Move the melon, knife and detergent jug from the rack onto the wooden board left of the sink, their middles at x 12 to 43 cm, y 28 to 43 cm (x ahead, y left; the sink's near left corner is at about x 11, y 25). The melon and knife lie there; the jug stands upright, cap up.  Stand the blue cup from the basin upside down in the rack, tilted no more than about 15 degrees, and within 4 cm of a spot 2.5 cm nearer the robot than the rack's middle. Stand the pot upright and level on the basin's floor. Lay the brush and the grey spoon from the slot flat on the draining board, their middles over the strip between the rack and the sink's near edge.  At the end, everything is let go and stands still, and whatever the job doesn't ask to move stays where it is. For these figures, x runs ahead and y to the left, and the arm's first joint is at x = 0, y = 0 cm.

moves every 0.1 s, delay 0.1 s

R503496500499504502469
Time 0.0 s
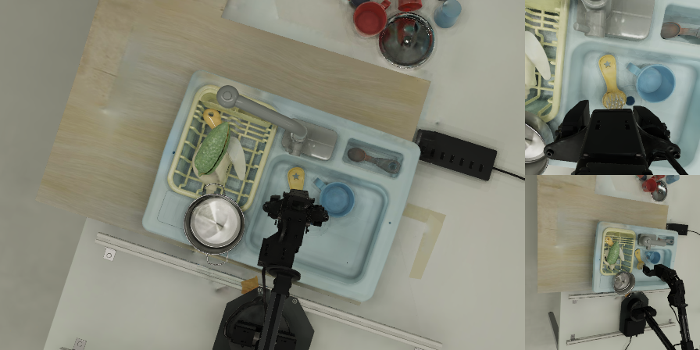C586 R513827257505599515401503516056

R506492500498507504469
R512491501497512507482
R516493502497515509500
R520498501496517509500
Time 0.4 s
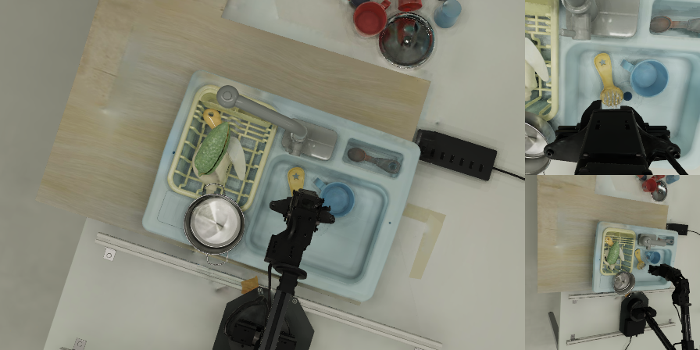C586 R516824256501599511403498526026

R521500501495517509500
R522501502494517509500
R523501502494517508500
R522503502494517508500
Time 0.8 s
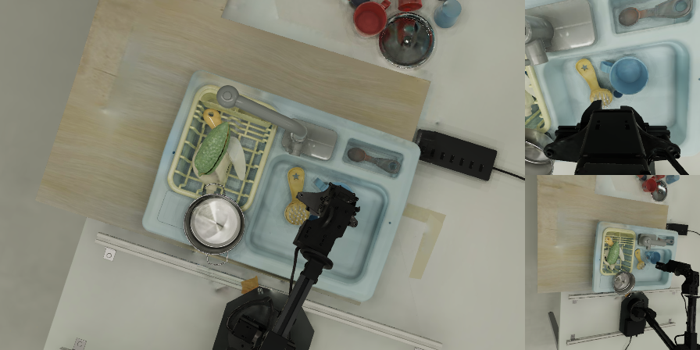C586 R525824256490600502414491550026

R522503501494516508500
R521505501493516508500
R520506501493517508500
R512505501496510505500
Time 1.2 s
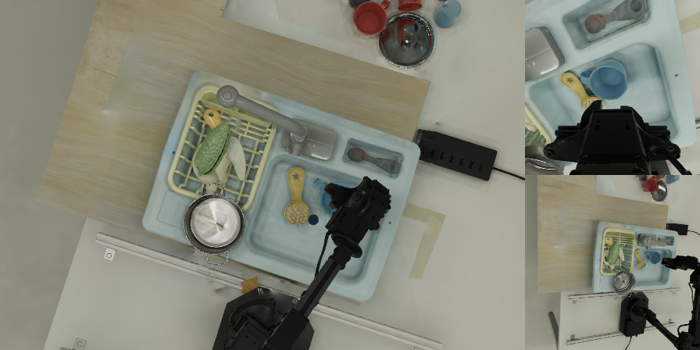C586 R532825256482598496426489567026

R509507501497508504500
R508508501496510504500
R509509500495511505500
R506505500498506503500
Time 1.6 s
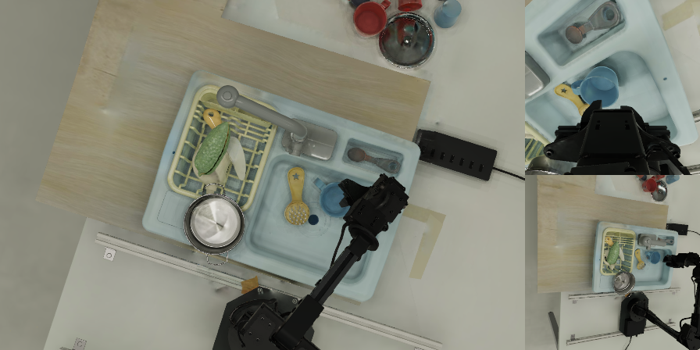C586 R536828256475596492437490577026

R502505500499504502500
R501506500499504502500
R500508500499504502500
R500510499498504502500
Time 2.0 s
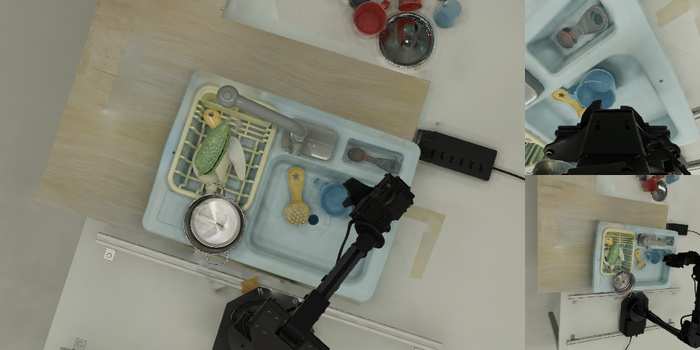C586 R536830256473596490440491580026

R500509500498504502500
R500507500499503502500
R500505499
R499503499
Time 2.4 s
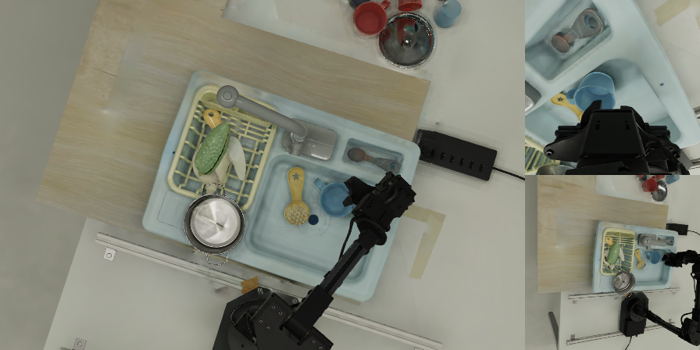C586 R536831256472596490442492581026

R499503499
R500503499
R500502500
hold
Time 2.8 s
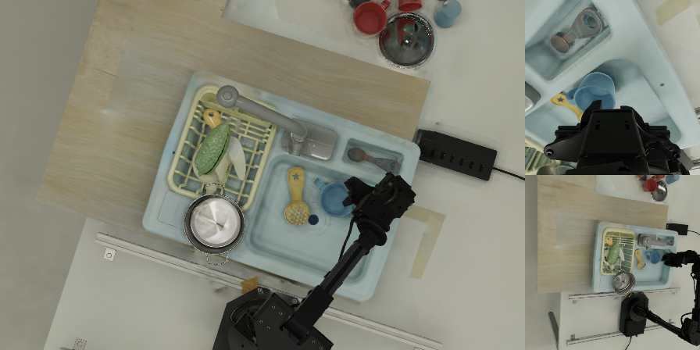C586 R536831256472595490443492582026

hold
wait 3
R496510499501499500500
R492520498501497500500
R491521497500496500500
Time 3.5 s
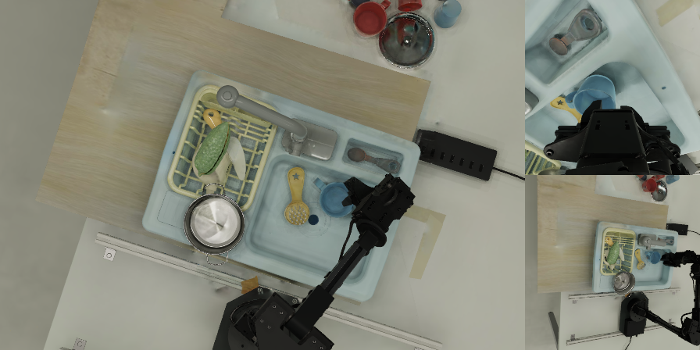C586 R536836255472596491444491582026

R492517498500497500500
R493514499
R494513499
R496507500500498501474
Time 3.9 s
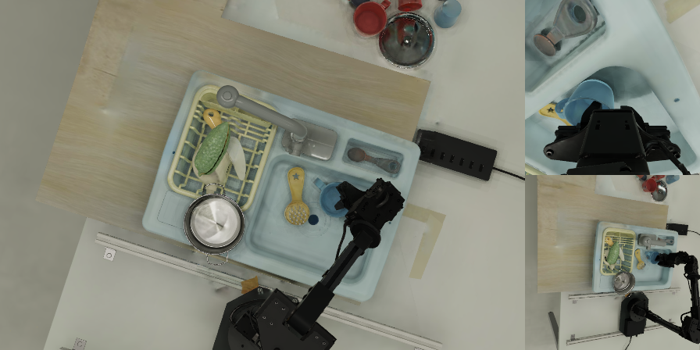C586 R534842254472596491443491581026

R497502501500498501474
R499499501500498500488
R499500501500498500492
R499500501500498500493
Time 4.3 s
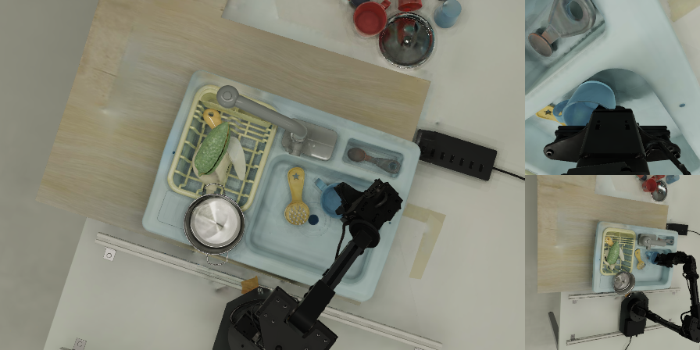C586 R533843254471595491443490581009

R500499501500499500493
R503493502500500499493
R507486503
R509475503
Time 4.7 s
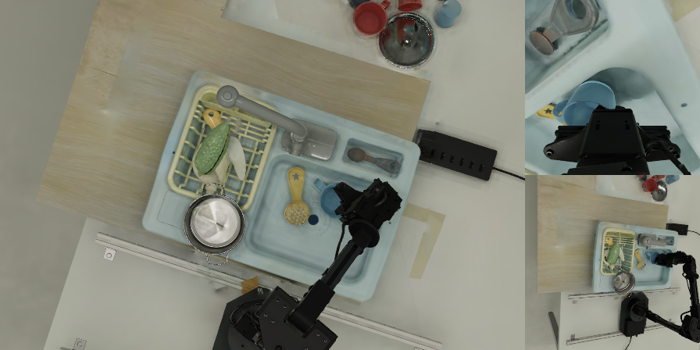C586 R533841254470595490442490581009

R511465504501501497493
R510464503501501497493
R509465502502501497493
R507479501501502498493
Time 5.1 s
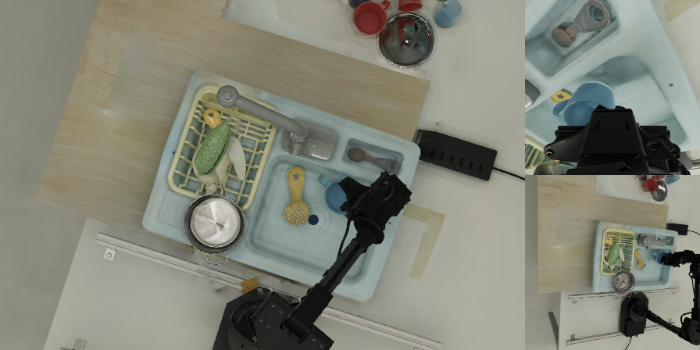C586 R535830256470595488440491580009

R505490500501502497493
R504495499
R504496499
R503496499
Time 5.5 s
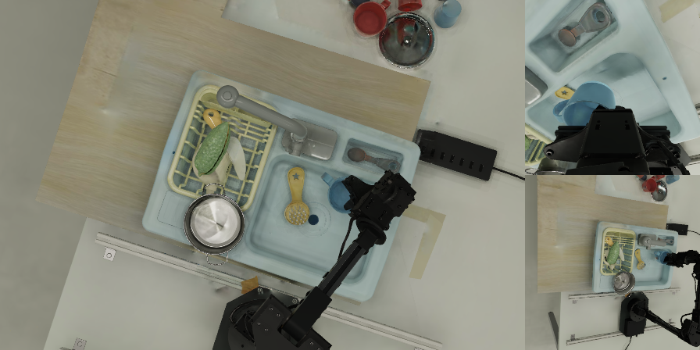C586 R535829256470595489441491580009

R503496499
R503497499
R502498499
hold
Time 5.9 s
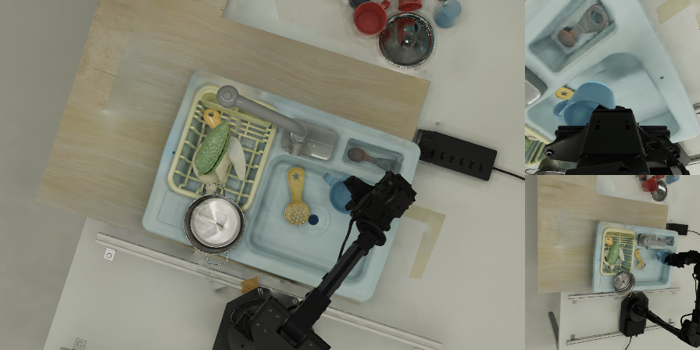C586 R536828256472595490442491581009

hold
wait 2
R496486505504498498493
R492473509508497496493
R480465512513495492493
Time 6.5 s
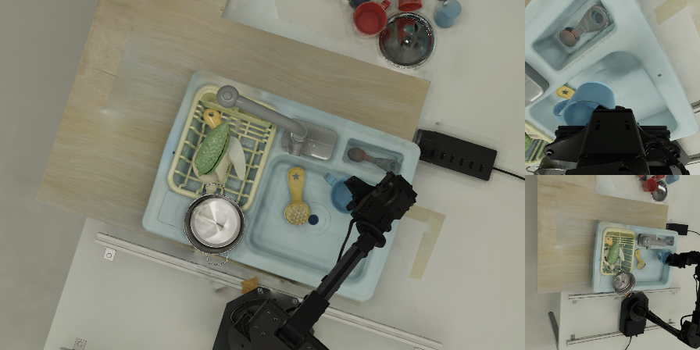C586 R536823257475597493441490580009

R468465514515492491493
R462476511514491492493
R462486507513493493493
R464494503510494495493
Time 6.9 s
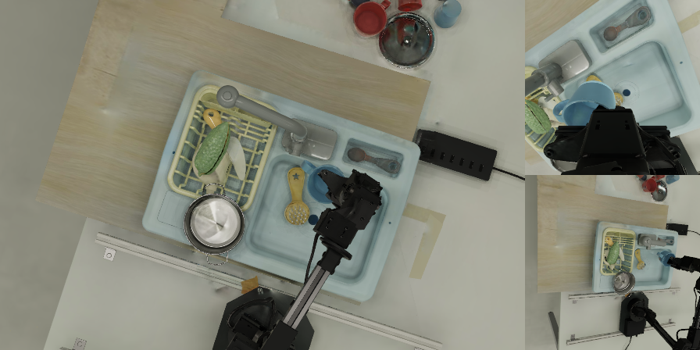C586 R526812261487599509433485573009

R464498502509494494493
R461502501508494494493
R460503500508494494493
R474503499505495496493
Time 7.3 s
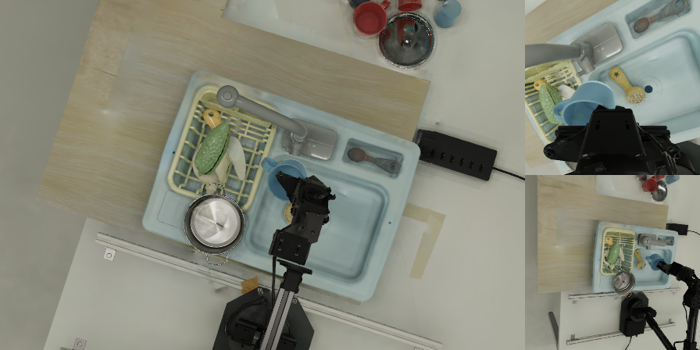C586 R510810263496597523427481566008

R475504499505495496493
R468505500507496494493
R459505499507493493493
R473504498504494496493
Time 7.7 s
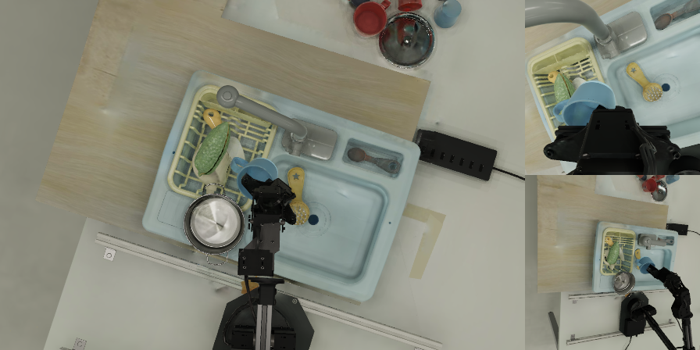C586 R498810263503595532423482561008

R474505498504494496493
R469506499507496494493
R460506498507492493493
R474505498503494495493
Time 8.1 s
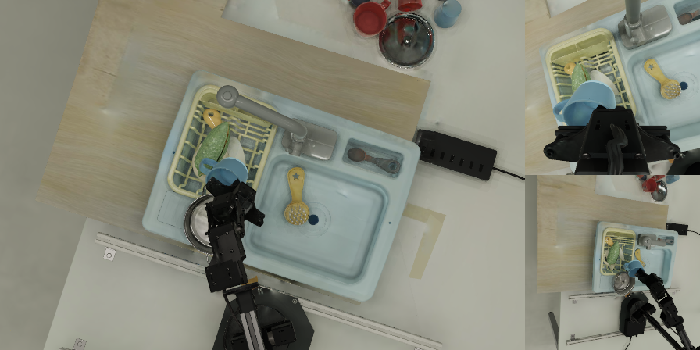C586 R489811263508591540420482557008

R473506499503495494493
R468506500506496493493
R459508498506492492493
R474507498502494494493
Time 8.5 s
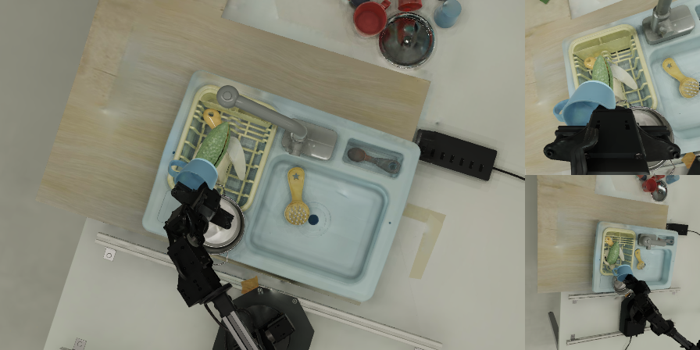C586 R476811263514585551415483550008

R474508499502495493493
R468505500505497492493
R458507499505494490493
R473506499503495493493
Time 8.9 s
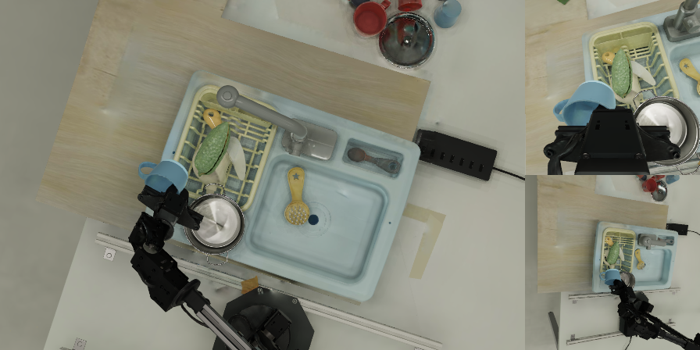C586 R465812264519579558412488546008

R474507499503496493493
R468505499506497492493
R459508498506495490493
R473508498503495493493
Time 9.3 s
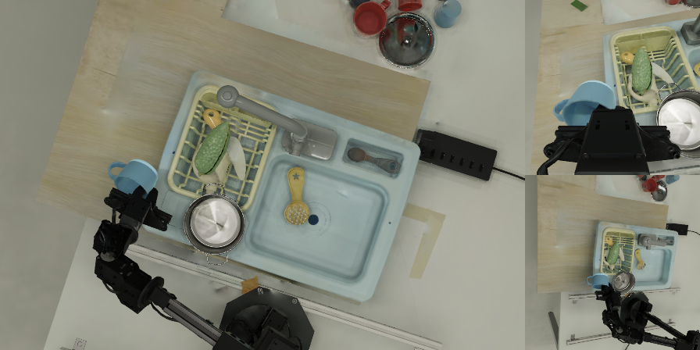C586 R453813264524572565409493542008

R476513498503496492493
R471515498506497490493
R466519496506496489493
R474528494506496489493
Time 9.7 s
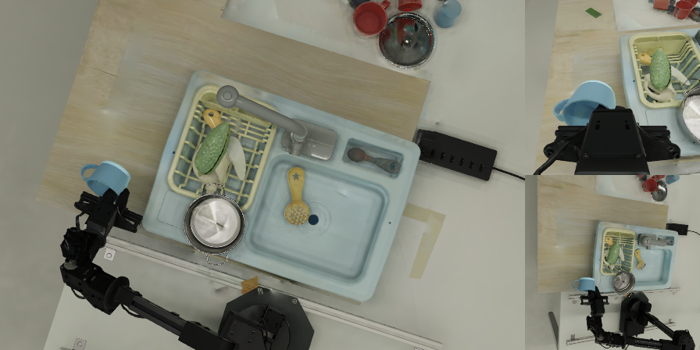C586 R444816264529565570408499539008

R483534494506496489493
R487537493505496488493
R494540491504497489493
R501541491503498490493
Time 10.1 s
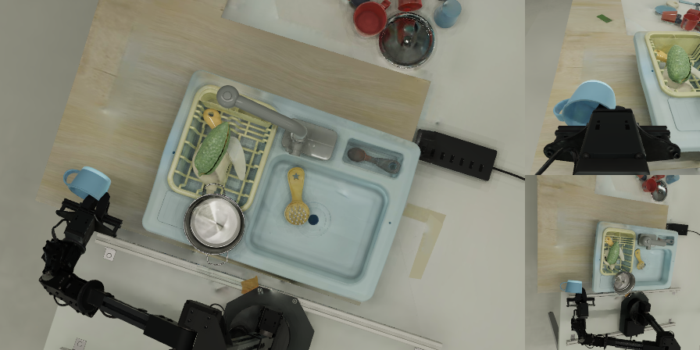C586 R436827262533553578407505536008

R505538491502498490493
R504529493501498492493
R503525494500498494493
R502521495500498495493
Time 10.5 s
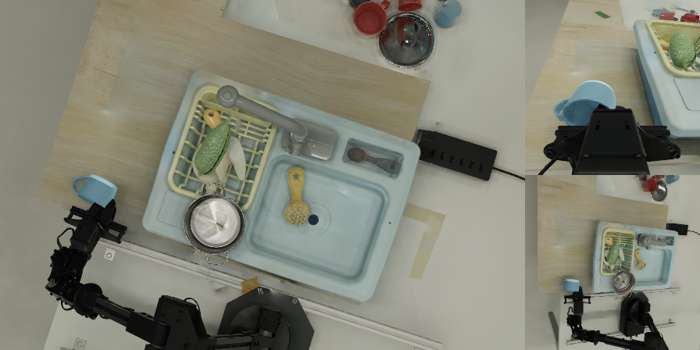C586 R438837260537548580407510536008

R503520495500499495493
R503517495500499496493
R503514496500499496493
R502513496499498497493
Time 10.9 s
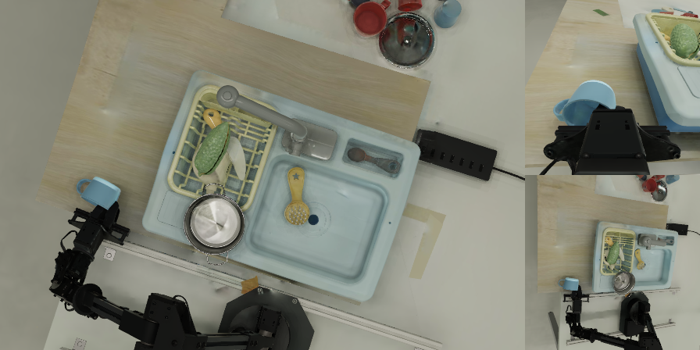C586 R438842260538545581408513536008

R502513497499498497493
R502513497499499497493
R502514497499499497493
R502512497
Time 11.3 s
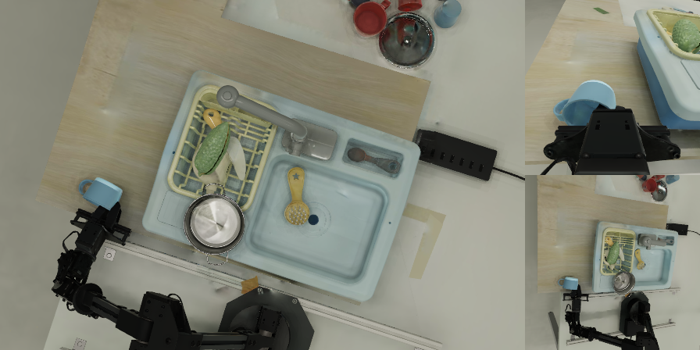C586 R438845260539545581408513537008

R501508497499498498518
R501506497499498498518
R502505497498499498513
R502506496
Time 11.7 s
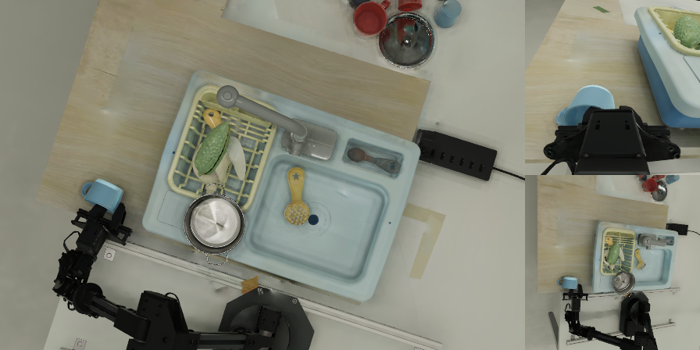C586 R438846260538545581408513536025

R502506497
R501504497
R501503498
hold
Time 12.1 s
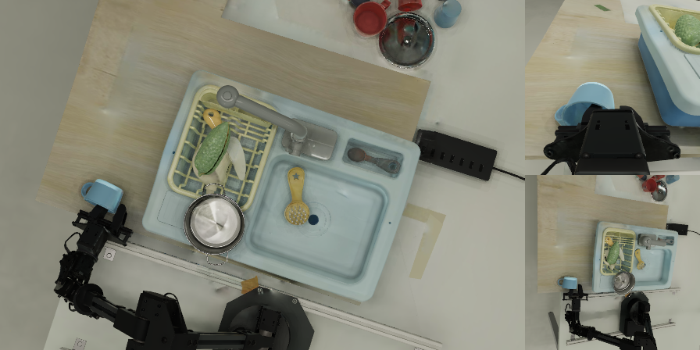C586 R438847259538545581408514535025

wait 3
R496497490498501500500
R492494480496503499500
R488484471492503504500
R485474468489503510500
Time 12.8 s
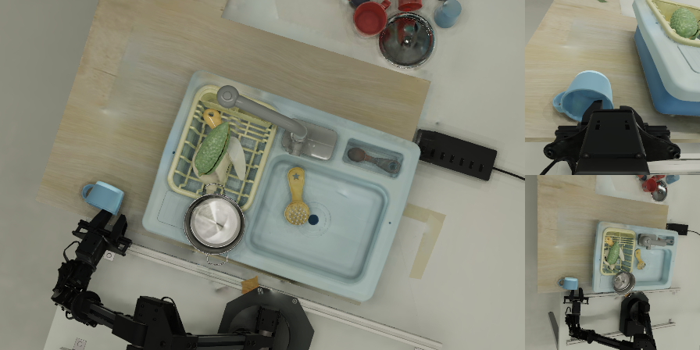C586 R438848252542551576409521536025

R490468473488503513500
R495467479487504514500
R507468490486504513500
R515470498486504513500
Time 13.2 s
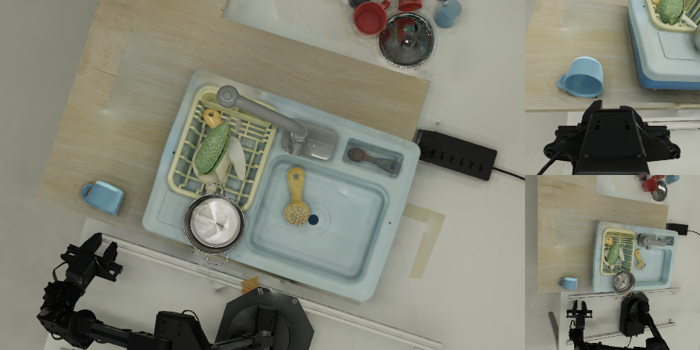C586 R436837242535570562408514536025

R524470506486506513500
R532474512486506512500
R533476514487506511500
R531478515489506510500
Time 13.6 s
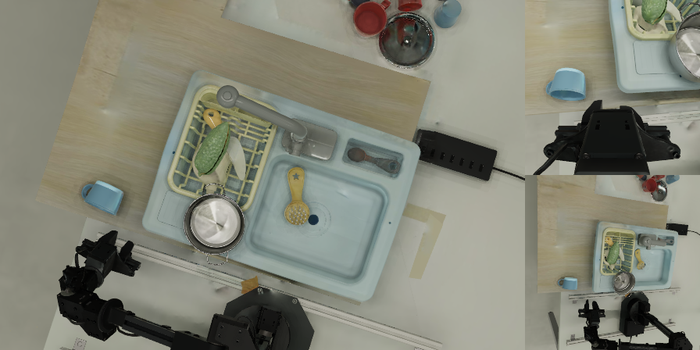C586 R447828245528586543409510540025

R525482513492505508500
R527483514491505508500
R528484514489505508500
R526485514492506507500
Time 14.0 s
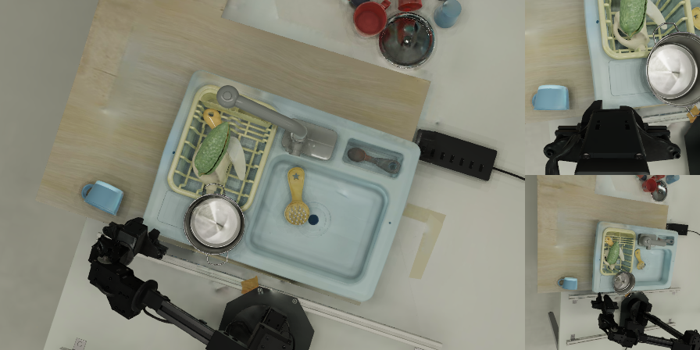C586 R456823249522593529410509542025

R521488511493505506500
R518490509493504506500
R517491508494505505500
R513491507496504504500
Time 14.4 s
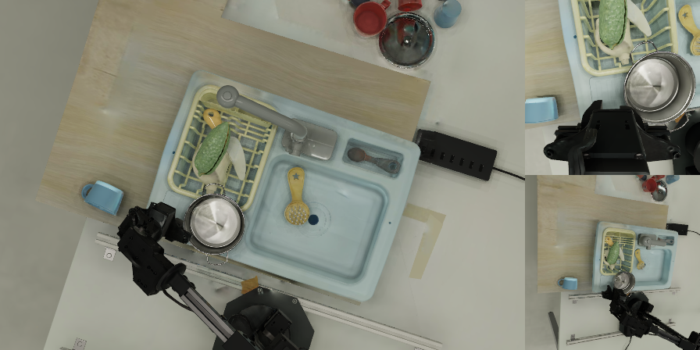C586 R465821253517598514411509546025

R510492507497503504500
R506493505499502503500
R505495504499502503500
R504498503498502503500
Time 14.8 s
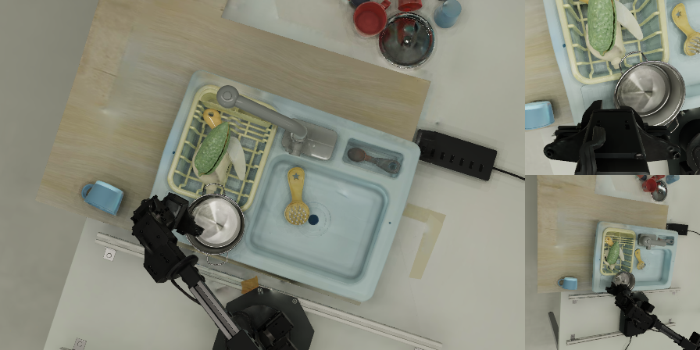C586 R468821254515598510412509547025

R506499504498503503500
R506500504498502503500
R505501503498502502500
R503499502
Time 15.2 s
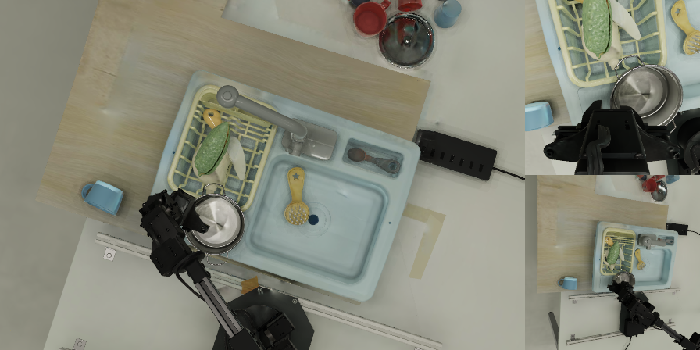C586 R470821255512599506413508549025

R501497502
R500497501
R500498501
R500498501
R501498500
R500498501
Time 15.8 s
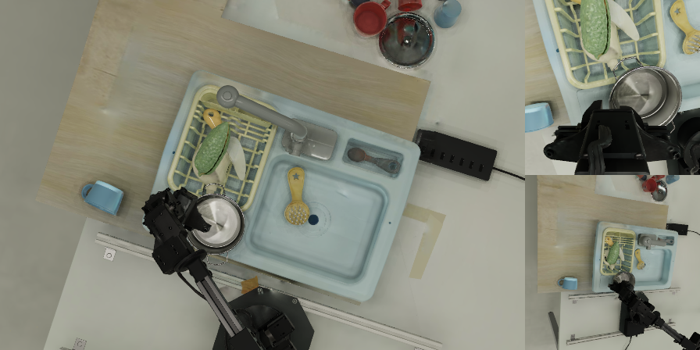C586 R471821255511599505413507549025

hold
R501507502
R502515503
R502516502
R502516500
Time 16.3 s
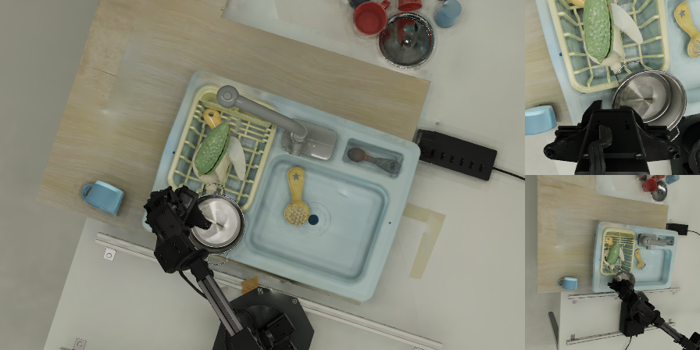C586 R471824256510599507413505550025

R502515500
R503515499
R503510499499500499476
R502505499499500499476
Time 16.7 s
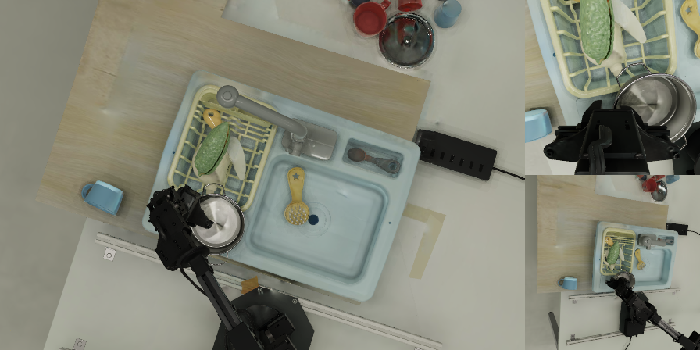C586 R471828256510599507413505549012

R501503500500500499488
R501503500500500499493
R501503499500500499493
R501503499500500499493
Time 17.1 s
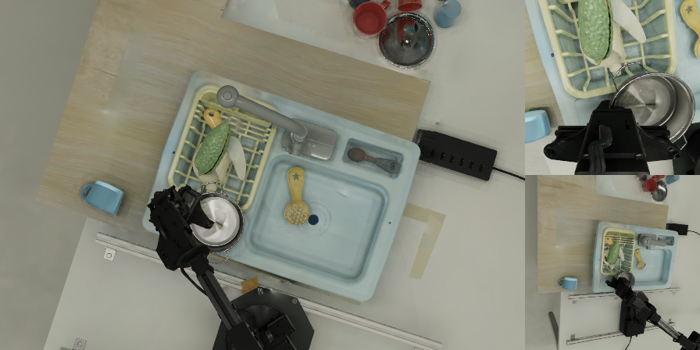C586 R471828256510599506413505549008

R500495501
R499488503
R498481503
R497476503
R498483502
R498491502
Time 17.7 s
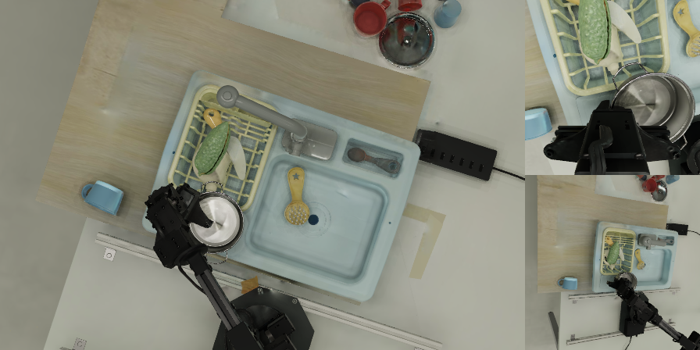C586 R471823257512599504414508550008

R499494501
R499494501
R499495501
R499494501
R500496501
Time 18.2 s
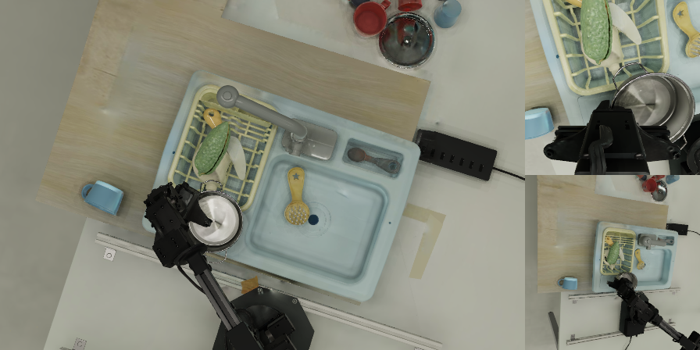C586 R471823257512599505414508550008

R500497500
R499499500
hold
hold
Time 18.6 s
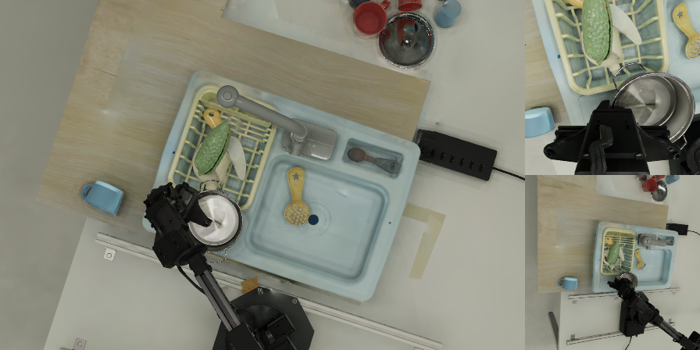C586 R471822257511599505414507550008

hold
R510494501499505500493
R521488503498510500493
R531490504498512500493
R535496504498511501493
R537500503497511501493
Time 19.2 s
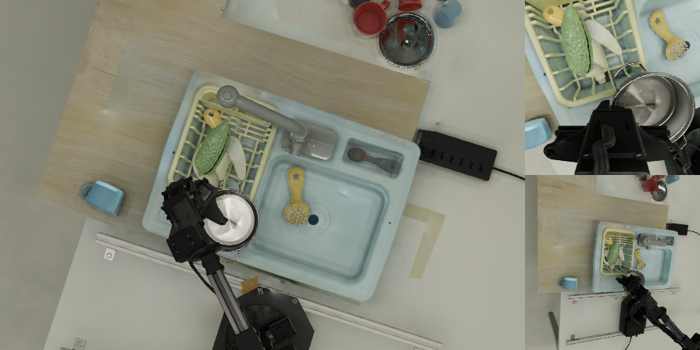C586 R479819258512599502420508559008

R527502500497509500493
R527504499497508500493
R532506499497508500493
R538507500497510500493
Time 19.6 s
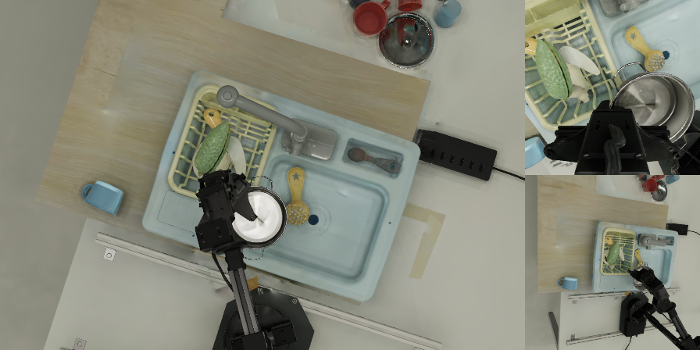C586 R493818260512599498428510569008

R526506499498507500493
R526506499498507500493
R532507500497508500493
R538508501497511500493
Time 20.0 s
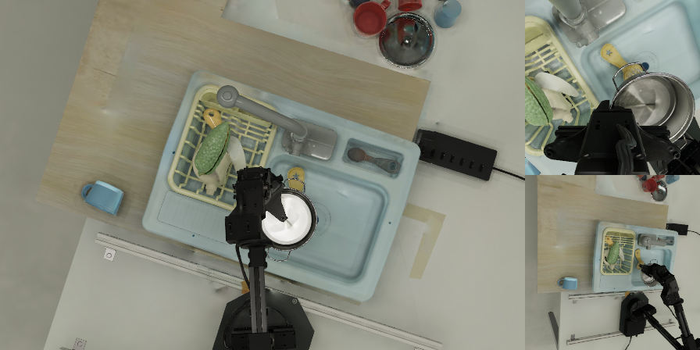C586 R505819260511599496435511575008

R527508500497507500493
R526512500497507500493
R531514500497508499493
R536516499497509499493
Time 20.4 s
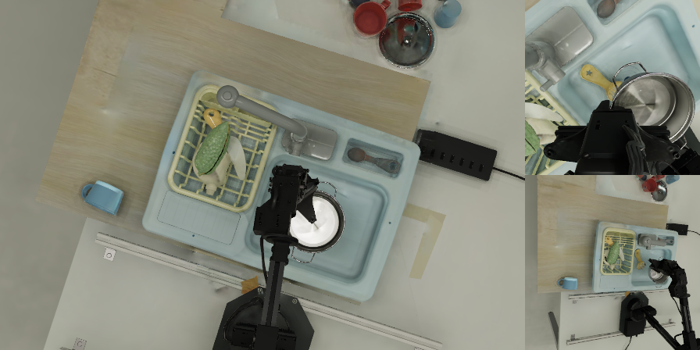C586 R516822260510599491444513582008

R526512500497506499493
R517520496498505499493
R513530494499504500493
R511534490497504500493
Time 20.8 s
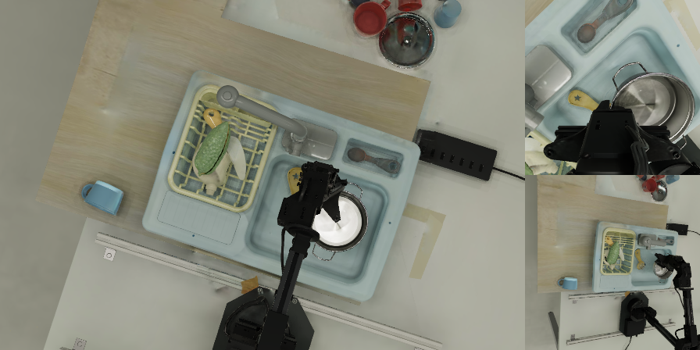C586 R525828260511599492450512586008

R507527490496504500493
R502522491497502500493
R500521492
R499520491497501500493
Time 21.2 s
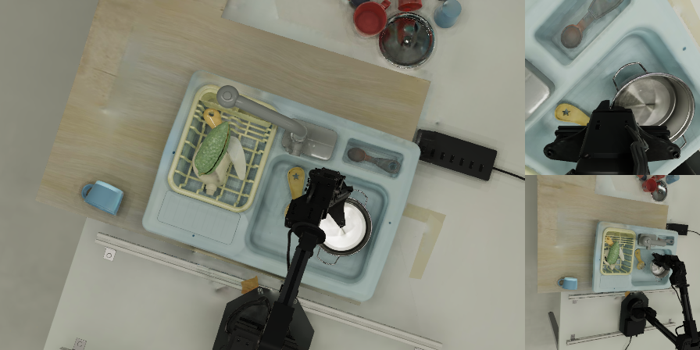C586 R526836258511599490451514586008

R499517493
R499515494
R500513495
R500513495
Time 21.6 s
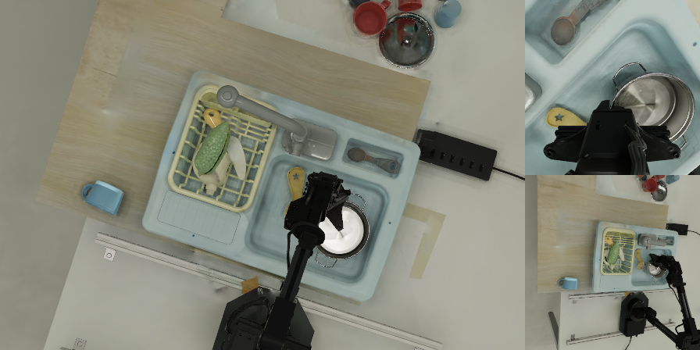C586 R526840257511599490452514586008

R500512496
R500512495
R500511496
R500509496498501501519
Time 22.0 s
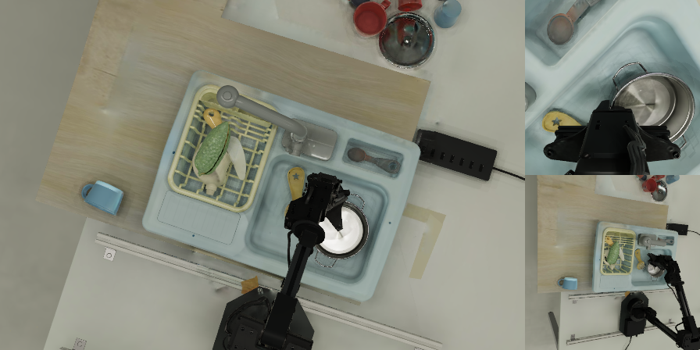C586 R526843257511599490452514586008

R500506496498501501519
R500505496498501500515
R499505496
R499505496
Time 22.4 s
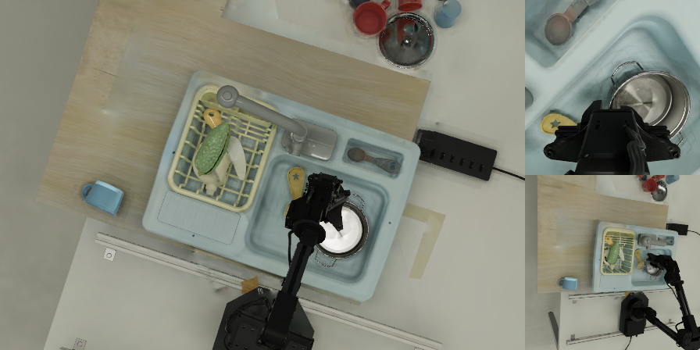C586 R526844257511599490452514587026

R499505496
R499504497
R500502498
hold
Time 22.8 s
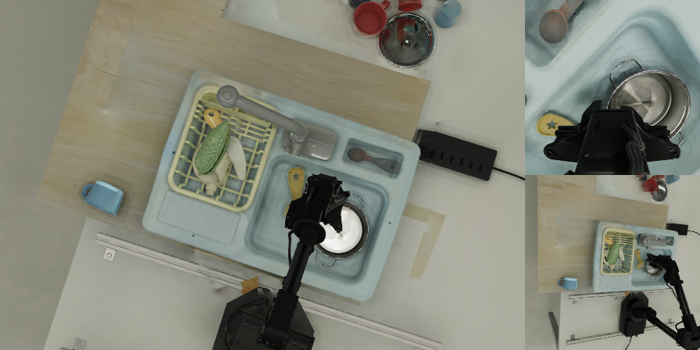C586 R526845256511599488452516587026

hold
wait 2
R502490503500499500500
R503480505500497500500
R502474504500490501500
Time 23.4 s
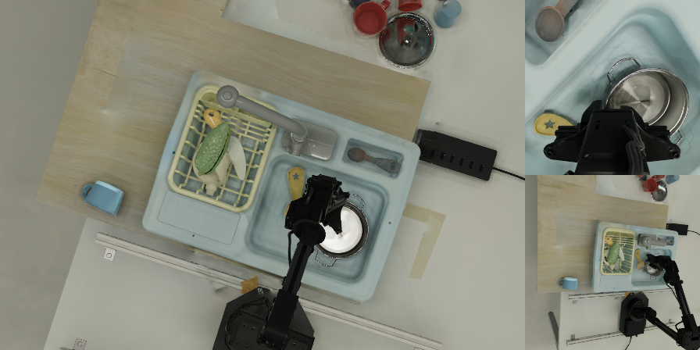C586 R526844255510598485451518585026

R501471505501484502500
R500471504502482503500
R500472504503482503500
R499476504502482503500
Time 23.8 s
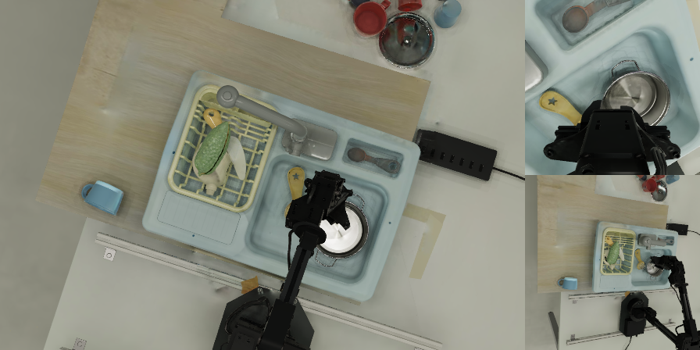C586 R527834256511598486430517569026

R497479503502481503500
R495483503502481503500
R494485503502481503500
R493488502502481504528
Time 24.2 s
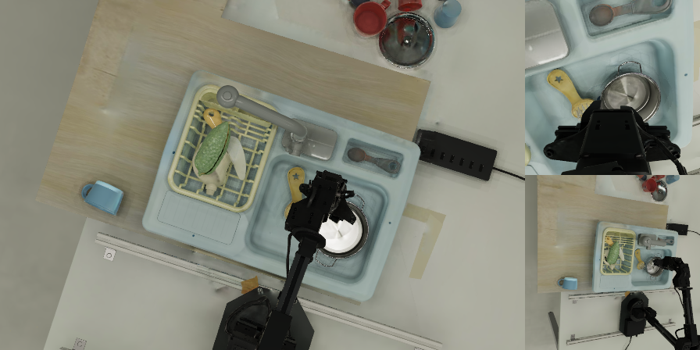C586 R526829256510599488413514547026

R492489502502480504528
R491490502502480503516
R491492502502481503500
R490493502502480503500
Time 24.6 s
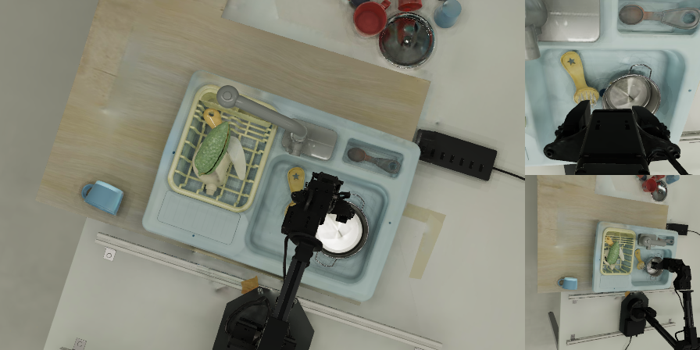C586 R524827256508599490404511525054

R490494501502480503500
R490496500502480503500
R490496500502480503500
R489498500502480503500
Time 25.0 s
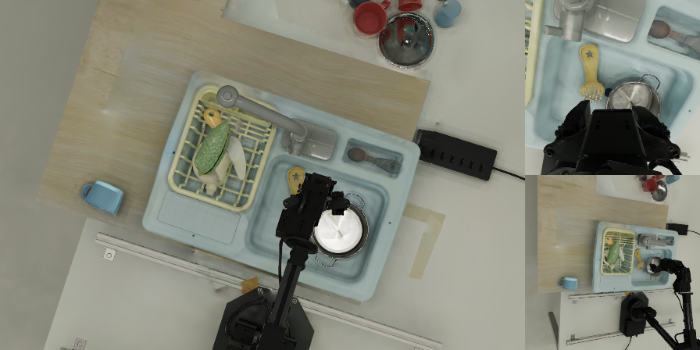C586 R521826257507600494401507493054

R489500500501480503500
R490502499501480502500
R490503499502480502500
R490506498502480503500
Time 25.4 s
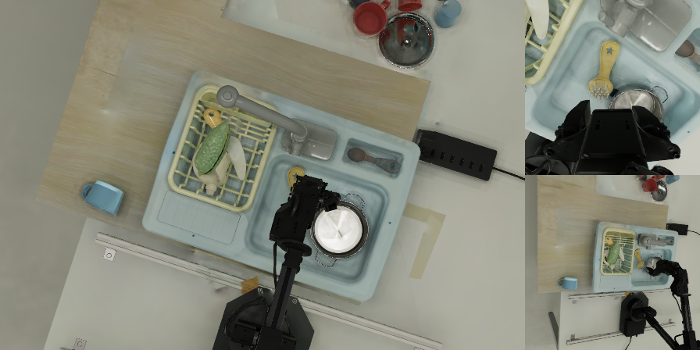C586 R517827257506600495407504464054

R492508499502482503500
R494506499501488502500
R496504500501493501500
R496505500501494501500
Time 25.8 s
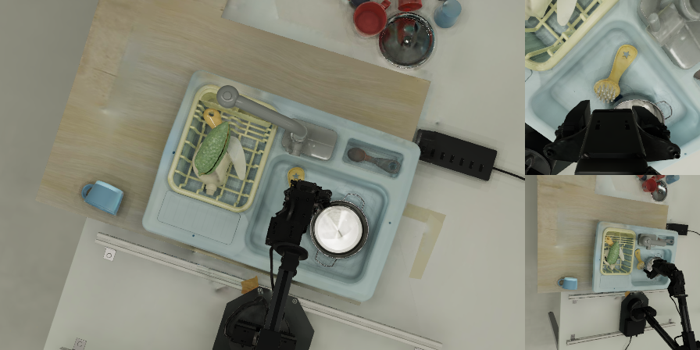C586 R516830256505600497414502448054

R497506500501495501500
R497507500501495501500
R497507500501495501500
R497504500500496502500
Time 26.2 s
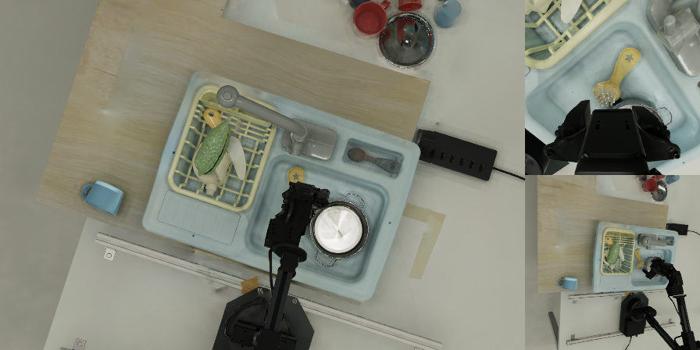C586 R516832256505600499417504444054

R497502500
R497501500
R498500500
R498500500
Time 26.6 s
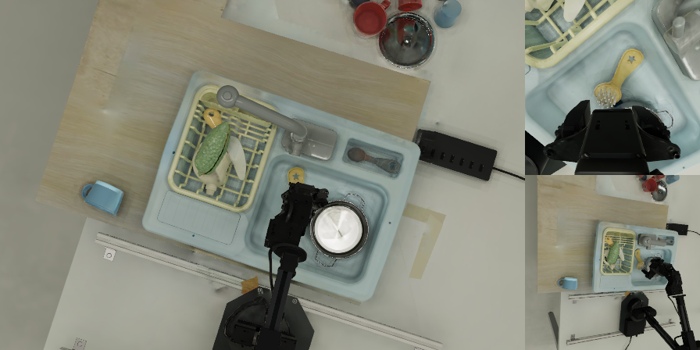C586 R515833256505600499419503442054

R498500500
hold
hold
hold
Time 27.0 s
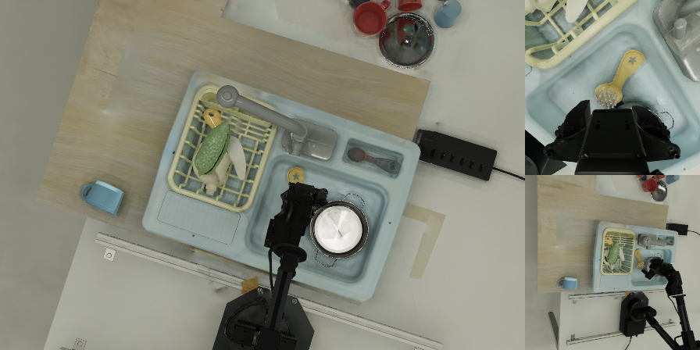C586 R515833256504600499419502441054

R498513499
R497526499500501500500
R498529498
R499526498
R499521498
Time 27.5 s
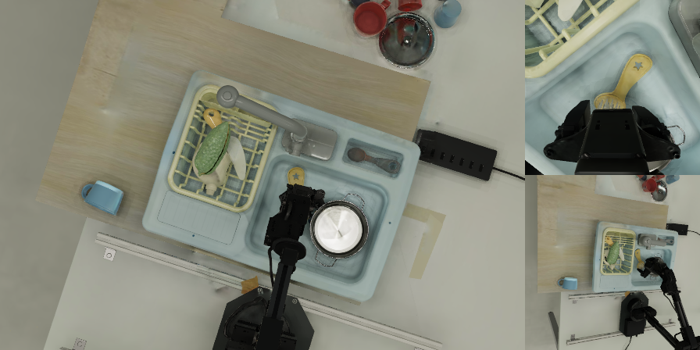C586 R514843256503600500419503441054

R499517499
R500509500
R500503500
R500500500501501500460
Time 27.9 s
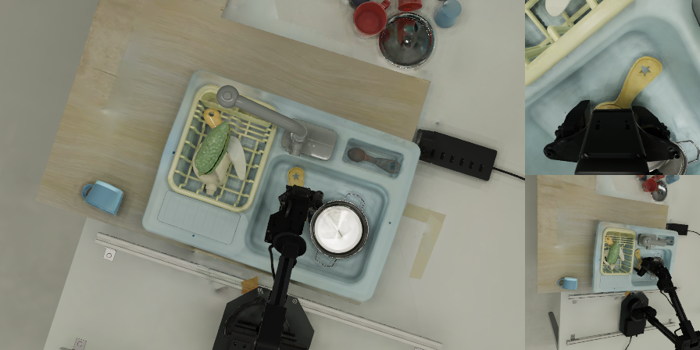C586 R514847256503600499419502441054

R500499501501501500460
R500500500500500500460
R500500500501500500460
R500500501501501500460
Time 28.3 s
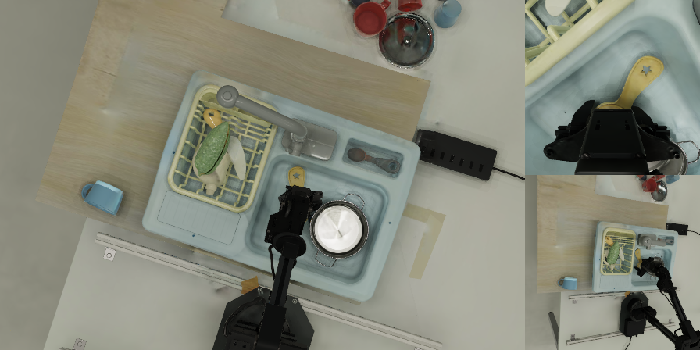C586 R514848256503600499419502441042

R501492504
R502483506501499500490
R501470505
R501457507503500499490
R501456506504499499490
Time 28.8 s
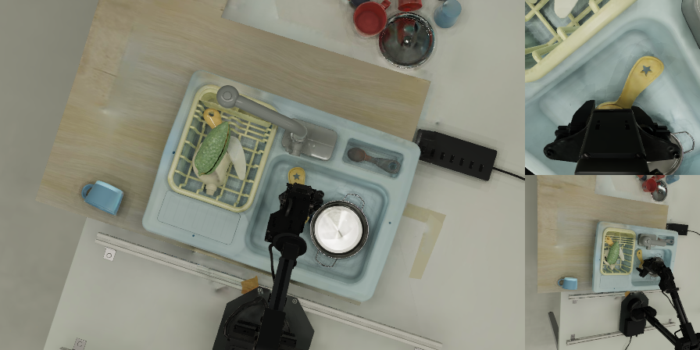C586 R514841256502600496419499442042

R500460505503499499490
R500476504
R500489504503499500490
R500496502
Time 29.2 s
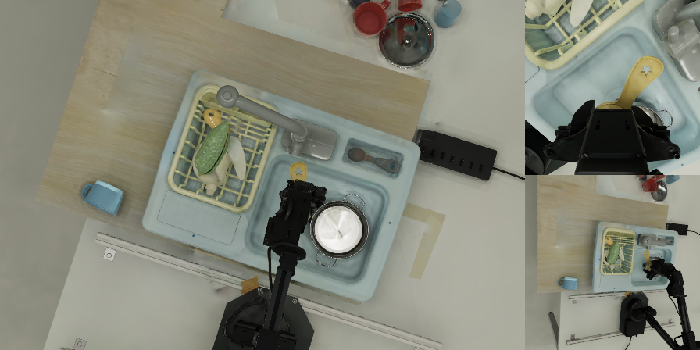C586 R514830257503600498419501442042

R500496502
R501496502
R501496502
R500497502
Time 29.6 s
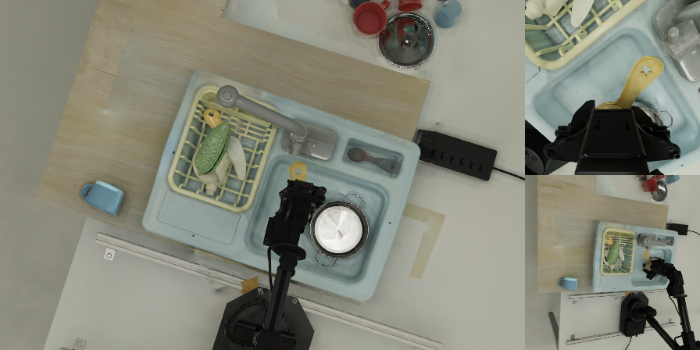C586 R514830257503600498419501441042

R500497501
hold
hold
hold
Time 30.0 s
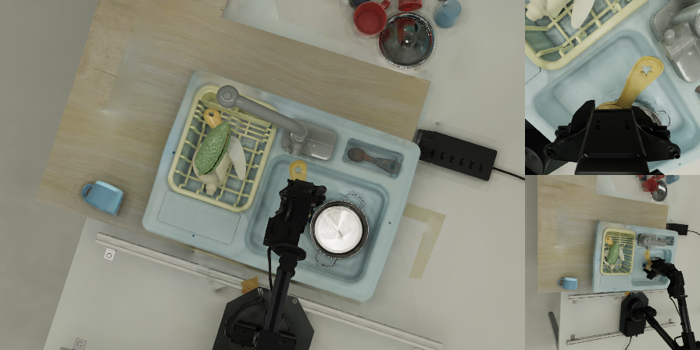C586 R514829257503600499419502441042

hold
R492494497499496500490
R484488494499491500490
R473489495501487500490
R466493496501487500490
R465495495499487500490
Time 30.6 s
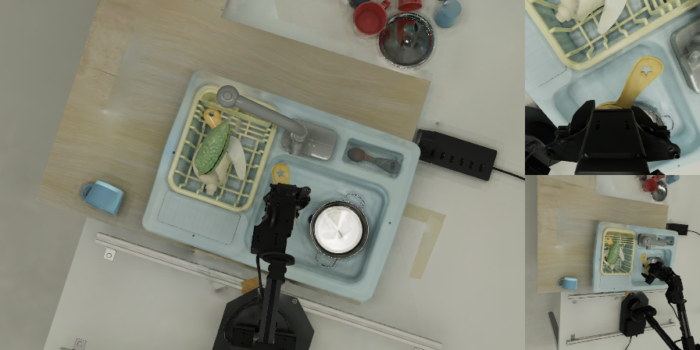C586 R507825256503600499427502431042

R466497495499488500490
R465499495500488500490
R463500495500487500490
R478500496499492500490
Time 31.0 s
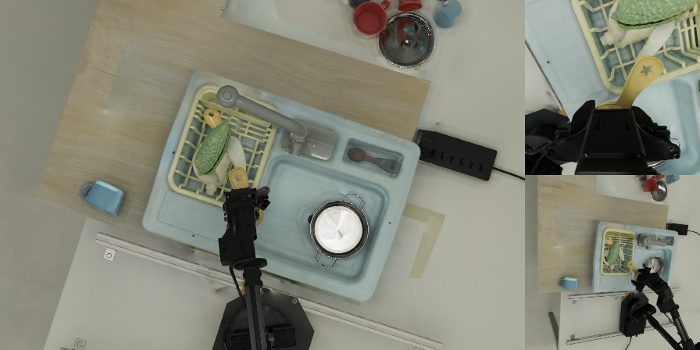C586 R491824254503600500442502418042

R477501497499492500490
R470500497500490500490
R463501496500487500490
R464504497499487500490
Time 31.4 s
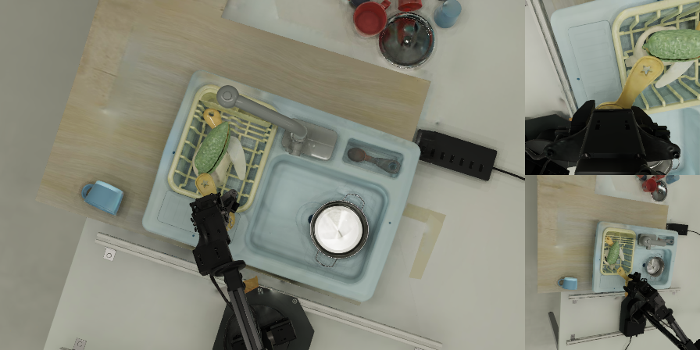C586 R480823253502600502454502411042

R468506498499487499490
R474507498499490499490
R482506500499493500490
R491510501500495500490
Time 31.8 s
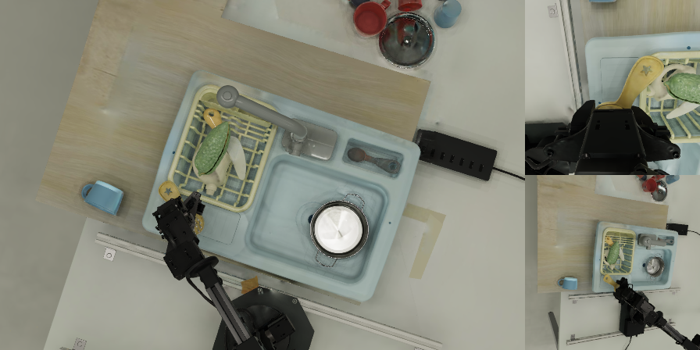C586 R470824252502600500467501406042

R495514502500496500490
R497515500499495499490
R499514498498496498490
R500514498498498498490
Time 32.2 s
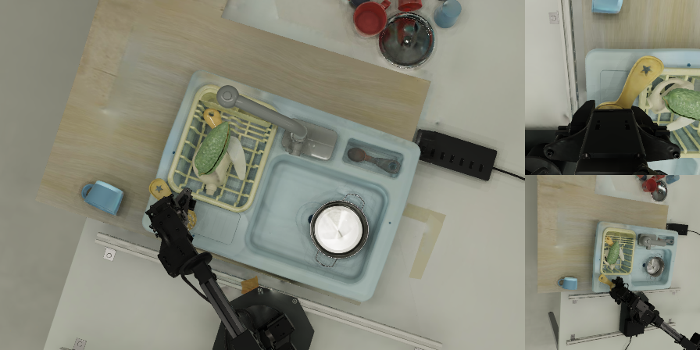C586 R467827253501600502472503404042

R501513498
R501513498
R501513498
R501511498
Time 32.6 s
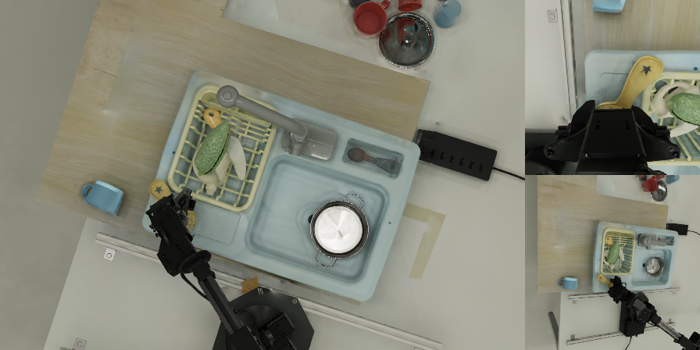C586 R467829253501600502472503404042

R502508497498499499514
R501506498499499499511
R501505498499500499510
R501505498
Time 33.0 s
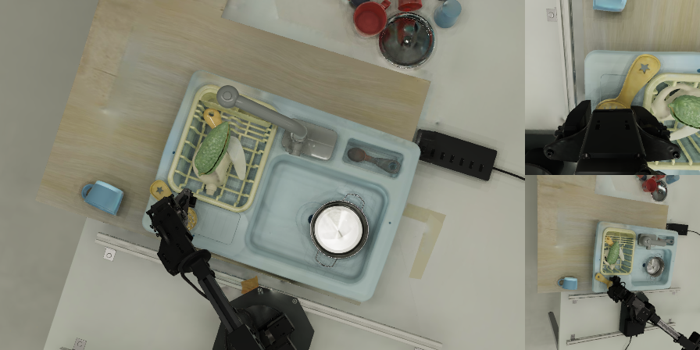C586 R467830253501600502473502404052

R501505498
R501504499
R501502499
hold
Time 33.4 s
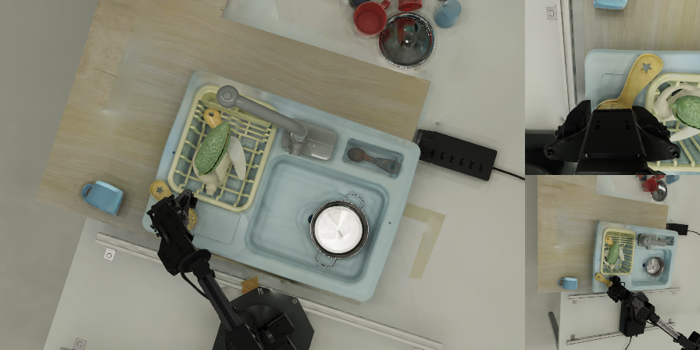C586 R468832253501600501473502404052

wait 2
R498493503
R495485507501500501500
R497471503
R499460498
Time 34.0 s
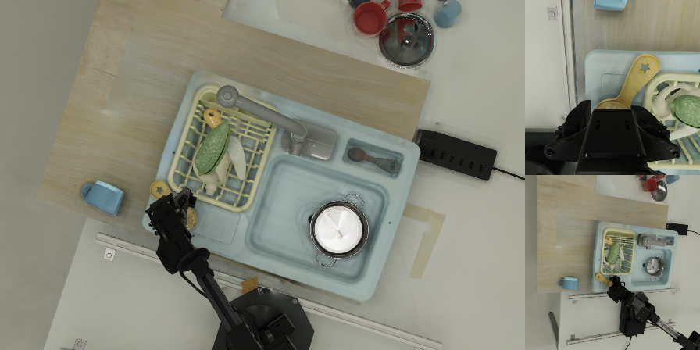C586 R467828253503600499473500404052

R516462502
R532466507503500502500
R539480511502502501462
R537490513503503502462
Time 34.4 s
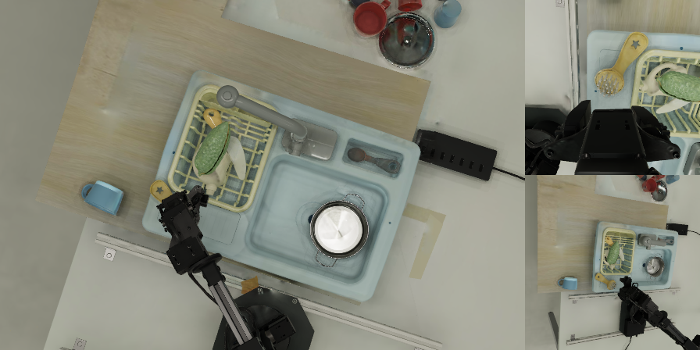C586 R475818254503600499475500403045

R535496513502503501476
R523497507501503501495
R522499508
R529501511
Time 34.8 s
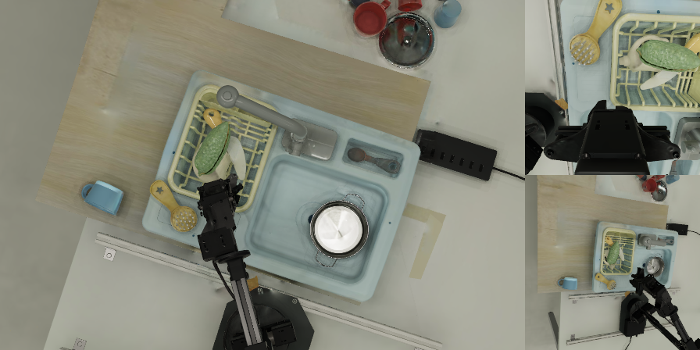C586 R487817258502600500475500403015

R536502513
R522501508
R522502508
R529502512
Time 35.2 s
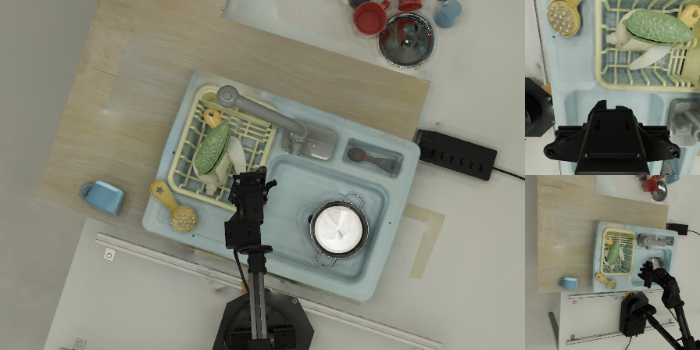C586 R498818261502600500475500403015

R536503515502503501500
R523500511502502501500
R523501510
R529501512
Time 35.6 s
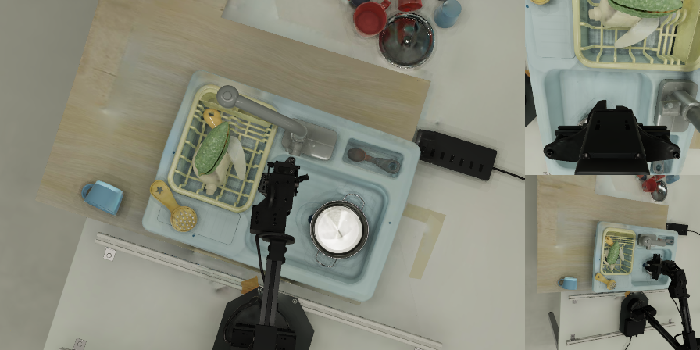C586 R508820265501600500474500403015

R537503515501503500500
R524501510
R524501510
R530501513
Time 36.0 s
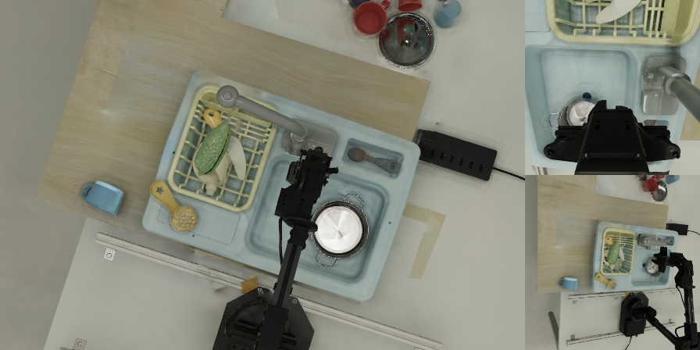C586 R518822268501600499472500404015

R537503515
R524502510
R523503509
R525503511
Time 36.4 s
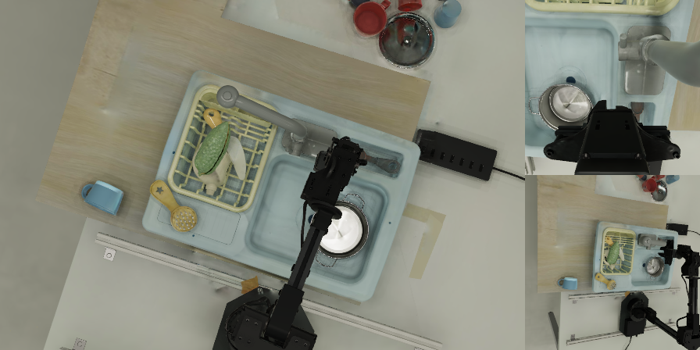C586 R528823272500600499472499404015

R527505511
R523504509
R517502507
R512502506502501500500
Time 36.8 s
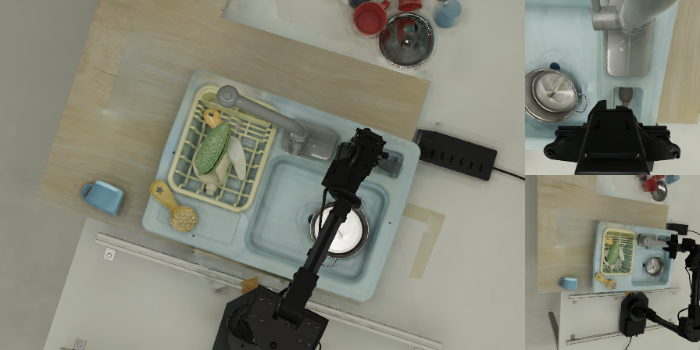C586 R537826276500600499472499404015

R510504505
R508504505
R508503504
R508502504
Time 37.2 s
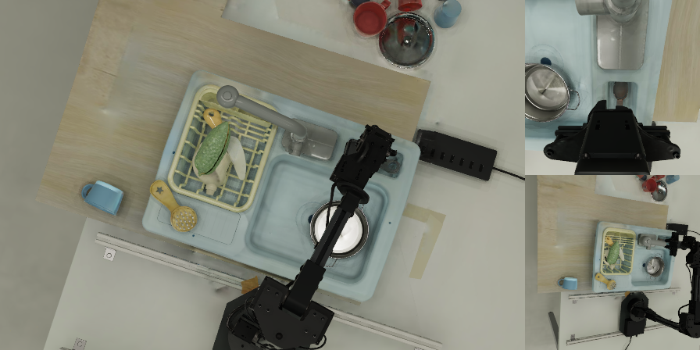C586 R539828277500600500472500404015

R508502504
R507503504
R505501504
R504498502
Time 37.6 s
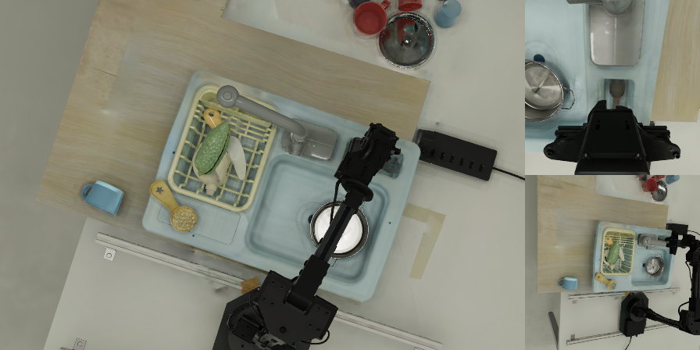C586 R541831278500600499472499404015

R504497502
R503497502
R503497502
R503497502
R502498501
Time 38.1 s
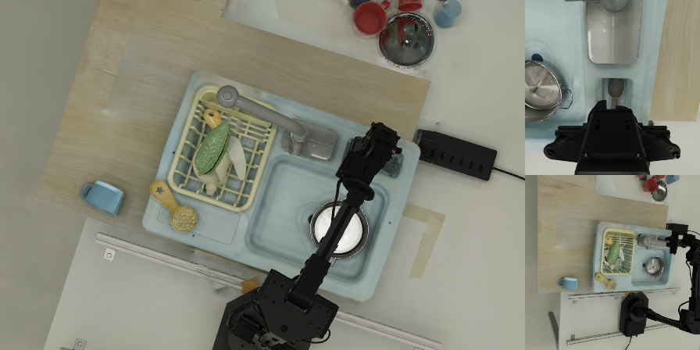C586 R542830278500600500472500404015

R501498500
hold
hold
R500507499
R500515498499501501500
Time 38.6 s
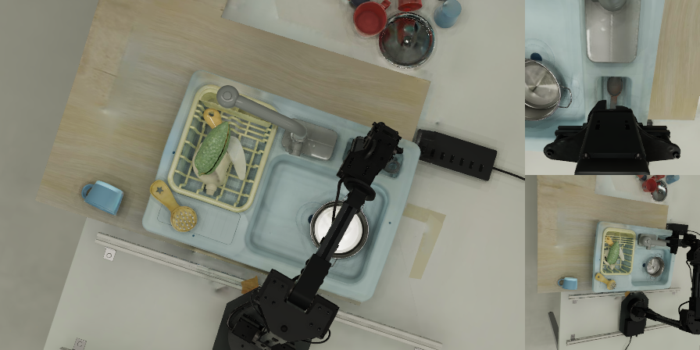C586 R542830279501600502471502404015

R499512497
R498513496
R499514497
R498511497
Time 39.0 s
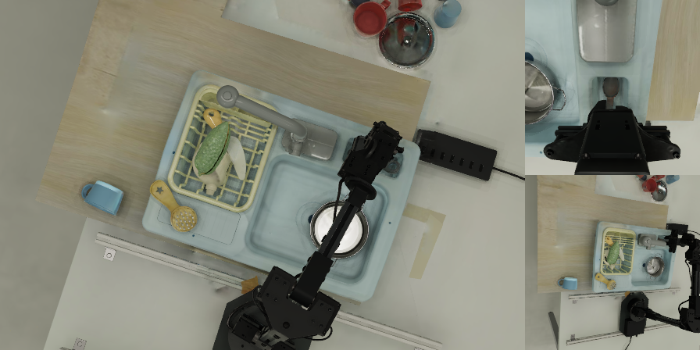C586 R543834279501600503471503404015

R498510496
R498511497
R498512497
R498511497
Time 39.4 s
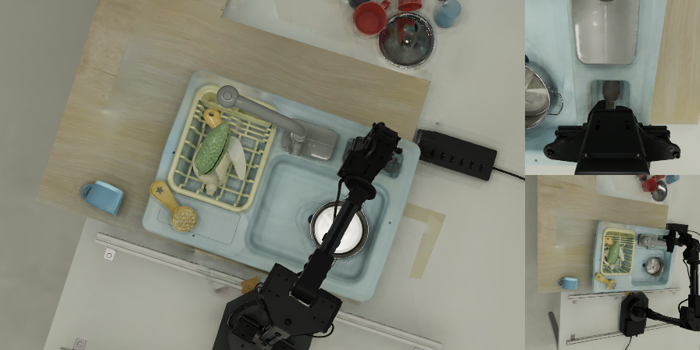C586 R543836279501600502471502404015

R498510497
R498511497
R498510498
R498507498
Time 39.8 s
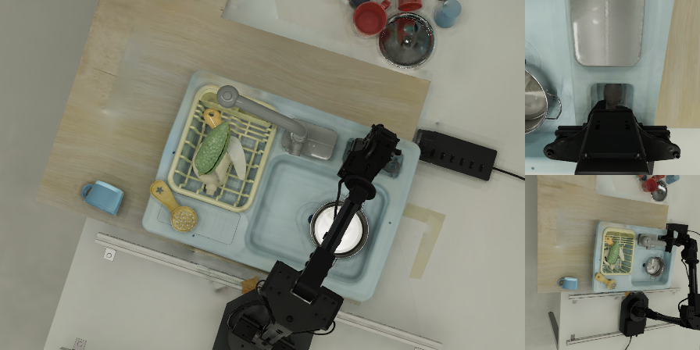C586 R543839279500600502471502404015

R498504498
R498503499
R498503499
R498504498
R499503498
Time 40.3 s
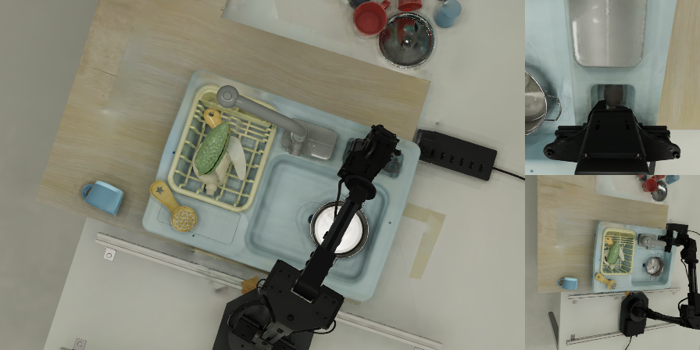C586 R543840279500600502471502404015

R499502499
R499501499
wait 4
R500501499500500500486
R499501500500500500486
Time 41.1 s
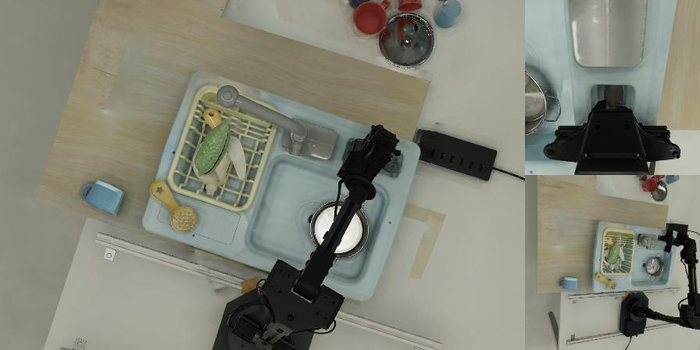C586 R543840278500600501471501404012

R500499501500500500492
R500500500500500500492
R500500500500500500492
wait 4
R501496501
R502491503
R503485504502500499492
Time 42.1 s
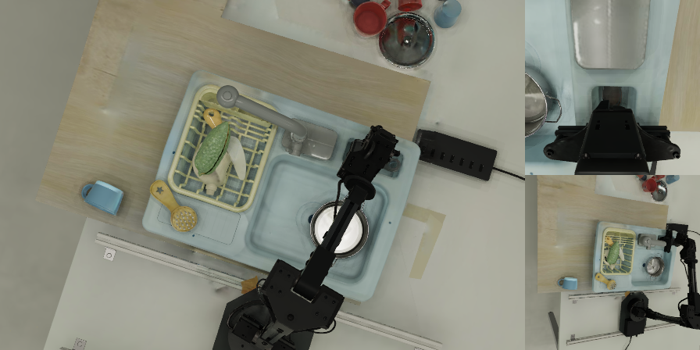C586 R542840278500600501471500404009

R503482504
R503473504
R503464503
R503459503503500498492
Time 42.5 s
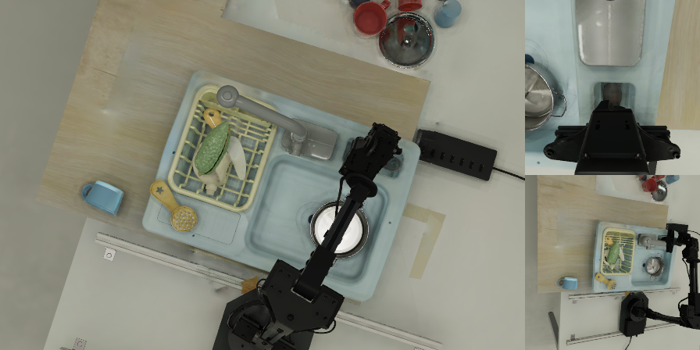C586 R542834278498600498471497404009

R503459503503500497492
R503473502503501498492
R502486502503500498492
R501493501
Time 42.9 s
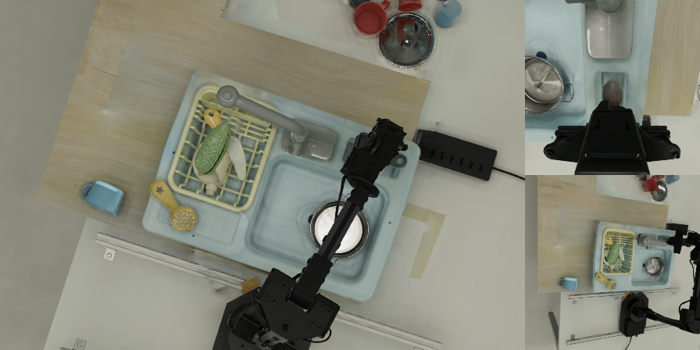C586 R543826279499600499471499404009

R502493501
R502493501
R502493501
R501494500
R501496500
R501498500
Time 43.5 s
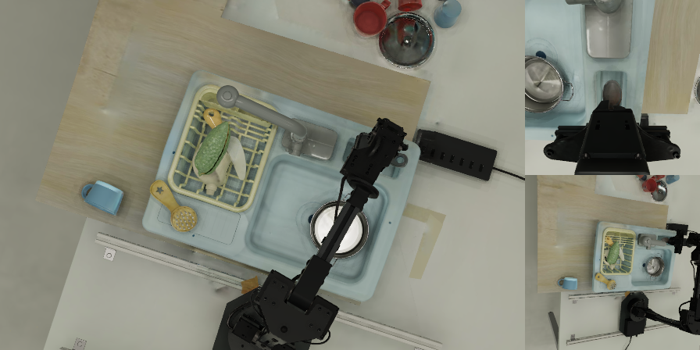C586 R543824279500600501471501404009

hold
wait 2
R488494495501502502492
R476489490503503504492
R468491486504505506492
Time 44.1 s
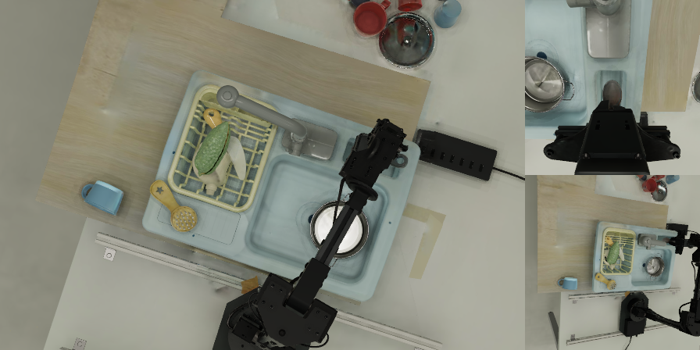C586 R541822278500600503469503405009

R463499484504505507492
R463502484504505506492
R475501489503503504492
R475501489503503504492
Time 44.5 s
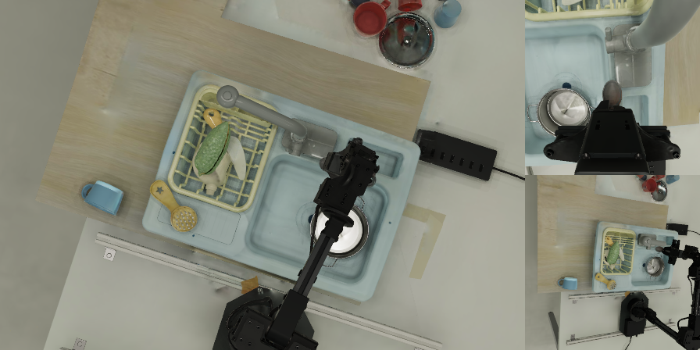C586 R528820272491599509462505408009

R469503486504505506492
R464504484504505507492
R476503489502503504492
R476503489502503504492
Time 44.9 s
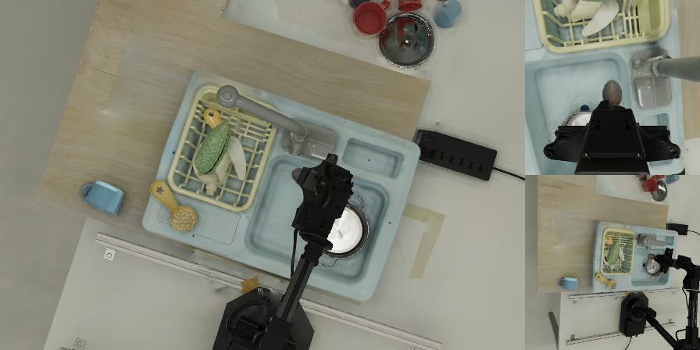C586 R517820267485598515456507411009

R469504486504505506492
R463503482504505507492
R476502488502503505492
R476503488503503505492
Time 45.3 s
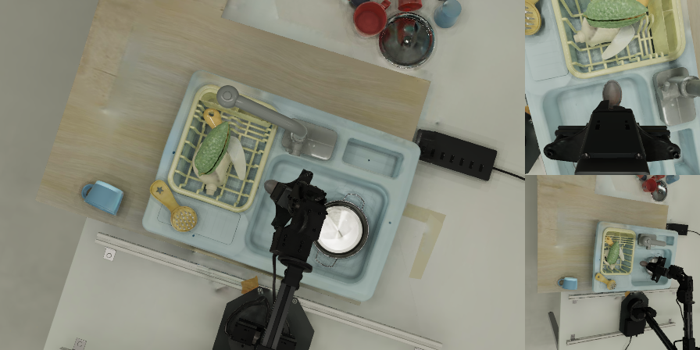C586 R506820262479596520449508414009

R470505486503505507492
R464504482503504507492
R476503488502503505492
R475505488502502505492
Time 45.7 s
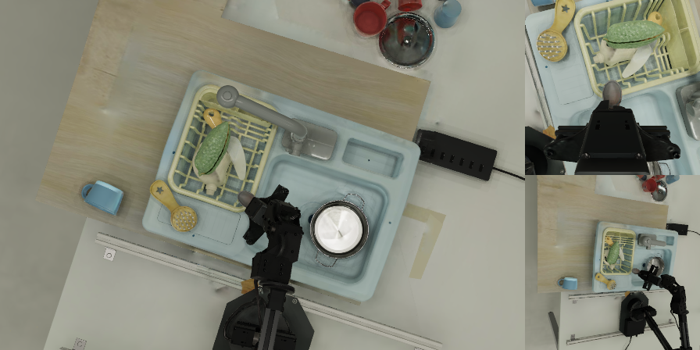C586 R495821257474593526443507418009

R472507486503505506492
R470507484503503507492
R476505487502502506492
R484510491501502504492
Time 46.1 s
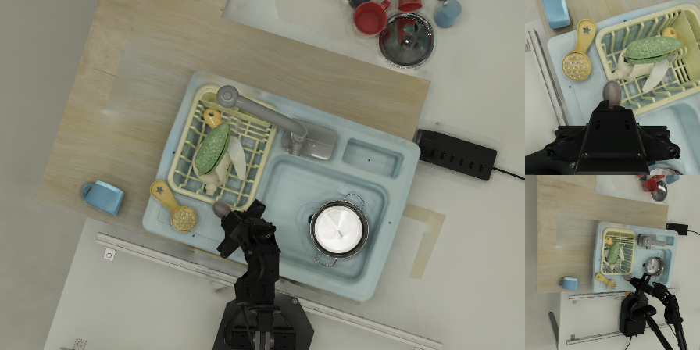C586 R485822253468589532437506422009

R490514495
R493516495499501502492
R494513496499501503492
R496510496
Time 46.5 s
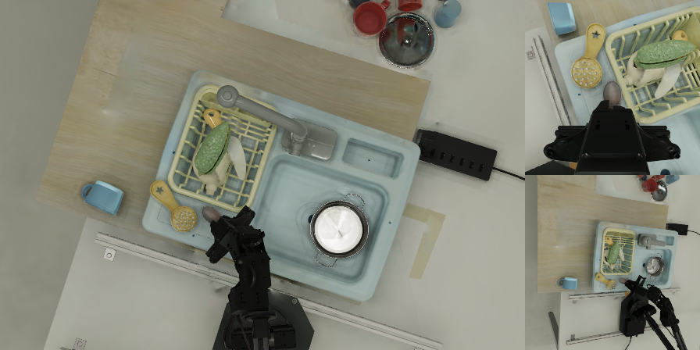C586 R483825252467588535436506423009

R498510497
R498511498
R498511498
R499511497
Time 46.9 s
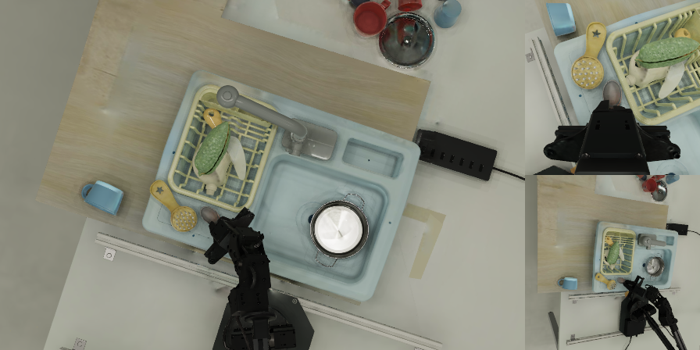C586 R482827251466587536435506424009

R499511497
R499508498498500500514
R499506498498500500514
R499505498498500500511
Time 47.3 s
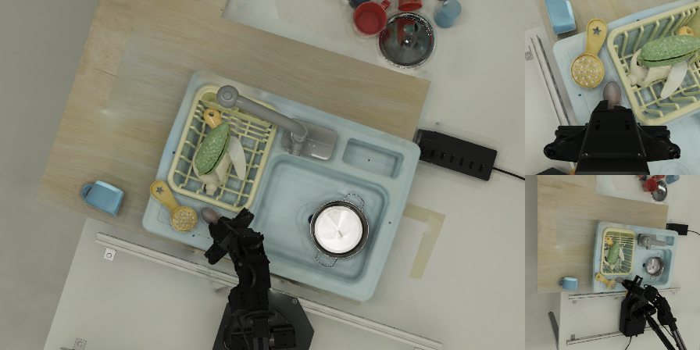C586 R482829251466587536435506424016

R499505498
R499505498
R499505498
R499504498
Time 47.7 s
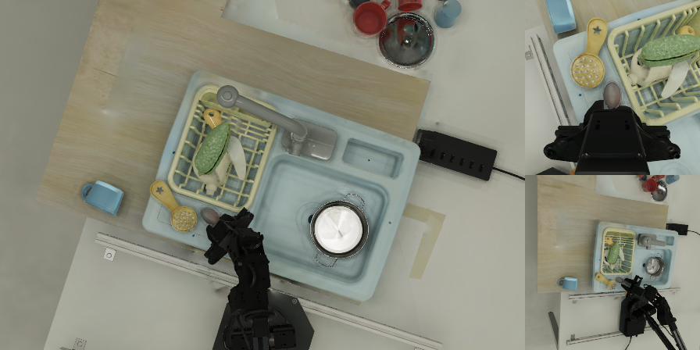C586 R482830251466587535435505424022

R500502499
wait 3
R502492501501501500500
R504483501
R506481500498508501500
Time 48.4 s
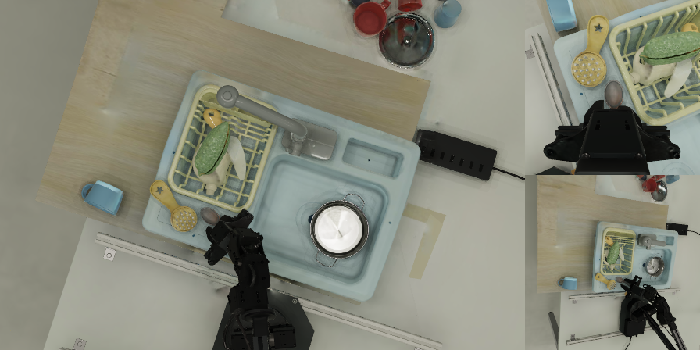C586 R482830250465588532436502423022

R507481500496514501500
R505484502495515501500
R504486505495516501500
R503489510495516501500
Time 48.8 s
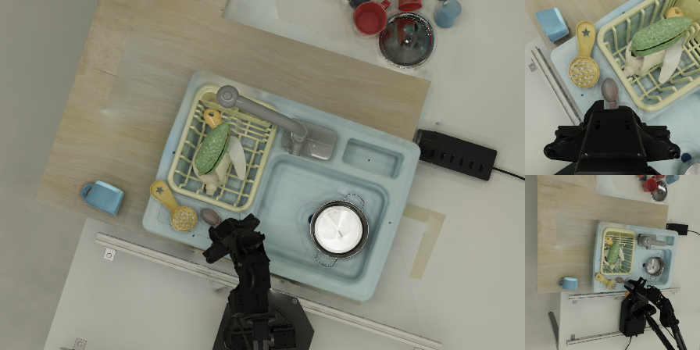C586 R484825250470590532419493442022

R500492513494516501500
R499495517493516500532
R498496519493516500532
R498496521494516500519
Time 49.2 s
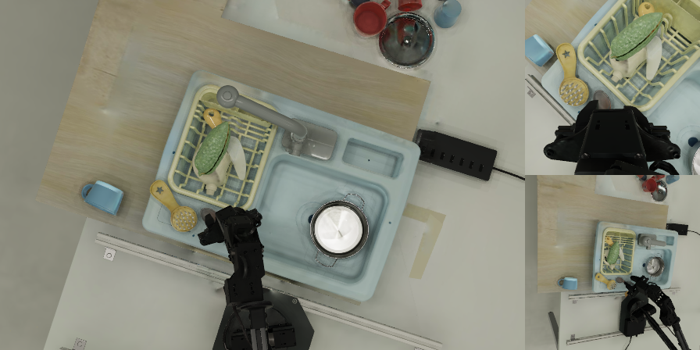C586 R484823255475592530408487462042

R497497521494516500500
R497497522494517500500
R497497523494516499500
R497498524495516499500
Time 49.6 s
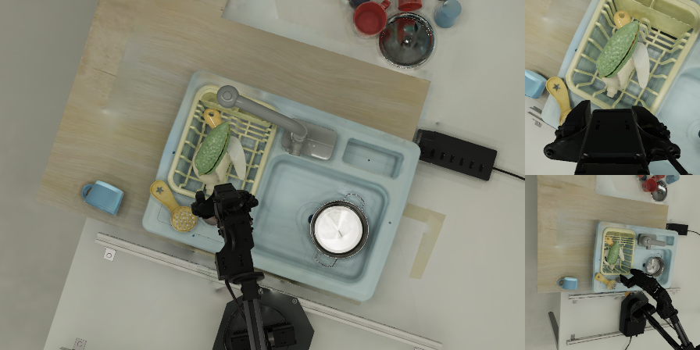C586 R482822263482595526402483492053

R496499524495517500500
R497500524495517499500
R497501523495517499500
R498500515498510499500
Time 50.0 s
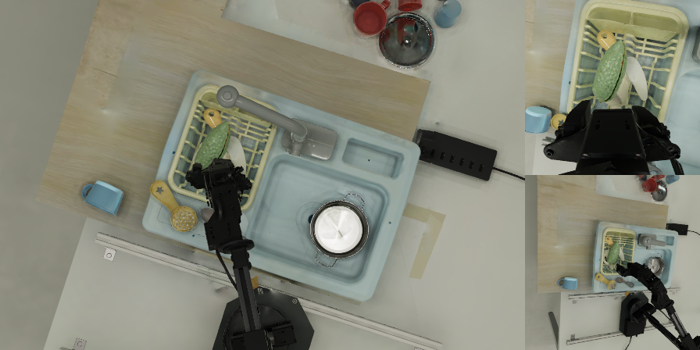C586 R481823272487597523403483519053

R499500512498507499500
R499501512498510499500
R499502514498510498500
R499501510499506498500
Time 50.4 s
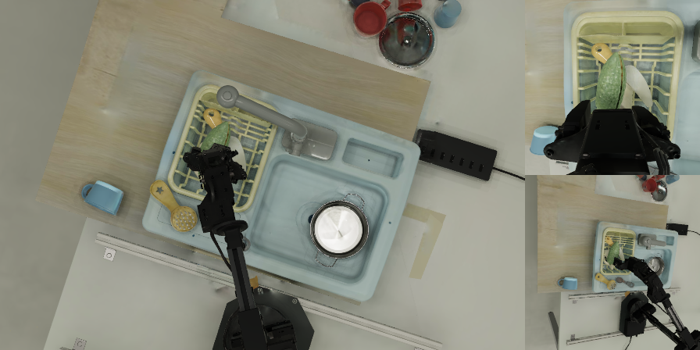C586 R480825276490597520407484532053

R500501507500504499500
R501502506500504499500
R500503506500504499500
R500503507500504499500
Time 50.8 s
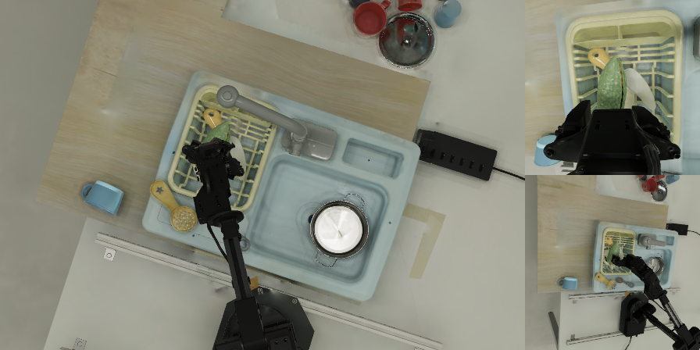C586 R480827277492598518409486538053

R500503507500504499500
R501500506
R501498504
R501497503
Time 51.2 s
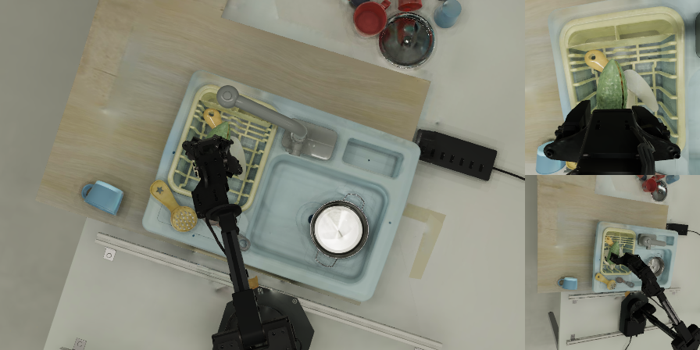C586 R479828278493598517410486542053

R501496504
R501496504
R501497503
R501497502
R500498501
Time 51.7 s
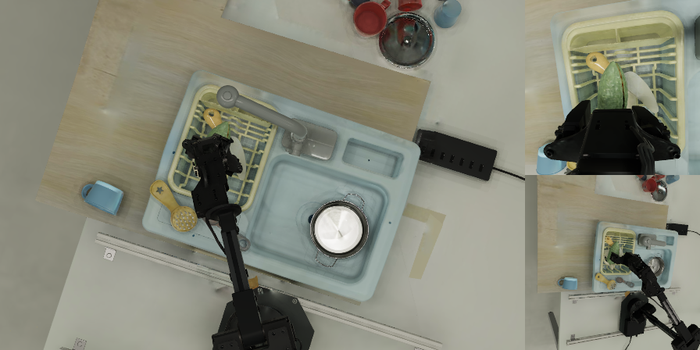C586 R480828279494598518410486542053

hold
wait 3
R501509501
R501520501
R501523499
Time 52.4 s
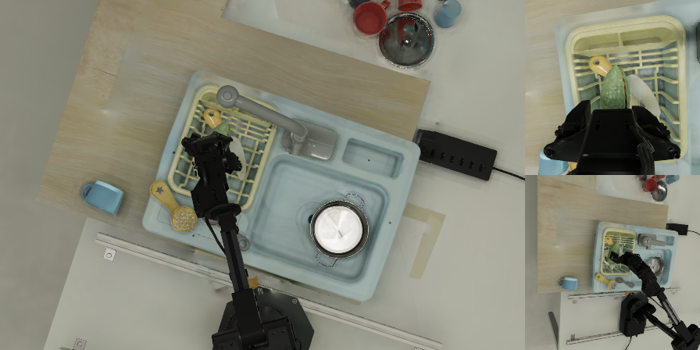C586 R479828280493597521410485541053

R502522497496500499500
R501518499497500499500
R501518499
R501513497
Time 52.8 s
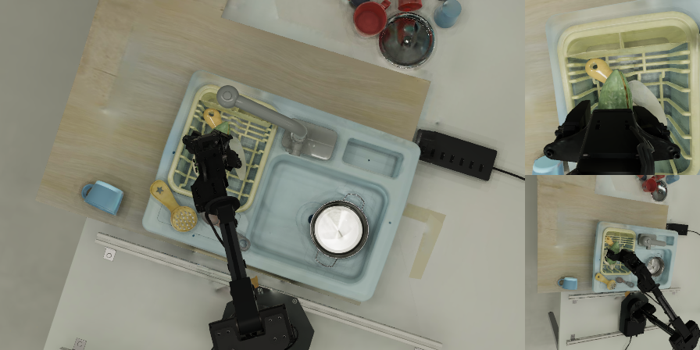C586 R479835282494598521410485541053

R501508496
R501504497498500500460
R501504497498500500460
R501503498499500500460
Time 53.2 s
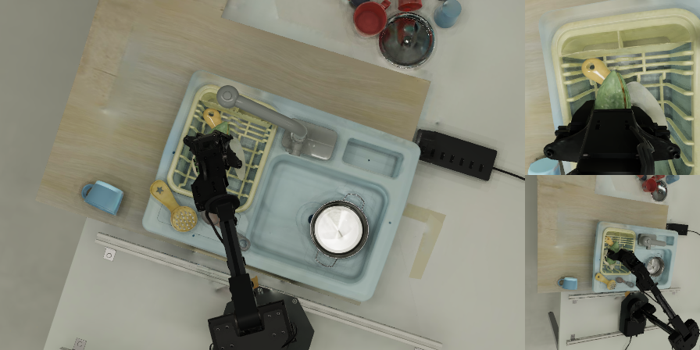C586 R479836281494598520410486541041

R501503498499500500460
R501502499499500500460
R500502498
R500495501
R500488503500500500490
R500480503
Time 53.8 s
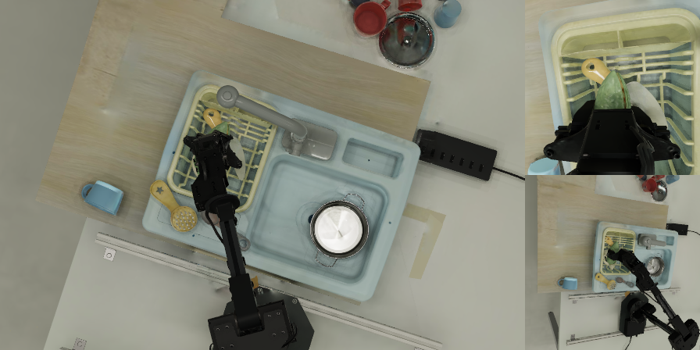C586 R479836281494598519410487542041

R500473503
R499468504504500501490
R500467503505500501490
R500476504504500501490
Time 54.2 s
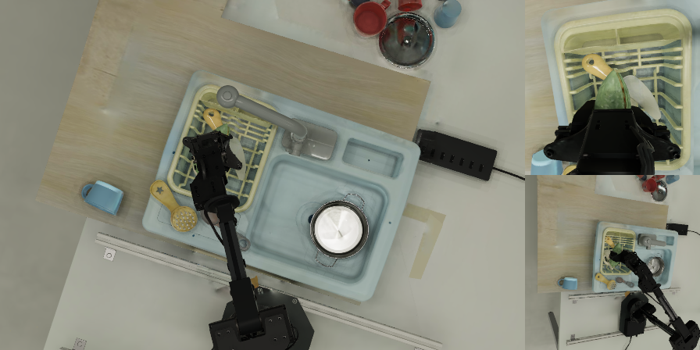C586 R480830280495599515410489542041

R499486504503500501490
R499491503
R499491503503500501490
R499491504503500501490
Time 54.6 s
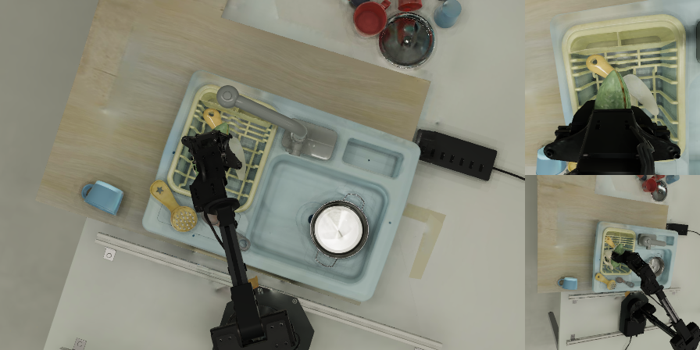C586 R480828280495599516410489542041

R499491504503500501490
R500493502
R500496501
R500498501
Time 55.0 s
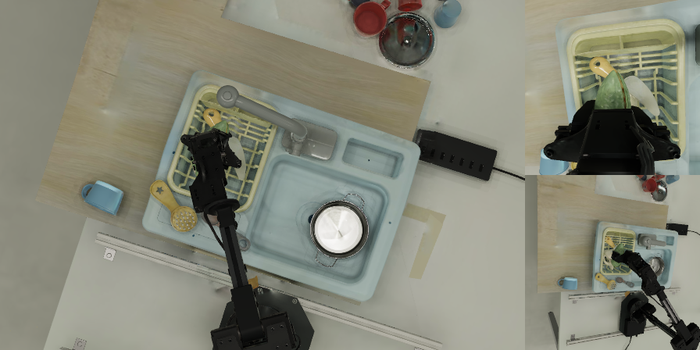C586 R479826281494598518410487541041

hold
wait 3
R491496510500497500490
R483492519499494500490
R477497526499493500490
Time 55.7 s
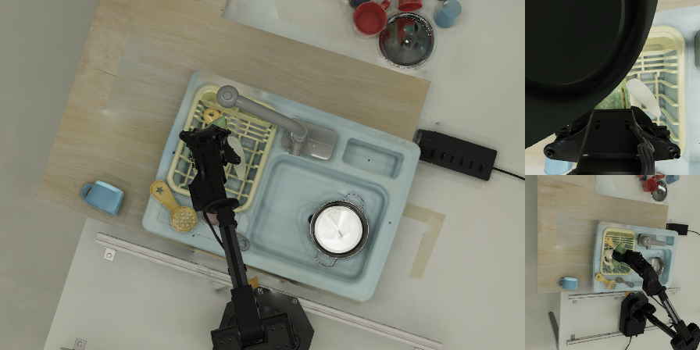C586 R478823283494598520409486540041

R472507526498493500490
R471510525498493500490
R480508516498496500490
R480510516498496500490
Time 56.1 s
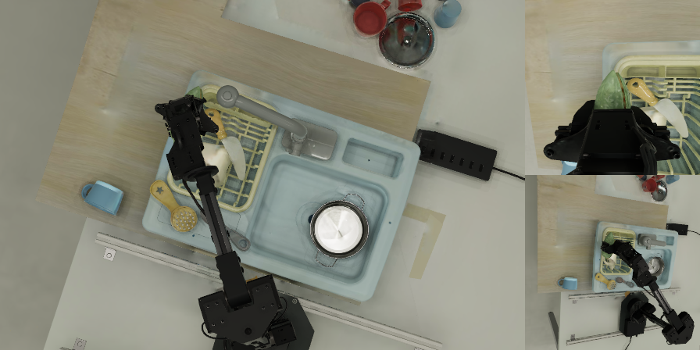C586 R469823294492598520406486532041

R476511520498495500490
R471513525498493500490
R480512516498495499490
R482516515498496500490
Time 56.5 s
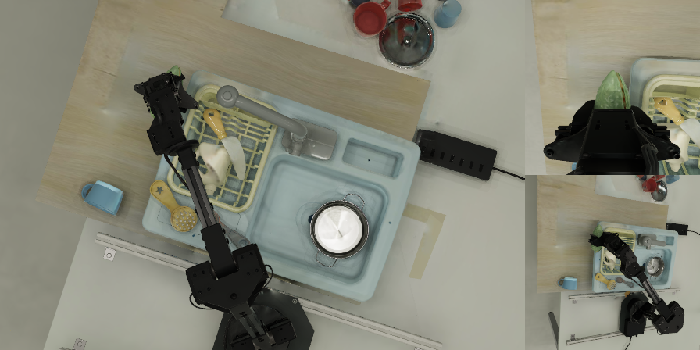C586 R460825303491598518404486526041

R479520519499495500490
R476524522499494500490
R482521513497495499490
R490526508498497500490
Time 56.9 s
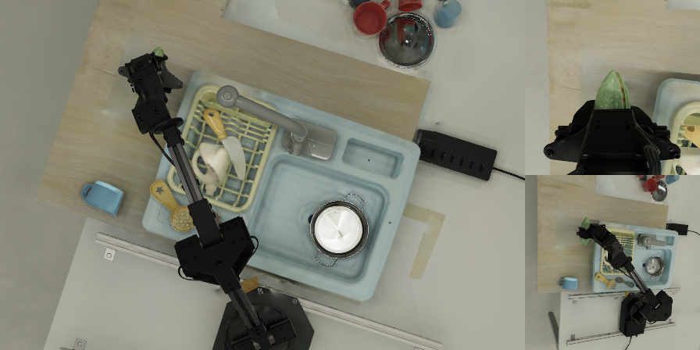C586 R454831311490598517403487521041

R493534507
R494537507499498500490
R496531503498498499490
R497525501
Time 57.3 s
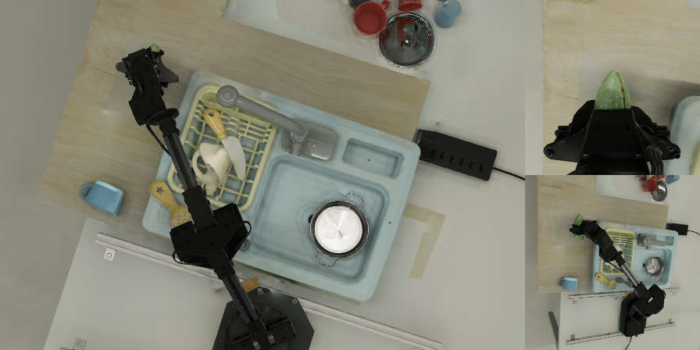C586 R452841314490598517403487519041

R498523501
R499522500
R499520499
R499518498
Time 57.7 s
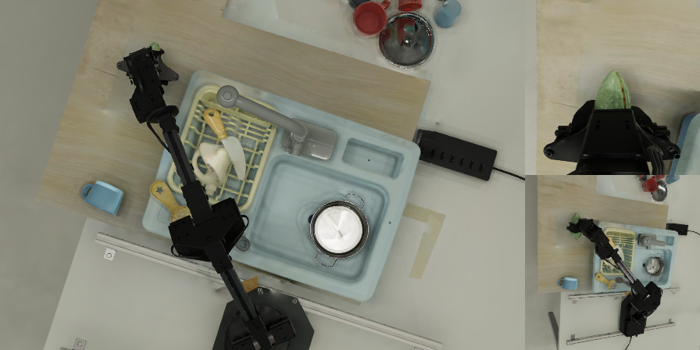C586 R452845315490598519403486518041

R499516497
R499516496
R499517496
R499517496
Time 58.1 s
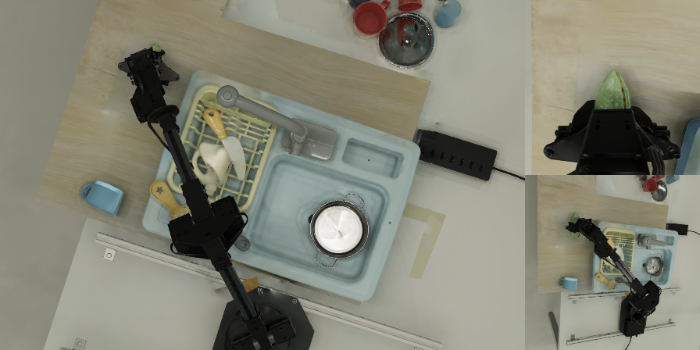C586 R451848316489598519403486518041

R499515496
R499511496497499500514
R499509497498499500514
R499508497498500500512
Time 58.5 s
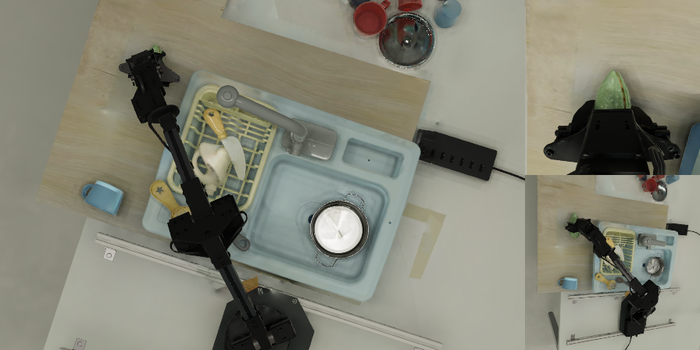C586 R451850315489598518402486517046

R499508497
R499507497
R499506497
R500504498
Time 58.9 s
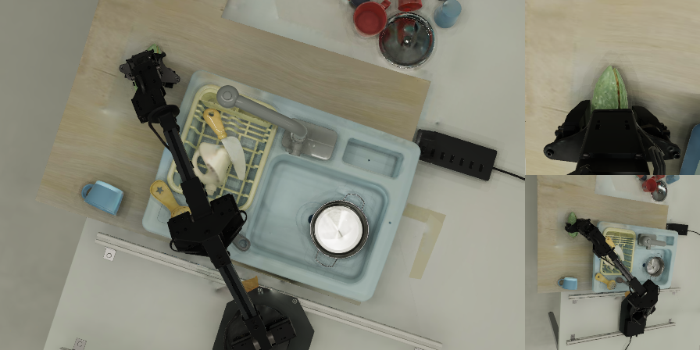C586 R451851315489598517402486517053

R500503498
hold
hold
hold
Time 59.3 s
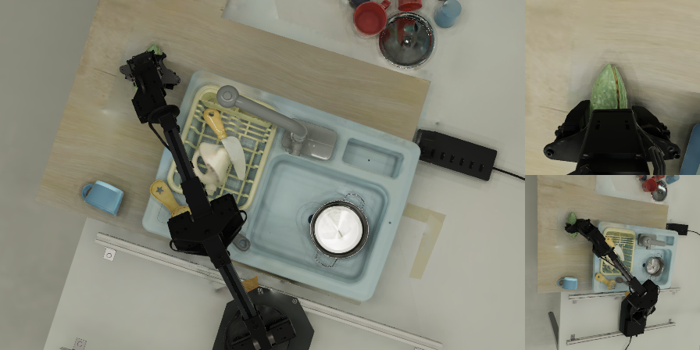C586 R451852315489598516402487517053

hold
R500489502501499500500
R499477502
R500464497501499499500
R500456493502498500500
R502445488503497500500
R504440482502496499500
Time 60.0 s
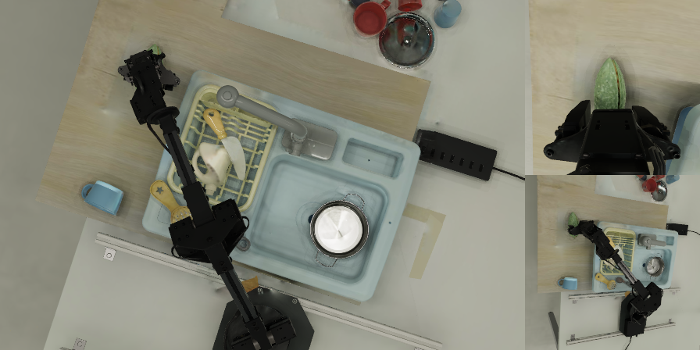C586 R452842312490598514402488517053

R512445474501492498500
R519454468500490497500
R525470468499491496479
R526481472499491496479
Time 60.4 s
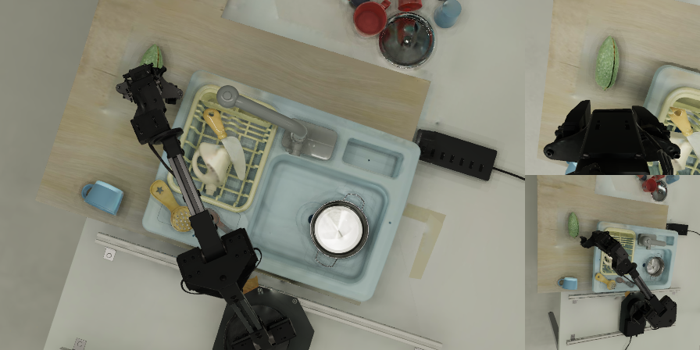C586 R457822300491599512401490503044

R529487474498491496488
R520490484499495497500
R520493484500495497500
R526497479499491496500
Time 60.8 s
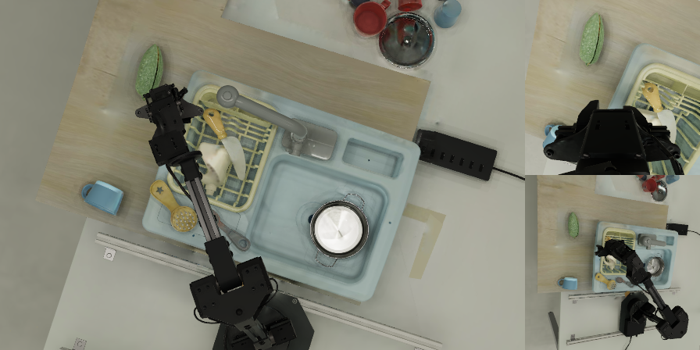C586 R465820292494599508400494493033

R531498475499491496500
R521495485500495497500
R521498485500494497500
R527501480498490496500
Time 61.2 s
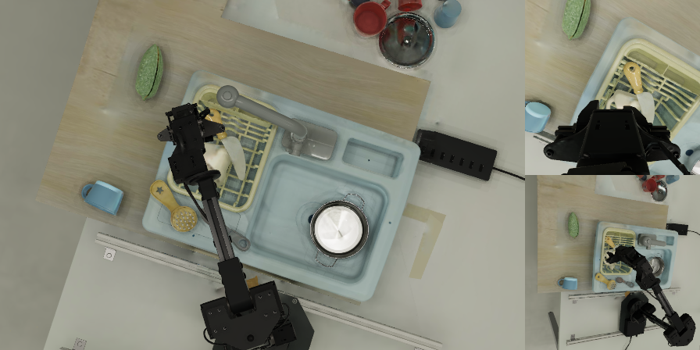C586 R474821284497600504402497481033

R532502477498490496500
R520499487500494497500
R517504492499494497500
R519509494498491497500
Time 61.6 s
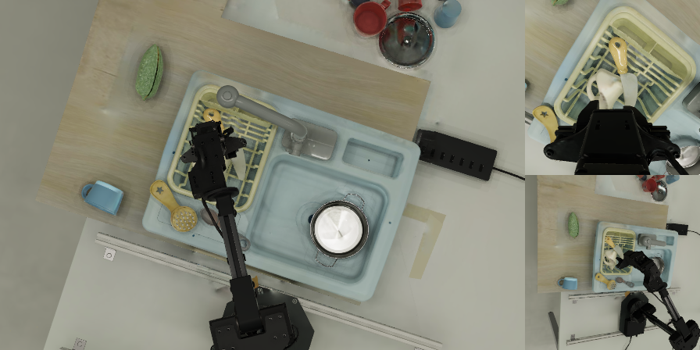C586 R482822278500600500405500469033

R520511494498492497500
R517507496499494498500
R510506501500495498500
R505505505500497498500
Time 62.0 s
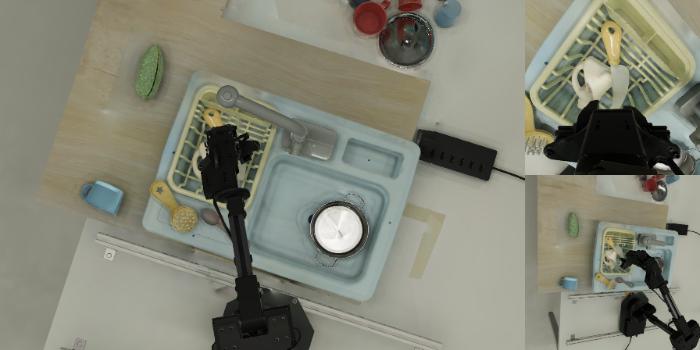C586 R488827276502600496408500460033

R503506505500497498500
R503506505500497498500
R503505506
R503505506500498499500
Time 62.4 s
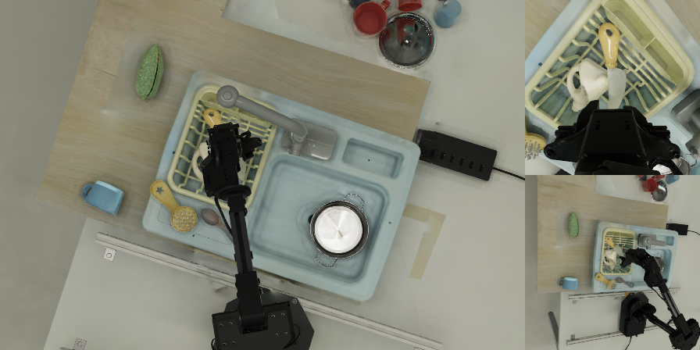C586 R488829277503600496409501458033

R503505506500497499500
R503503505
R502501504
R502499503
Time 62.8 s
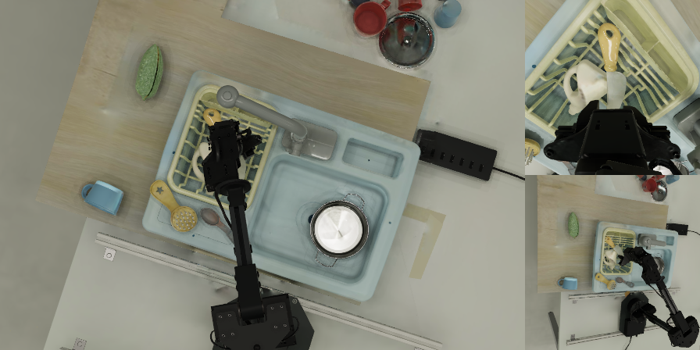C586 R488831278503600495411500455033

R502498503
R502497503
R503498503
R502498503
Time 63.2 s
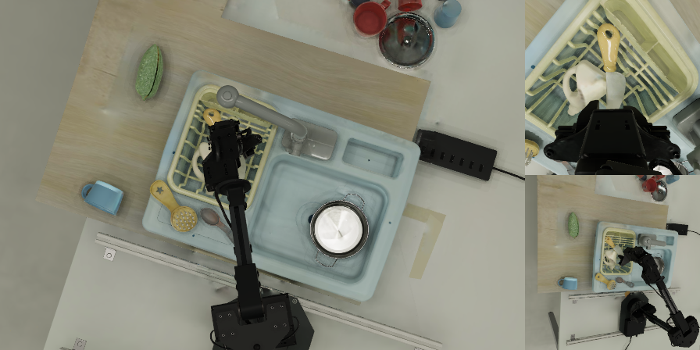C586 R489831278504600495411501455033

R501498502
hold
hold
hold
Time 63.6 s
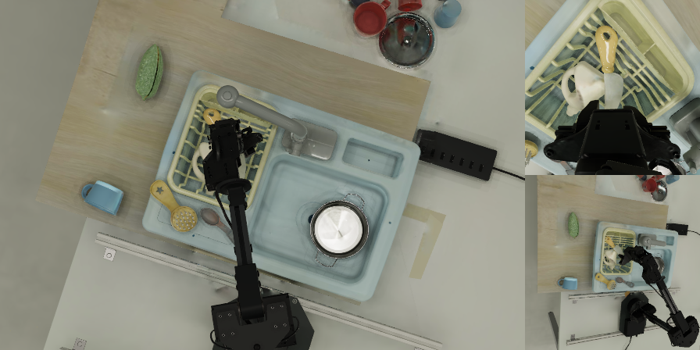C586 R489831279504600496411502455033

R500508498497500498500
R501515497494500496500
R500517497493500496500
R499510497496500497500
R499508497495500496500
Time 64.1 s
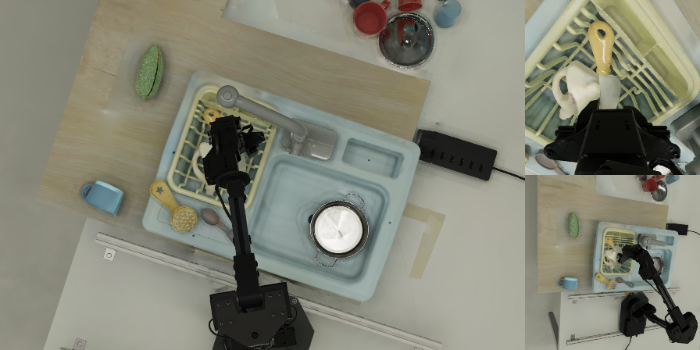C586 R490835279509599490411503455033

R499508496492500494500
R499509497491500494500
R498505498495500497500
R497505499497501498500
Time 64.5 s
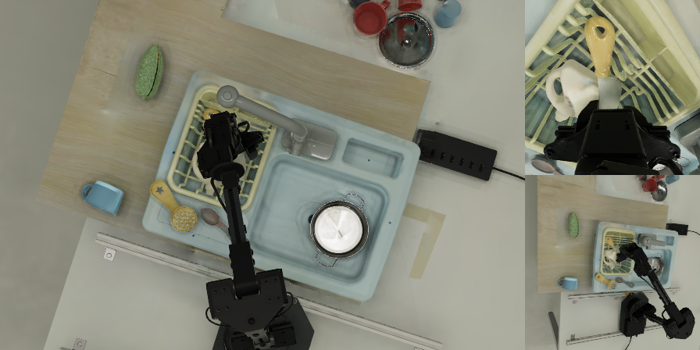C586 R491838278515597482411505454033

R498506499
R498508498498500498500
R499505498
R498503498
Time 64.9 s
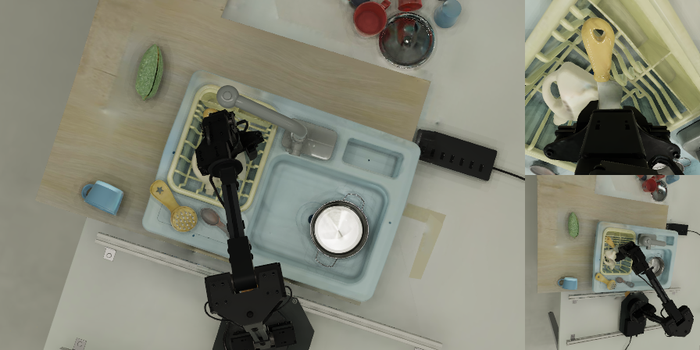C586 R491840278517596480411506455033

R498502498
R498501498
R498501498
R498501498
R499501498
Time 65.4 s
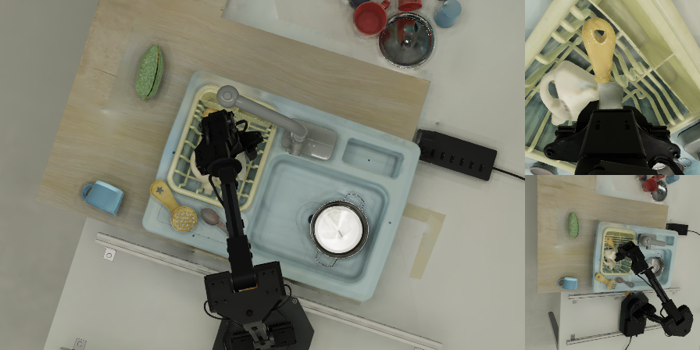C586 R490840278517596480411506455033

R499501498
hold
R500500500499500500468
R500500500499500500468
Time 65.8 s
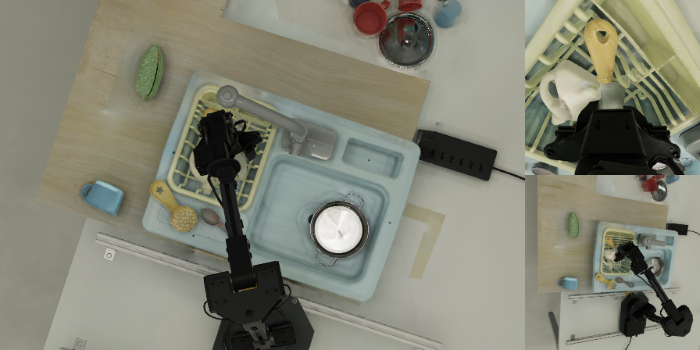C586 R490840278517596480411506455025

R500501500500500500476
R500501500500500500476
R500500500500500500476
R500495501503500503490
R500490502507500506490
R500482503511500508490
R499475503513501510490
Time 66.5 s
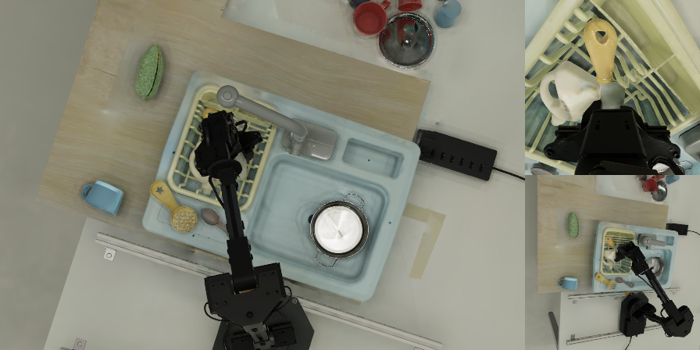C586 R490838278513598485411505454025

R500469502510501508490
R500466500507500505490
R501478500504500503490
R500488502503500502490
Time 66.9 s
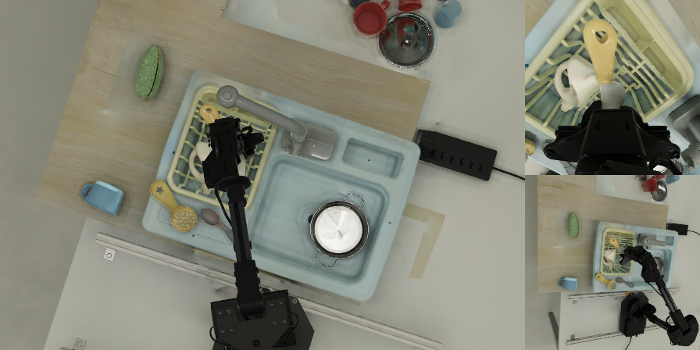C586 R490830278506600493411503455025

R500494501
R500495501
R500495501
R500496501
R500496501
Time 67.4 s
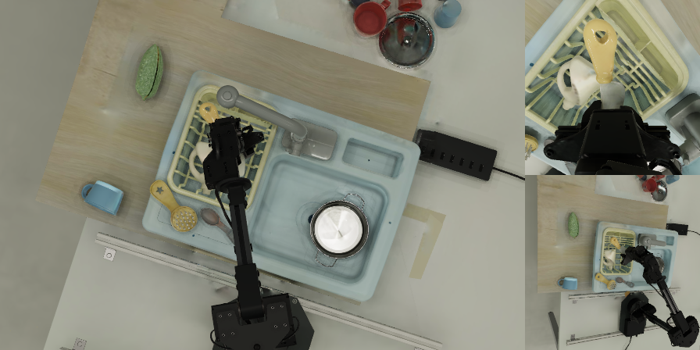C586 R490829279505600494411502455025

R500497501
hold
hold
hold
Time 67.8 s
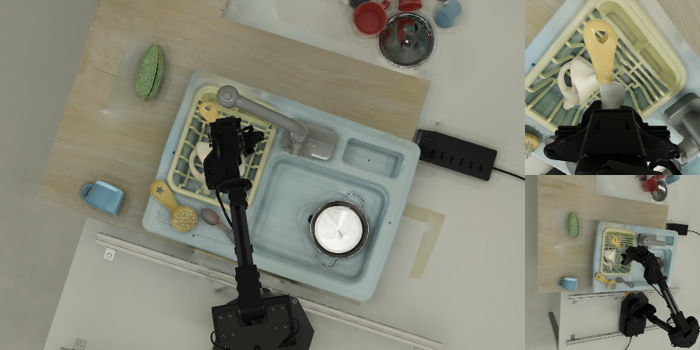C586 R490828279505600495411502455025

R493490492499499500490
R487479484498499499490
R475482488498497498490
R464491496497495497490
R462497499496495496490
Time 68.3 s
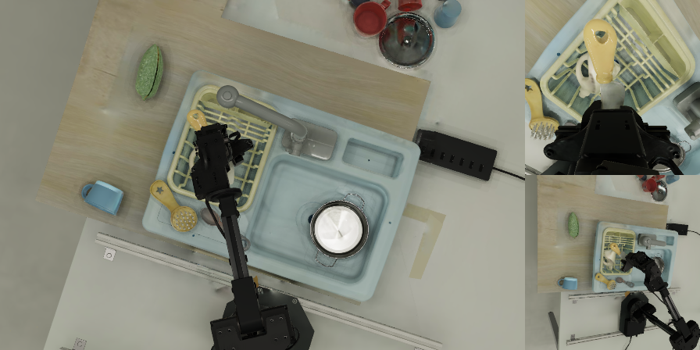C586 R484821275506600493412502453025

R464506505495496496490
R466514510495496496490
R467517513495496496490
R479512508496497497490
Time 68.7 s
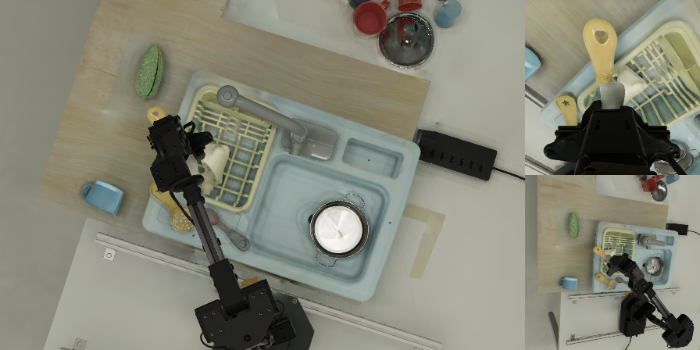C586 R468822278510599488415502448025

R479513508497497497490
R474516511496498497490
R469520514495497496490
R479516508496497496490
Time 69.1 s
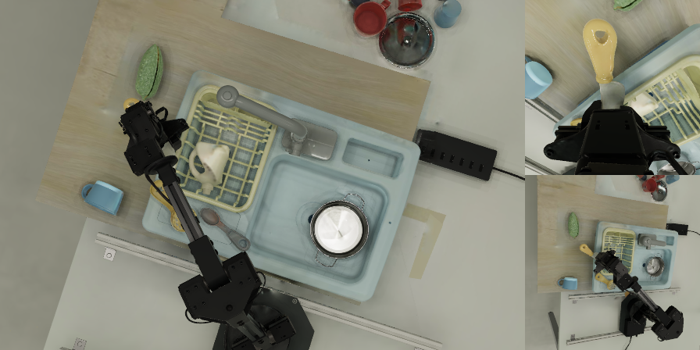C586 R459827282513598484417503445025

R481518508497498497490
R477520511497498497490
R472526514496497497490
R481521507497498497490
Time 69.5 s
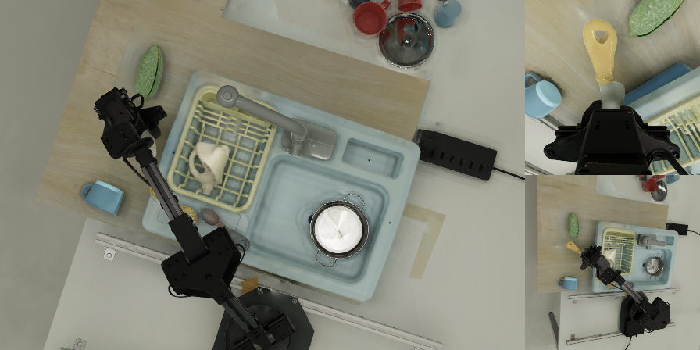C586 R450832287516597482419503442025

R488525506498499498490
R490530508498499498490
R490532509498499498490
R491527505498499498490
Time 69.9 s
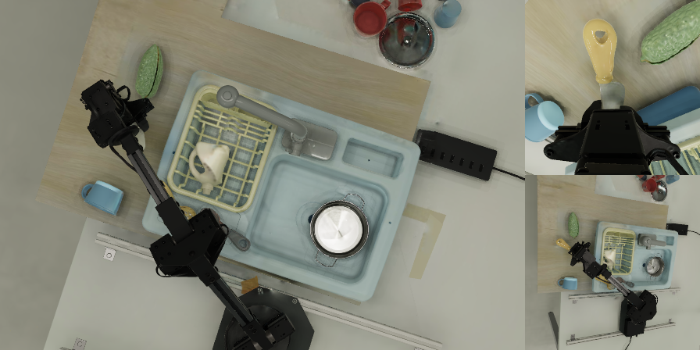C586 R447840290518596480419503441025

R494522503
R496519502
R497518501
R498517501
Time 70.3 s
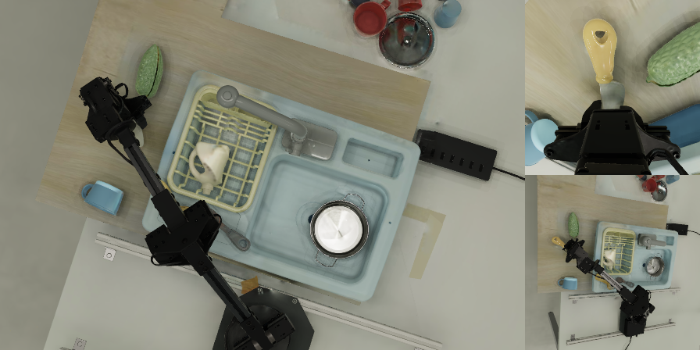C586 R445846292519596479420503441025

R499513501
R499512500
R499512500
R499513499
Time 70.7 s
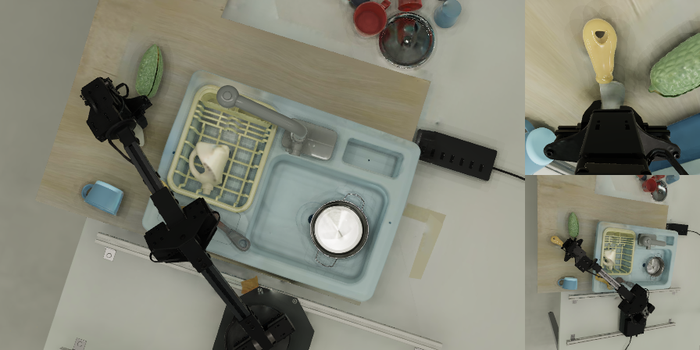C586 R445850292519596479420503440025

R499514499
R500512498
R500509498498500498514
R500507498498500498514
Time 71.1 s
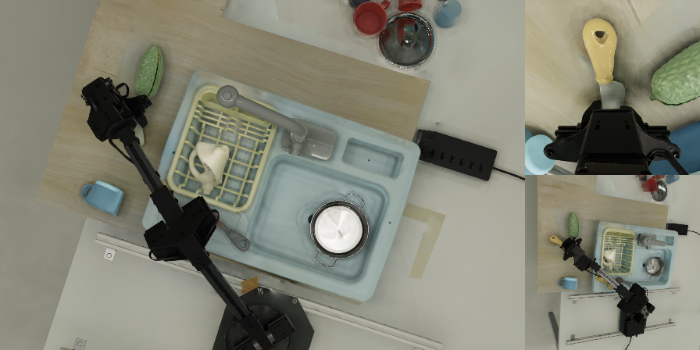C586 R445852293518596480420503440026

R500507498499500499512
R500505498
R500505498
R500504498
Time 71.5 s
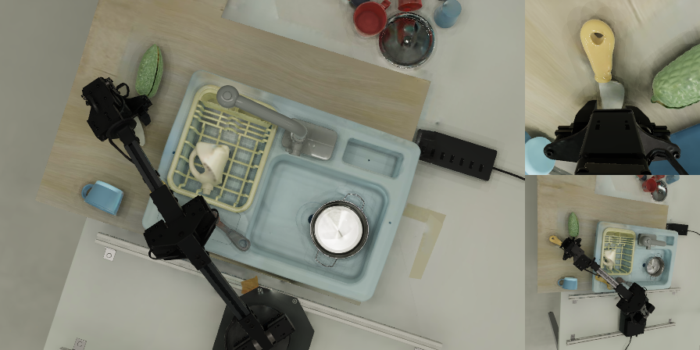C586 R445853293519596479420503440038

R500503498
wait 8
R497491504
R494482508
R494465501501505501519
R496451493502509503519
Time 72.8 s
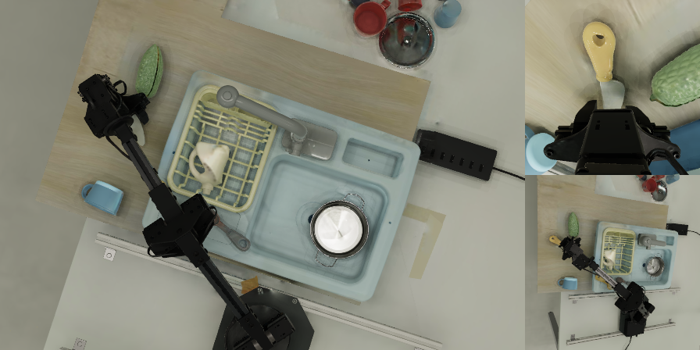C586 R444849293520595477418503443046

R508448482502513505511
R520447476503516506500
R528463476502515504500
R532477482502514504500
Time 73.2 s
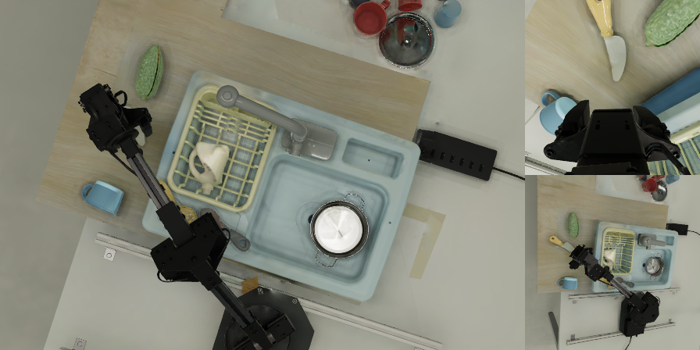C586 R449832284511596476409500459056

R533484483500514504500
R522488489500509503500
R521489489501509503500
R527492485500512503500
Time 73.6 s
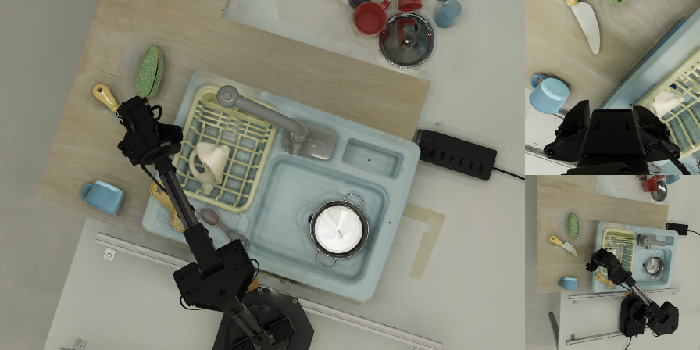C586 R459829278504596474404497472056

R533491483500513503500
R524492490501509503500
R522495490500511503500
R526499488499515503500
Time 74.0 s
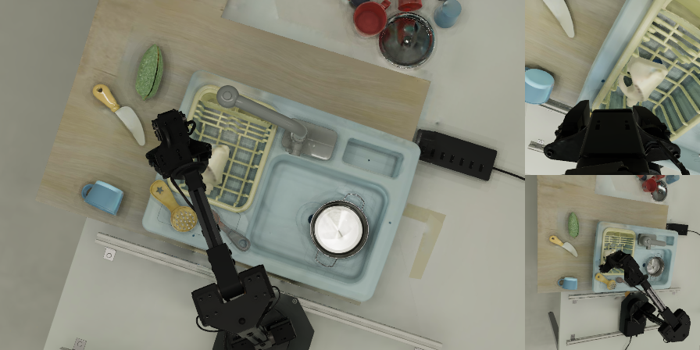C586 R468827273498596472401494485056

R526499489500514503500
R520504495500513503500
R514510498499513503500
R513511499498513503500
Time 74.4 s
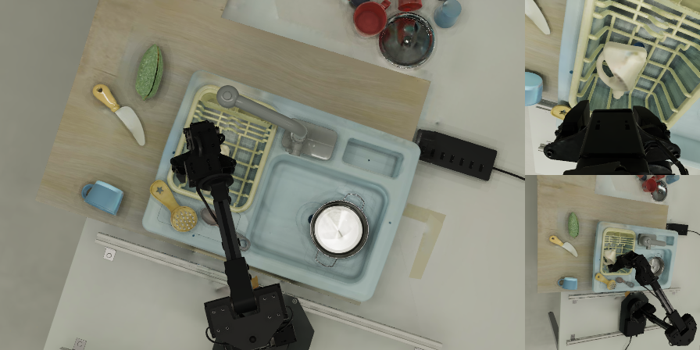C586 R477830269489595471401490505056

R509506500499509502500
R504506502499506501500
R500507504500504501500
R500506504500504501500
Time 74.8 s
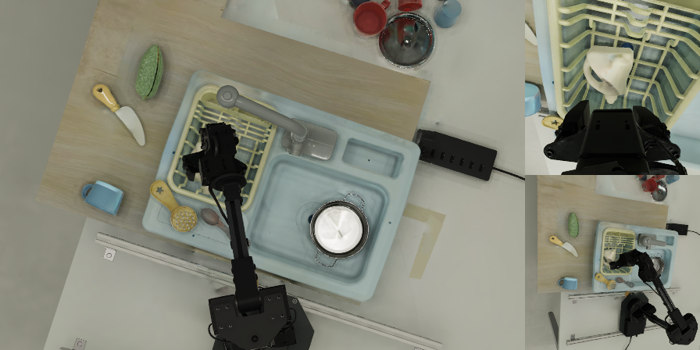C586 R479832270485595472402489514056

R501507503499504501500
R501507503499504501500
R501507503499504501500
R500507503499504501500
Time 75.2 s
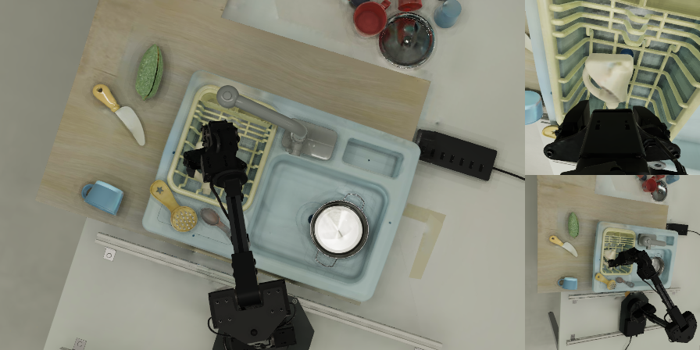C586 R479835271484595472402488517056

R501505502499503501500
R501502502
hold
hold
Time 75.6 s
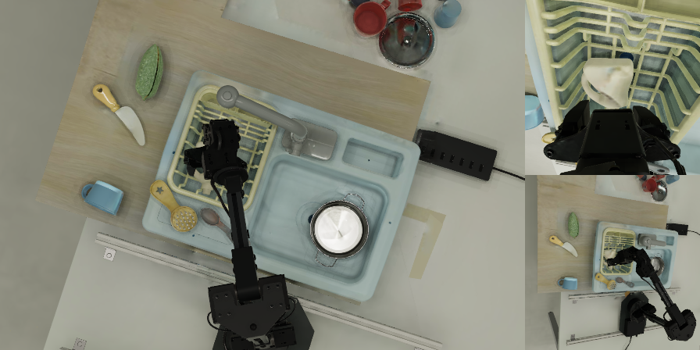C586 R479836271483594471403488520056

hold
hold
hold
hold
hold
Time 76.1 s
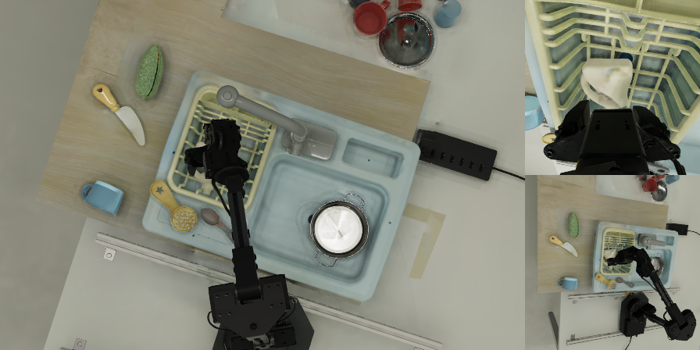C586 R479836271482594471403488520056

hold
R500510500
R500520500
R500521498
R501515497
R503507502499499499488
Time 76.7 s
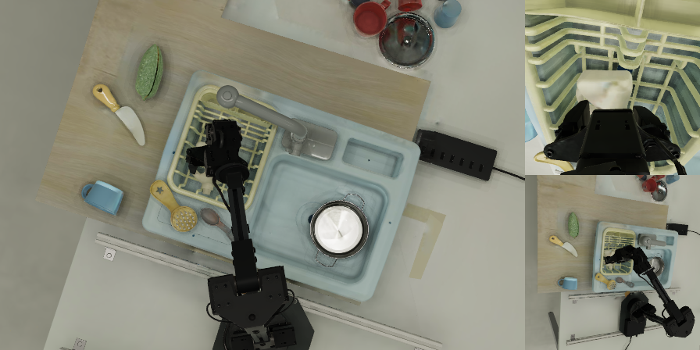C586 R479842272482594472403487522056

R505502506499498497488
R507499508499496497493
R508498510499496496500
R509498510499496496500
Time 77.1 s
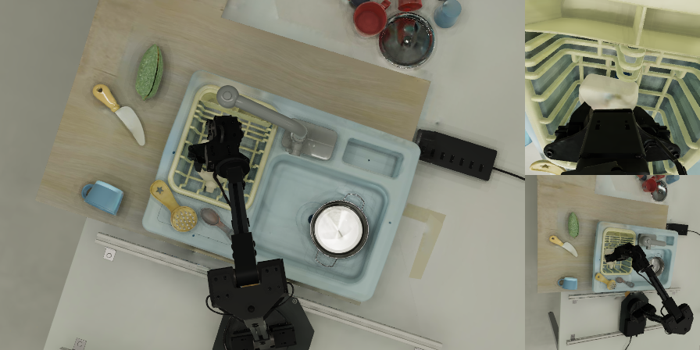C586 R480844274485594470402490520045

R508498510499496496500
R504495506501496498511
R500492501502497499511
R500490498503499498507
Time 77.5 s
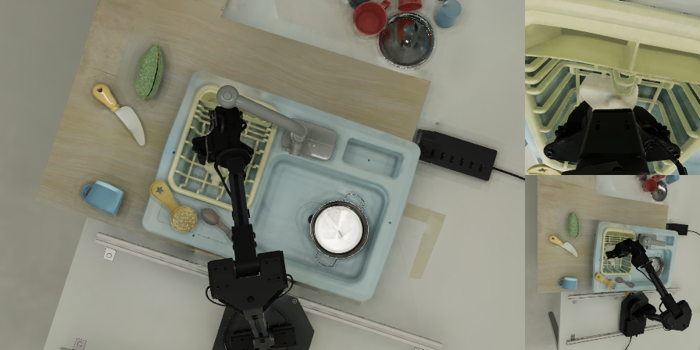C586 R482843276488594469402493517052

R499488498504500498500
R498483494510502496500
R498481491514504493500
R495483487513503493475
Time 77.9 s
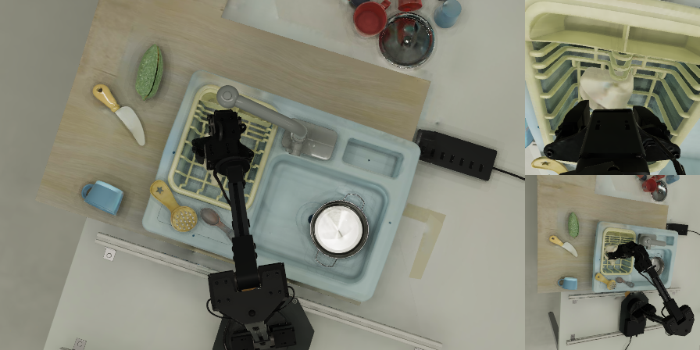C586 R482839276491597478402495520056

R495488487510502495475
R497492488508502496485
R497494490507501497500
R498495492506500498500
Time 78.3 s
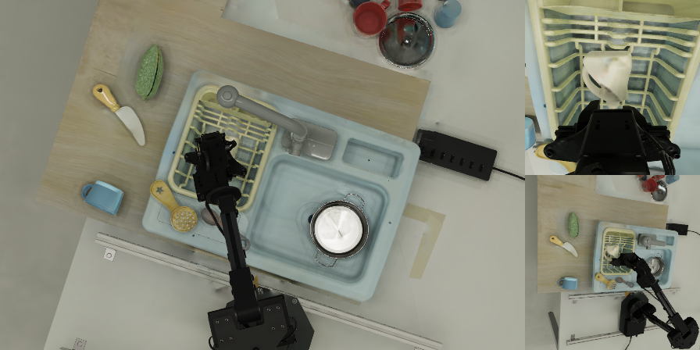C586 R481835271496600492403498526031

R498495492505500498500
R498495493505501497500
R498494492505500497500
R498495493505500498500
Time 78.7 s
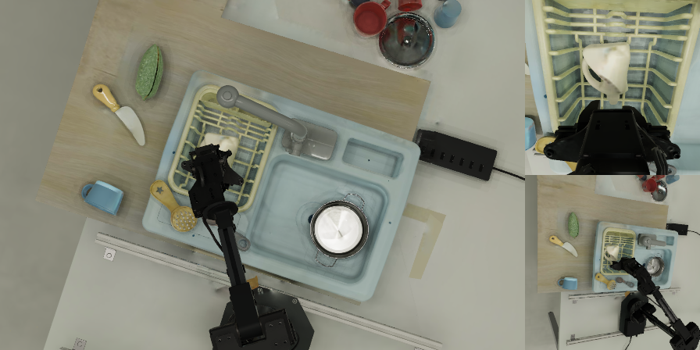C586 R480834269499600498404500528031

R499497496504500499500
R500498498
R500498498
R500498498
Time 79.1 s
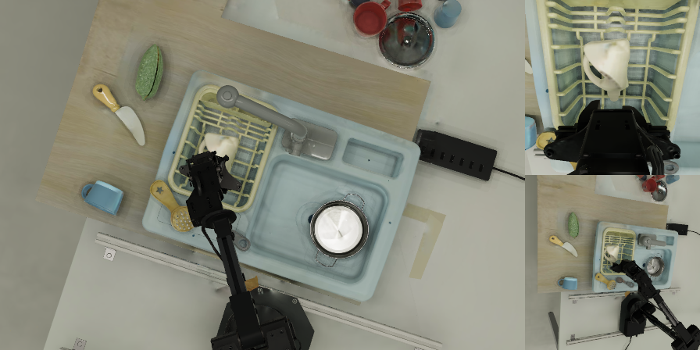C586 R479833268499600501404499529031

R500498498
hold
hold
hold
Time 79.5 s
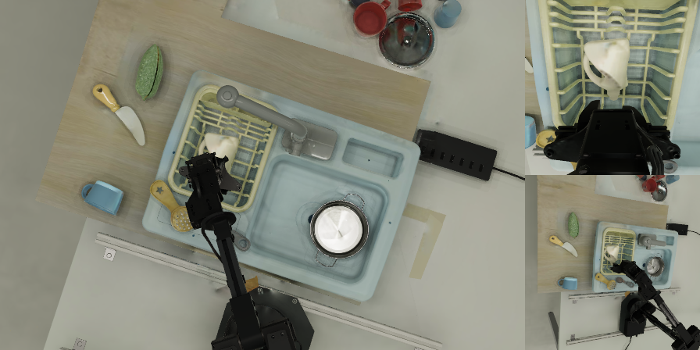C586 R479833268500600501404499528031

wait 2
R500513499500500498500
R500526500501500497500
R499528499
R500527498
R501523499
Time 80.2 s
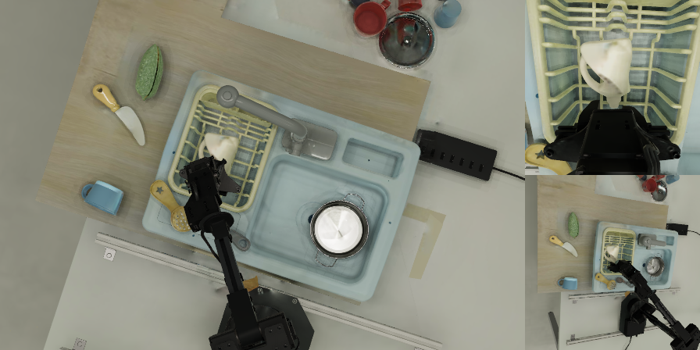C586 R479841268501600505404500528031

R501520500
R501512500
R501506499
R501503500499500500470
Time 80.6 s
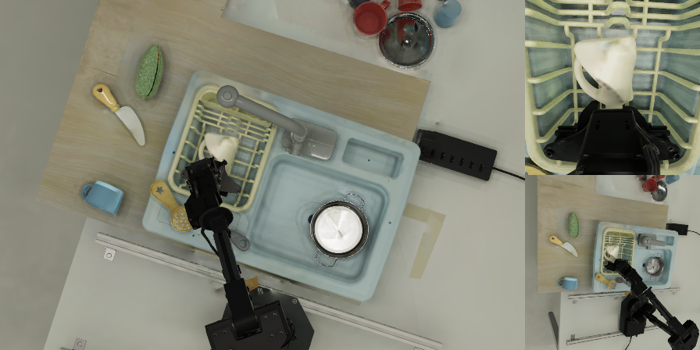C586 R479845268502600504404500528031

R501502500499500500470
R501502500499500500483
R501502500499500500484
R500502500499500500484
R499494503
R498486505500501500490
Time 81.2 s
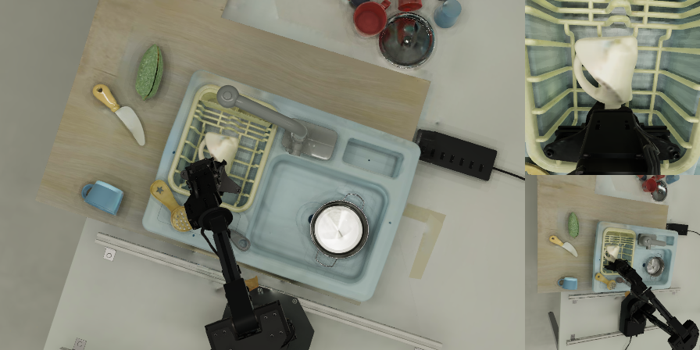C586 R479845268502600503404501527018

R498471505
R497459505
R498456505504501502490
R498458504504500502490
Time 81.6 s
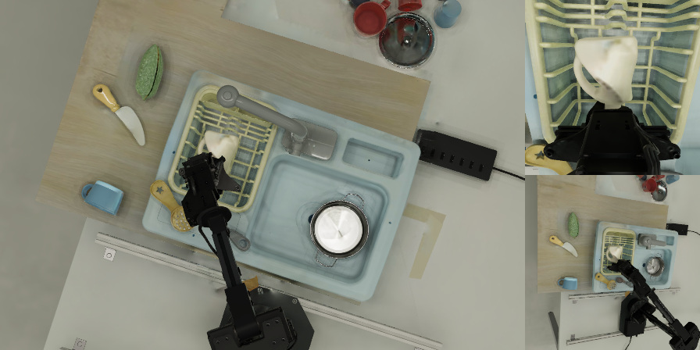C586 R479835268503600500404503528018

R499474503503500502490
R499488503503500501490
R499494502
R499494502
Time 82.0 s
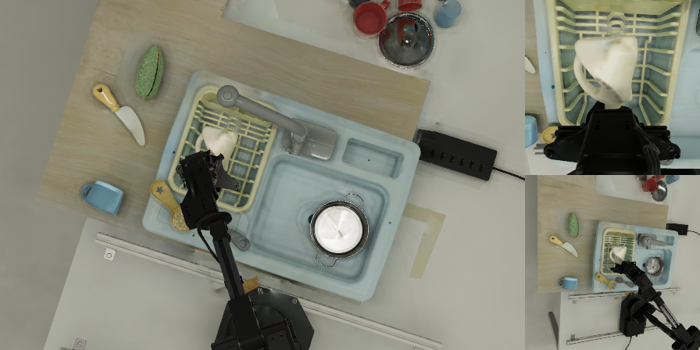C586 R479829268503600502404503528018

R499494502
R499494501
R500496501
R500497501
hold
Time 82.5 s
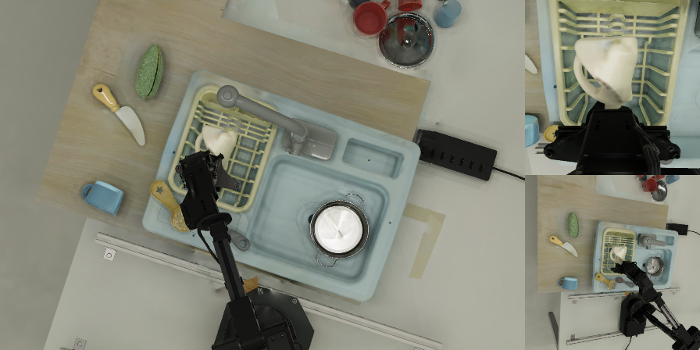C586 R479828269503600503404502528018

hold
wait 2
R498487500496501503490
R496474500491503506490
R490469504489504509490
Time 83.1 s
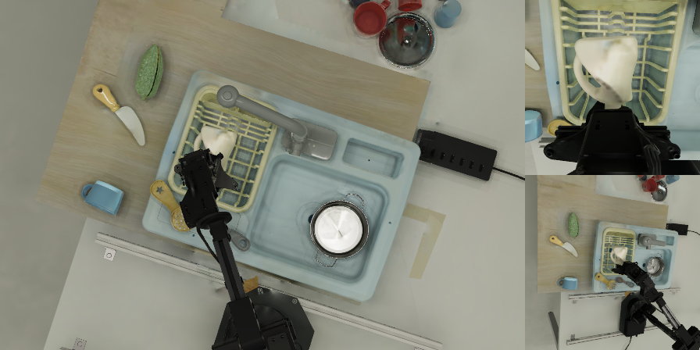C586 R478824268500600498404501529018

R486470505486505511490
R480479505484504511490
R477486505484505510490
R474493505483505510490
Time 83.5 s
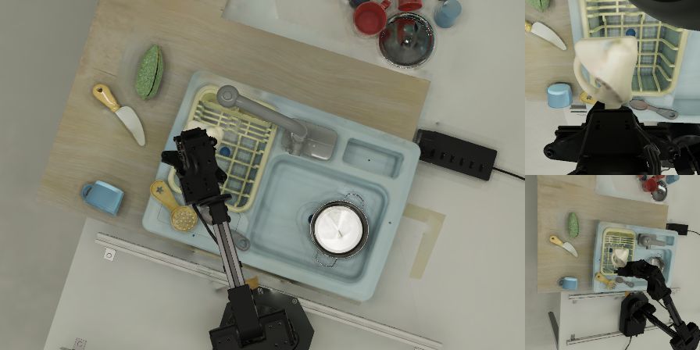C586 R472812269484597480407492536018

R471496505483505510490
R468502505483504509490
R465505504482503509490
R463507503482503509490
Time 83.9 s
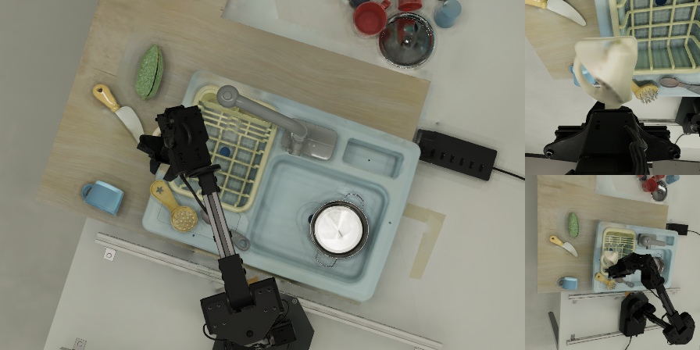C586 R458809270467585459412488546018

R463509503482504508490
R464509503482503508490
R463510504481503508490
R463510504481502508490
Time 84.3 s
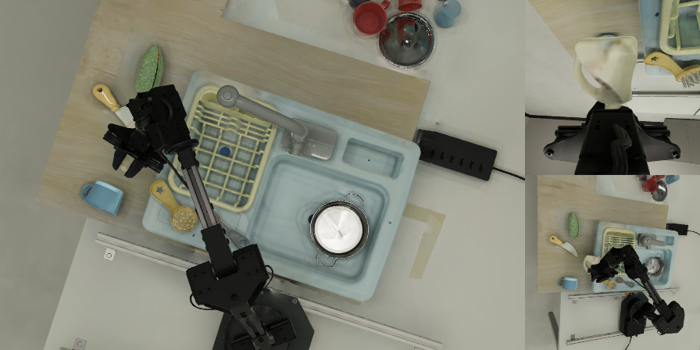C586 R444810271454567442417489554018

R463510503481502508490
R464512503481502508490
R466513502481501507490
R468515502481501507490
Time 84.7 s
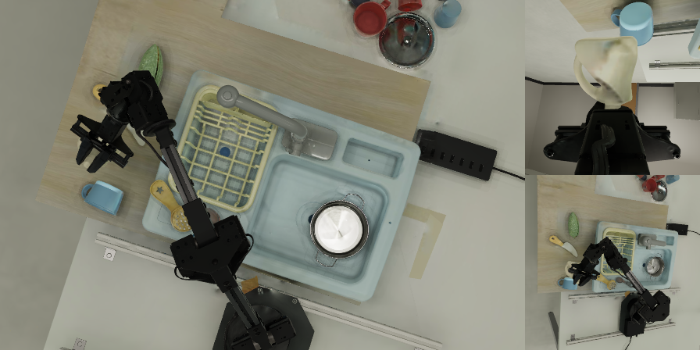C586 R429812272444544430420493559018

R470516502481501507490
R474520502480501507490
R477524502480501506490
R486529502481500505490
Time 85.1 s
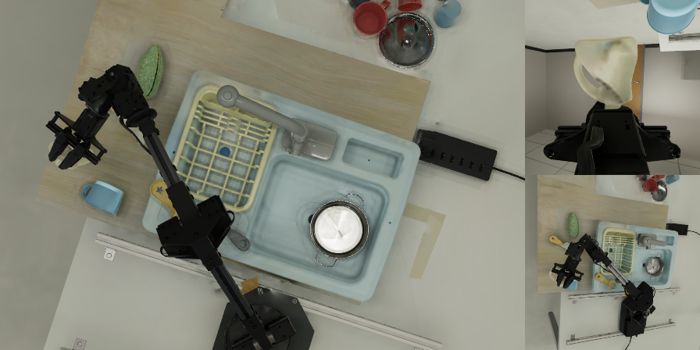C586 R418817273439519423422499562018

R493530501484500505490
R496527500487500504490
R498523500490500503490
R499520499492500502490
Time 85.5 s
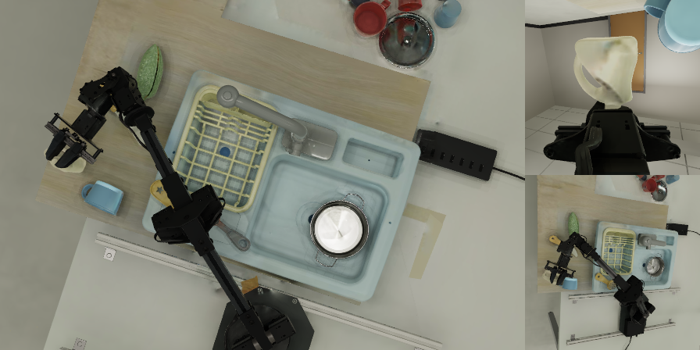C586 R416825274438501421421505562018

R499517499494499502490
R499514499495499502490
R499513499497500501490
R499511499
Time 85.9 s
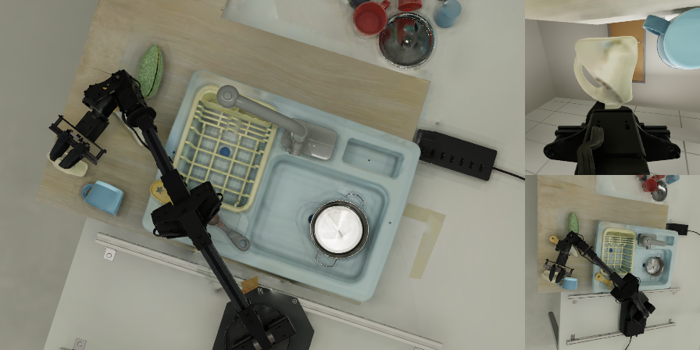C586 R417829274439496421421507561018

R499511499
R499513499
R499512499
R499508499
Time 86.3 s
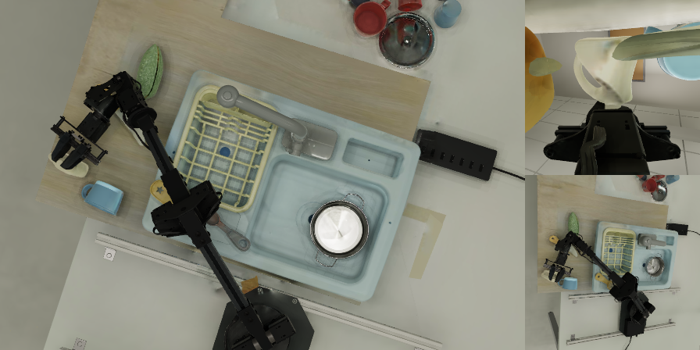C586 R417832274439495421421507561018

R499506499
R499504499
R499505499
R499505499
R499504499
R499502499
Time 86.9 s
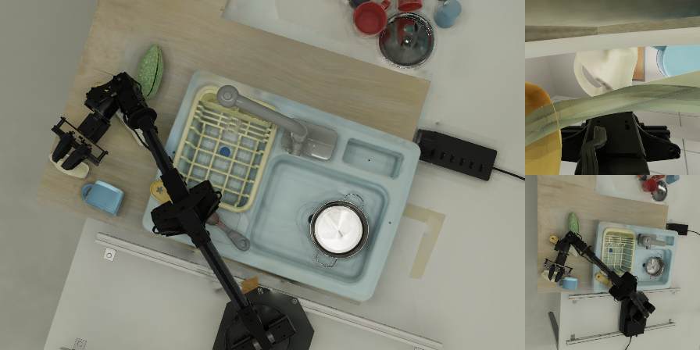C586 R416833273439495421421507561018

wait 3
R500500500499500500528
R500500500499500500528
R500501500499500500522
hold
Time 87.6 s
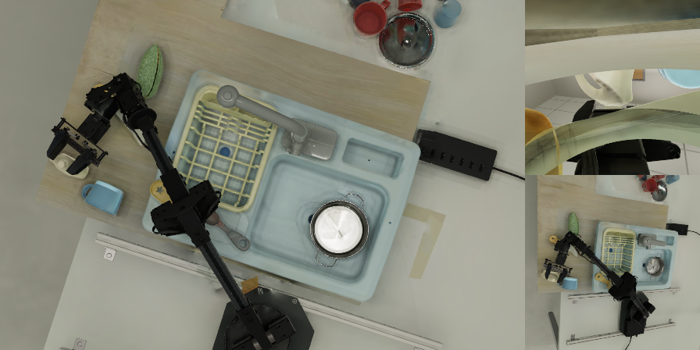C586 R416834273439494421421507561042

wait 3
R502489503501501500500
R503479505
R509475506506499498500
R514472506512497497500
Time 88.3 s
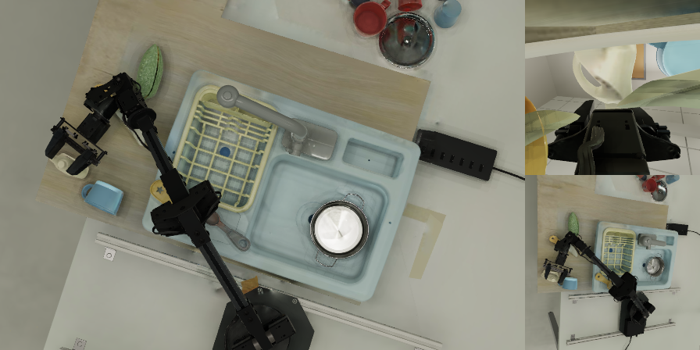C586 R416830274439496421421508560044

R520485501516495495500
R524500495517495494500
R525509489516493494512
R525513486514493493512
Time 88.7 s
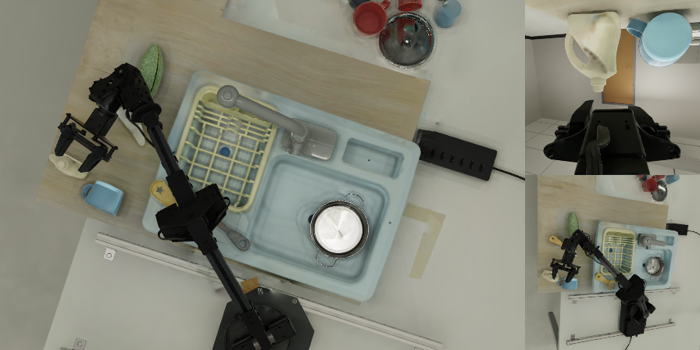C586 R425829272447519417416500554049

R516507492509496495507
R512506494507497496500
R513509493509496496500
R513509493507496496500
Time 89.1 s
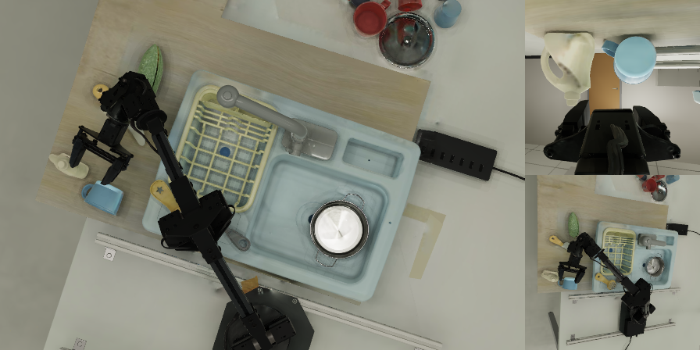C586 R431833269455532417412499547056

R511507494506496497500
R507504497504498498500
R505504498503499498500
R504504497504498498500
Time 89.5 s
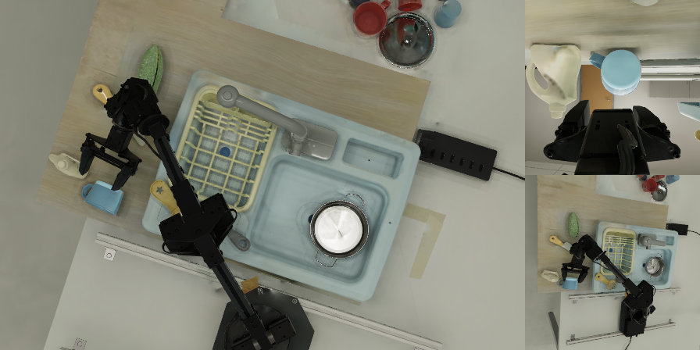C586 R433836267459538417410498544056

R504506496503498498500
R504505497503498498500
R504505497503498498500
R503504497503498499500
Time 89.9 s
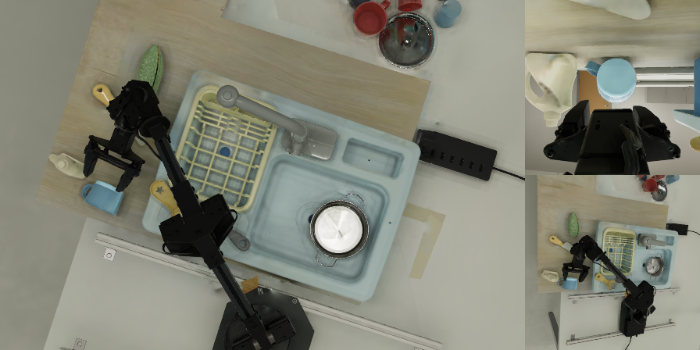C586 R434838267461541418409498542056

R502502497
R501500498
R502499499
R502499499
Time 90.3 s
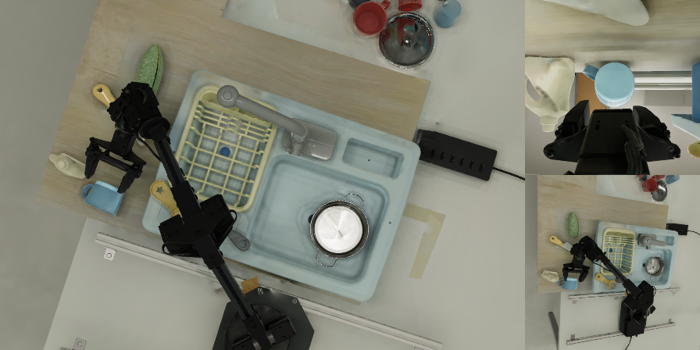C586 R434839266462542418409498541056

R502499499
R501499499
hold
hold
hold
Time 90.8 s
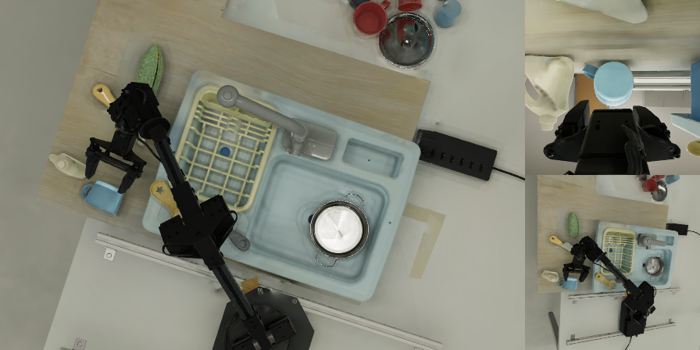C586 R435839266463543418409498541056

R499511496
R498522493499500499500
R498523492
R498519493
R499519494
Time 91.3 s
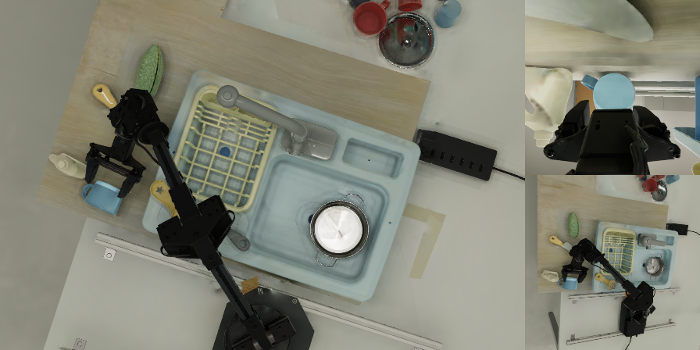C586 R434845264462544418409497541056

R499518494
R499512496
R500506498
R500503499499500499460
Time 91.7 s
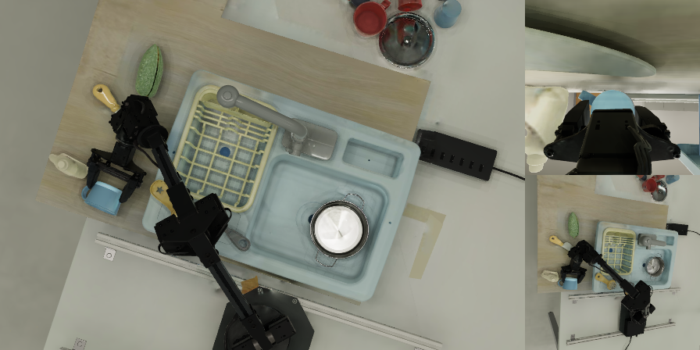C586 R433848263463544418409498541056

R500503499499500499460
R500503499499500500460
R500503499499500500460
R500503500499500499460
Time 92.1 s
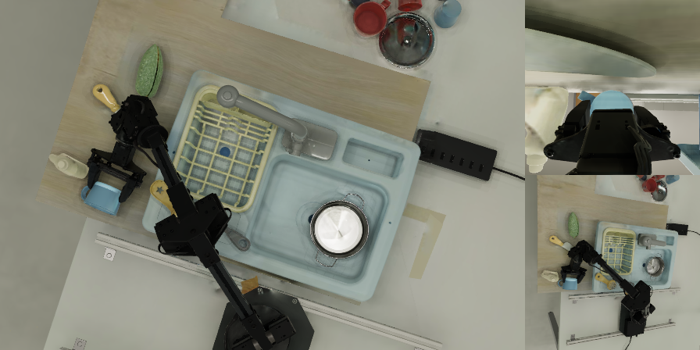C586 R433848263463544418409498541053

R499495501500500500490
R498486503500500502490
R498475503
R498465502
R498460502502499502490
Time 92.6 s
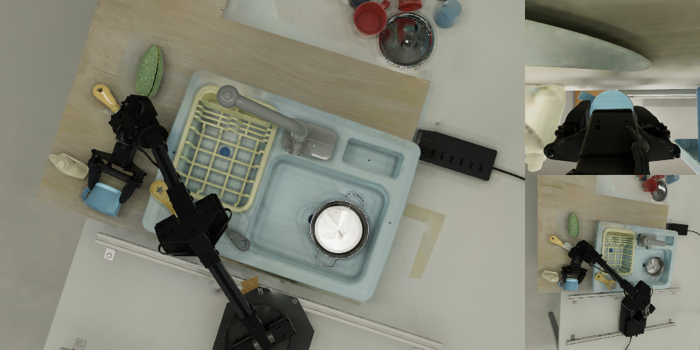C586 R434844262464542417408501540053

R498460502503500503490
R498474502502500503490
R498486502
R498493502
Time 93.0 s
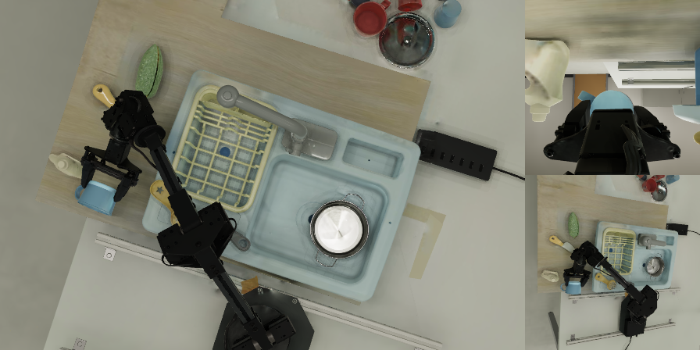C586 R434835263464544418408498540053

R499493501
R499493501
R499495501
R499497501
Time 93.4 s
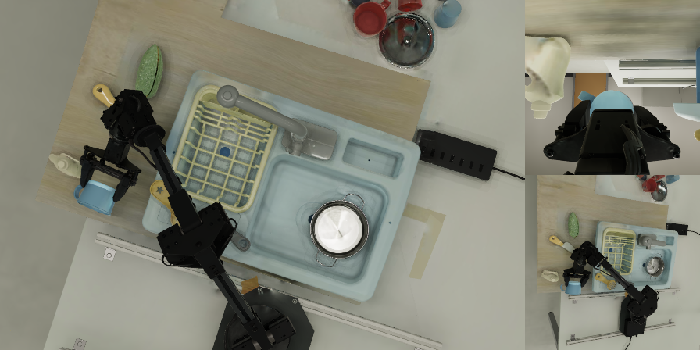C586 R433835263463543418408498540053

R500498500
hold
hold
hold
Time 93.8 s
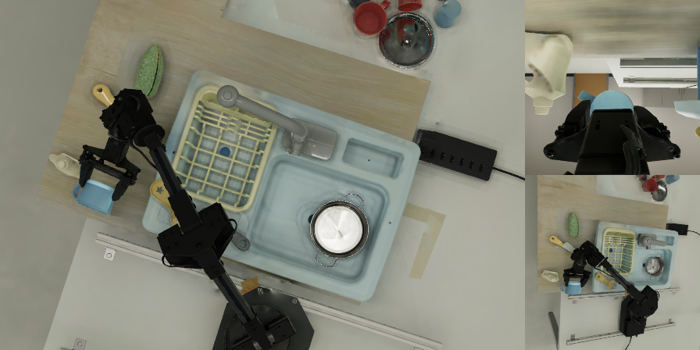C586 R433834263463543418408497540053

hold
R501488500504500498490
R502475501509500495490
R507467502515500494490
R513468503519500493490
R519473505519500492490
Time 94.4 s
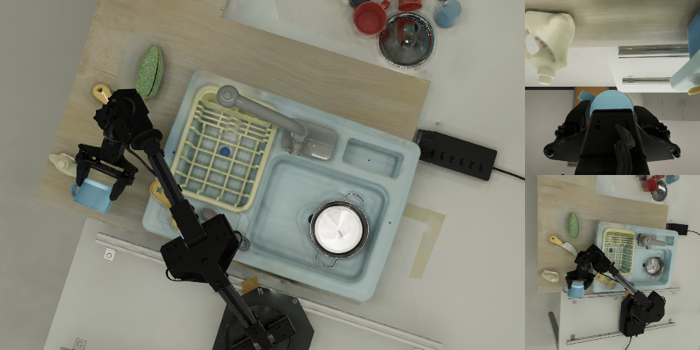C586 R435823263467559426408498539053

R523478507519501492490
R526485508519501492490
R531488509518501492490
R534493509518501492490
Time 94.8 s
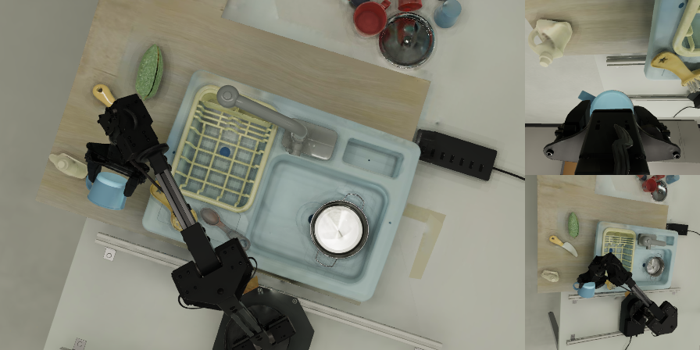C586 R445814266475579445407498538053

R536497509518501493490
R538499509518501493490
R540501509518501492490
R526501505511501495490
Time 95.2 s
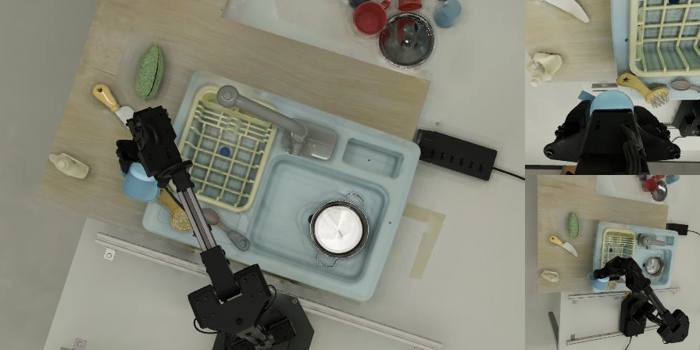C586 R459813270483593467407497538053

R524502505511500495490
R532505508515499492490
R536506507517501491490
R534506507518501492490
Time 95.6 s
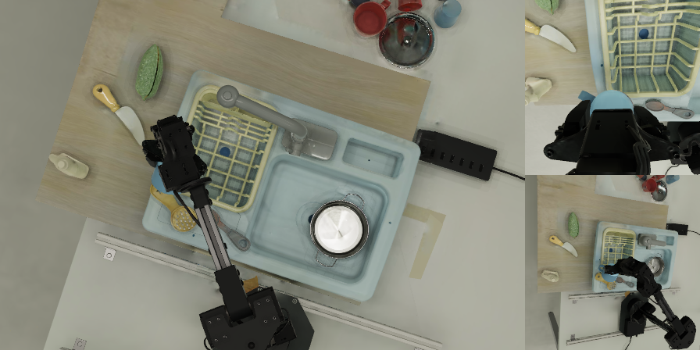C586 R468814272490598483407497537053

R530510505518500492490
R527512504517500492490
R522515502517500492490
R518518501517500491490
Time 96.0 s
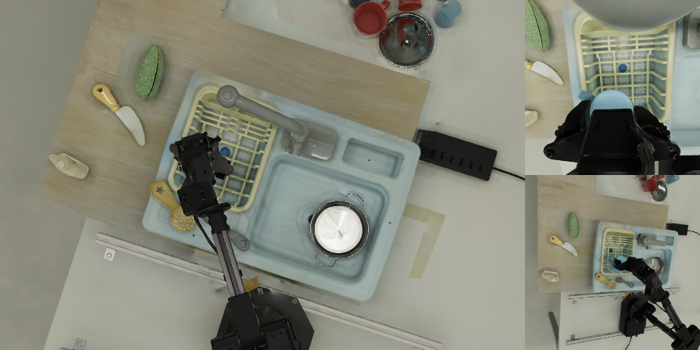C586 R479818276501599513407496536053

R512524499516500491490
R506528498517499492490
R501529495515498492490
R501527495512499492490
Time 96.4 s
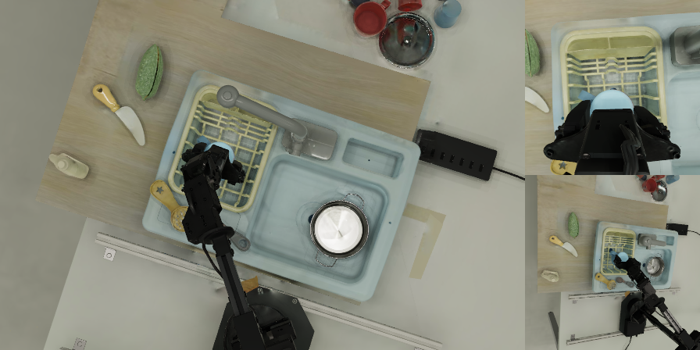C586 R483826276511593535407497537053

R500521496509498494490
R500518496507498496490
R500516497505498496490
R500515497503498496490
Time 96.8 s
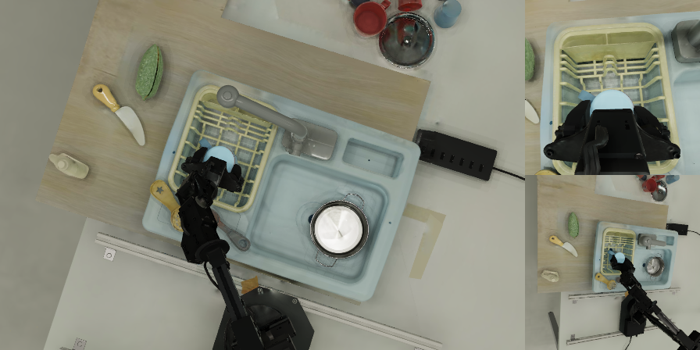C586 R483832276517585549407497537053

R500512498502498497490
R501512497
R501513498
R500513498
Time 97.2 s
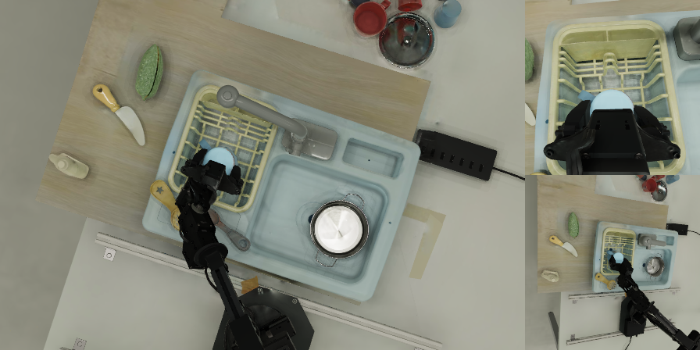C586 R482835276517583553407496537053

R501513498
R501511498
R501508498499499498514
R501506498499499498505
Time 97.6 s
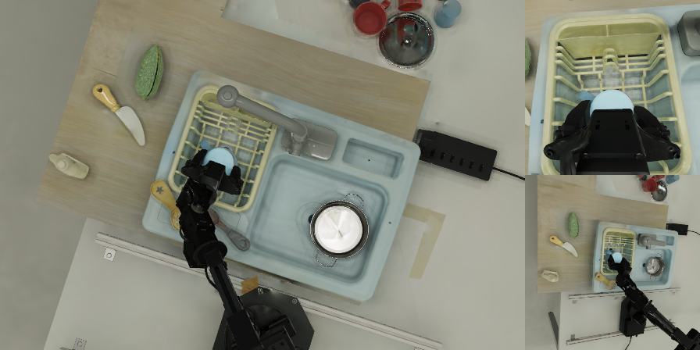C586 R482837276518583553407496537053

R501506498
R501506498
R501506498
R500504498
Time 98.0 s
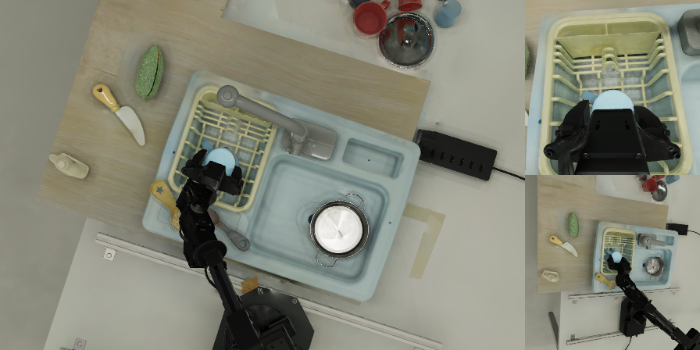C586 R482838275518583552407498537056

hold
hold
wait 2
R501491501
R501482502500501501500
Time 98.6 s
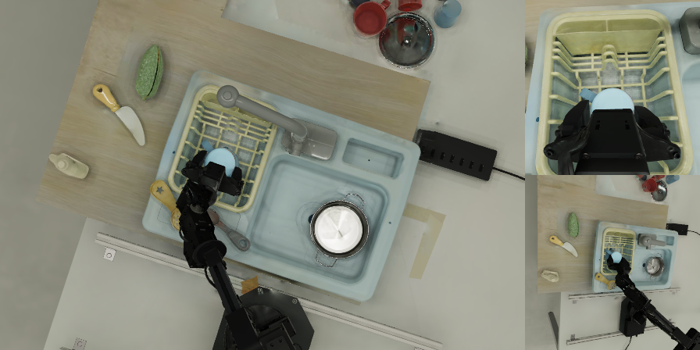C586 R482838275518584552406499535056

R501473503
R501465505501500502500
R503456502497497502500
R507449498494495503500
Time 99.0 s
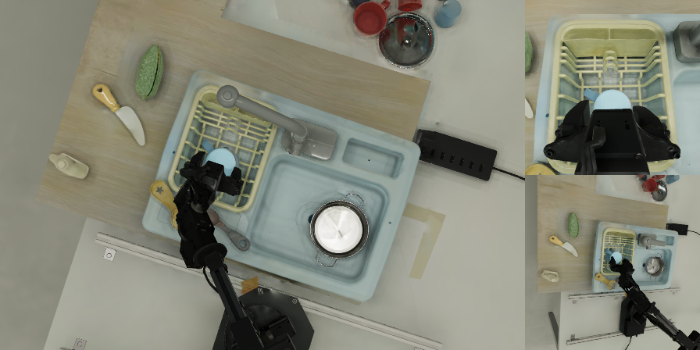C586 R483829274518587546405503531056

R514459489494494504500
R520475480494493504500
R517486482495495503500
R516491482495496502500
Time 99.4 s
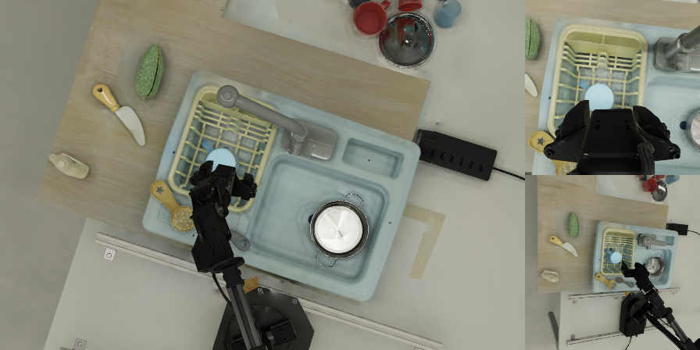C586 R488818270511591540402502522056

R516496480494495502500
R516495481495496503500
R513495485496497502500
R508496489498498502500
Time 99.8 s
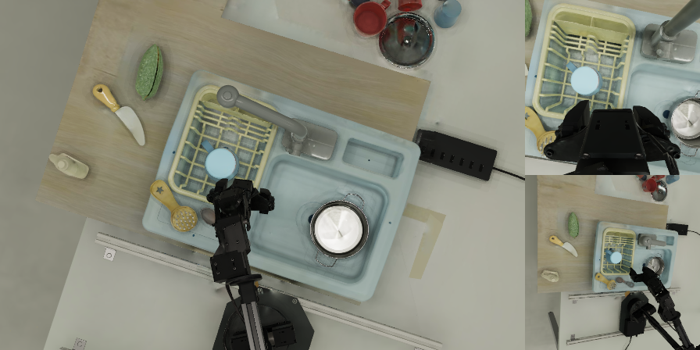C586 R494817263507595532401503513056

R507496491498499502500
R506496491498499501500
R506496492499499501500
R505496492499498502500
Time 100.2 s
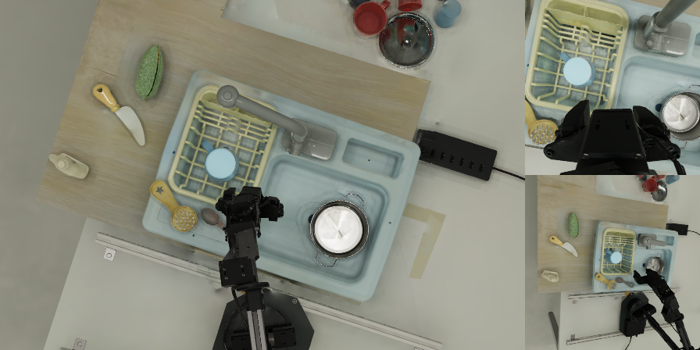C586 R496816260505596529401502510056

R505496493498499502500
R505496493499499502500
R504496494
R502497496
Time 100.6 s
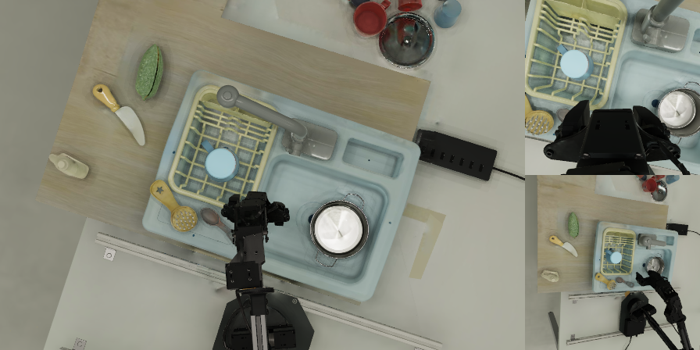C586 R498815258504596527400501508056

R500498498
R500498498
R500498498
R500498498
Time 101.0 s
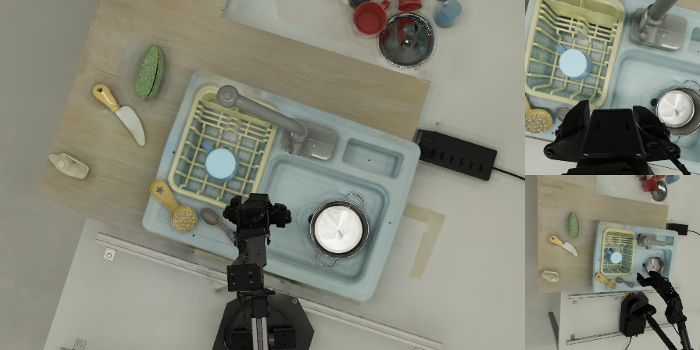C586 R498815257503596527400501508056

hold
hold
hold
hold
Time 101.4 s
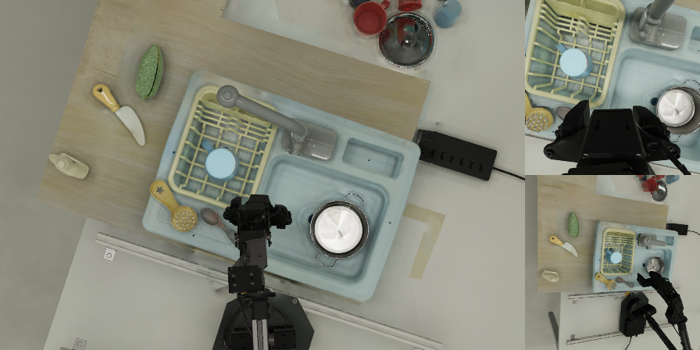C586 R499815257503596528400500508056

hold
hold
hold
hold
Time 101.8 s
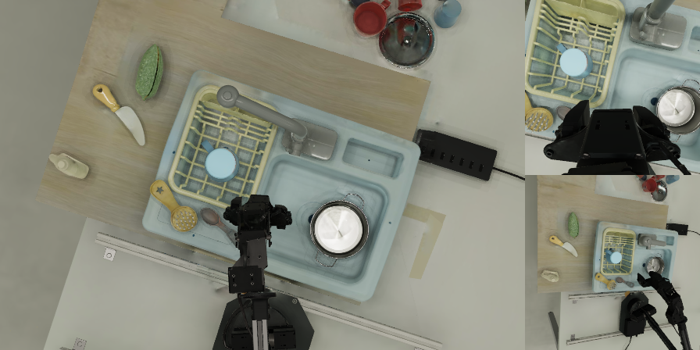C586 R499815257503596528400500508056

hold
hold
hold
hold
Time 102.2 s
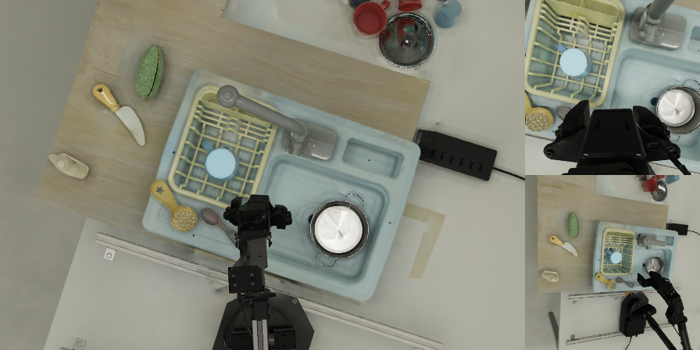C586 R499815257503596528400500508056

hold
hold
hold
hold
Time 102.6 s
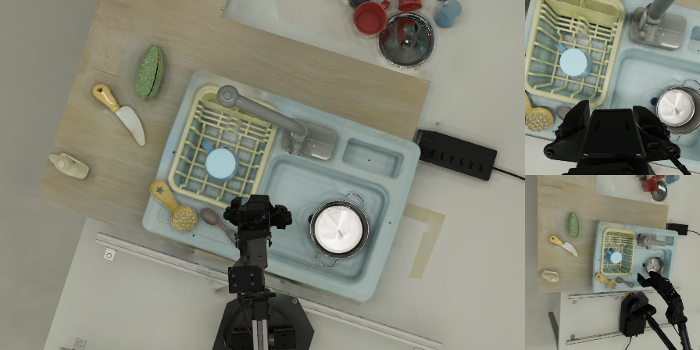C586 R499815257503596528400500508056

done
